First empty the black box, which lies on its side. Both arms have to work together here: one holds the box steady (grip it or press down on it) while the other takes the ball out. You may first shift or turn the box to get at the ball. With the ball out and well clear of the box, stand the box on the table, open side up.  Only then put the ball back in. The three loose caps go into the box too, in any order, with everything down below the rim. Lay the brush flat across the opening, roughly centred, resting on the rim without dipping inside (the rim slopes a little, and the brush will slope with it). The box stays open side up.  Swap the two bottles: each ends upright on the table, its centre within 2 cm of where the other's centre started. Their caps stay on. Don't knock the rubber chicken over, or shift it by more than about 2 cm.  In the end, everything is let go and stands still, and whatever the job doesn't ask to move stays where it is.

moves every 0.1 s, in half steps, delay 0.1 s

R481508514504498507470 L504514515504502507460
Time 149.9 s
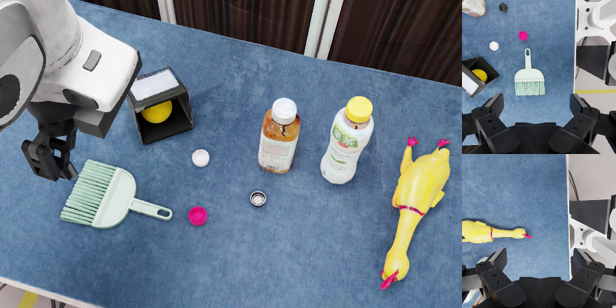C563 R579641283499600501464500407085e540557172 L459640325499600502467502406085e421557212

R462516527506496515470 L506528529508504512460
R449526539509492518474 L510542543509506518460
R450528543510492520483 L509544547509506518460
R447526542510492522493 L509542549512506520466
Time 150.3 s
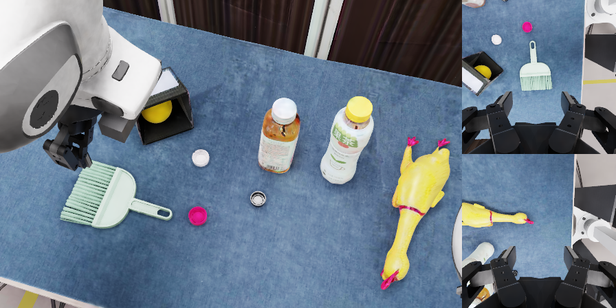C563 R569645290487599506468502405054e543556174 L461647332488599509463504407054e425554218

R469514523506496513500 L506524529507504511475
R470516525507496511500 L504524530507504511484
R455518533509494516500 L502528539511506516493
R441528543510492522500 L511546549512506522500
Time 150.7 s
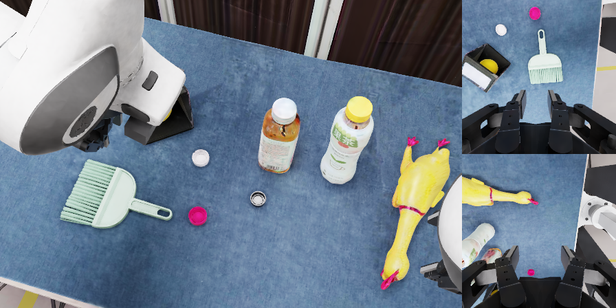C563 R562648295477597510471503404055e547554177 L462652338480597515459505409029e429552225

R469520529506496513500 L510532530506502513500
R470514527508496512500 L504520528507502511500
R455514533509494518500 L501522533511506516500
R441528543510492522500 L509544539512508520500
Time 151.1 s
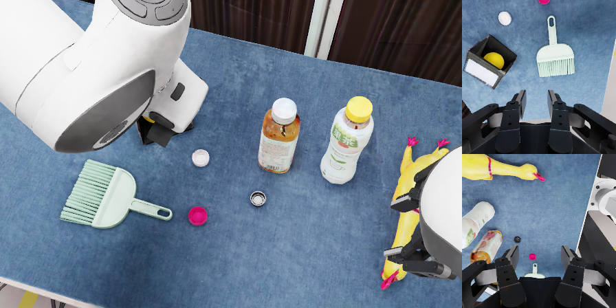C563 R553652301465593514475505403055e551552183 L463658344470593521455506411029e434550234

R471522529505496511500 L507532527505504511500
R471514529508496512500 L501520527508502512500
R455512533509494518500 L500522529511506518500
R441528543510492522500 L508544531512506520500
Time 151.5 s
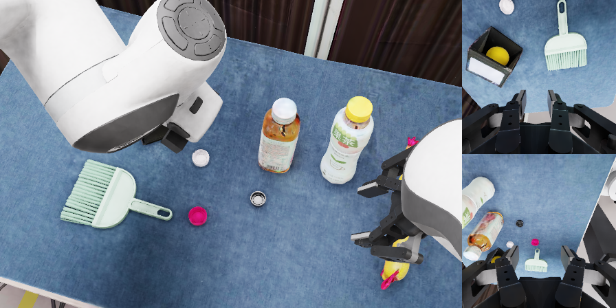C563 R544656308454587518478508403055e554551191 L464665350461588528450506413029e439549243

R469522531505496511500 L506530523507502511500
R471514531508496512500 L501518525507506509500
R459514532511494518500 L500522523508512512500
R443530543510492522500 L503542524510514514500
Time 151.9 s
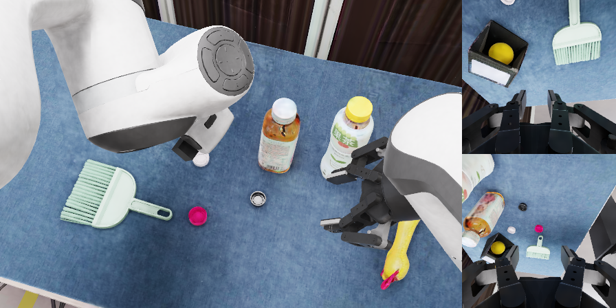C563 R536660314443580520481511402055e556549201 L465671355454582535445505416029e441550253

R471524531505496511500 L503530518506508507500
R494502514 L502528522508516506500
R504490499 L502536529509528510500
R501498496 L500560523509532510500
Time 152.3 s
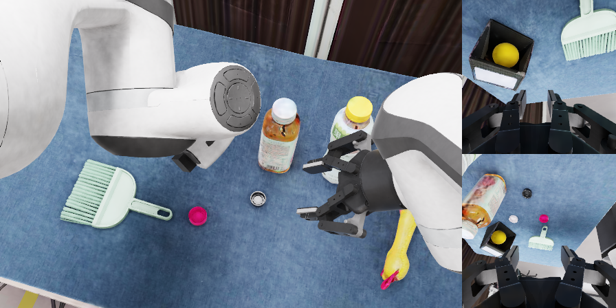C563 R530663319437575522482513403055e555549210 L466677359453576545435505424029e442551261

R501504498 L496560522508530508500
L495546518511530509500
L494542510509528510500
L497530505505518505500
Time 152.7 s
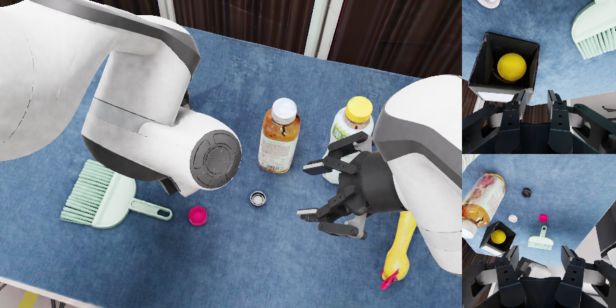C563 R530663319437575522482513402055e555549209 L465689363459569560419503442029e443554271

L496522507505514503500
L498520507505516505500
L496526501505514505500
L496520501503510503500
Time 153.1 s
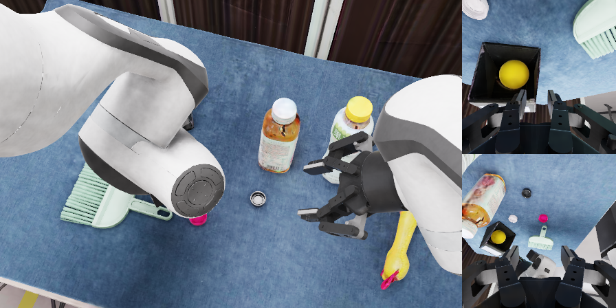C563 R530663319437575522482513402055e555549209 L464694363465565568412502453029e443556276

L499512502503508503500
L499512502503510503500
L498516501503510503500
L496516501502508501500
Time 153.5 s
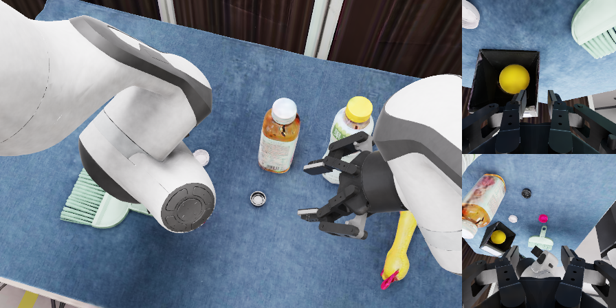C563 R530663319437575521482513402055e555549209 L464697364468563571409500459029e443557279

L497512503502506501500
L499506502
L500502500
hold
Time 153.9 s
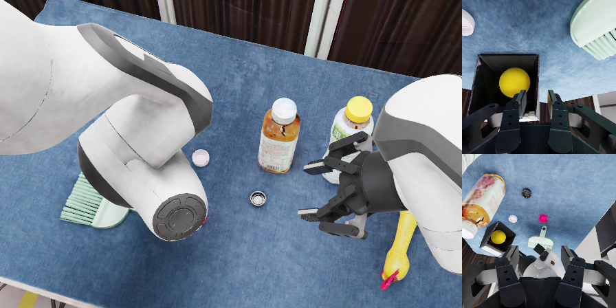C563 R530663319437575521482513402055e555549209 L463698364470562573408500462029e443558281

hold
L497510511
L492520523
L490528530
L490524525
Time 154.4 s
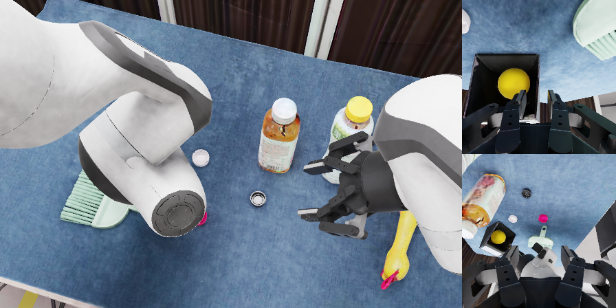C563 R530663319437575521482513402055e555549209 L462701368470562573408500462029e443559284

L495516518
L497508511
L496510509
L495510512
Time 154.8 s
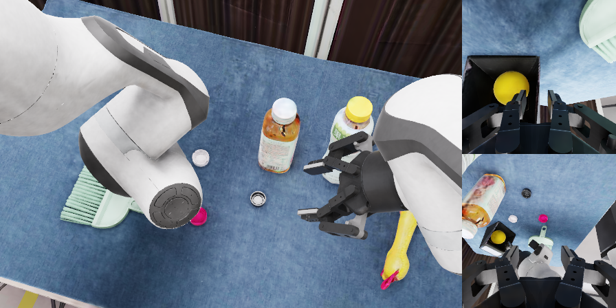C563 R530663319437575521482513402055e555549209 L461703370470562573408500462029e443562288

L495512514
L495512514
L497510511
L497506505500500500471
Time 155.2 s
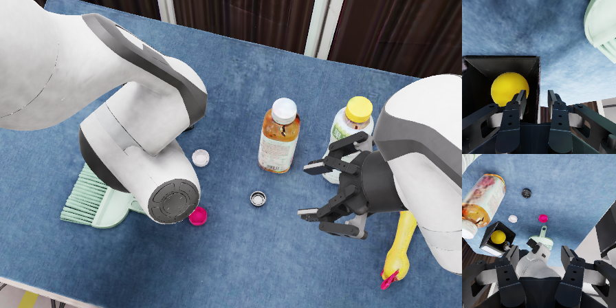C563 R530663319437575521482513402055e555549209 L460705372470562573408500462029e442563290

L499504502500500500471
L501500502500500500475
L501500502500500500484
L500500500500500500493
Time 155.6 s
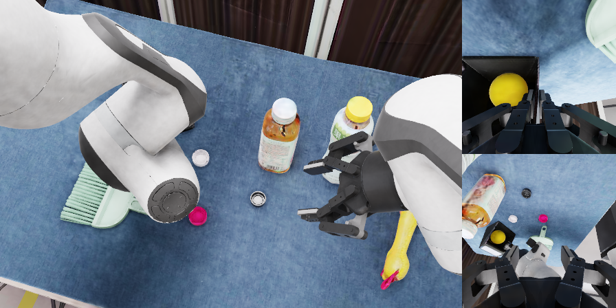C563 R530663319437575521482513402055e555549209 L460706373470562573408500462007e442563291

L500502500500500500494
L500502500500500500494
L498500501500500500494
L498494501495498497494
L498490499491496496494
L496480495484490494494
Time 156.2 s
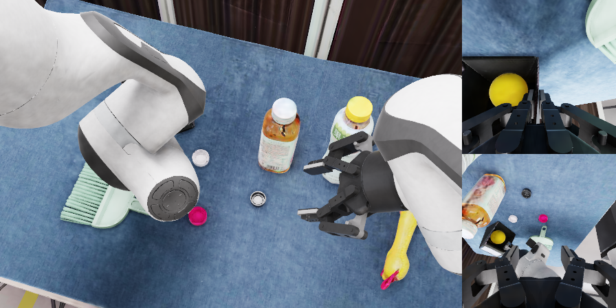C563 R530663319437575521482513402055e555549209 L460705372470563571408500461006e442563290

L496476493481486493494
L497484488488478495494
L491494484498470499494
L494506479501470502494
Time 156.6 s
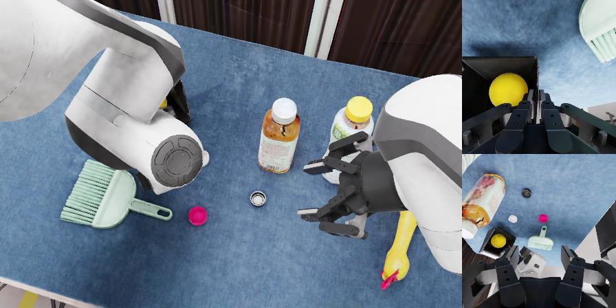C563 R530663319437575521482513402055e555549209 L458701371464571561414501449006e441560286

L499504482501470502494
L498508492504480505494
L499514498507492509494
L501518496510496508494
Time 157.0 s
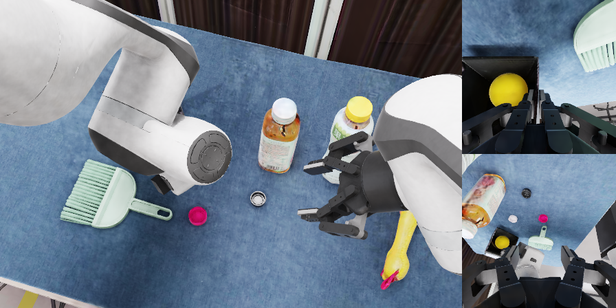C563 R530663319437575521482513402055e555549209 L458703367451568555425499434006e444562287

L499510498507496504494
L501508502505496505494
L499510502508496506494
L500510500505496505494
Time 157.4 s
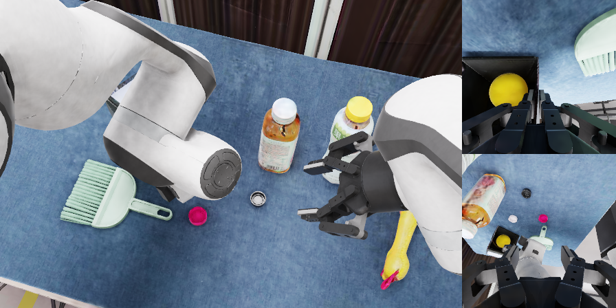C563 R530663319437575521482513402055e555549209 L457705367447562557427500432006e446564290

L504506499
hold
L498500501500500500523
L500500500500500500523
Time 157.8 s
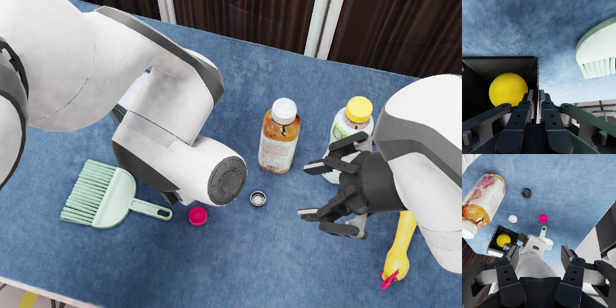C563 R530663319437575521482513402055e555549209 L457706367446562558427500432008e447565292

L500500500500500500521
L500500500500500500512
hold
hold
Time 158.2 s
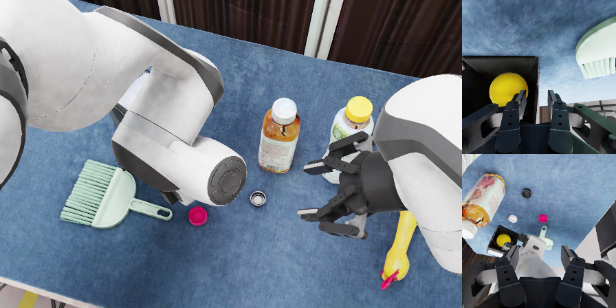C563 R530663319437575521482513402055e555549209 L457706367446562558427500432029e447565291

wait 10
R485510512504502501500 L513486486
R470520525509504502500 L526472472
R454534537513504503500 L530458467496500499500
R452538542513506503500 L523456471491498498500
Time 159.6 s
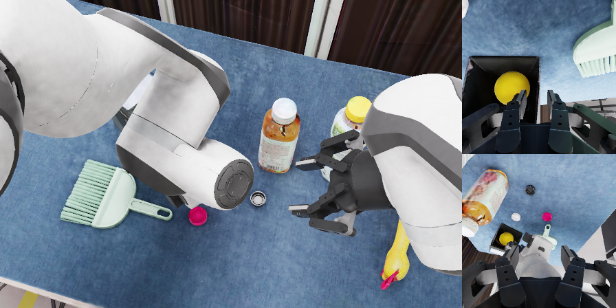C563 R526666322437573525481517403055e554550213 L461702364447562558427500432028e447563288

R457532541513506503500 L515464479490496494500
R457530539515506502500 L506468490485494492500
R453530540515506502500 L498468499480494489500
R455534541513506503500 L493466506478494487500
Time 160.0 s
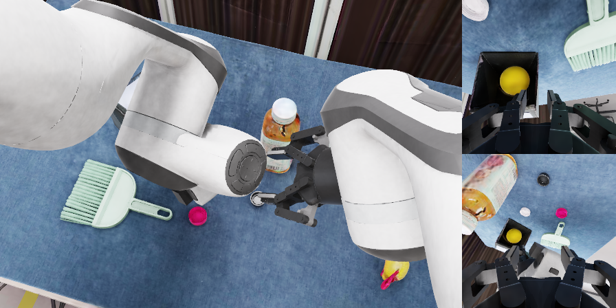C563 R515673331436568535476527407055e549552225 L464693360448570549429497429028e445557278

R453534542513506503500 L494470508478494487500
R456532543515508502500 L497476505478494487500
R457532539515508502500 L499478511480494487500
R454534537515506502500 L496480516481496484472
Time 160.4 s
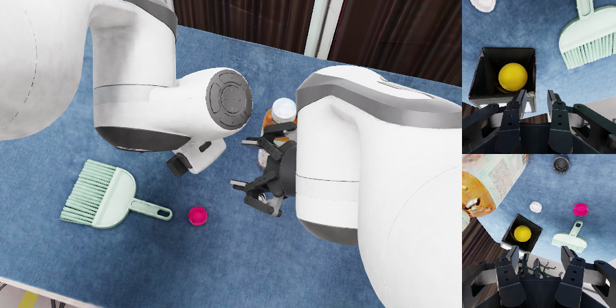C563 R505681339436563544472534410055e543556236 L463687362454581535432493427028e442554273

R455534541515506502500 L498488517483500482472
R457532539513506503500 L500490521485502481475
R455532539513506503500 L496494524485502481484
R455532539513506503500 L499496527484502480493
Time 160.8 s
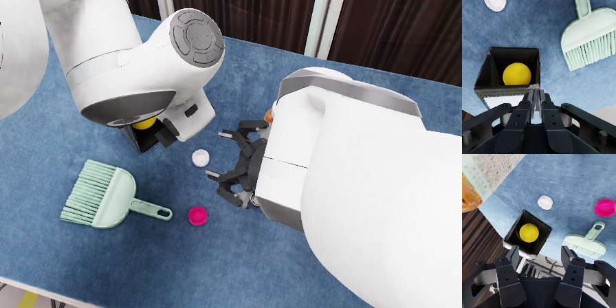C563 R497687347437558552468542415055e538561245 L462685366463589527431493428004e440554272

R457534539513506501500 L500500529484502480500
R455534539513506501500 L498502530484504480500
R455530539515508502500 L500502529484504480500
R456532537513508503500 L500500529484502480499
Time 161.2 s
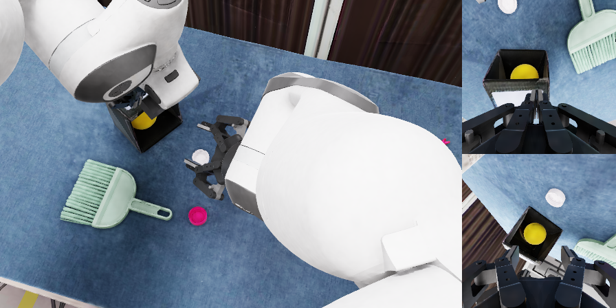C563 R488693355438551559464549420055e532568254 L462685372477596517429495430001e438555275

R458532534513506503500 L500502529486502481499
R463526533511504501500 L503502524488502485499
R472522526508506500500 L501500520488502487499
R476518519506504500500 L502498516490502488499
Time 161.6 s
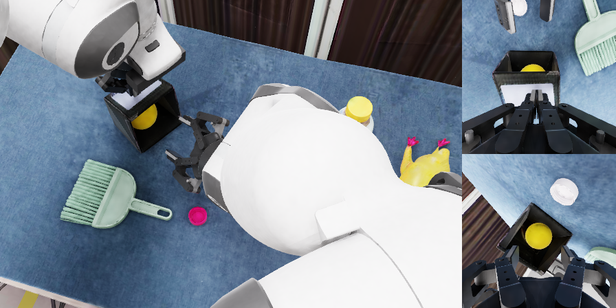C563 R479699362439545566460555426055e527576260 L461685377490599508428498431001e436557280

R481512515506504500500 L502498514493502491499
R487512512 L500502508494500493499
R491508511504502501500 L502502508494500493499
R488506508 L498500509496502495499
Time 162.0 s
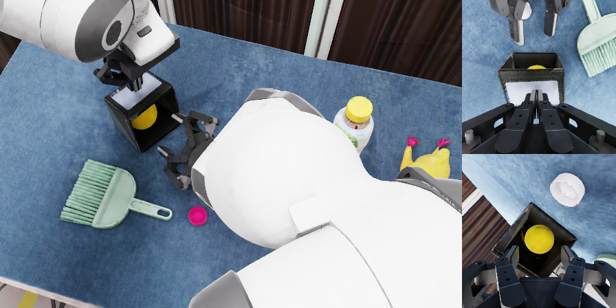C563 R475702365440542568459557429055e524579263 L462685379495600503427499431001e435558283

R491510507504502499500 L498500509496500495499
R491510507 L502500506
R488506508502502499500 L502500508496502495499
R491506507502502501500 L500502506
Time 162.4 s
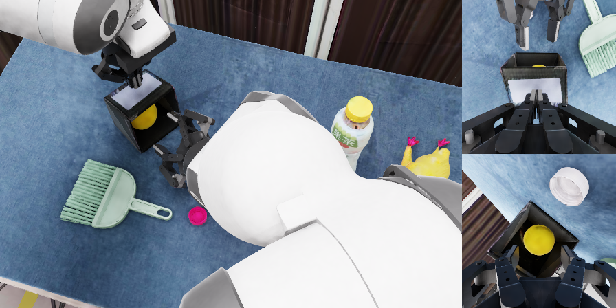C563 R473703367440540570458558431055e523582264 L462684381499600501427500432001e434559284

R497504503 L499502504
hold
hold
hold
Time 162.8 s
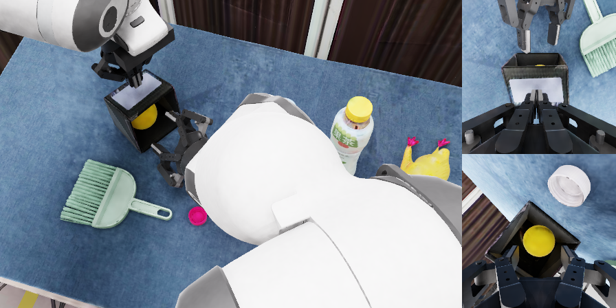C563 R472704368440539570457559431055e522583265 L461685381500600500427500432001e433559285

hold
hold
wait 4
L499516502499498498499
L497530505499496498499
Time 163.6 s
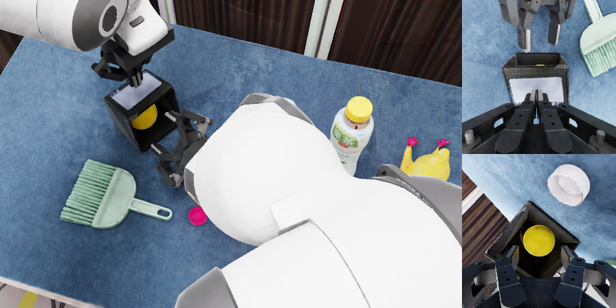C563 R472704368441539570457559431055e522583265 L461685381500600500427500432001e433560286

R491504513 L499534504
R480508526500496500500 L499524504
R473516537 L501514502
R474520534 L501516502
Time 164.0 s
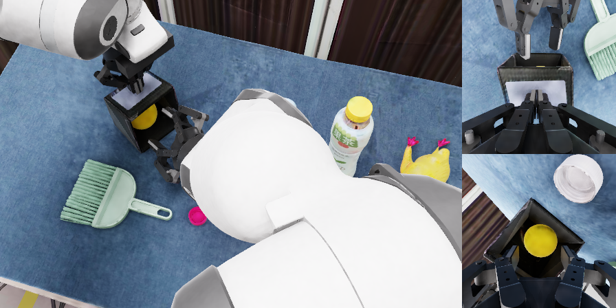C563 R469705372440539570458559431055e521585266 L461690382501600499428500431001e432561289

R485512521 L500518500
R486508516 L500516500
R486510516 L500516500
R484514519 L500516500
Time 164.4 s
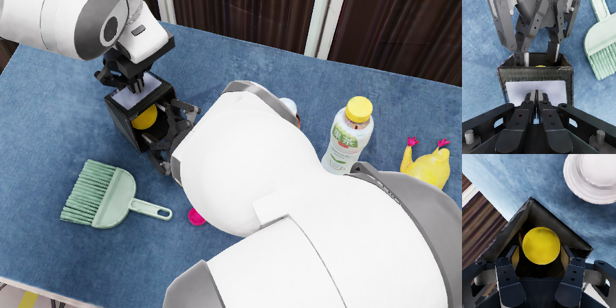C563 R466707375440539570459559431055e519590268 L461690382500600500428500431001e432561289

R485512514 L500516500
R491506513 L500516500
R492506510e507510511 L500516500
R492508510e508514512 L500516500
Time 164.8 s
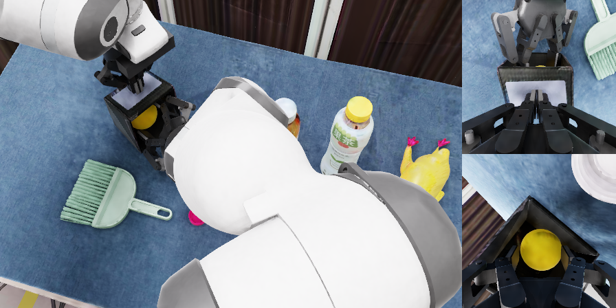C563 R464708377440539570459559431055e518592269 L461690382500600500428500431001e432561289

R491508513 L500516500
R493508512 L500516500
R492506508 L500516500
R493504504 L501516498
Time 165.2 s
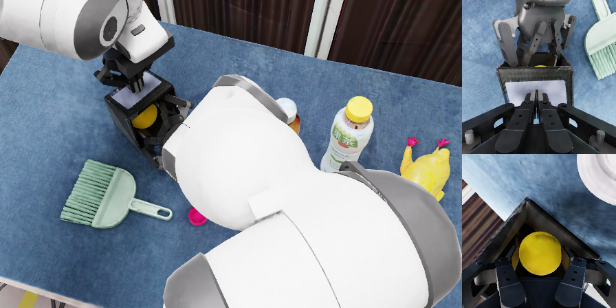C563 R463709379440539570458559431055e519594271 L461690382500600500428500431001e432561289

R493502504500498500460 L501516498
R493502504500498500460 L501516498
R495502504500498500460 L501516498
R494502502500498500460 L501516496
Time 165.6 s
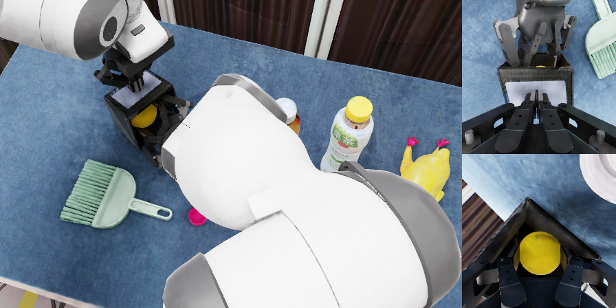C563 R463709379440539570459559431051e519594271 L461690382501600500428501431001e432562289

R494502502500500500460 L501516496
R494502502500500500460 L501516496
R494502502 L501516496
R494502502 L501516496
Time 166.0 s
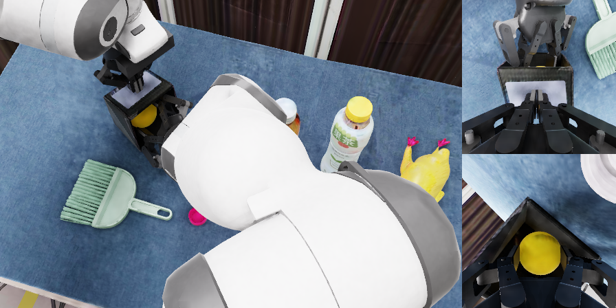C563 R463709379440539570459559431051e519594270 L461690382501600500428501431001e432562289

R494502502 L501516496
R494502502 L501516496
R494502502 L501516496
R494502502 L501516496
R496502501 L501516496
R496502501 L501516496
R494502502 L501516496
R494502502 L501516496
R494502502 L501516496
R494502502 L501516496
R507496488 L501516496
R520488474 L501516496
R534482457 L501516496
R542476457 L501516496
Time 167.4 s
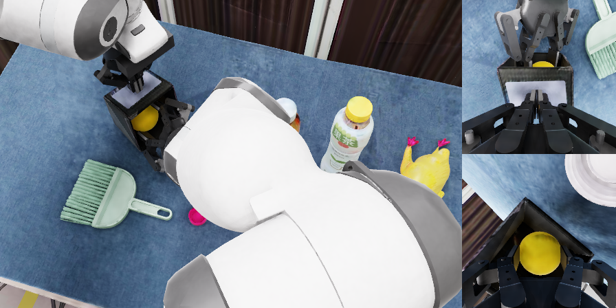C563 R465708376440540569459559431051e520591269 L461690382501600500428501431001e432562289

R540478458 L501516496
R536480459 L501516496
R537480454496494499490 L501516496
R541478453493490496490 L501516496
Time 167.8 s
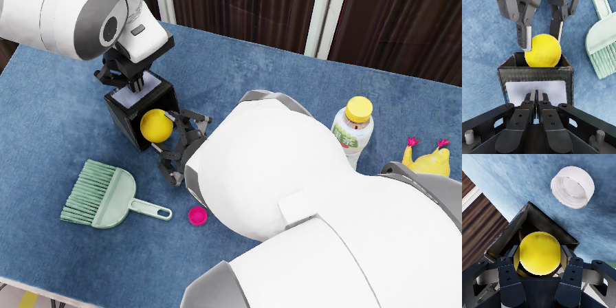C563 R474704366439541568460559430051e525581264 L461690382501600500428501431001e432562289

R547474452488486493490 L501516496
R546474448485482490490 L501516496
R537480454487482491490 L501516496
R538478456487482491490 L501516496
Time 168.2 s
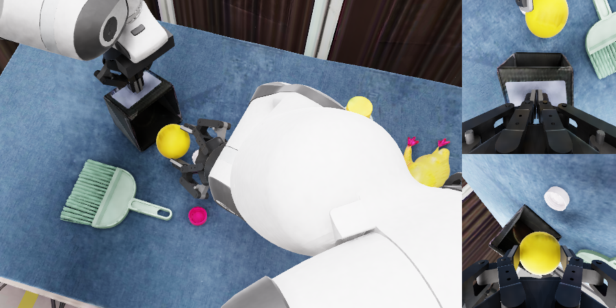C563 R482699357436550559471555422051e530573259 L461690382501600500428501431001e432562289

R541482451485480490490 L501516496
R540478456485484490490 L501516496
R540476458485484492490 L501498496
R542482449482480488490 L501480498
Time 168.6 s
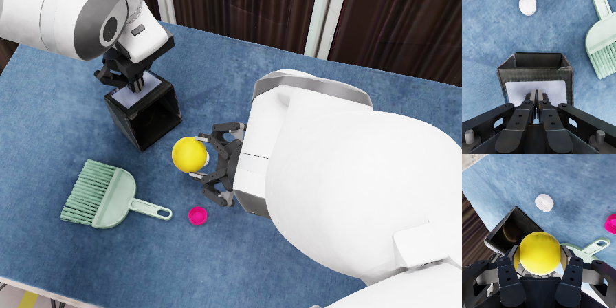C563 R490695348434560545486549414051e535566252 L461690382501600500428501431001e433561288

R540482456485482490490 L501472498
R543476461485484490490 L509468489508498512499
R545480454482480488490 L516476477517496522499
R538484465485484492490 L518488476516496520499
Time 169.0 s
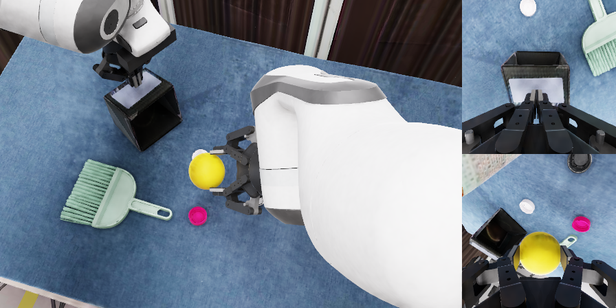C563 R500691338435571526504538408051e539561245 L463685381493600505429498430001e435559284

R541480468485486492490 L515488477518496520499
R548486462483482484490 L507486479520494526499
R536486473486488487490 L513490480515496519499
R538482479489504484490 L516494475515496519499
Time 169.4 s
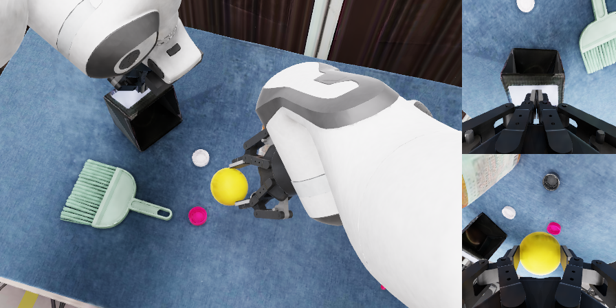C563 R508687333439578514515530406051e543558240 L466683376479597515431496428001e439556279

R548490472489514474490 L500500479521494525499
R562484470487516466490 L507510467527498530533
R558478476488514470490 L514514461528502527533
R562488485485514469490 L492528469530504525530
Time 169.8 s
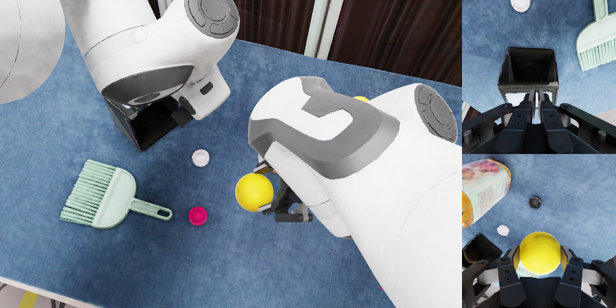C563 R518684328455588513511520403051e545554232 L469683371462588529433495426009e442556276

R561492489487516468490 L485540469529506523521
R558488492487514468490 L487550468529506521512
R551490490488512472490 L491546474526506520500
R537494492490510480490 L491534482518506514500
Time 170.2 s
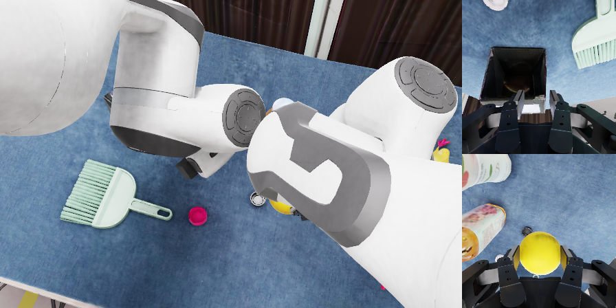C563 R532682326479597507503508400051e548552227 L466693363448570549430498429034e446557278

R532492495493508483490 L493522489513504509500
R532494495493508483490 L492514494510502506500
R532494495494508485490 L495514491508502506500
R524494496495506489490 L499514490507502504500
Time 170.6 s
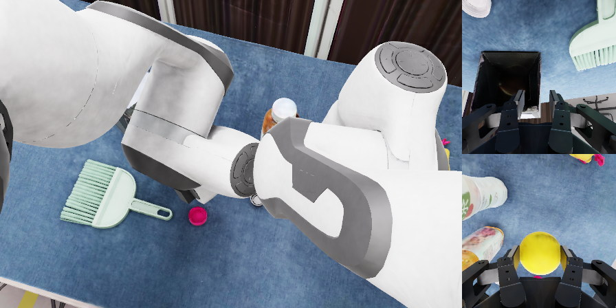C563 R537681326489599504498504400051e549552226 L464697361446564554429499430034e449559281

R520496497495504491490 L498508494505502503500
R518496497495504491490 L499504496
R518496497495504491490
R518496497495504491490
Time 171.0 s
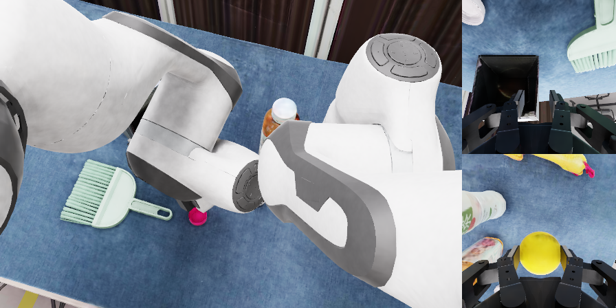C563 R540680325495600502495502400051e549552226 L464698360445562556428499431034e450560283

R518498497495504491490
R514500498498502494490
R508500500
R506500500
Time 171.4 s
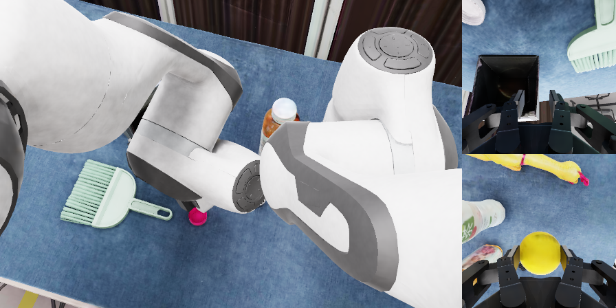C563 R542679325500600500493500400051e549552226 L464698360445562556428499431034e450560283

R504502499
R504502499
R504502499
R504502499
R504502499
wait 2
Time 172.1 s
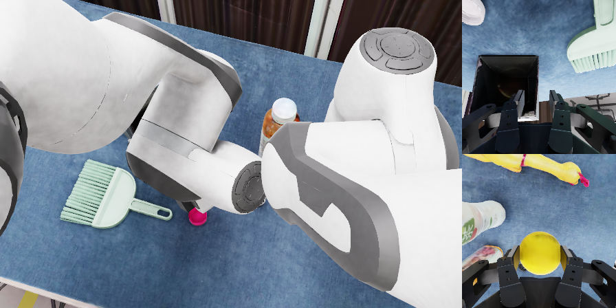C563 R543679325500600500493500400051e549552226 L464698360445562556428500431034e450560283

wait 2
L490512515
L481524528
L486524525
L489520520
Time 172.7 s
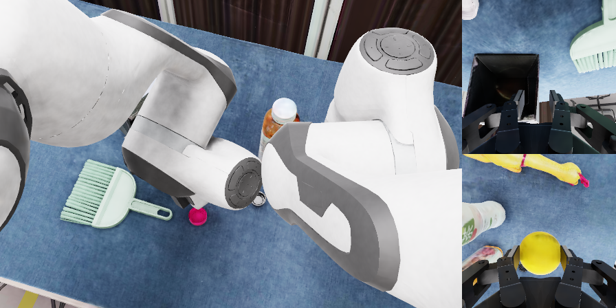C563 R543679325500600500493500400051e549552226 L462701363445562556428500431034e450561285

L490514517
L484520519
L491518513
L494510510
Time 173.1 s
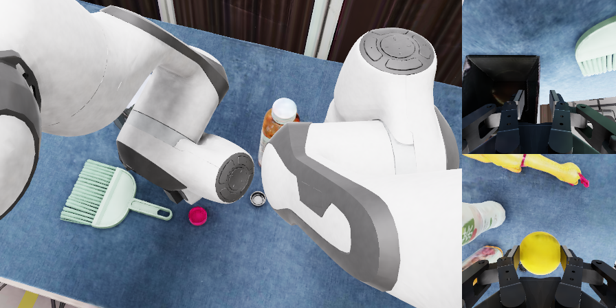C563 R543679325500600500493500400051e549552226 L459704367445562556428499431034e450564289

L496508509
L492512510
L492514510
L492512510
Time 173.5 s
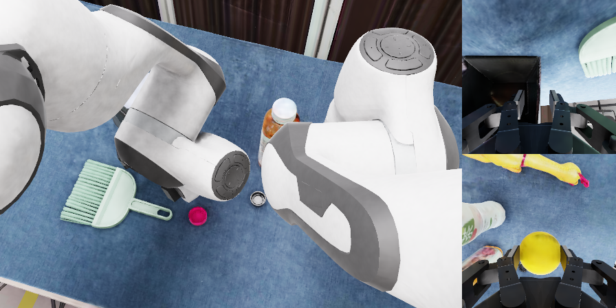C563 R543679325500600500493500400051e549552226 L458706368445562557428500431034e450565291

L494510510
L498506507500500500466
L499504504500500500466
L501502502500500500470
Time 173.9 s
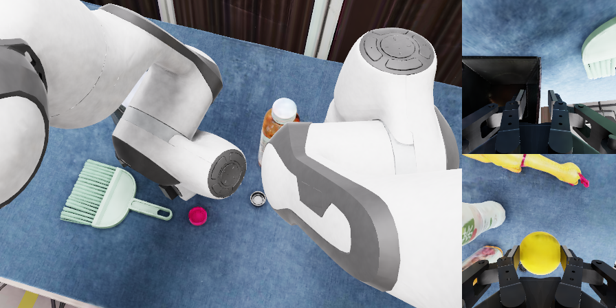C563 R543679325500600500493500400051e549552226 L457707369445562557428500431025e450566292

L501502502500500500479
L501502502500498500488
L501502502500498500493
L501502502500500500493
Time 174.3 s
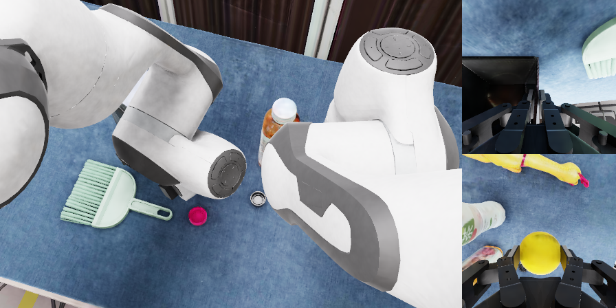C563 R543679325500600500493500400051e549552226 L457707369445562557428500431007e449566292

L500502500500500500493
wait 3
L500492500495500495493
L499484498489500489493
L500472494478498481493
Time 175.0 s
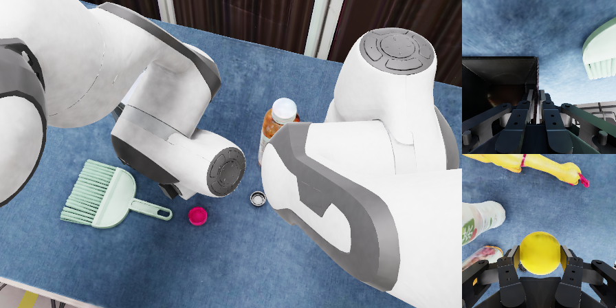C563 R543679325500600500493500400051e549552226 L457706369447564555428500431007e448565291

L498464492473498478493
L500466494473500476493
L500472492473500476493
L499484490473498476493
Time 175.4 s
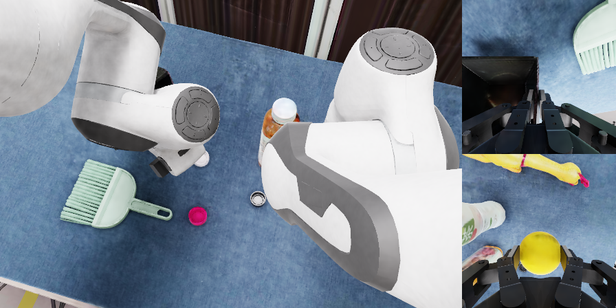C563 R543679325500600500493500400051e549552226 L457699368461583540428500430007e441559283

L500484492472500474493
L500486494472500474493
L498488492470500475493
L502490493471500477493
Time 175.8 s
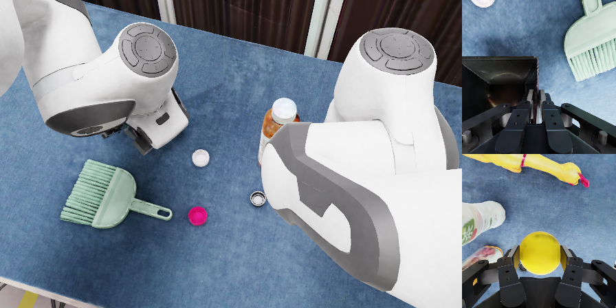C563 R543679325500600500493500400051e549552226 L456696367477595522429499430007e437557280

L505490495472500474493
L501490496472500474493
L499492496472500474493
L501498498472500474493
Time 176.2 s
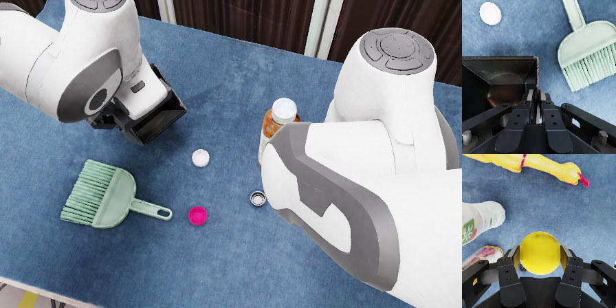C563 R543679325500600500493500400051e549552226 L456695365494600502429498429007e434557280

L504500499472500474493
L502502499472500473493
L500500500472500473493
L501502502474500474493
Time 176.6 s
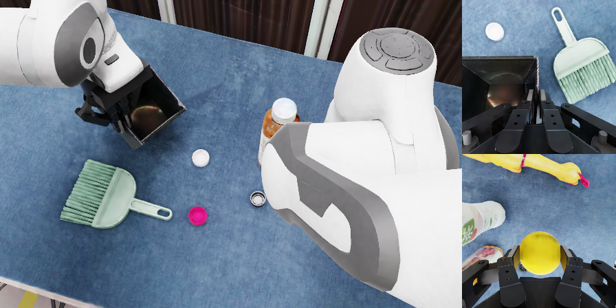C563 R543679325500600500493500400051e549552226 L456695365513597482429496429007e429560286

L502504501474500474493
L502508501474500474493
L501510502472500473493
L499514504472500473493
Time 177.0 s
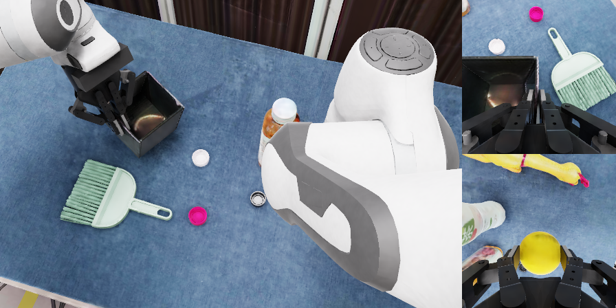C563 R543679325500600500493500400051e549552226 L455697364530588464429496430007e422567294

L501516502475500476493
L501510504486500485493
L503504503490502486493
L502502501488502485493
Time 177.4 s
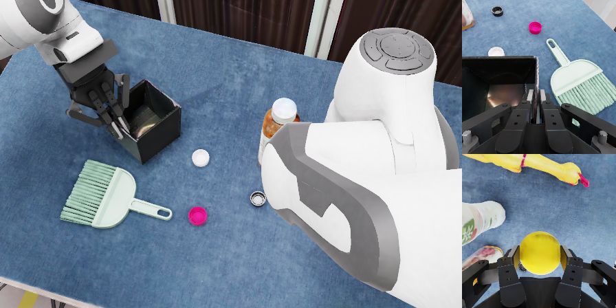C563 R543679325500600500493500400051e549552226 L455700364540579453429495430007e416574302

L499510502483500484493
L497516505489498489493
L503510503496500493493
L504502501
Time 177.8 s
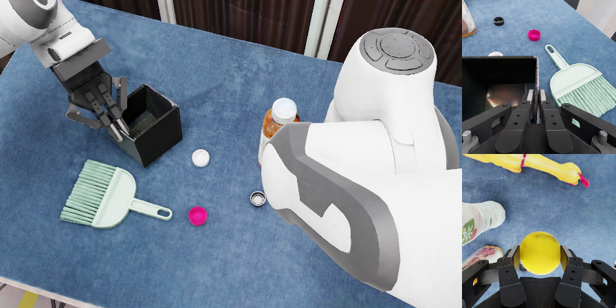C563 R543679325500600500493500400051e549552226 L454703364547571447428495430007e413580307

L504500501
hold
L502500501499500498523
L502500501499500498523
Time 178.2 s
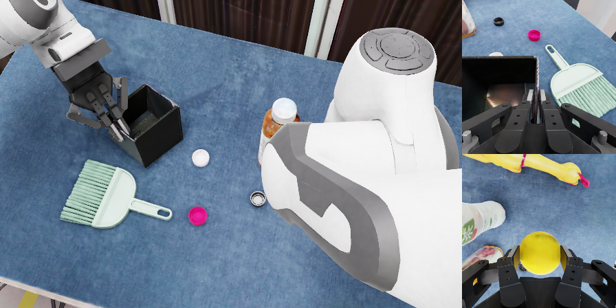C563 R543679325500600500493500400051e549552226 L454703364547570447428495431008e413581307

L502500501499500498522
L502500501500500500513
L502500501500500500505
hold
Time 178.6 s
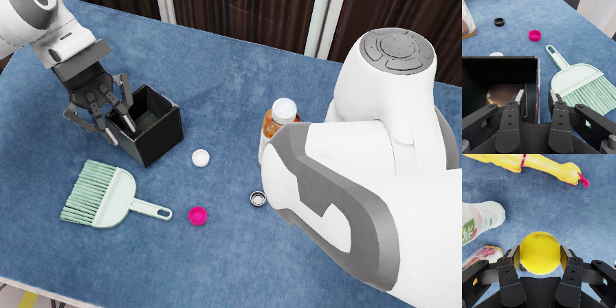C563 R543679325500600500493500400051e549552226 L454703364547570447428495431030e413581307

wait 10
R480496510501502498490 L487482514
R462494519503502495490 L476464525
R441492529505502495490 L464452527502502501500
R440494531505504495490 L461456515505504505500
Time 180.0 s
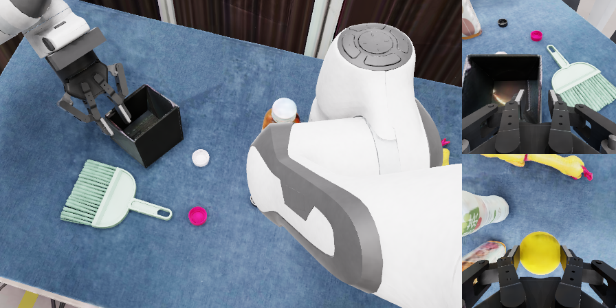C563 R537678328502600502492502400051e548552227 L451699368547571447428496430031e413580307

R444492532507504494490 L465464508507504504500
R443492532506504492490 L464474489513506509500
R441492533504504493490 L461484471518508512500
R443492532504504493490 L462488461521508515500
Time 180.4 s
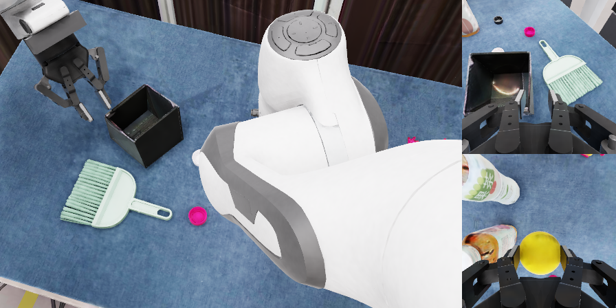C563 R523677335507599507489508401051e543554232 L443691368540578452425498433031e414573300

R444490532504504493490 L463488463520508513500
R444490530506504492490 L459490466520508513500
R442490530505504495490 L459490466520508513500
R440492531505504495490 L461488465521508515522
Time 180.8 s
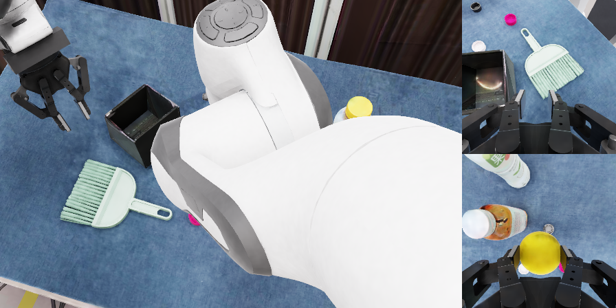C563 R510675342512599511487513402051e537557236 L434689362530588463422500438031e419563288

R443492532504504493490 L463486464521508515522
R443492532506504492490 L463488464520508513518
R443494532506504492490 L459490466520508513510
R446496536504506493490 L457490466523510515500
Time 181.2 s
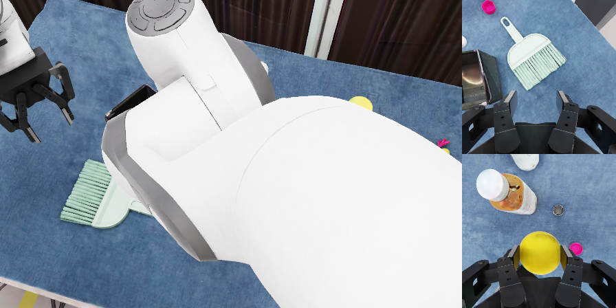C563 R498674348517597515485518403051e530561241 L427686356519595475418501442052e425555275

R447498535504506493490 L461488465521510515500
R444500538503502495490 L463488463521508515500
R444500536501500496490 L461488465521508515500
R446500538501500498490e479534535 L460490467520508513500
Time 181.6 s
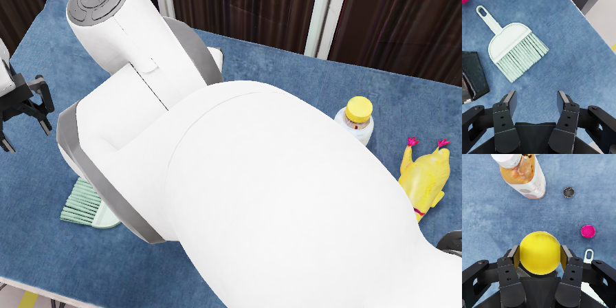C563 R487674355520596517484521404051e524566246 L420683350509599488415501447052e431551263

R444504538498496501490e482536540 L469492471515506510500
R449506539495492505490 L475494478513504509500
R449506539493492506490 L481494483510504508500
R447508535493494506490 L488496487505504505500
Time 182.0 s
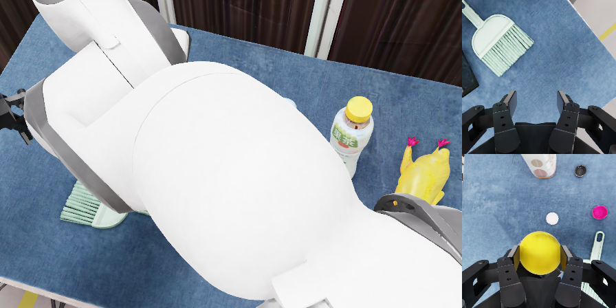C563 R474676364517597517488519403051e519574255 L413681345501600500413500451052e436550254

R455508531495494504490 L496500493
R464508529497494503490
R471506523497496503490
R477502515
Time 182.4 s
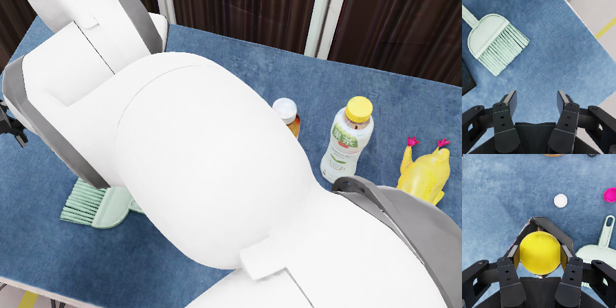C563 R466678369514598515491517402051e516582260 L413680344500600500413500451052e437549252

R481502514497498503490
R485502512
R486502510496496501490
R488502508
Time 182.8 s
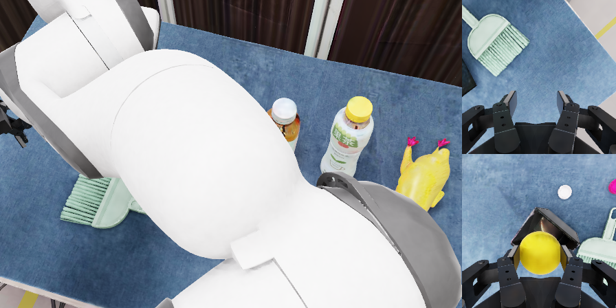C563 R463678372513598514491515402051e515586263 L413681344500600500413500452052e437550252

R488500508
R488500510499498502490
R489500507
R494500502
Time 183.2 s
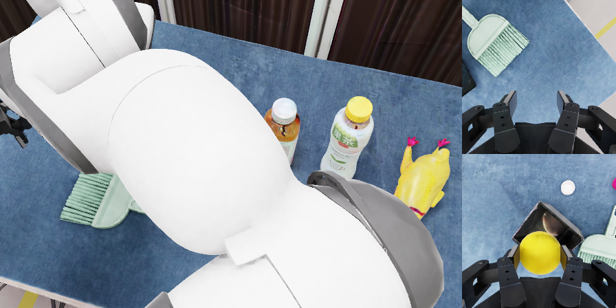C563 R461679374512598514493515401051e514589265 L413681344500600500412500452052e437550252

hold
hold
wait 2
R499518502498496501490
R500536506500494500490
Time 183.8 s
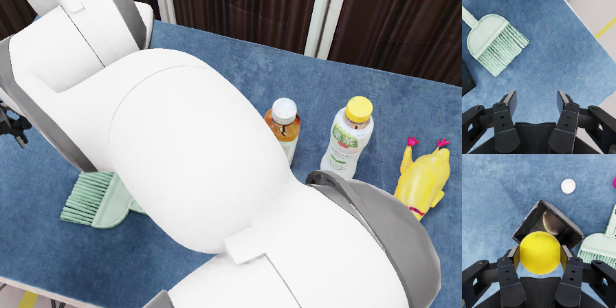C563 R461680374511598513494514401051e513591266 L413681344500600500412500452052e437550252

R503560512
R505564511500496500490
R504538507
R502528508
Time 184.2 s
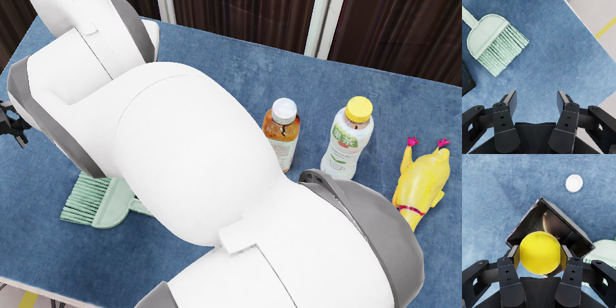C563 R462691375511599513496513401051e513595268 L413681344500600500412500452052e437550252

R502528506
R504540505
R502528508
R502514506
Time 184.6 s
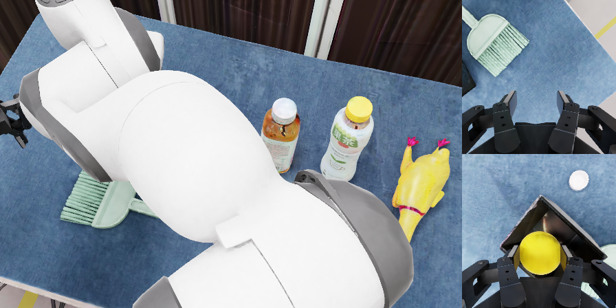C563 R462698376511599513497513401051e512598269 L413681344500600500412500452052e437550252

R501512504
R503520503
R502516506
R500510506
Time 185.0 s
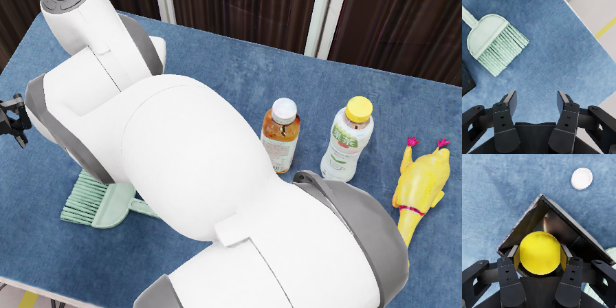C563 R463701376511599513497513401051e512600270 L413681344500600500412500452052e437550252

R499510504
R501514502
R501514504
R501506504
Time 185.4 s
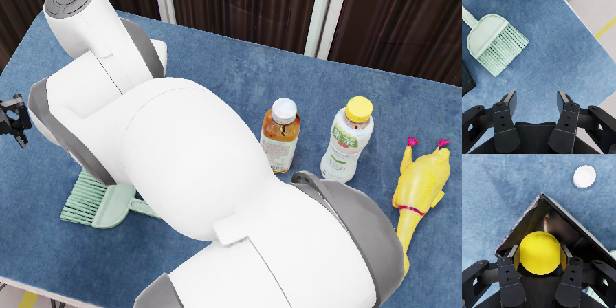C563 R463703377511599513497513401051e512602271 L413681344500600500412500452052e437550252

hold
R501500502502500499514
R501500502502500499507
R500500500502500499507
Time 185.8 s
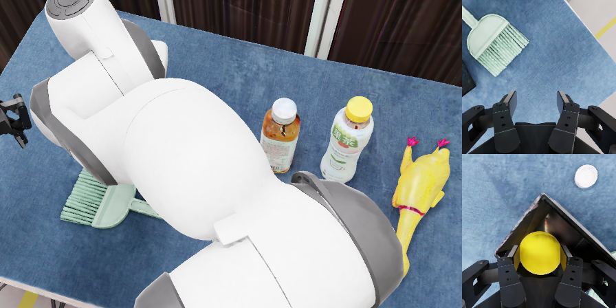C563 R463704377511599513497513401057e512602271 L413681344500600500412500452052e437550252

hold
hold
hold
hold
hold
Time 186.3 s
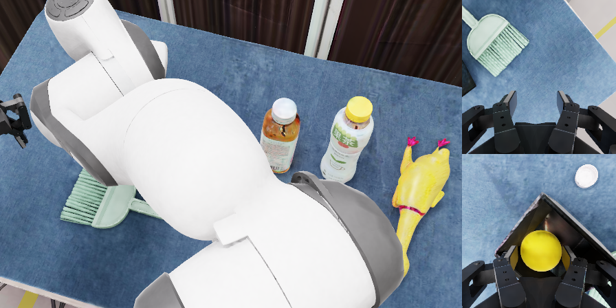C563 R463704377511598513497514401058e512602271 L413681344500600500412500452052e437550252

hold
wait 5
R497476497
R494452493
R495430489
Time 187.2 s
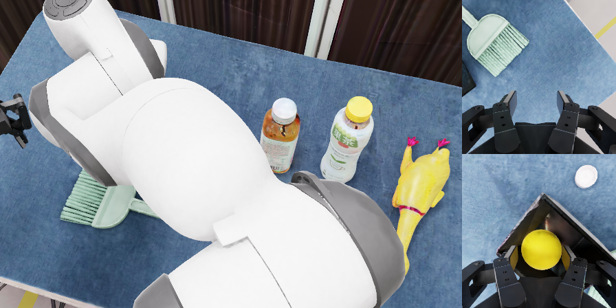C563 R462699377511598514497515401058e512599270 L413681344500600500412500452052e437550252

R496430487
R498438486
R517454470498502501500
R538466456497502503500
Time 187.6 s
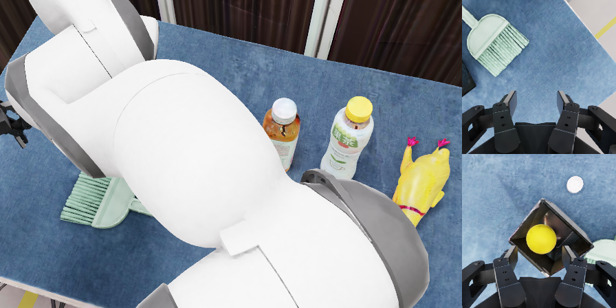C563 R462686374511598514496514401058e514591266 L413681344500600500412500452052e437550252

R543478459
R544484463497500503500 L515506500496496499500
R542492457497502503500 L529514498491494498500
R549492451 L539518500489494497500
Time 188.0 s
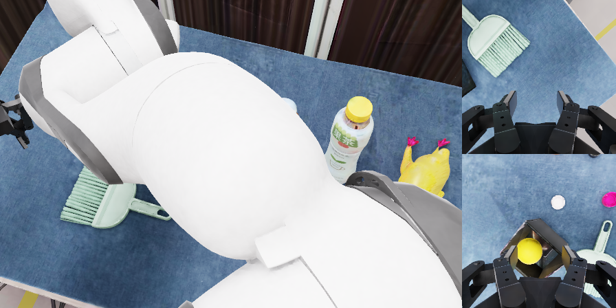C563 R471681366511599512495512401058e519580260 L415681344500600498413499450052e437550252

R533492468 L524510504493494498500
R531492471499500502500 L534514501491492496500
R539494467497502503500 L553522498484488496500
R555488452 L572532499480488495500
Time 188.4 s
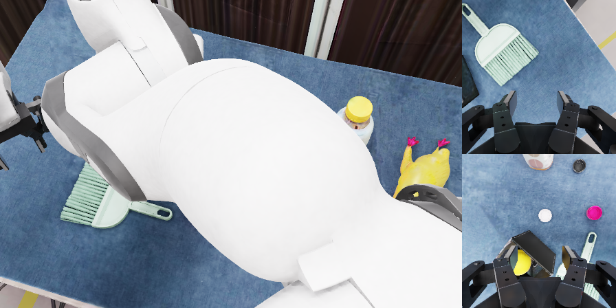C563 R479680358510599511493511401058e524571254 L422685343502600491417497445052e436550256

R535488470 L543518505489492497500
R529492469499502502527 L535514501489492497500
R536496465497502503527 L550518493485488498500
R556488454497502505524 L575526494480486495500
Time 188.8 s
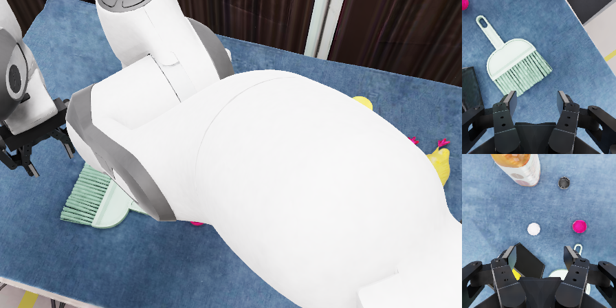C563 R488678351509599509491510401066e529565248 L432689342505598481421492439052e434551263

R535486470499500504515 L546516502489492497500
R529492471499500502506 L537512498493494498500
R534496466 L550516493496492499500
R553488452499502502500 L576524489494492500500
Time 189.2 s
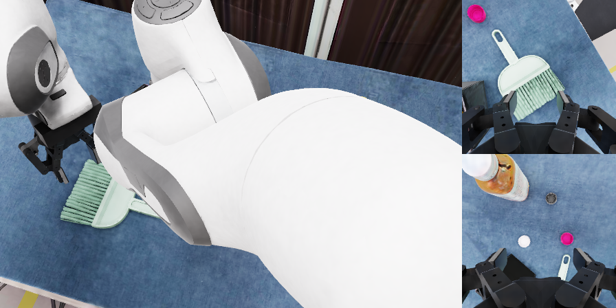C563 R497676343507599508490508401085e534560241 L443693341508596473425488435052e432553269

R535486470 L547518497
R529492471499500502500 L538514496504498501500
R535496468497502503500 L548516493513500503500
R555488452 L574520484516502504500
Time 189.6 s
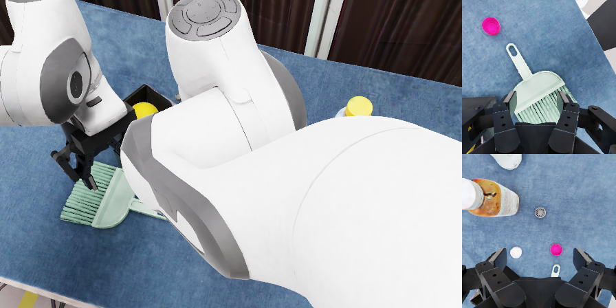C563 R506674334506600506488507401085e540555233 L456697340507597476427489433052e434553272

R536486471 L549512489509500502500
R527490472499500502500 L537510492509498502500
R537494467497502503500 L545512492511498503500
R556486454 L573518480514502505500
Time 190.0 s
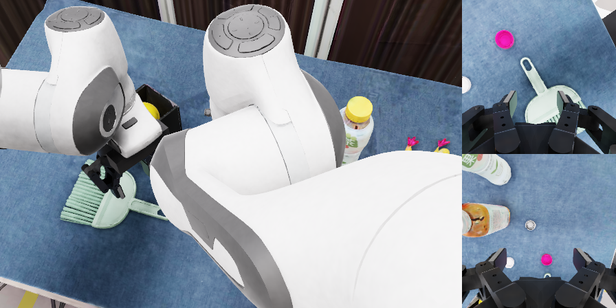C563 R515672327505600505486505401085e544552225 L466700337505599484427493432052e437553270

R535486470 L548512487509502502500
R527492472498500501500 L536510494509498502500
R539494467496502501500 L545514492511498503500
R558486453 L573518480514502505500
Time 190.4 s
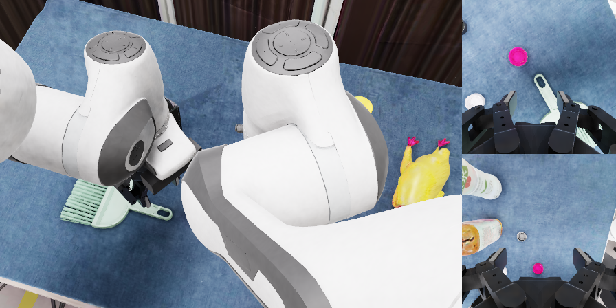C563 R524670320504600503485504401085e549550217 L477702334503600492427496432052e440553270

R537484469 L548512485509500502500
R529490471499500502500 L522508496505498503500
R539494467 L520508499505500503500
R556486454497502503500 L541510491507502502500
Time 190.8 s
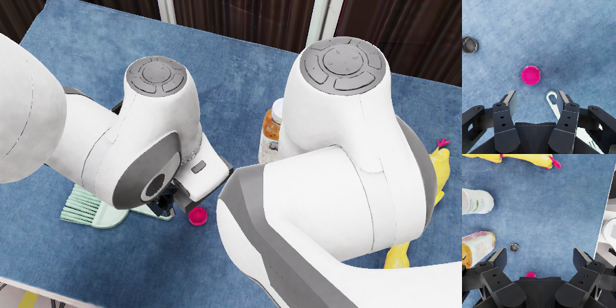C563 R531668313503600503484503401085e553549209 L485703332500600497427498432052e442554272

R535486470 L529506494
R529490476 L505504503
R534494474498502501500 L495502505
R544490465
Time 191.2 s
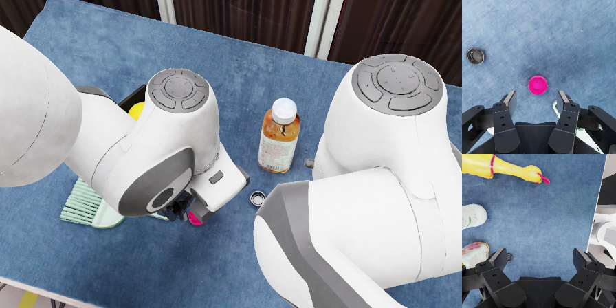C563 R539666306502600501482502402085e556549201 L489704331500600500427500432052e443555273

R534486472e503504458
R520492482e496502476
R515496488498500501500
R515494488
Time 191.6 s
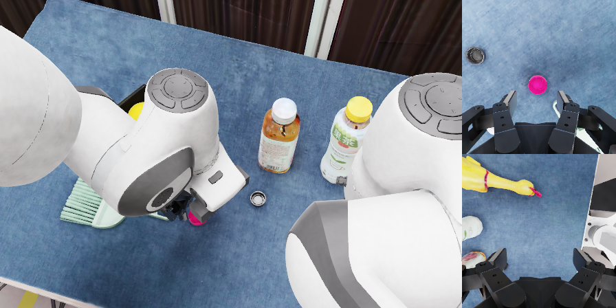C563 R546664301501600501481501402085e558550193 L489704331500600500427500432052e443555273

R514494490
R512494490
R512496490
R512494492498500501500
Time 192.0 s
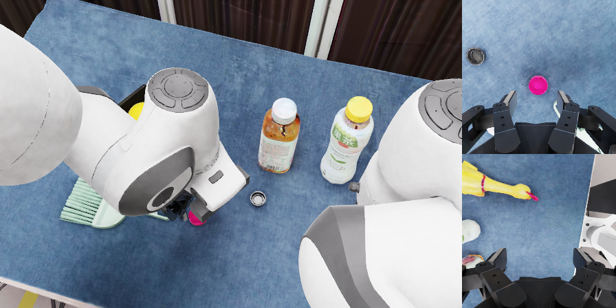C563 R548664298501600501481501402085e559551190 L489704331500600500427500432052e443555273

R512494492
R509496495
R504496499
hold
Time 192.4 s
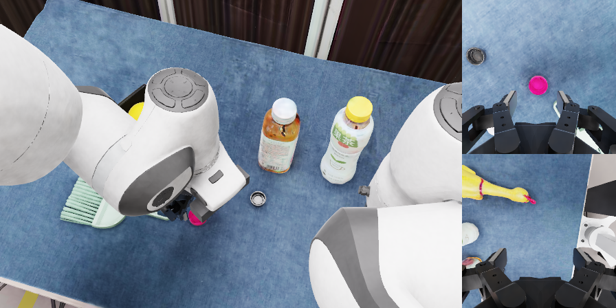C563 R550663297500600500481500402085e559551188 L489704331500600500427500432052e443555274

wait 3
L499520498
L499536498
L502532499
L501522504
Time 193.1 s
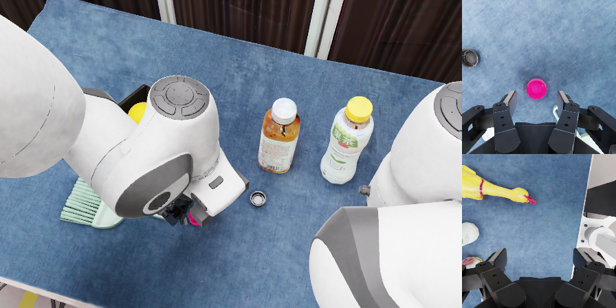C563 R550663297500600500481500402085e559551188 L489709330500600499427499432052e443557278

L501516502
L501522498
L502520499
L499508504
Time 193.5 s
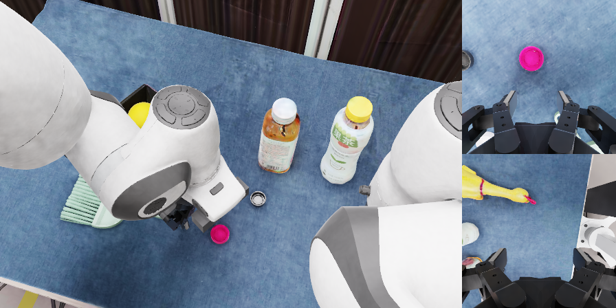C563 R550663297500600500481500402085e559551188 L489714330500600499427499432052e443559283

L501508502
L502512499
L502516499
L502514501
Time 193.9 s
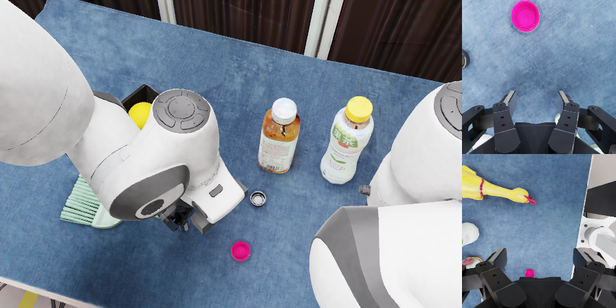C563 R550663297500600500481500402085e559551188 L489715330500600499427499432052e444560285

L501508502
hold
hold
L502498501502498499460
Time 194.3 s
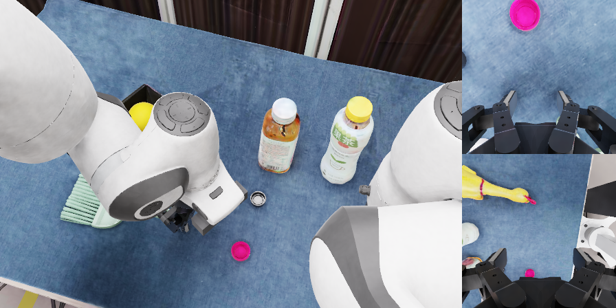C563 R550663297500600500481500402085e559551188 L489717330500600499427499432052e444561287

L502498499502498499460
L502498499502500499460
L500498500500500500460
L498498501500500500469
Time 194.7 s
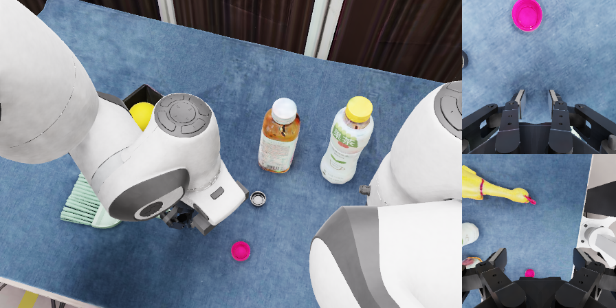C563 R550663297500600500481500402085e559551188 L489717331500600500427500432026e444561287

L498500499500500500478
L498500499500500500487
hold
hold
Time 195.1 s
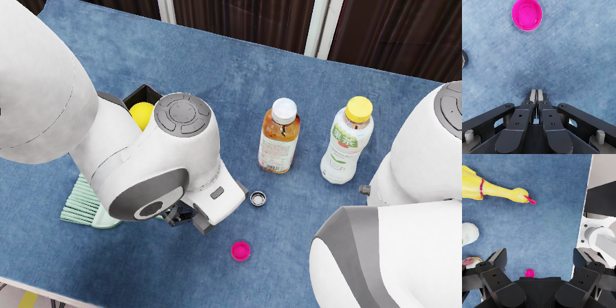C563 R550663297500600500481500402085e559551188 L489717331500600500427500432001e444561286

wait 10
L503480497
L507462494
L523456477
L539466462
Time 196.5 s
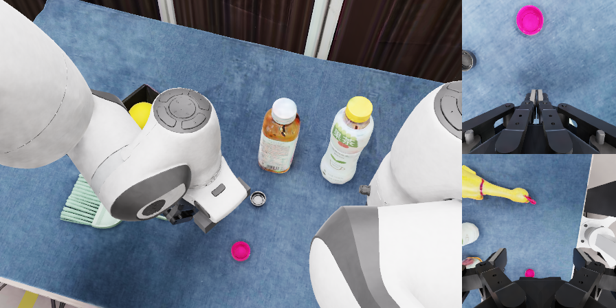C563 R550663297500600500481500402085e559551188 L490712330500600500427500432001e444559283

L543478461
L537482467498500501540
L533484470500500500540
L535488468500500500540
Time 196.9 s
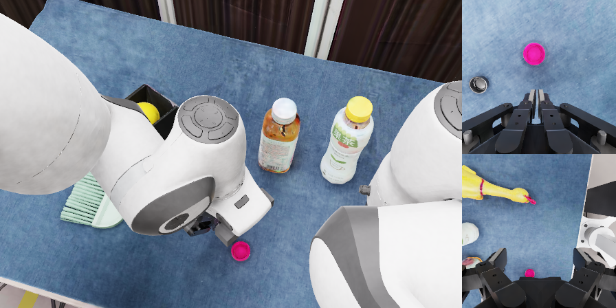C563 R550663297500600500481500402085e559551188 L500707322501600500427500432013e446556275

L529490476501500502540
L519492485499500502531
L515494488498498501523
L513494488500498500514
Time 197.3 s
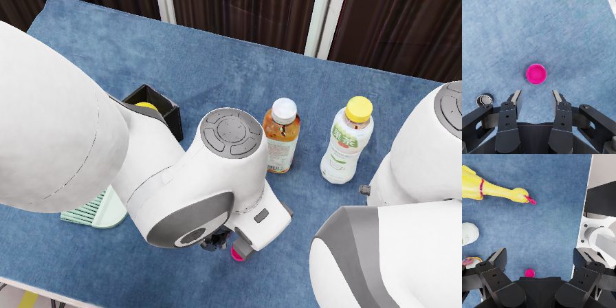C563 R550663297500600500481500402085e559551188 L504706318500600500427500432043e448555273

L511494489500500500506
L511494489
L510494491
L510494491
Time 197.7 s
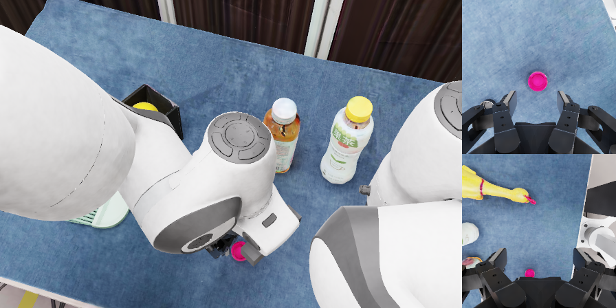C563 R550663297500600500481500402085e559551188 L507705316501600500427500432053e448555272

L510496491
L507496494
hold
hold
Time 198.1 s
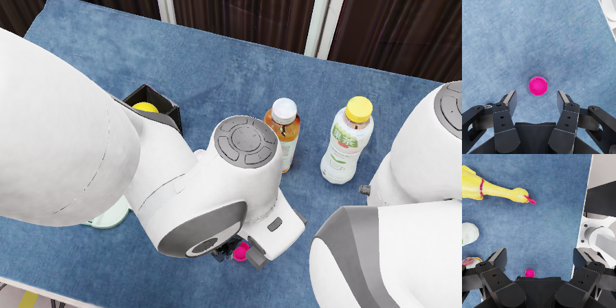C563 R550663297500600500481500402085e559551188 L508704314501600500427500432053e449555271

hold
hold
hold
hold
hold
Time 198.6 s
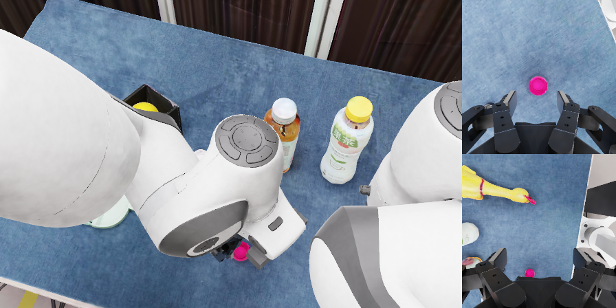C563 R550663297500600500481500402085e559551188 L509704314500600500427500432053e449555271

hold
L500520500
L499536498
L502534499
L502526501
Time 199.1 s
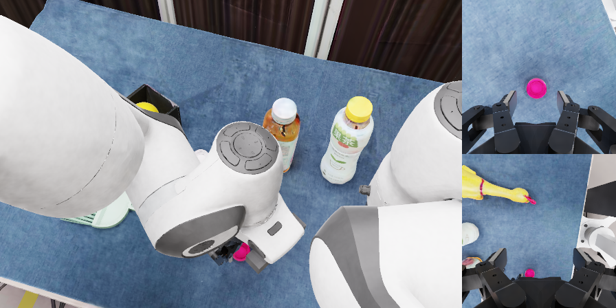C563 R550663297500600500481500402085e559551188 L508708314500600499427499432053e450556275

L501518502
L503526497
L502524499
L501512504
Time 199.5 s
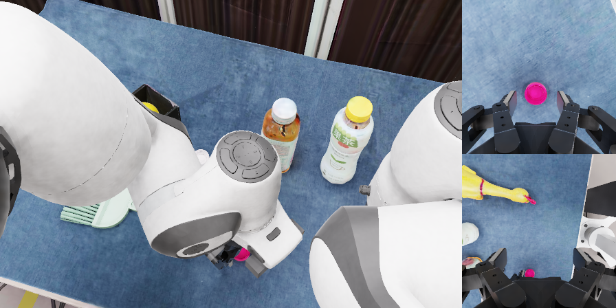C563 R550663297500600500481500402085e559551188 L508713314500600499427499432053e451559279

L502510499
L504512499
L502518499
L502518501
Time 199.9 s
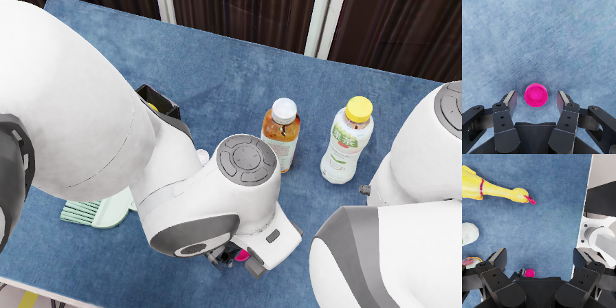C563 R550663297500600500481500402085e559551188 L508715314500600500427499432053e452560281

L502512501
L502506499
hold
L500502500500500500460
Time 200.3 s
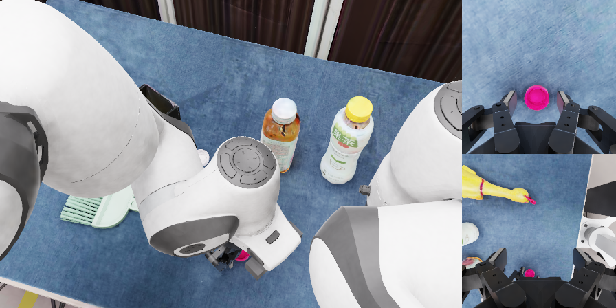C563 R550663297500600500481500402085e559551188 L508716314500600500427500432053e453561283

L502502499500500500460
L502502499500500500460
L501502498500500500460
L499502498500500500469
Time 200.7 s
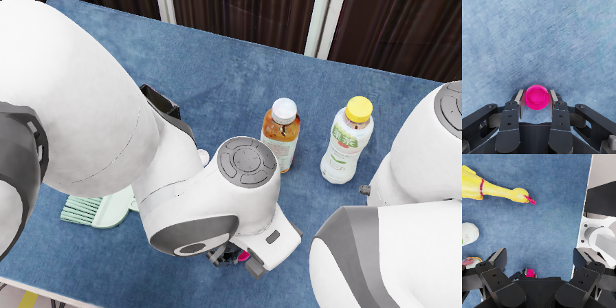C563 R550663297500600500481500402085e559551188 L508716314500600500427500432030e453561283

L499502498500500500470
L499502498500500500470
L499502498500500500470
hold
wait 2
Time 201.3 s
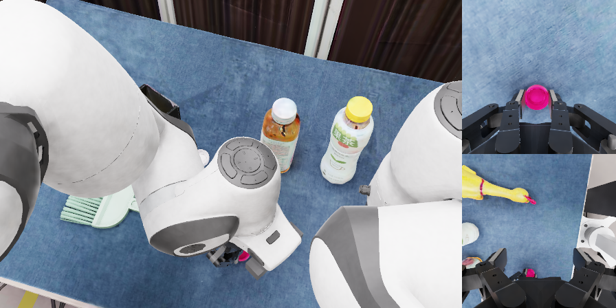C563 R550663297500600500481500402085e559551188 L508716314500600500427500432029e453561283

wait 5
L500480500
L498458501
L483432519497498503490
L468422534495496504490
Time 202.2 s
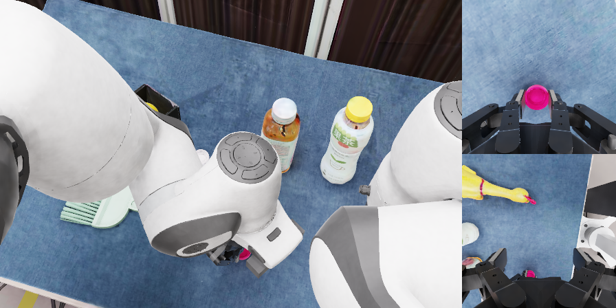C563 R550663297500600500481500402085e559551188 L507709315499600499427499431029e450558278

L462438544491496505490
L462456544489498505490
L468466542488498503490
L465462547488496503490
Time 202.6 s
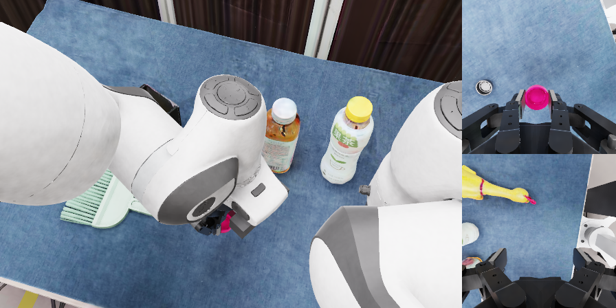C563 R550663297500600500481500402085e559551188 L499699324496600492430491430029e446554269

L461460546491496505490
L465460545491498505490
L465464547489496505490
L461466546489496505490
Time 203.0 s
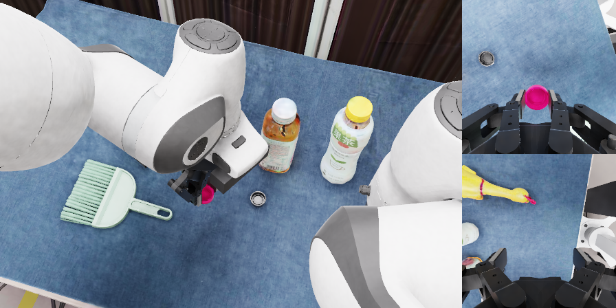C563 R550663297500600500481500402085e559551188 L492693332493599486432485428029e444553269

L466470549490498503490
L464476549490498503490
L462480552488498503490
L464482551490498503490
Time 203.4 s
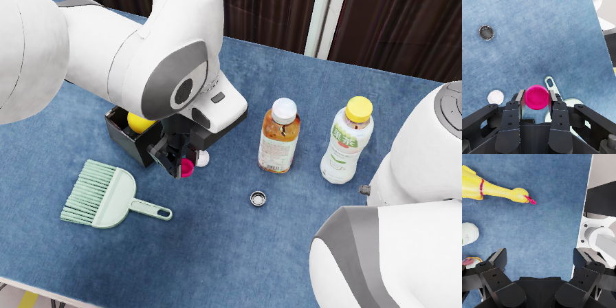C563 R550663297500600500481500402085e559551188 L483688342491597478435478428029e441555273

L464486551491502498490
L464490551492506492490
L465492553493506489490
L468496550493504491490
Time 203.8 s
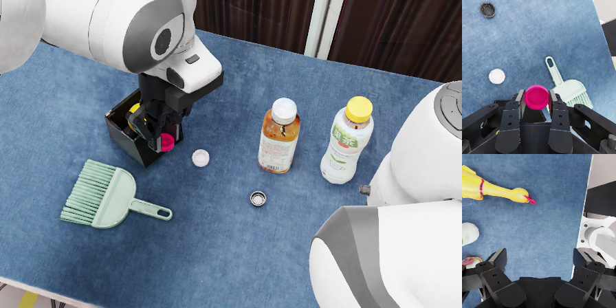C563 R550663297500600500481500402085e559551188 L474686355493596472433475431029e438558282

L476498542494504493490
L481498536494504493490
L480498532494504493490
L485498523496502495490
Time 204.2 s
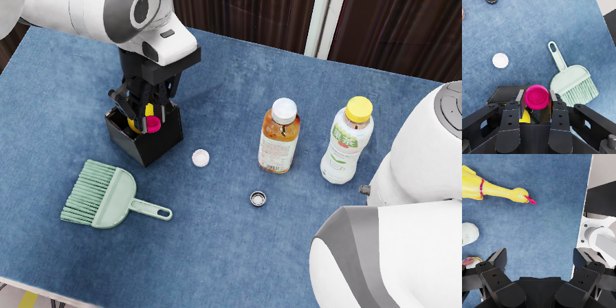C563 R550663297500600500481500402085e559551188 L468687362497595468430475433029e435561288

L493496519
L494498516499502496490
L494498516
L492498515497502497490
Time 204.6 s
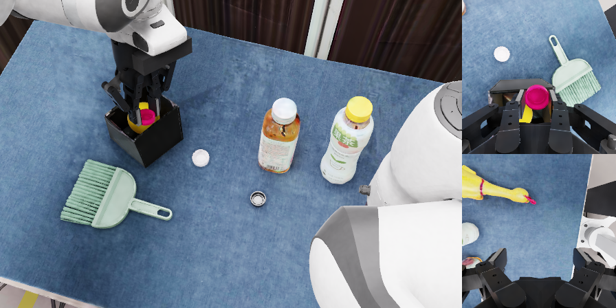C563 R550663297500600500481500402085e559551188 L466688366499595467429476434029e433563291

L493496512
L494496514498502499490
L495498514
L498496509
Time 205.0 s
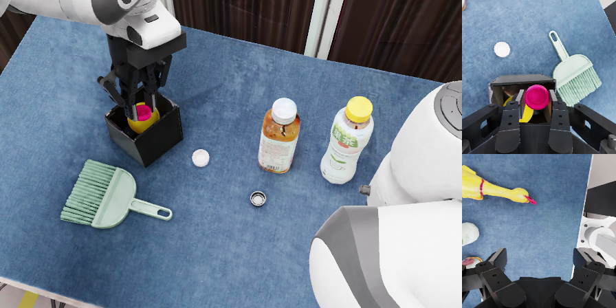C563 R550663297500600500481500402085e559551188 L465688368499594466428475435029e433564293

L501494504
L500492500
L500492500
L500492500
L501494502
L502494501
L502496499
L502496499
L502496499
L502496499
L502496499
L500496500
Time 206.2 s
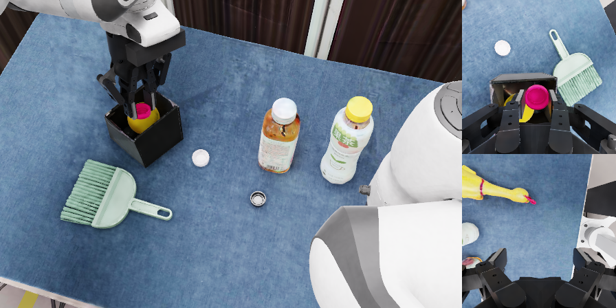C563 R550663297500600500481500402085e559551188 L465688368499594466428475435029e433565293

hold
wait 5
L500518500497502497490
L502536499495504495490
L502552501495502495490
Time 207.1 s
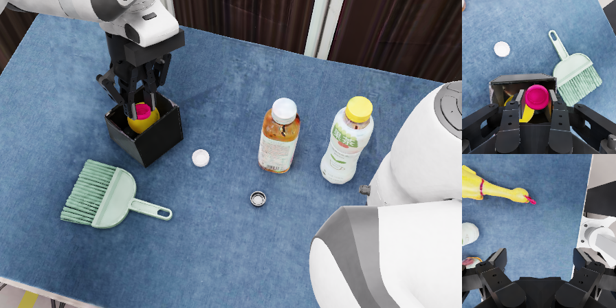C563 R550663297500600500481500402085e559551188 L465689368500593465427476436029e432565294

L502546506
L499534504
L501518502
L501520502
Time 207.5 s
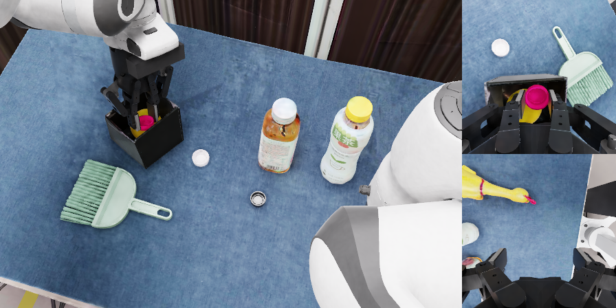C563 R550663297500600500481500402085e559551188 L465697368502593463426476437029e431569299

L499520502
L501524502
L501518502
L501518502
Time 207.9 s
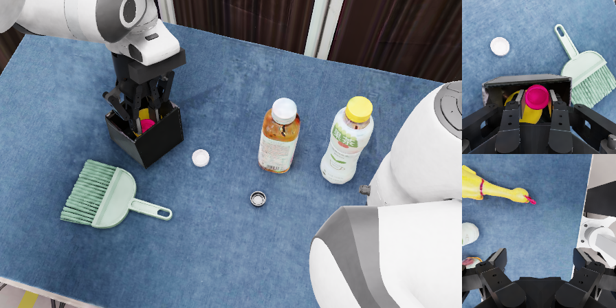C563 R550663297500600500481500402085e559551188 L465700368501593463426476437029e431570300

L499524502
L499530502
L499532502
L499532502
L499530502
L497530503500500500514
L497530503500500500506
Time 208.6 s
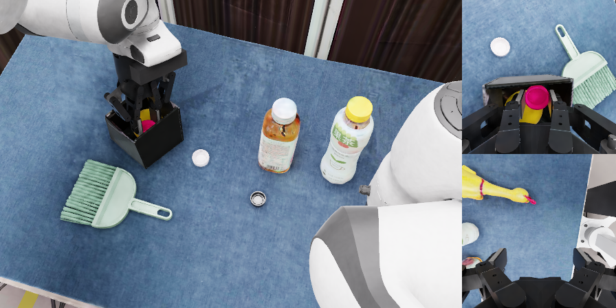C563 R550663297500600500481500402085e559551188 L466700368501593462426476437029e431571301

L497528503502500499506
L496526501
L500500500500500500500
L500500500
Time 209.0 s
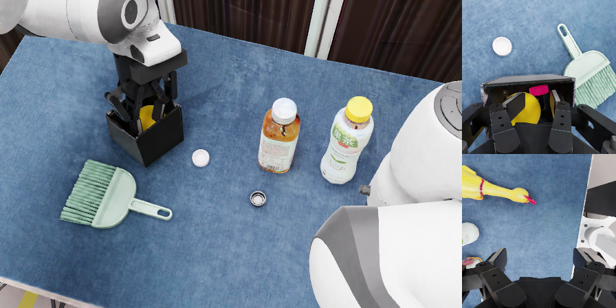C563 R550663297500600500481500402085e559551188 L466701368502593463426476437035e431571301

hold
hold
L501506502
L501506502
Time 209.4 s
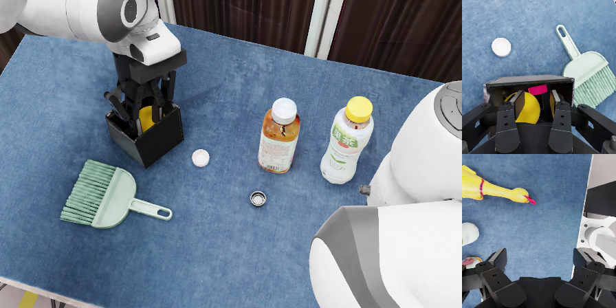C563 R550663297500600500481500402085e559551188 L466701368502593462426476437035e431570300

L501482504
L499458504
L509434493504502499500
L519430480508504500500
L537470463512508499500
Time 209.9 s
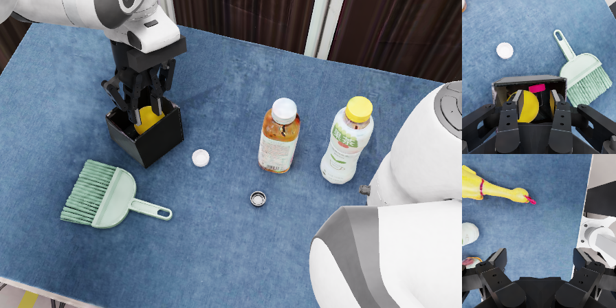C563 R550663297500600500481500402085e559551188 L467692368502593464425478437035e432567296

L548506456516508500500
L553526452518508497500
L550518455518508499500
L548508458518508499500
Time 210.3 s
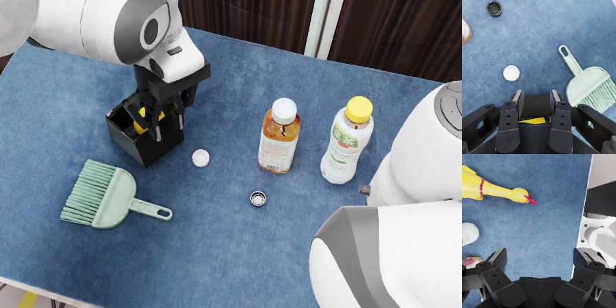C563 R550663297500600500481500402085e559551188 L479692358502597477420487441035e437560286

L550512457518508499500
L550516455518508499517
L548514456518510499517
L548512458518510499514
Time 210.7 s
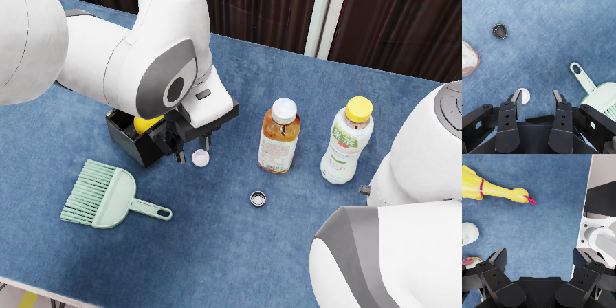C563 R550663297500600500481500402085e559551188 L489695350502599488417495445043e440557280

L551514459518508499505
L551516461518508499500
L551516465516508500500
L547516477509508502500
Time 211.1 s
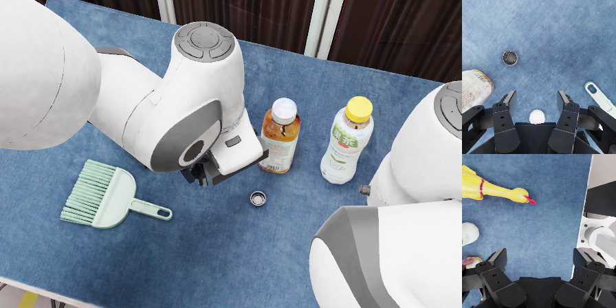C563 R550663297500600500481500402085e559551188 L502699340503600502412503452053e445557278

L545518490503508503500
L539518500501508502500
L531514500501506502500
L520508499
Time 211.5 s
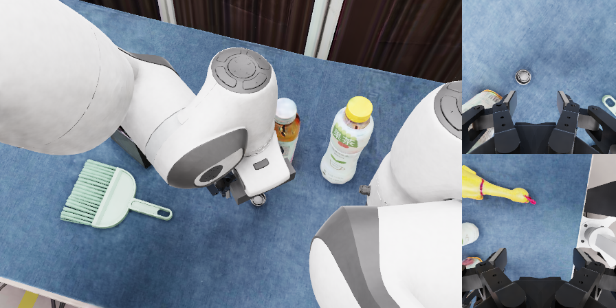C563 R550663297500600500481500402085e559551188 L510702338502600503410503457053e448559281

L517506502499502502500
L516508504497504503500
L514508506
L514506505499502502500
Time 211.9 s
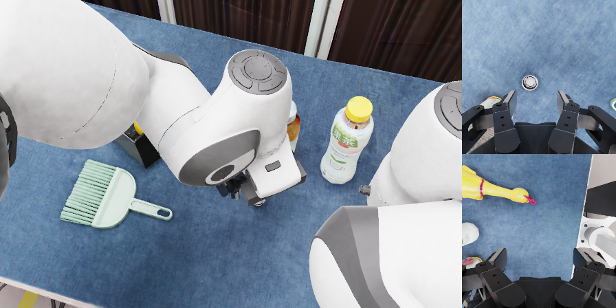C563 R550663297500600500481500402085e559551188 L513703338501600502409502459053e449560284

L511506501
L513504503499502502500
L511506503
L505504505
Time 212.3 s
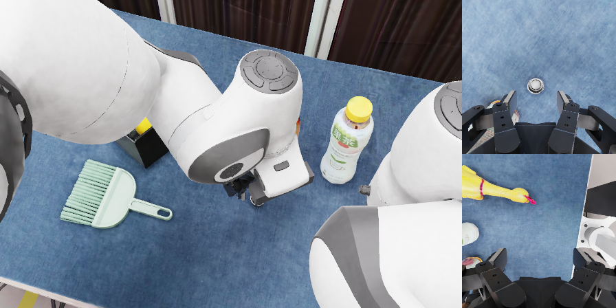C563 R550663297500600500481500402085e559551188 L516705338501600501408501460053e450562286

hold
hold
hold
hold
L500516500
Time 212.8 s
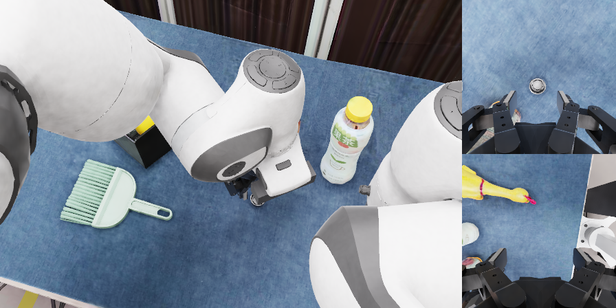C563 R550663297500600500481500402085e559551188 L516705339500600500408501460053e451563287

L499532498
L504530499
L502522501
L501516504
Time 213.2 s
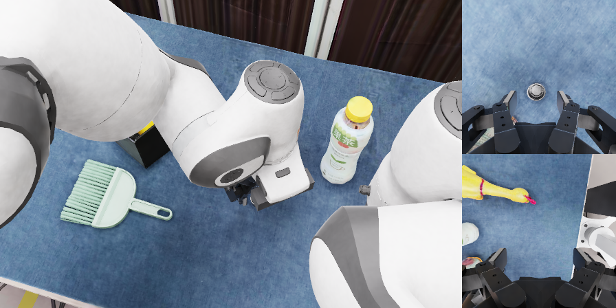C563 R550663297500600500481500402085e559551188 L516710338500600500408500460053e452565290

L502522499
L504520501
L501514504
L501512502
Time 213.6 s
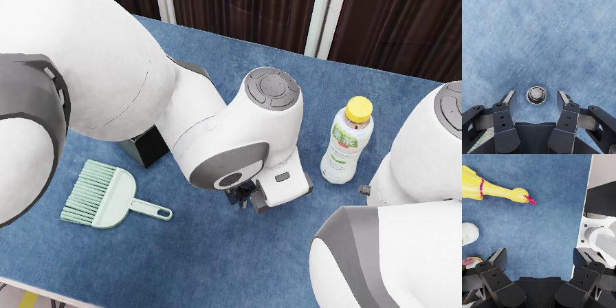C563 R550663297500600500481500402085e559551188 L516714338500600500408500460052e453567292

L502516499
L502516499
L502508501
hold
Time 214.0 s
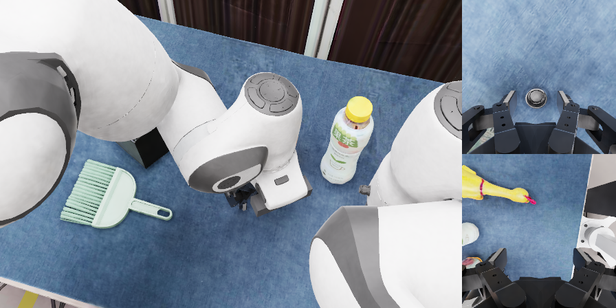C563 R550663297500600500481500402085e559551188 L516717338500600500408500460052e454569294

hold
L501500502500502500460
L500500500500502500460
L500500500500500500460
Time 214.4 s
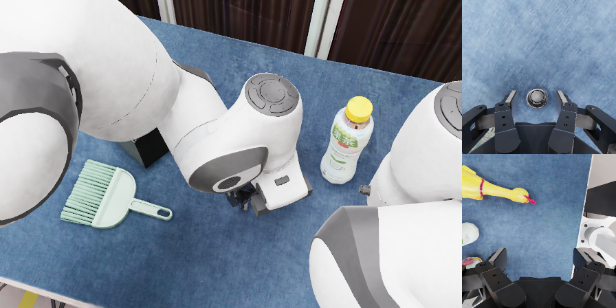C563 R550663297500600500481500402085e559551188 L517717338500600501408500461044e455569294

L500500500500500500460
L500500500500500500469
L500502500500500500473
L500502500500500500473
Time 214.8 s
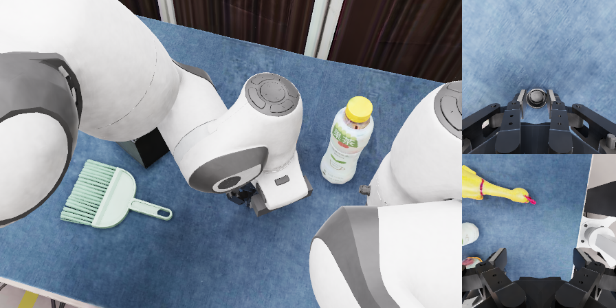C563 R550663297500600500481500402085e559551188 L517717339500600501408500461026e454567292

L500500500500500500473
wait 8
L498476501
L498452499
L472430487498490501490
L450430476496478501490
L436450470496474499490
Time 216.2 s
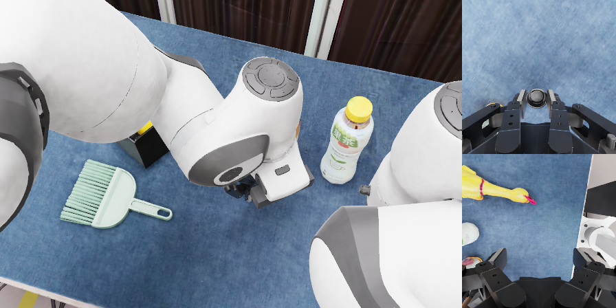C563 R550663297500600500481500402085e559551188 L512705337499600500412499453026e450562285

L440466471496474499490
L449476473496478501490
L447472475496478501490
L443468474496474501490
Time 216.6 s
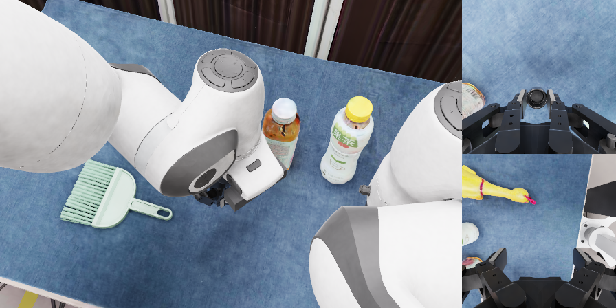C563 R550663297500600500481500402085e559551188 L500698332499600497423498437026e446555271

L443472474496476501490
L446472476498478501490
L447470475496476499490
L446472476498478501490
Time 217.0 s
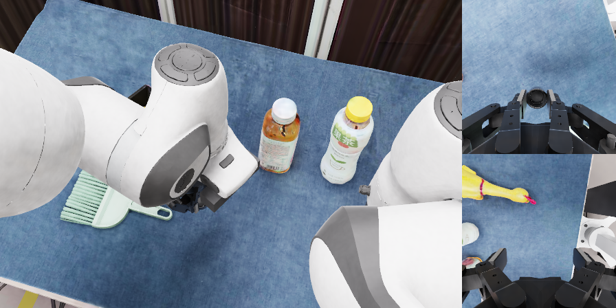C563 R550663297500600500481500402085e559551188 L490693328499600495434496425026e444551259

L444472478496476501490
L442472479496470501490
L452476484496478501490
L454478490498476501490
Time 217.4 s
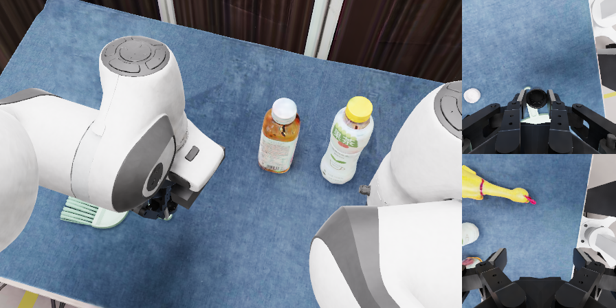C563 R550663297500600500481500402085e559551188 L477686324499600493452493413026e442550245

L452480490496466501490
L442476499496462501490
L449478504496464501490
L462486514494464500490
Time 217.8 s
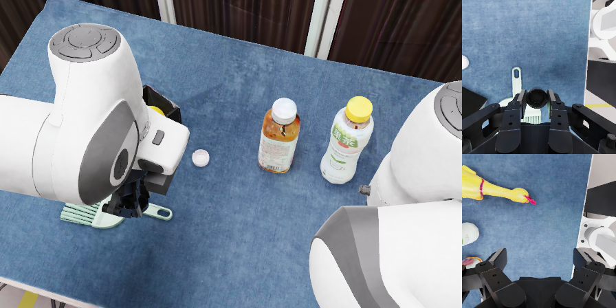C563 R550663297500600500481500402085e559551188 L468683323501600490474491404026e441550238

L465490522492464500490
L474494534491464498490
L480498541492466500490
L487504549492466500490
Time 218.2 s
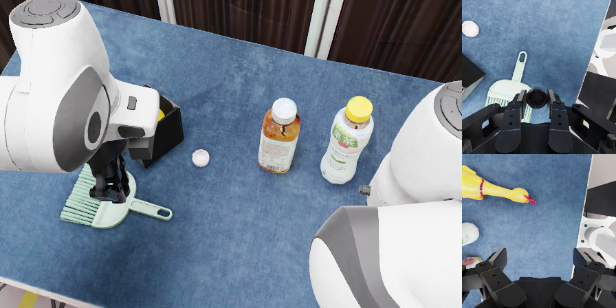C563 R550663297500600500481500402085e559551188 L460681330505599485505485401026e441550244

L493506556492464500490
L496508561491464498490
L499510565492464500490
L500510566492464500490
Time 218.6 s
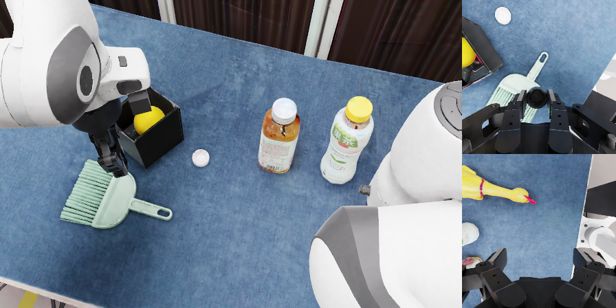C563 R550663297500600500481500402085e559551188 L459682341510598482529480406026e439550257

L502512566492466500490
L499512565491466498490
L500510560492468500490
L500506537494480500490
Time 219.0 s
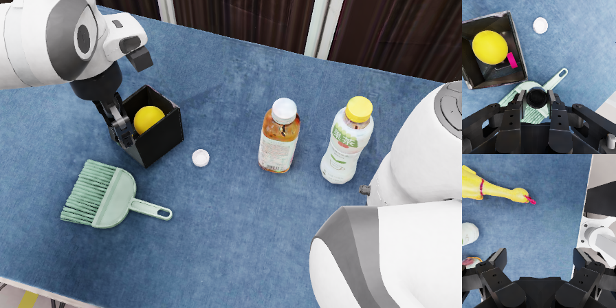C563 R550663297500600500481500402085e559551188 L459685354515597480553475419026e435553271

L502504529496484501490
L500504529496482501490
L501504533498484499490
L501506527498486499490
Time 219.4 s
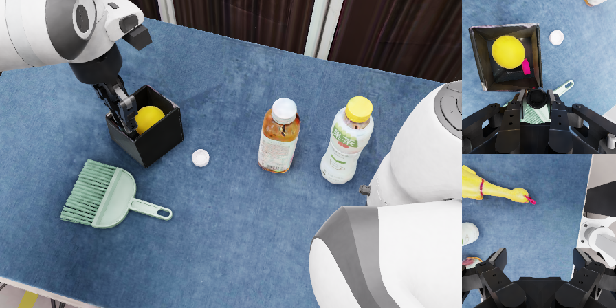C563 R550663297500600500481500402085e559551188 L459686362518596480564473428026e433556278

L502502516498490499490
L504500513498494499490
L502502514498492499490
L500504515498492501490
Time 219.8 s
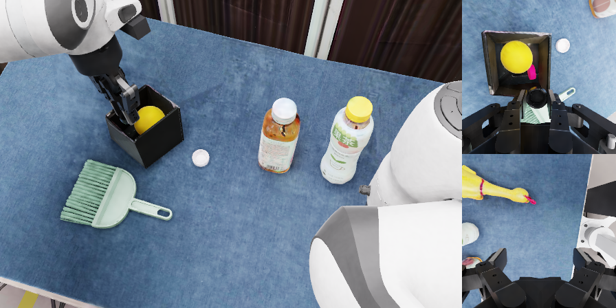C563 R550663297500600500481500402085e559551188 L459686365520596479569471434026e432557282

L502504514498492501490
L502502514498492501490
L500500508
hold
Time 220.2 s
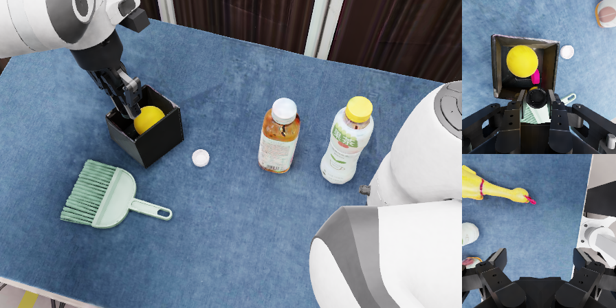C563 R550663297500600500481500402085e559551188 L460687368521596480573471438026e432559284

hold
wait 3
L500506500498502501490
L500512500499504502490
L499516504497506505490
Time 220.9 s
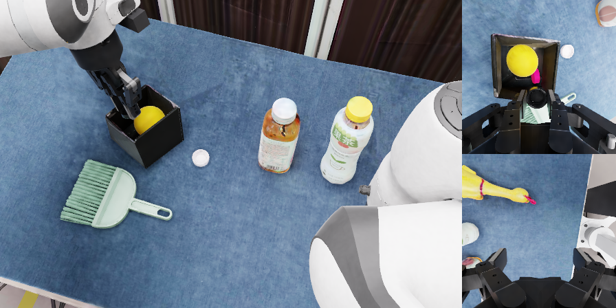C563 R550663297500600500481500402085e559551188 L459688368520596479573471438026e432559284

L499516504497506505490
L501512504
L501512502
L499512502501502502490
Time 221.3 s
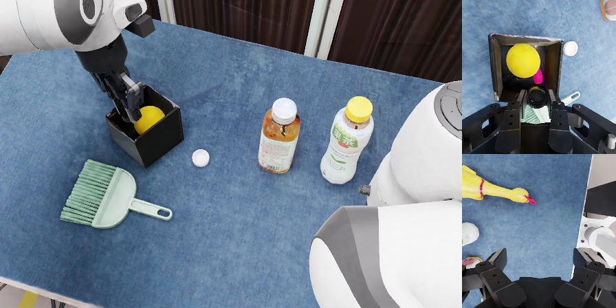C563 R550663297500600500481500402085e559551188 L459690368517596476571471436026e432561287

L499516502
L501516502
L501516502501500502490
L499516502499502502490
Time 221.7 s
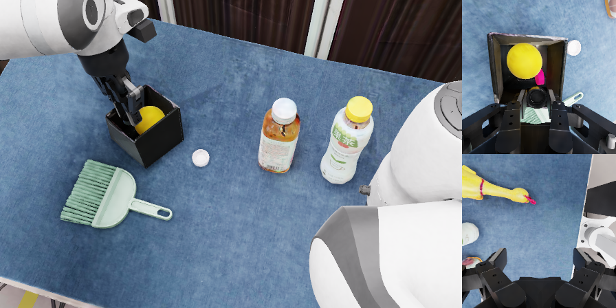C563 R550663297500600500481500402085e559551188 L459693368516596476571472435026e432562289

L501516502
L501516504
L499514502
L501516502
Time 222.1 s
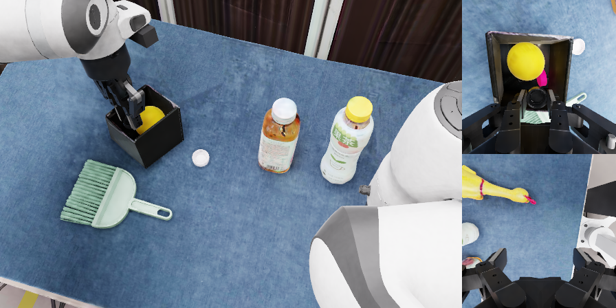C563 R550663297500600500481500402085e559551188 L459696368515596475570472435026e432563291

L500516500
L500516500
L500516500
L501510502
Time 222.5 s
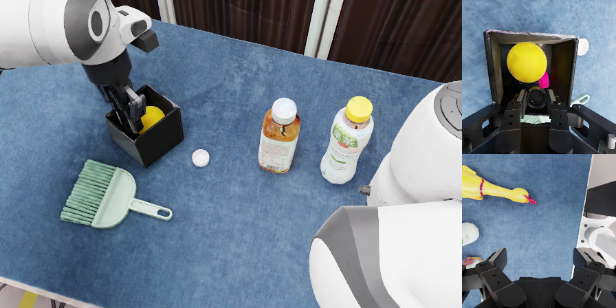C563 R550663297500600500481500402085e559551188 L459699368515596475570472435026e432564292

L501512502
L501512502
L501516502
L501516502
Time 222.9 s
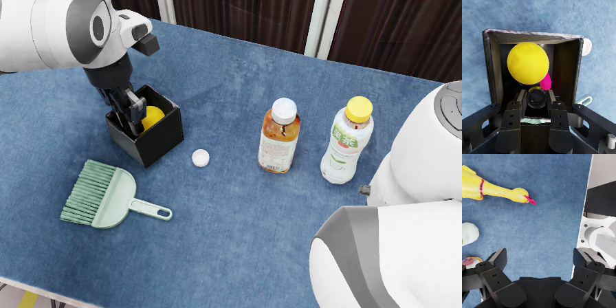C563 R550663297500600500481500402085e559551188 L459701368515596475570472435026e431565294

L499508502
hold
L501500502501502502514
L500500500501502502506
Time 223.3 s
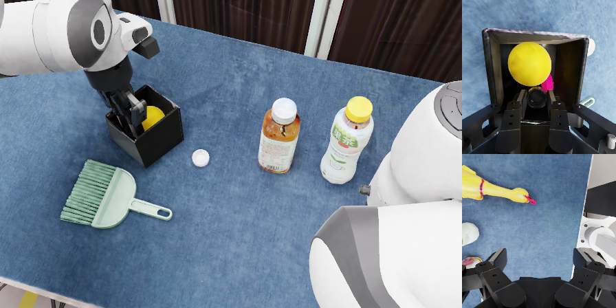C563 R550663297500600500481500402085e559551188 L459703368515596475570472435026e431565295

L502500499500500500506
L500500500
hold
hold
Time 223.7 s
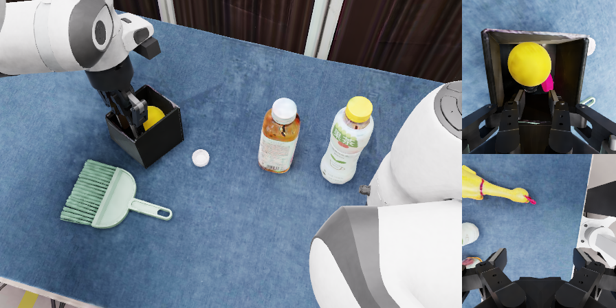C563 R550663297500600500481500402085e559551188 L459703368514596475570473434032e432565294

hold
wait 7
L501476502
L501452504
L510422499502504499500
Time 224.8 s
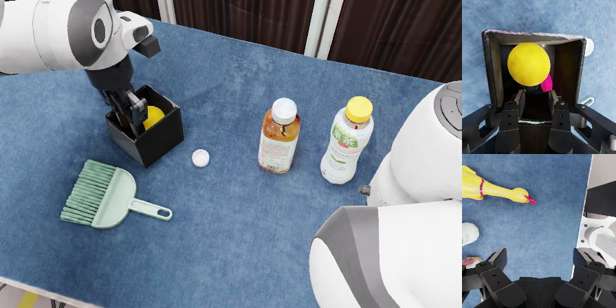C563 R550663297500600500481500402085e559551188 L459700368515596475570472434032e432564293

L521414492502508499500
L541446476504516501500
L553478465509524502500
L549500468508522500500
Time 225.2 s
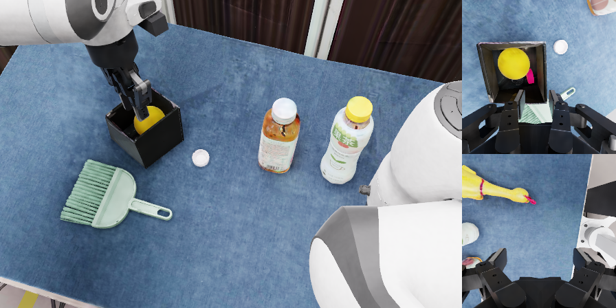C563 R550663297500600500481500402085e559551188 L467686364512597477561475425032e435558283

L544494471508522500500
L546488473508526500500
L544492473509520502500
L546506477511524501520
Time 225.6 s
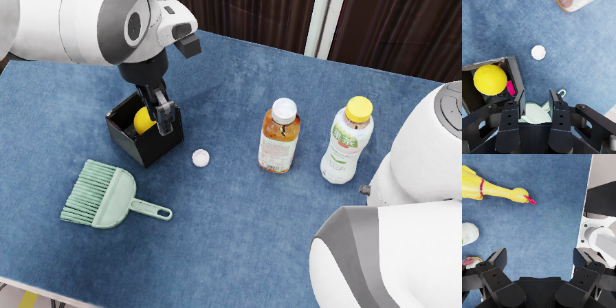C563 R550663297500600500481500402085e559551188 L476685359509598480549478415032e438556278

L541514484513532501520
L547532489515534502517
L543544498516532504508
L522552513513526503500
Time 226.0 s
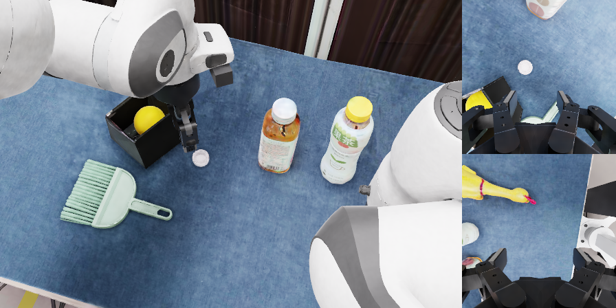C563 R550663297500600500481500402085e559551188 L487690355504599490524489404053e441556278

L509548518509520504500
L505536517509514504500
L510528512507512502500
L507518509504508501500
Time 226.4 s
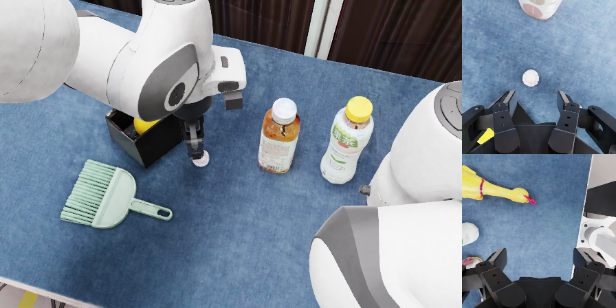C563 R550663297500600500481500402085e559551188 L489698358501600495512495401053e442559284

L500516508504506501500
L501514510504506501500
L504518507504506501500
L504518507
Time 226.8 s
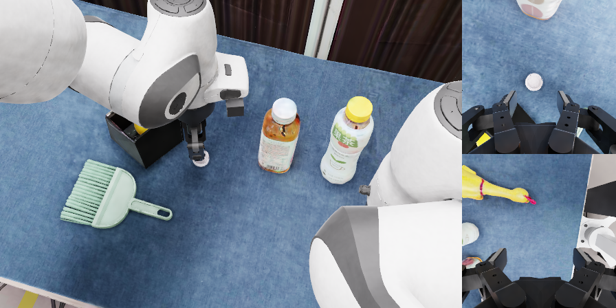C563 R550663297500600500481500402085e559551188 L489701359501600497508497400053e443561287

L503514510502504501500
L502514508502506501500
L504510507
L501506504
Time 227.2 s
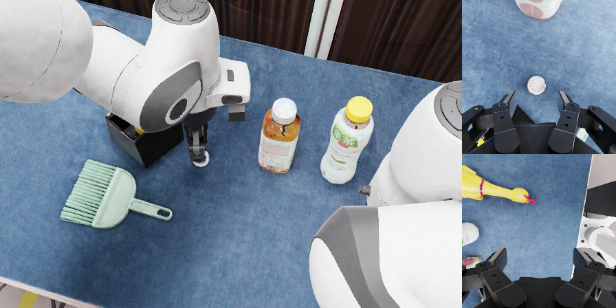C563 R550663297500600500481500402085e559551188 L490704360501600498505498400053e443562289

L499502504
hold
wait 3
L502520499
L502536499
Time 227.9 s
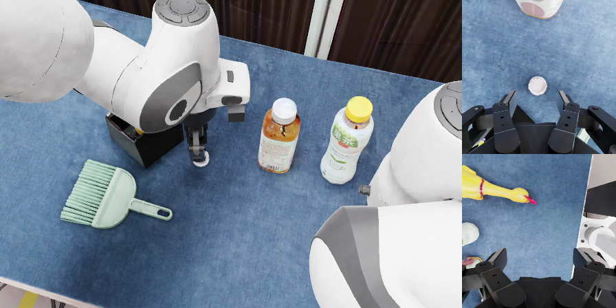C563 R550663297500600500481500402085e559551188 L489704360500600499505499400053e443563290

L502532499
L501522502
L499514502
L500520500
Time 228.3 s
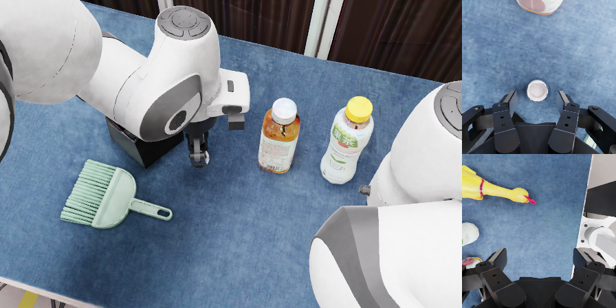C563 R550663297500600500481500402085e559551188 L489711360500600499505499400053e444566294

L500520500
L501510502
L502508499
L502510499
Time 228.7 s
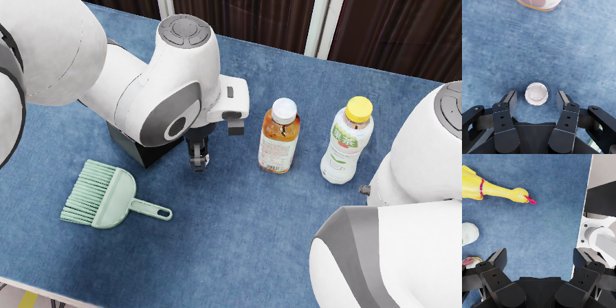C563 R550663297500600500481500402085e559551188 L489714360500600499505499400053e445567295

L500516500
L499516502
L501508502
hold
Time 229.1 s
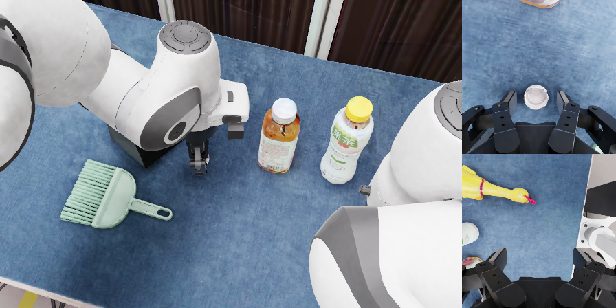C563 R550663297500600500481500402085e559551188 L489717360500600499505499400053e445569297

hold
L498498501502500501460
L498500501501500502460
L500500500500500500460
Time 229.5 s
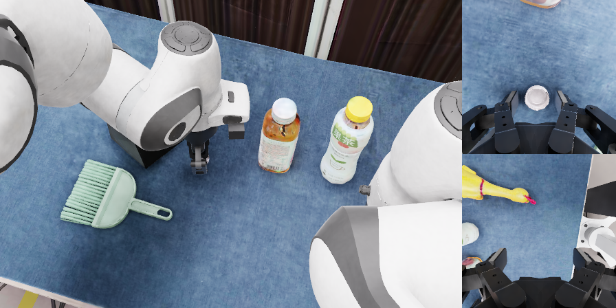C563 R550663297500600500481500402085e559551188 L490717360500600499505499400044e446569297

L500500500500500500460
L500500500500500500469
L500500500500500500470
L500500500500500500470
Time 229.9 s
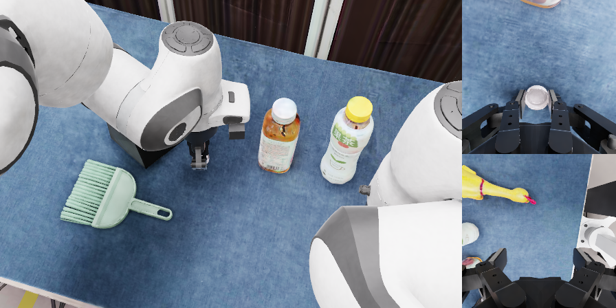C563 R550663297500600500481500402085e559551188 L489717360500600499505499400029e446568296

L500500500500500500470
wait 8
L500478500
L500456500
L495422497498494499490
L488406495496486495490
L481402497495478491490
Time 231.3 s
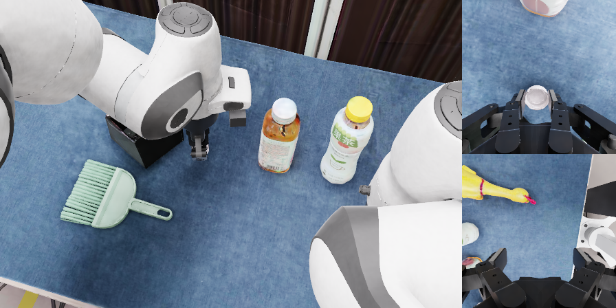C563 R550663297500600500481500402085e559551188 L489705361501600500509500400029e444563290

L476406496495472491490
L467426501491472490490
L458440505489474491490
L444472515483478492490
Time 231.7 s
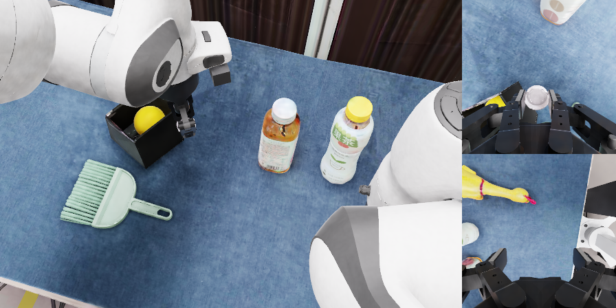C563 R550663297500600500481500402085e559551188 L483687361508600496529494405029e440556277

L437490519478480496490
L459502516482488497490
L465506516487492497490
L469506508487490497490
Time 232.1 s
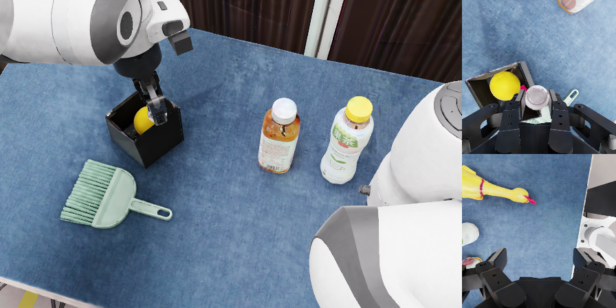C563 R550663297500600500481500402085e559551188 L472685365512598485542481411029e437557280

L460508513487490497490
L467506515491492496490
L481504507493494498490
L485502504494496500490
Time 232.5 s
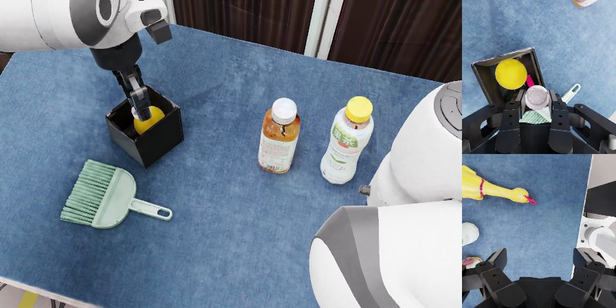C563 R550663297500600500481500402085e559551188 L465686367515597479547474416029e434559284

L485502506494496500490
L485504506496496499490
L487504506496498499490
L488502503496498499490
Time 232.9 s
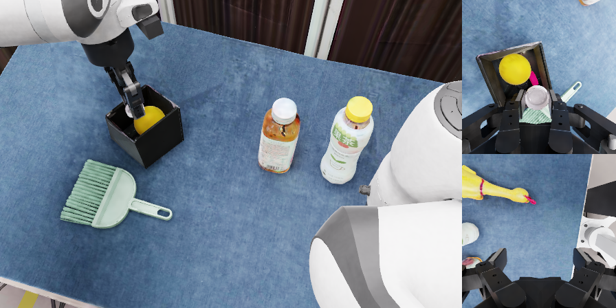C563 R550663297500600500481500402085e559551188 L462687368515596477549472418029e434560285

L487502506495496497490
L490502503
L496502499
hold
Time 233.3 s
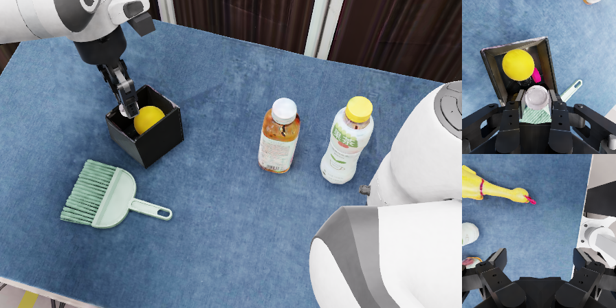C563 R550663297500600500481500402085e559551188 L459687369517595475551470419029e433560287

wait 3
L500506500
L500512500
L498516501501502502490
L498516501
L498514501
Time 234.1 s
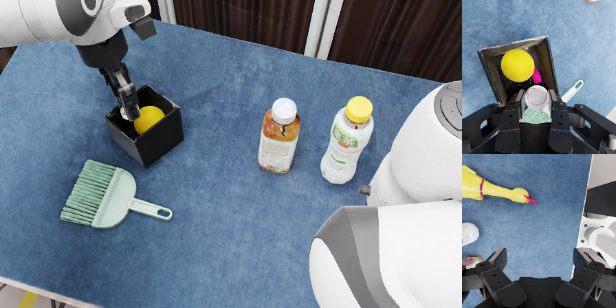C563 R550663297500600500481500402085e559551188 L460690369516595474550469419029e433561288

L498512501
L498514501
L498514501
L498516501
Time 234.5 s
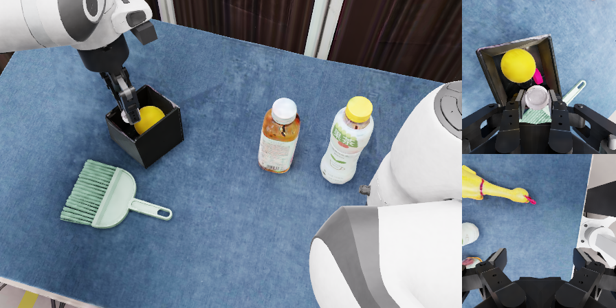C563 R550663297500600500481500402085e559551188 L460692369517595474550469419029e432562289

L498516501
L498516501
L498516501
L498516501
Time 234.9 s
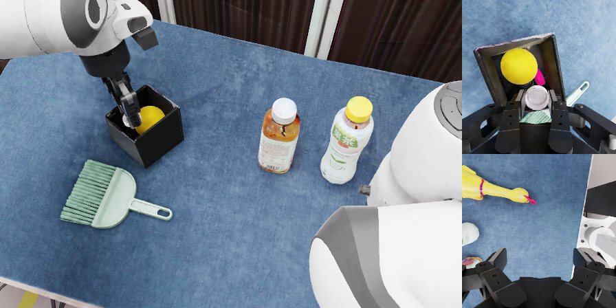C563 R550663297500600500481500402085e559551188 L459695368517595474550469419029e432563291

L498512501
L498512501
L498514501
L498516499
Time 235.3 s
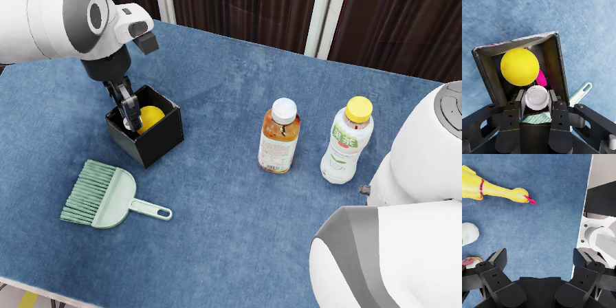C563 R550663297500600500481500402085e559551188 L459698368516595474550469419029e432564292

L498516501
L498514501
L498516501
L498518501
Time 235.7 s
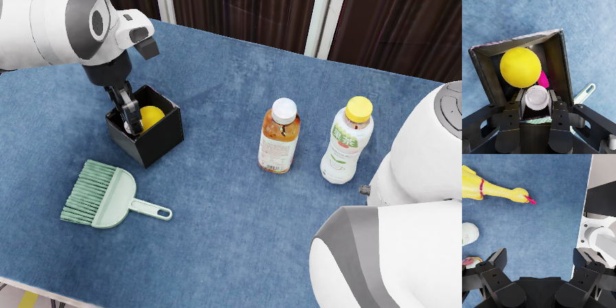C563 R550663297500600500481500402085e559551188 L459701368517595474550469419029e432565294

L498512501
L498506501
hold
L498500501502502501514
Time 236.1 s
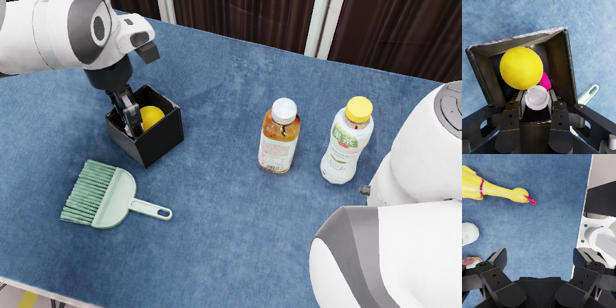C563 R550663297500600500481500402085e559551188 L459702368517595474550469419029e432566295

L498500501502502501506
L498500501502500501506
hold
hold
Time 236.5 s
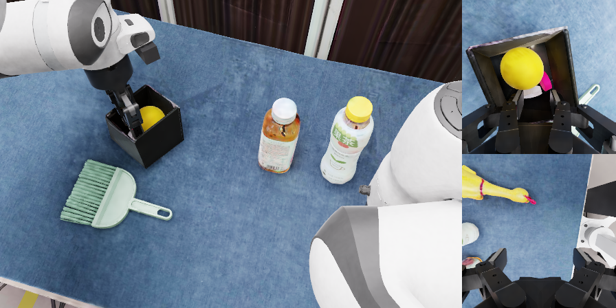C563 R550663297500600500481500402085e559551188 L459702368516595475550470419035e432565295

hold
hold
hold
hold
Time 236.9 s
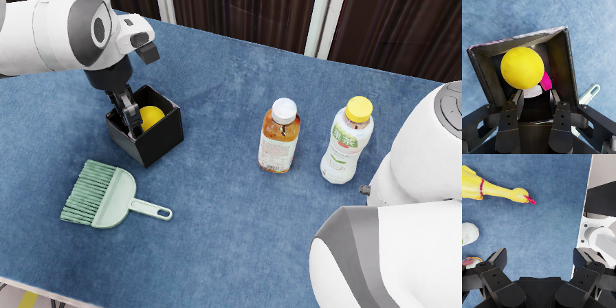C563 R550663297500600500481500402085e559551188 L459702368516596475550471418035e432565294

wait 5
L501478502
L502454501
L503426497500504500500
L506418492499506498500
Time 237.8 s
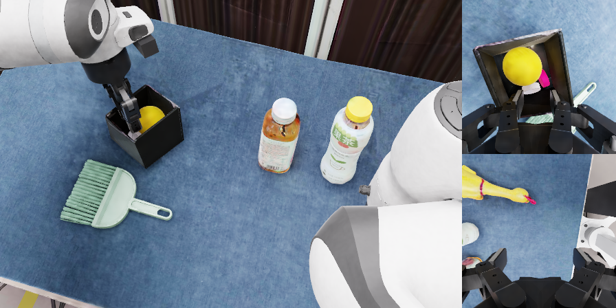C563 R550663297500600500481500402085e559551188 L459694368515596476549472418035e433562289

L509450471504520499500
L510484452506532500500
L511504441509532502500
L508496448510532499500
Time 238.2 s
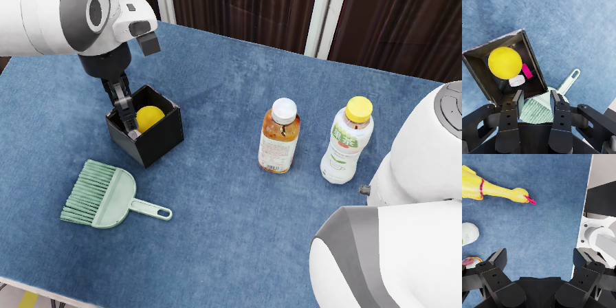C563 R550663297500600500481500402085e559551188 L461687360510597478532476409035e435557279

L505496451510534499512
L507504448509534502512
L509516450511532501509
L506518453513532501500
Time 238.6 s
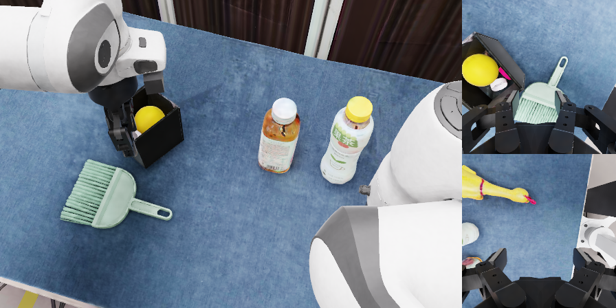C563 R550663297500600500481500402085e559551188 L462687351505598482511482402047e437553271

L502528454515532500500
L503534458513530501500
L503524474508518500500
L502518483506514500500
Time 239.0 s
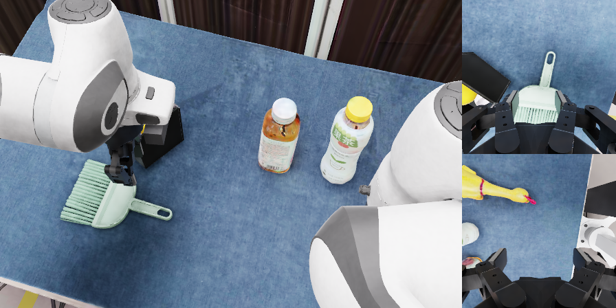C563 R550663297500600500481500402085e559551188 L463694341501600491488491401047e439552264

L500518485506516500500
L502524479506514500500
L502520485506512500500
L500512492504508501500
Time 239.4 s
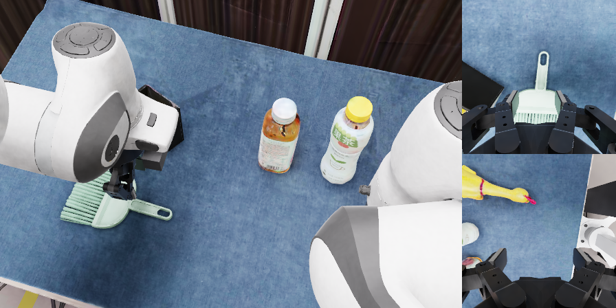C563 R550663297500600500481500402085e559551188 L463697338500600495479495402047e439551264

L500512494504506499500
L502512491504506499500
L502512491504508499500
L502512491502508501500
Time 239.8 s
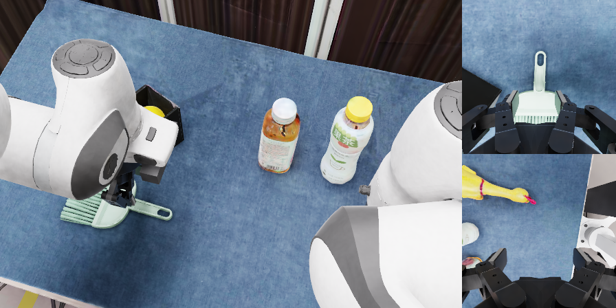C563 R550663297500600500481500402085e559551188 L463699336500600498474498404047e439551264

L503512495502506501500
L503508497
L502504499
hold
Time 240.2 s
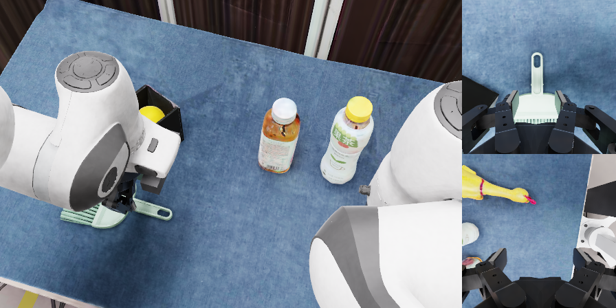C563 R550663297500600500481500402085e559551188 L463701335499600500470500405047e439552266

hold
L501524502
L502544499
L501540502
L499528504
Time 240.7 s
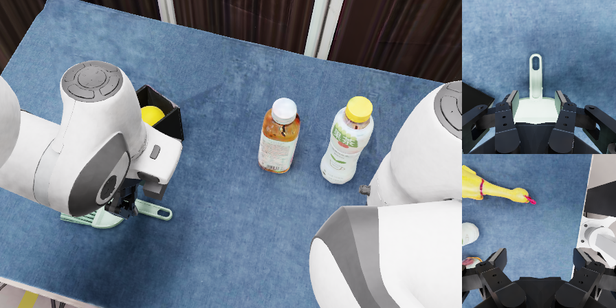C563 R550663297500600500481500402085e559551188 L464706334500600499470499405047e439553270

L499520504
L502528499
L502526501
L501512504
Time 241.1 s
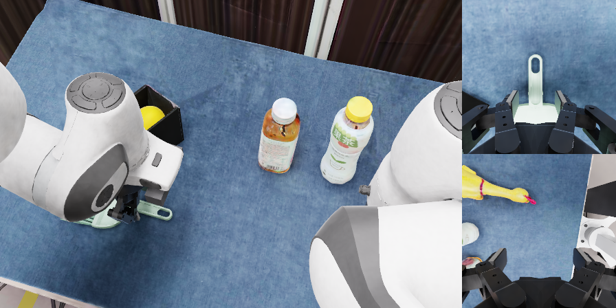C563 R550663297500600500481500402085e559551188 L464712334500600499470499405047e438556277

L501510502
L502514501
L501518502
L501516504
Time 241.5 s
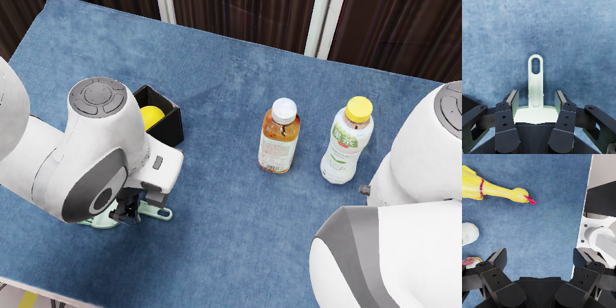C563 R550663297500600500481500402085e559551188 L464714334499600500470499405047e438557280

L501512502
L502508501
L502504501
L501502502500500500460
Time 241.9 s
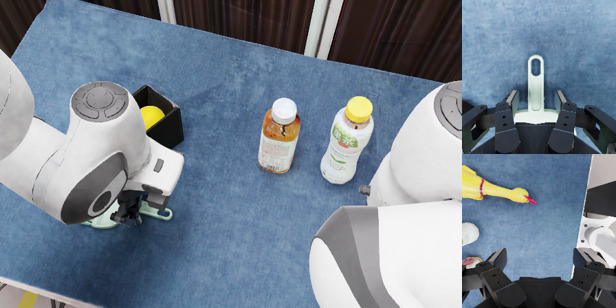C563 R550663297500600500481500402085e559551188 L464716335500600500470499405047e439558282

L499500502500500500460
L500502500500500500460
L500502500500500500465
L500502500500500500474
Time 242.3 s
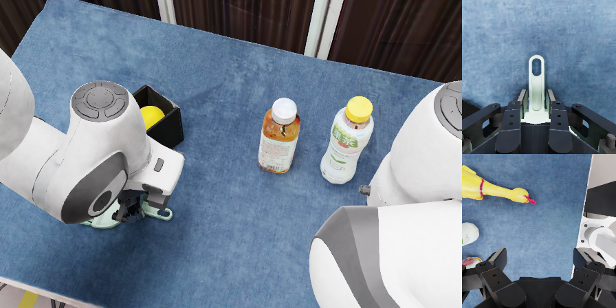C563 R550663297500600500481500402085e559551188 L464716335500600500470500405020e439558282

L500502500500500500479
L500502500500500500479
L500502500500500500479
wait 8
L500476500
L500452500
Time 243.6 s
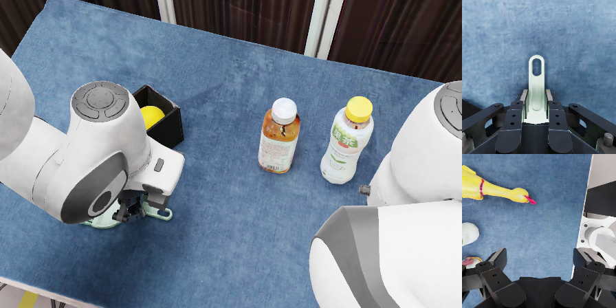C563 R550663297500600500481500402085e559551188 L464715335500600500470500404020e439557280

L499410498
L500390494
L510386491498510492490
L514394490498518484490
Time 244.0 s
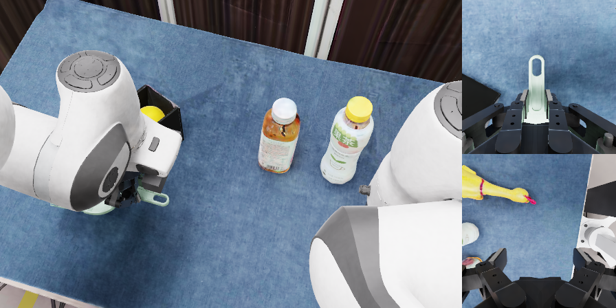C563 R550663297500600500481500402085e559551188 L464697335500600501469501405020e439551262

L515426519493524483490
L513450546490528486490
L513482571487524489490
L509496572487522491490
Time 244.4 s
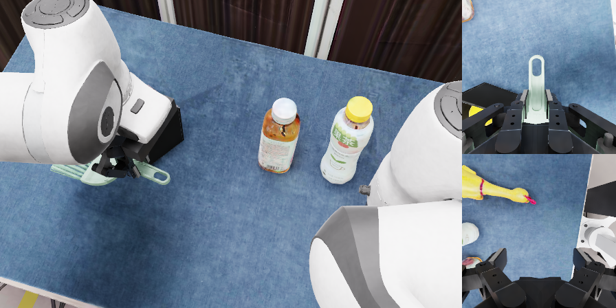C563 R550663297500600500481500402085e559551188 L467683341510599495453501412020e439550252

L510502568490522492490
L507496542493514496490
L505496540493512496490
L505496542492516494490
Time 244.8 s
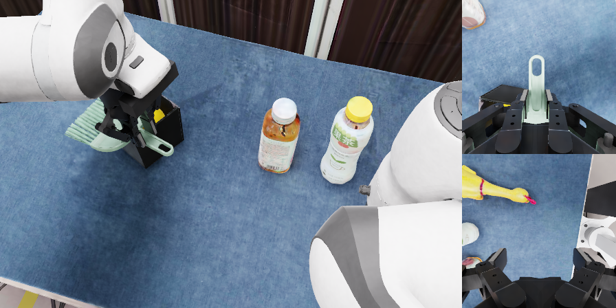C563 R550663297500600500481500402085e559551188 L468683354513598487441497420020e438553269

L507498554492516494490
L503500543493514496490
L507496525495510497490
L505494519495508497490
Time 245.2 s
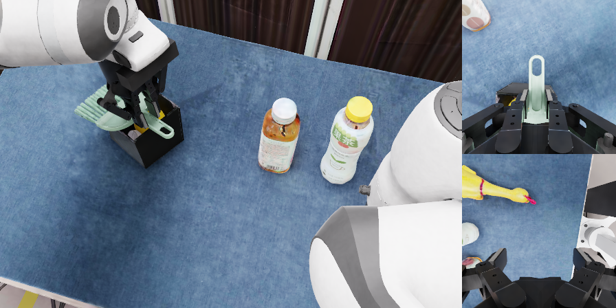C563 R550663297500600500481500402085e559551188 L469684363515597481433496426020e437556278

L503496520497506497490
L503496518497506497490
L504496513497506497490
L503496512496506499490
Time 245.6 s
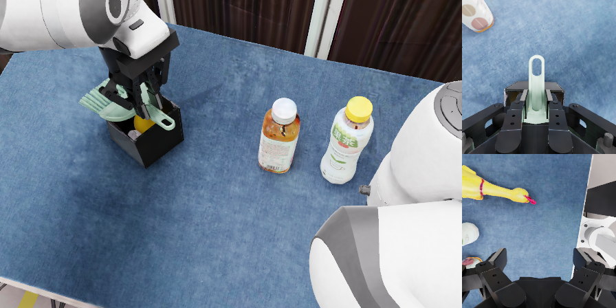C563 R550663297500600500481500402085e559551188 L470684366516596479430496429020e437558282

L502496514
L504496515497504497490
L503496510
L502496501
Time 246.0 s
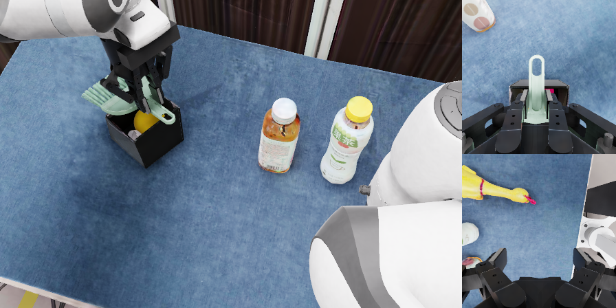C563 R550663297500600500481500402085e559551188 L470684369516596477429495430020e436559285

L503496497
L503494497
L503494497
L503494497
L503494497
L503494497
L504496499
hold
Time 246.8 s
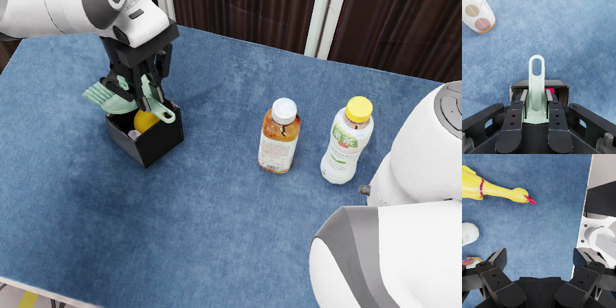C563 R550663297500600500481500402085e559551188 L470683369516596477428495430020e436559285

hold
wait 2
L503514497
L505526495
L505528495
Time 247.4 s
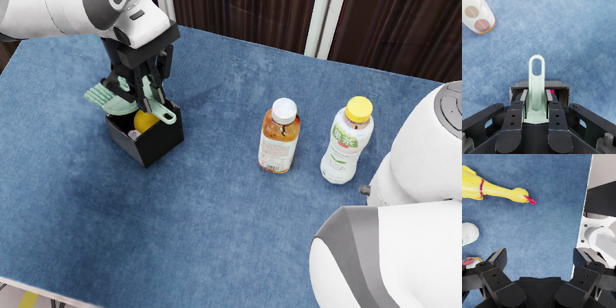C563 R550663297500600500481500402085e559551188 L470685368516596476428495431020e436560285

L503522497
L503514497
L504516499
L504514499
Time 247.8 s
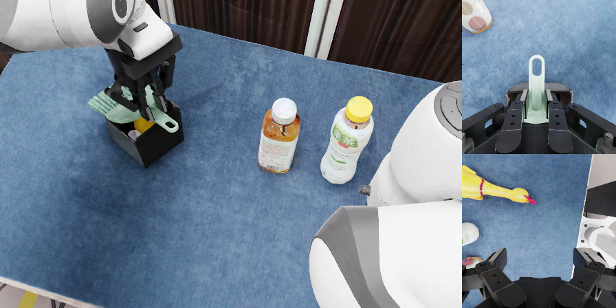C563 R550663297500600500481500402085e559551188 L471689367517596476428495431020e436561287

L504512499
L503512497
L504514499
L502510501
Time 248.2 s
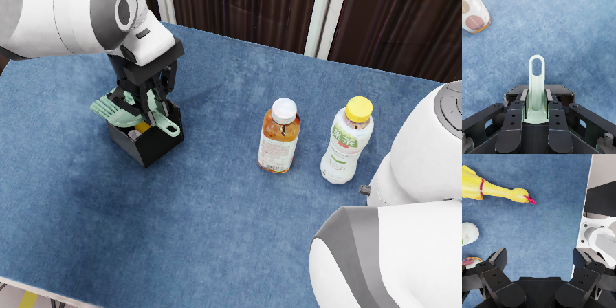C563 R550663297500600500481500402085e559551188 L472692367517596476428495431020e437561288

hold
L500502500500500500518
L500502500500500500518
L500502500500500500518
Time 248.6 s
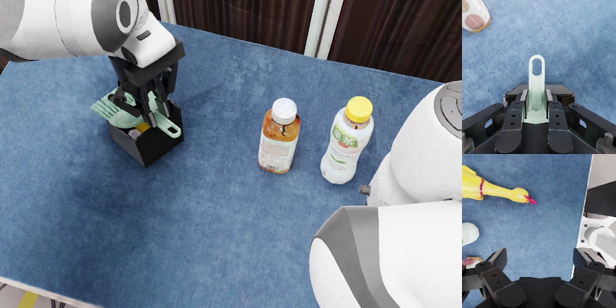C563 R550663297500600500481500402085e559551188 L472692367517596476428495431024e437561288

L500502500501500502510
hold
hold
hold
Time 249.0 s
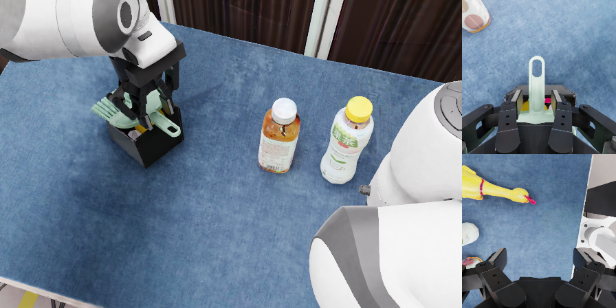C563 R550663297500600500481500402085e559551188 L472692367516596476428495431038e437561288

hold
hold
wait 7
R491502521 L497478505
R483504542 L492456510
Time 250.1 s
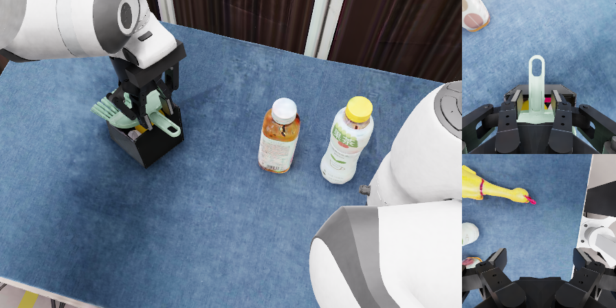C563 R550663297500600500481500402085e558551190 L472692367516596477428495431038e437561288

R474508565 L491442511500496500500
R474508570 L494446508501492502500
R473506568 L498456507503490503500
R472504566 L504462505504486505500
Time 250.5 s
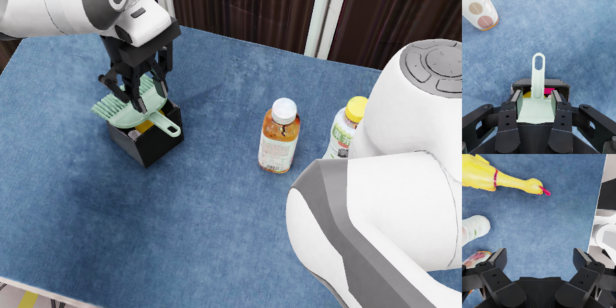C563 R545664311501600500481500402085e555549205 L470681370516597479432495427038e437558283

R472506566 L504466501504482507500
R473508568 L504472499505480509500
R482506540 L502484499504488505500
R482504540 L502482501504488505500
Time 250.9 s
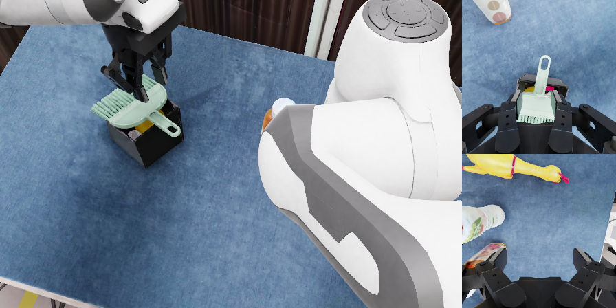C563 R540665324501600500481500402085e551550218 L471674371513598485442495419038e438556278

R479502551 L502480501504482507500
R470506573 L504470501507480509500
R481510543 L503480497505490505500
R485504537 L500484500504490505540
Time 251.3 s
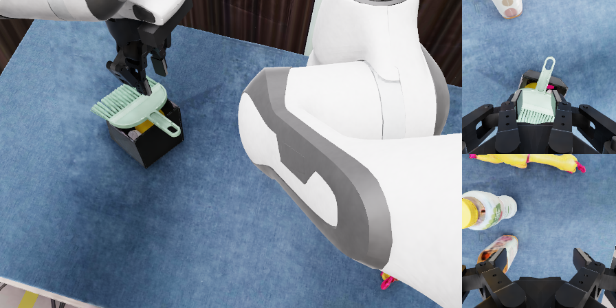C563 R536666333501600500481500402085e548552226 L472670371510599489452495413038e438555275

R480500547 L501482502504482507540
R472506570 L505470503507478509540
R479510545 L504478499505488505535
R485504537 L500486500504490505526
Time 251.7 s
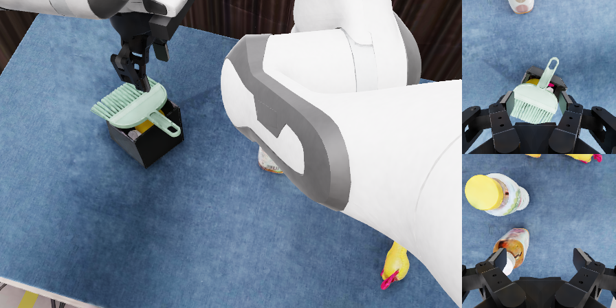C563 R532667344501600500481500402085e545555235 L473666372506600494463496407063e439554272

R483498538 L501486502504486505518
R480504549 L505478503504486505509
R482510540 L504480499504490505500
R488504526 L499488498501492504500
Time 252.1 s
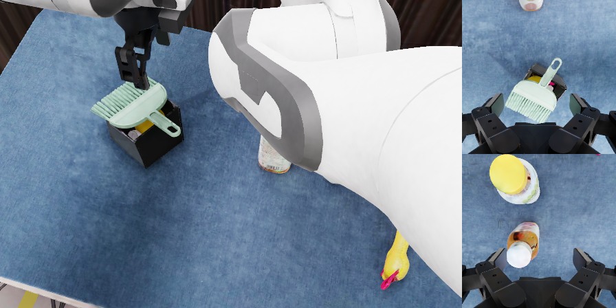C563 R529667352501600500481500402085e543559242 L474663372503600497472498404085e439553269

R491500519 L500490500501492504500
R491502519 L500490500501494502500
R491506519 L501490498501496502500
R492504515 L501492498501496502500
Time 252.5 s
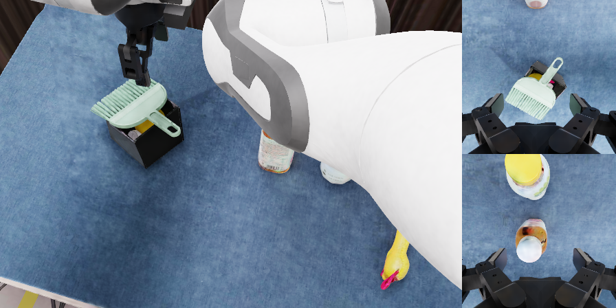C563 R527668356501600500481500402085e541561246 L474661373501600498477499403085e439553268

R493502512 L501492498
R494502514 L499492498501496502500
R492504515 L499492498
R494504510 L499494498
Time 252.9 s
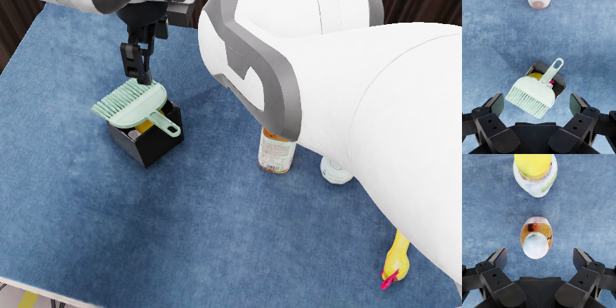C563 R526668359501600500481500402085e540562248 L474660373500600499480499402085e439552268

R497502503
hold
hold
hold
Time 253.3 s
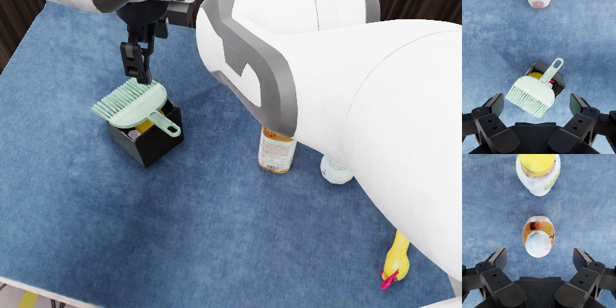C563 R525668360501600500481500402085e540563249 L474660373500600499480499402085e439552267

hold
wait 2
R502518501
R504536501
R503556503
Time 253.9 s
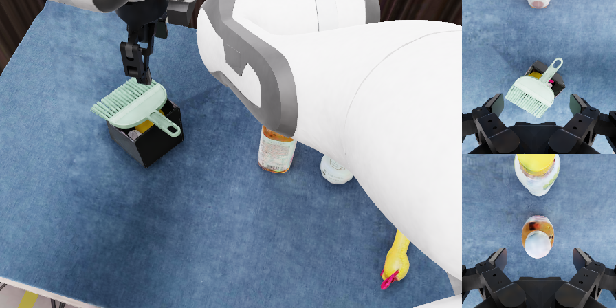C563 R526670360500600499481499402085e540563250 L474659372500600499480499402085e439552267

R501554504
R499540502
R501528502
R501526502
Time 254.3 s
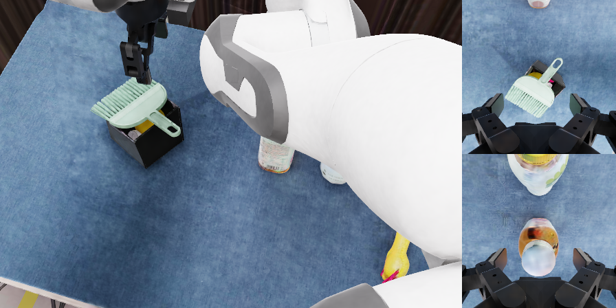C563 R526680360500600499481499402085e539566253 L474659372500600499480499402085e439552267

R501526502
R499522502
R499512502
R500510500
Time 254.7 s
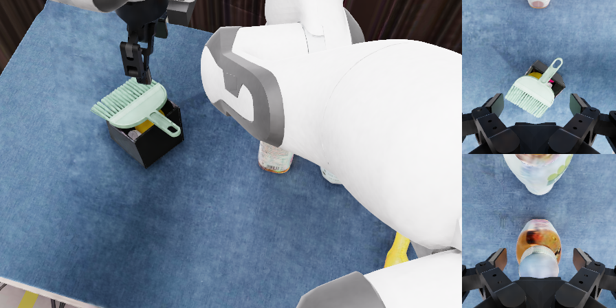C563 R526685360500600499481499402085e539568255 L474659372500600499480499402085e439552267

R500514500
R501518502
R499516502
R501508502
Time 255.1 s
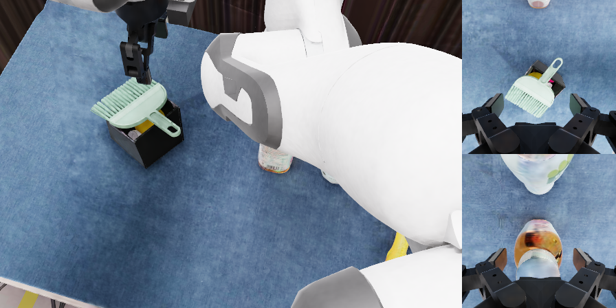C563 R526688360500600499481499402085e538568256 L474659372500600499480499402085e439552267

hold
R501500502500500500460
R501500502500500500460
R500500500500500500460
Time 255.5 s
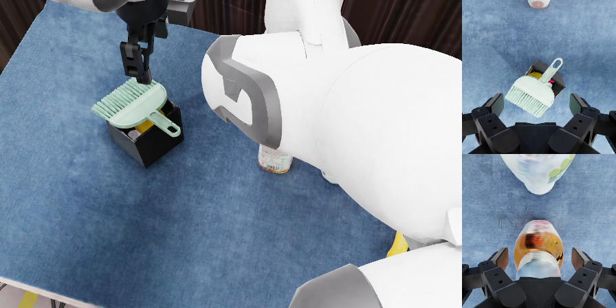C563 R526688360500600499481499402076e538569256 L474659372500600499480499402085e439552267

R500500500500500500460
R500502500500500500460
R500502500500500500460
R500502500500500500460
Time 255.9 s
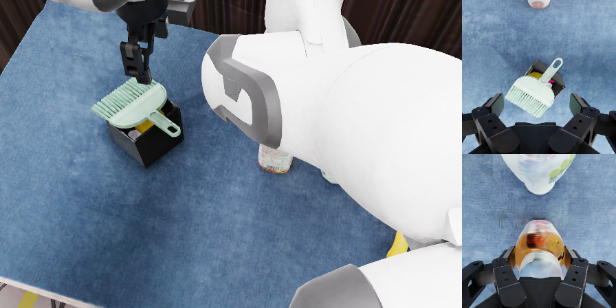C563 R526688360500600499481500402059e538568256 L474659372500600499480499402085e439552267

R500502500500500500460
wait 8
R499486498
R500472494
R509468466 L522500496
R517472439 L543500490
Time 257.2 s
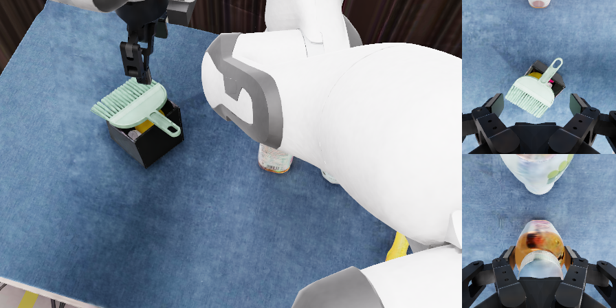C563 R526686359500600499481499402059e539567255 L474659372500600499480499402085e439552267

R516486446 L541500491
R513492455 L543502492
R514490453 L552504492
R519488435 L573504486
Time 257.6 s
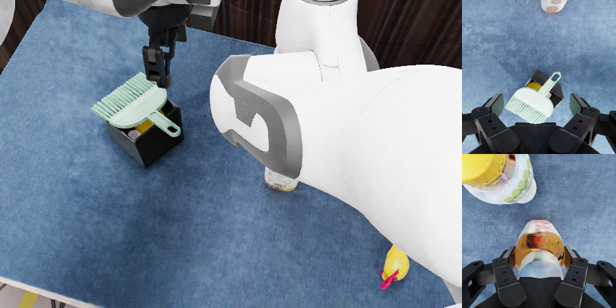C563 R529685346500600499481499402059e541561246 L485659370501600499479499402085e441553268

R513486457 L545502492
R510490462 L536500496
R512494453 L548500493
R519492433 L577502485
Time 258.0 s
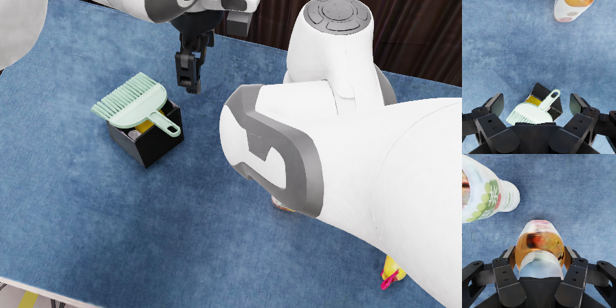C563 R532684338500600499481499402059e543557240 L494659368501600499479499402085e443553269

R513486457 L547502491
R511488464 L536502496
R513492455 L548502493
R519492433 L577502485
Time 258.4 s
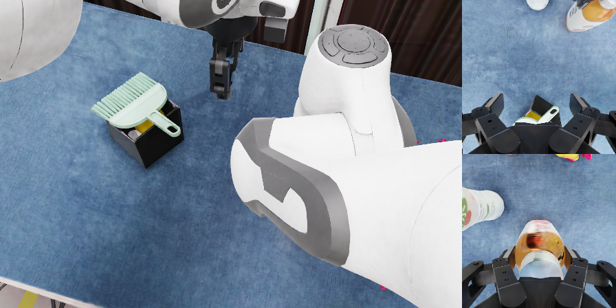C563 R535684327500600499481499402059e546554232 L506659365501600499479499402085e445554271

R511488458 L547502491
R511490464 L537502498
R513494457 L548502495
R519492435 L577504485
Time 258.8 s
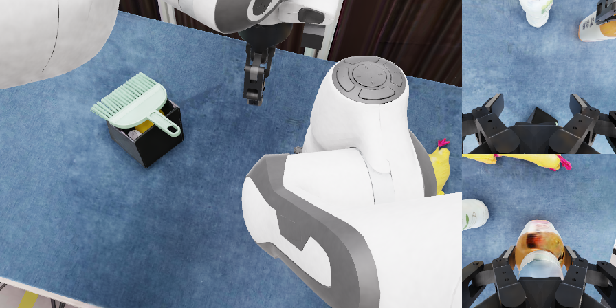C563 R537683317500600499481499402059e549551224 L517659362501600499479499402085e448556273

R513488457 L549502491
R508490477 L538502496
R507494481 L548500495
R510494468 L575504486
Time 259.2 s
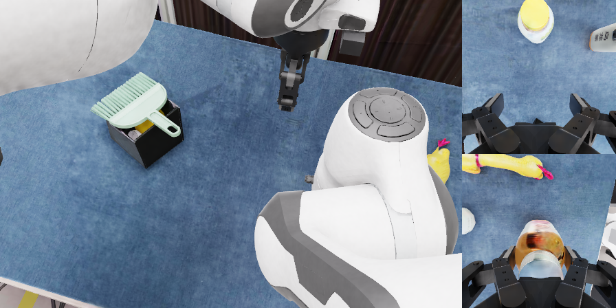C563 R540683308500600499481499402059e552550215 L530659359501600499479499402085e452558277

R508492477 L547504491
R503492495 L536502496
R500494506 L541500497
R499494504 L558502490
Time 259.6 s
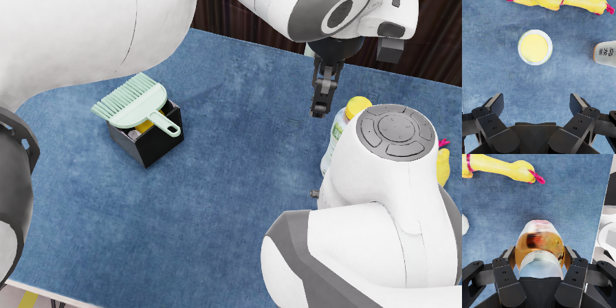C563 R541683305500600499481499402059e553549212 L539659357501600499479499402085e455560280

R501494502 L545504492
R501494502 L525502499
R501494502 L518500499
R501494502 L522502496
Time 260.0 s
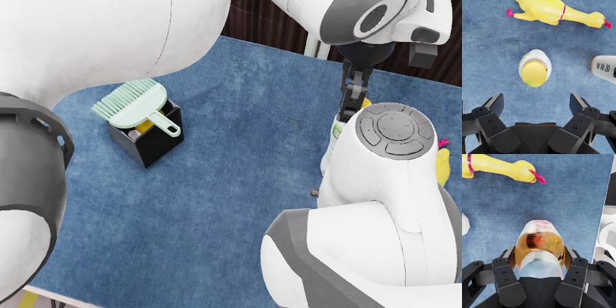C563 R541683305500600499481499402059e553549212 L547659356501600499479499402085e459563282

R501494502 L520504497
R500496500 L516504500
R500496500 L515502500
L516502500
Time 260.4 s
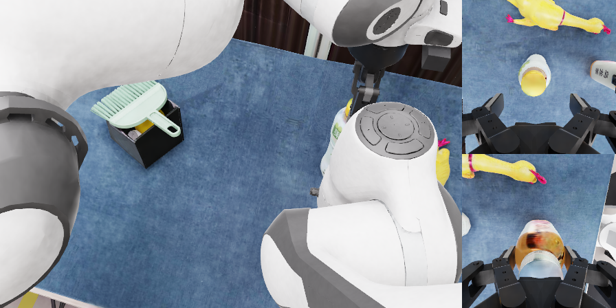C563 R541683305500600500481500402059e553549212 L551659355501600499479499402085e460564283

L516502498
L511504501
L505504503
L501502502
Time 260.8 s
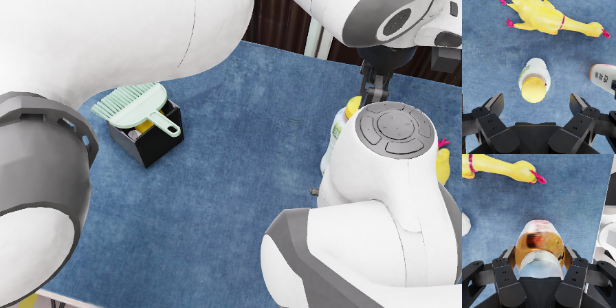C563 R541682305500600500481500402059e553549212 L553659354501600499479499402085e462565284

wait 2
L501520504
L504538507
L506558507
L505556505
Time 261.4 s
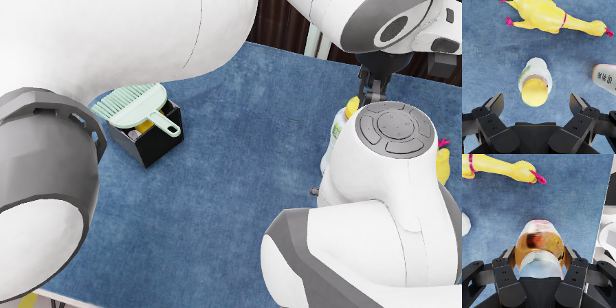C563 R541682305500600500481500402059e553549212 L553664355500600498480498402085e462566285

L501540504
L501530504
L501528502
L502530501
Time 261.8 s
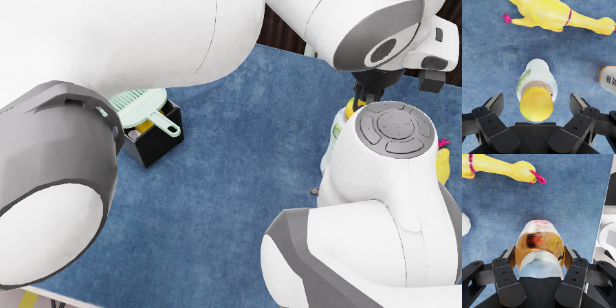C563 R541682305500600500481500402059e553549212 L554672355500600498480498402085e464568288

L502524501
L503514503
L502514501
L502516501
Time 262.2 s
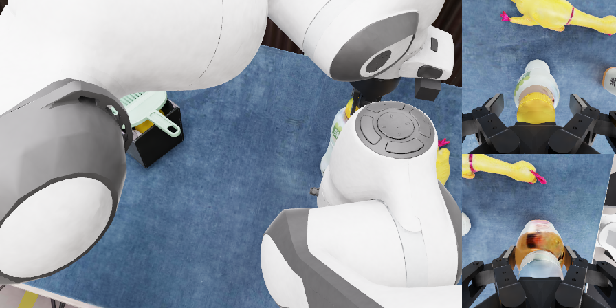C563 R541682305500600500481500402059e553549212 L554676355500600498480498402085e465569289

L501520502
L501518502
L502510501
L502506501
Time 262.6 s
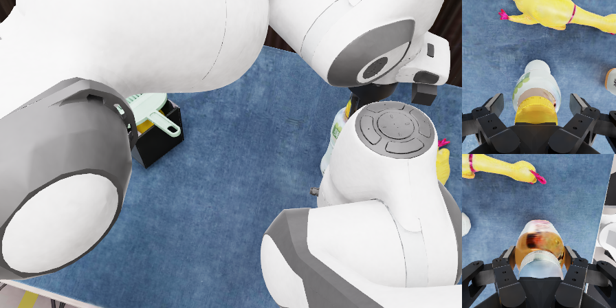C563 R541682305500600500481500402059e553549212 L554679355500600498480498402085e465570290

L502502501502498501460
L501502502502498501460
L502502501502500499460
L501502502500500500460
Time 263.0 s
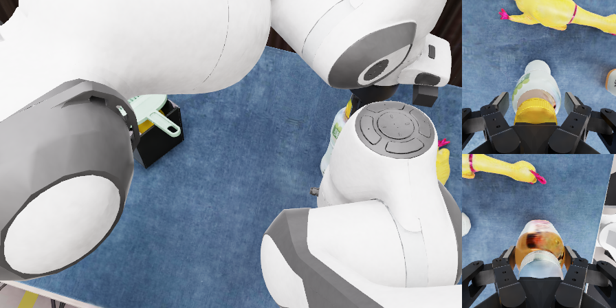C563 R541682305500600500481500402059e553549212 L554679355500600499480499402067e465570290

L501502502500500500460
L501504502500500500460
L501504502500500500460
L501504502500500500460
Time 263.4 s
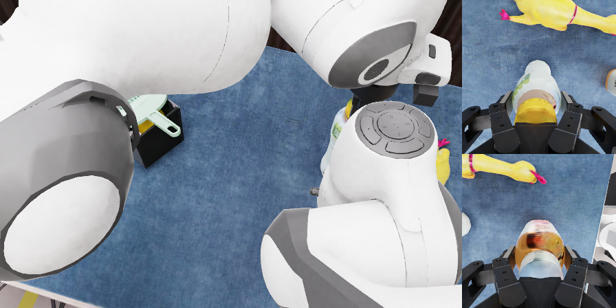C563 R541682305500600500481500402059e553549212 L554679355500600499480499402059e465570289

L501504502
L501504502
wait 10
L496488501
L492472502
L462470506
L438476509
L444490507
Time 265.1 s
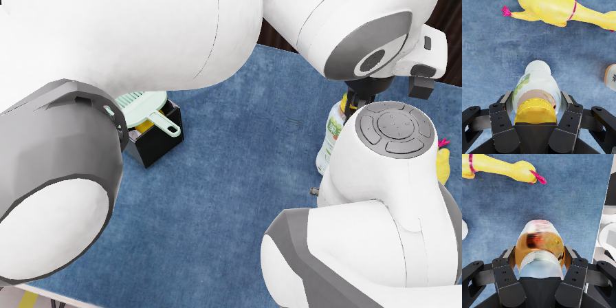C563 R541682305500600500481500402059e553549212 L549676356499600499480499402058e463568288

L450496507
L450492506
L441490506
L446490509
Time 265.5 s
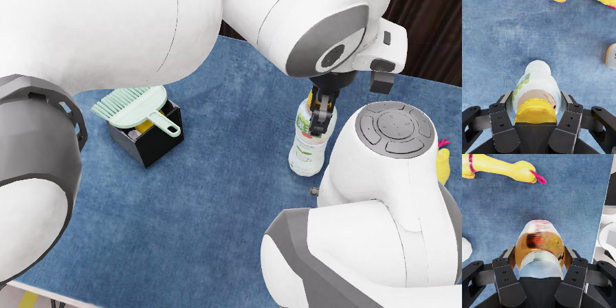C563 R541682305500600500481500402059e553549212 L537676358499600499480499402058e458564285

L464494504
L468494503
L470492504
L480490503
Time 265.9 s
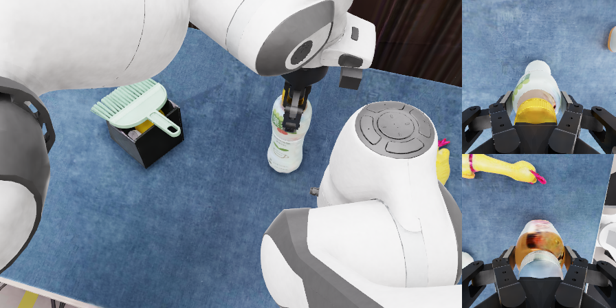C563 R541682305500600500481500402059e553549212 L527676360500600499480499402058e454561283

L490498501
L494504500
L492504500
L496506501
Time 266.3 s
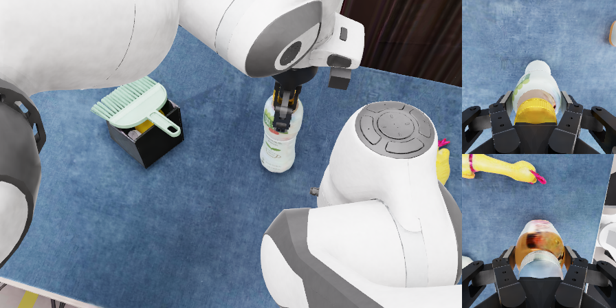C563 R541682305500600500481500402059e553549212 L525677360500600499480499402058e453561282

L501506502
L502508501
L502504501
hold
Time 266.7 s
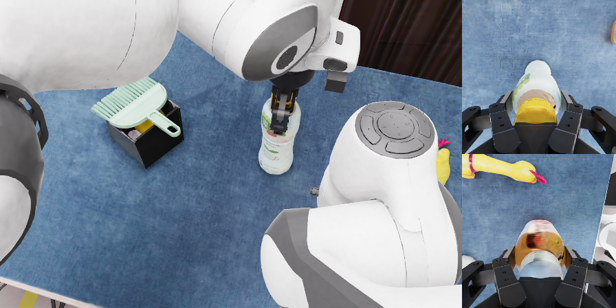C563 R541682305500600500481500402059e553549212 L525679360500600498480498402058e453561283

hold
L501502502502500499527
L501502502502500499527
L501502502502500499527
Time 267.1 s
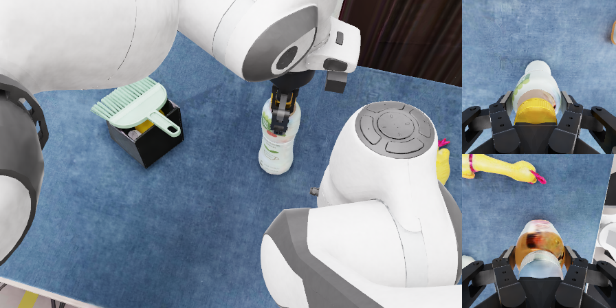C563 R541682305500600500481500402059e553549212 L525679361500600499480499402065e454561283

L499500498501500502519
L499498498501500502511
hold
hold
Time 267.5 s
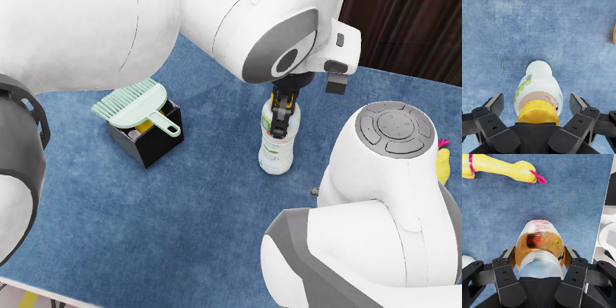C563 R541682305500600500481500402059e553549212 L525679360500600499480499402084e454561283

hold
hold
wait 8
L500480500
L500460500
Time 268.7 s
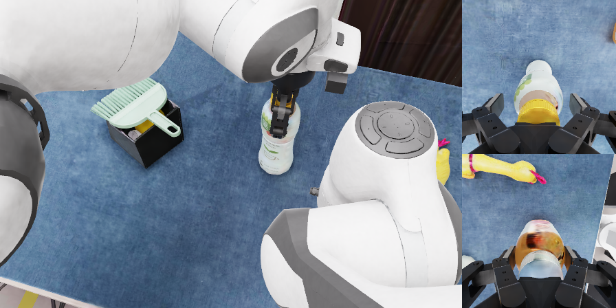C563 R541682305500600500481500402059e553549212 L525679361499600499480499402084e453561282

R505500517 L501436498
R509500533 L501430498
R511502539 L500440500
R514504550 L485448500
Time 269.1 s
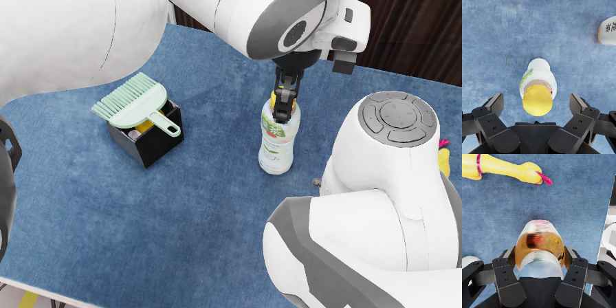C563 R542682309501600500481500402059e552550215 L525666360499600500480500402084e452558277

R515502562 L475454499
R516502560 L475462499
R514504552 L460480497
R512504553 L441496496
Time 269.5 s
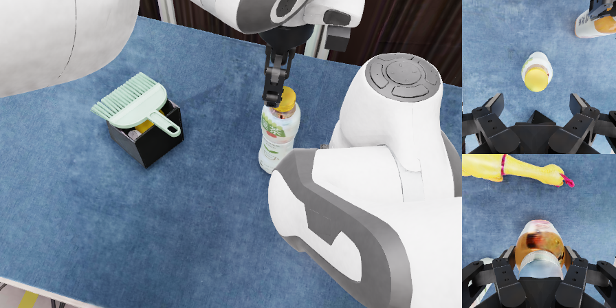C563 R545682320501600500481500402059e550552225 L520656360499600500480500402084e449555272

R516502558 L432498496
R516504560 L437492497
R516504558 L440494494
R513502556 L439496496
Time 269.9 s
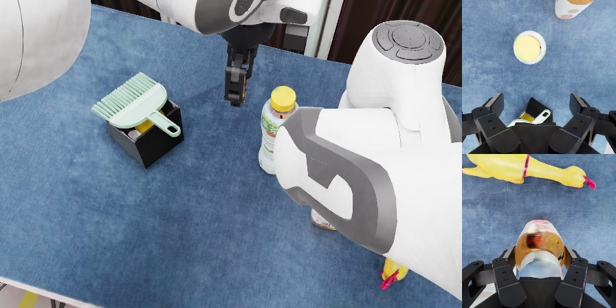C563 R549682333501600500481500402059e548555235 L505655359499600499480499402084e444552265

R516504558 L435494499
R515504560 L437494497
R516504558 L441494496
R512504551 L458496497
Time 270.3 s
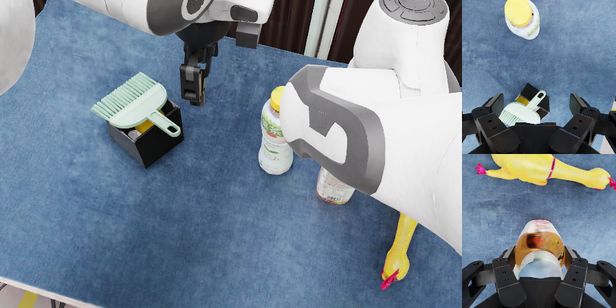C563 R552682344501600500481500402059e547558242 L492654359499600499481499402084e441551259

R509506539 L475498499
R508504535 L481500499
R508506529 L482500501
R505504519 L490500501
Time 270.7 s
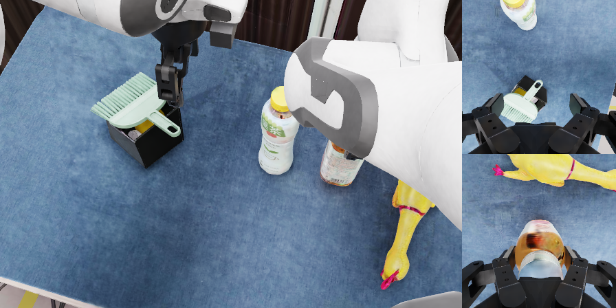C563 R554683352501600500481500402059e546562249 L486653359499600499480499402084e440550256

R501510512
R498514509
R500516508
R502516508
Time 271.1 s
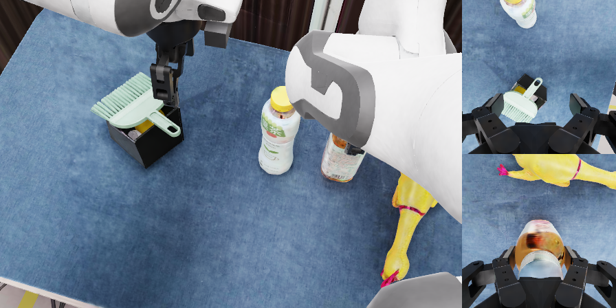C563 R555684354501600499481499402059e546564251 L485653359499600499480499402084e440550256

R501514504
R499518502
R499514502
R499508502
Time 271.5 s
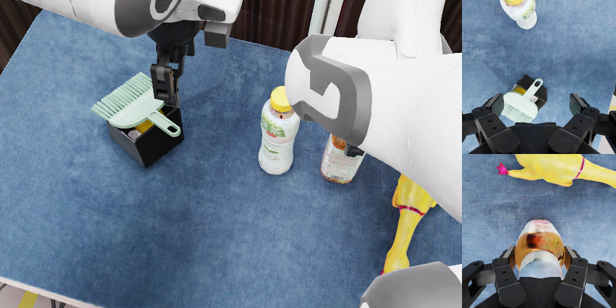C563 R555687355501600499481499402059e546565253 L486653359499600499480499402084e440550256

hold
R499502502501500502526
R501502502501500502526
R501502502500500500526
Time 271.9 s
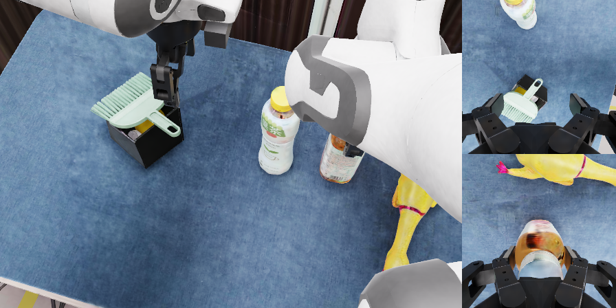C563 R555687355500600500481500402063e546565253 L486653359499600499480499402084e440550256

R499504498500500500518
R499506496500500500510
R499506498
R499504498
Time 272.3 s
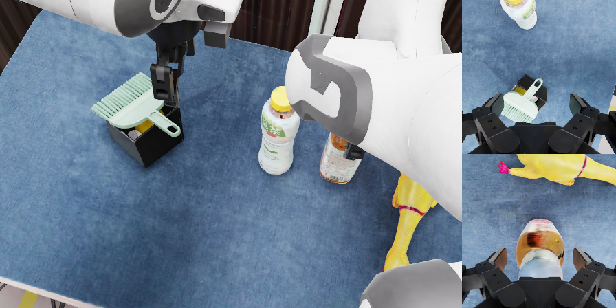C563 R555687355500600500481500402085e546565253 L486653359500600499480499402084e440550256

R499506498
R501506498
R501506498
R499506498
R499506498
R499506498
R499506498
R499506498
R499504498
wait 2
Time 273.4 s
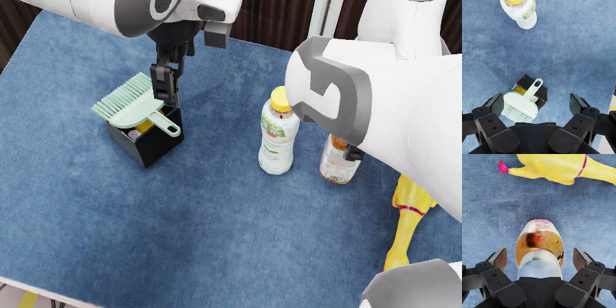C563 R555687355500600500481500402085e546564252 L486653359500600499480499402084e440550256

hold
R500478500
R500456500
R501418498
R503398497
R511404478
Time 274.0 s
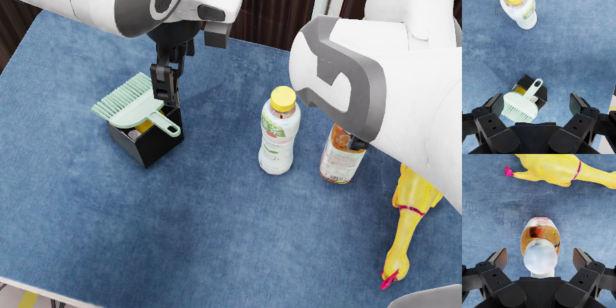C563 R555673355500600501481501402085e548560246 L486653359500600499480499402084e440550256

R516420460
R527442432
R533446418
R530458427
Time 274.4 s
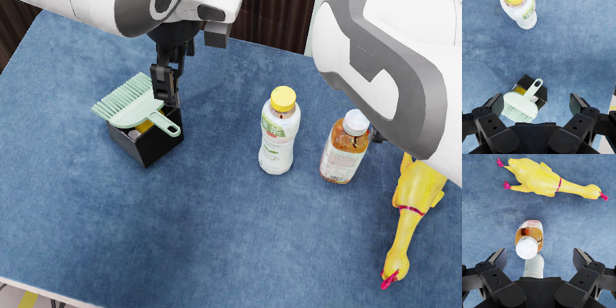C563 R560658343500600500481500402085e551554233 L486653359500600499480499402084e440550256

R523468448
R509490479
R502500493
hold
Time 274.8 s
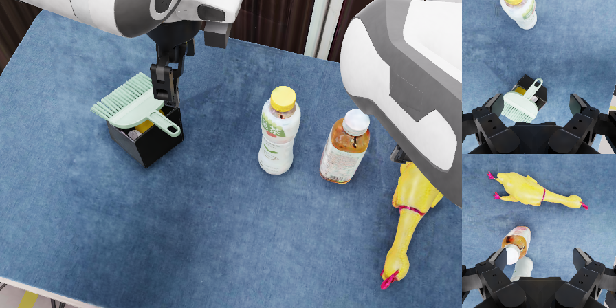C563 R562654337500600500480500402085e553551224 L486653359500600499480499402084e440550256

hold
hold
hold
hold
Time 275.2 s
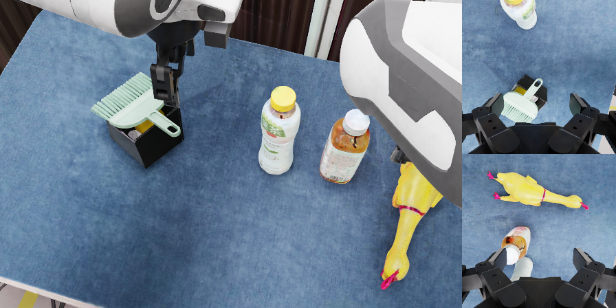C563 R562654337500600500481500402085e553551224 L486653359500600499480499402084e440550256

hold
hold
hold
hold
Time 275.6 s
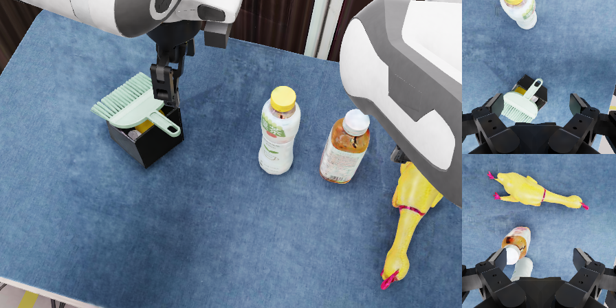C563 R562654337500600500481500402085e553551224 L486653359500600499480499402084e440550256

hold
hold
hold
hold
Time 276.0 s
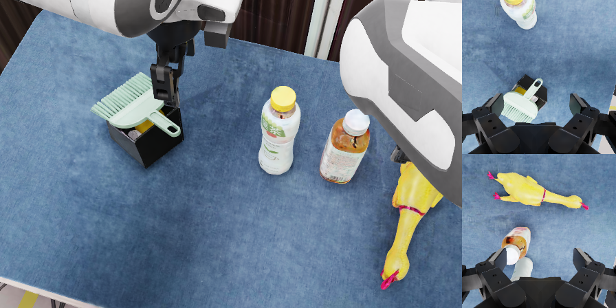C563 R562654337500600500481500402085e553551224 L486653359500600499480499402084e440550256

done
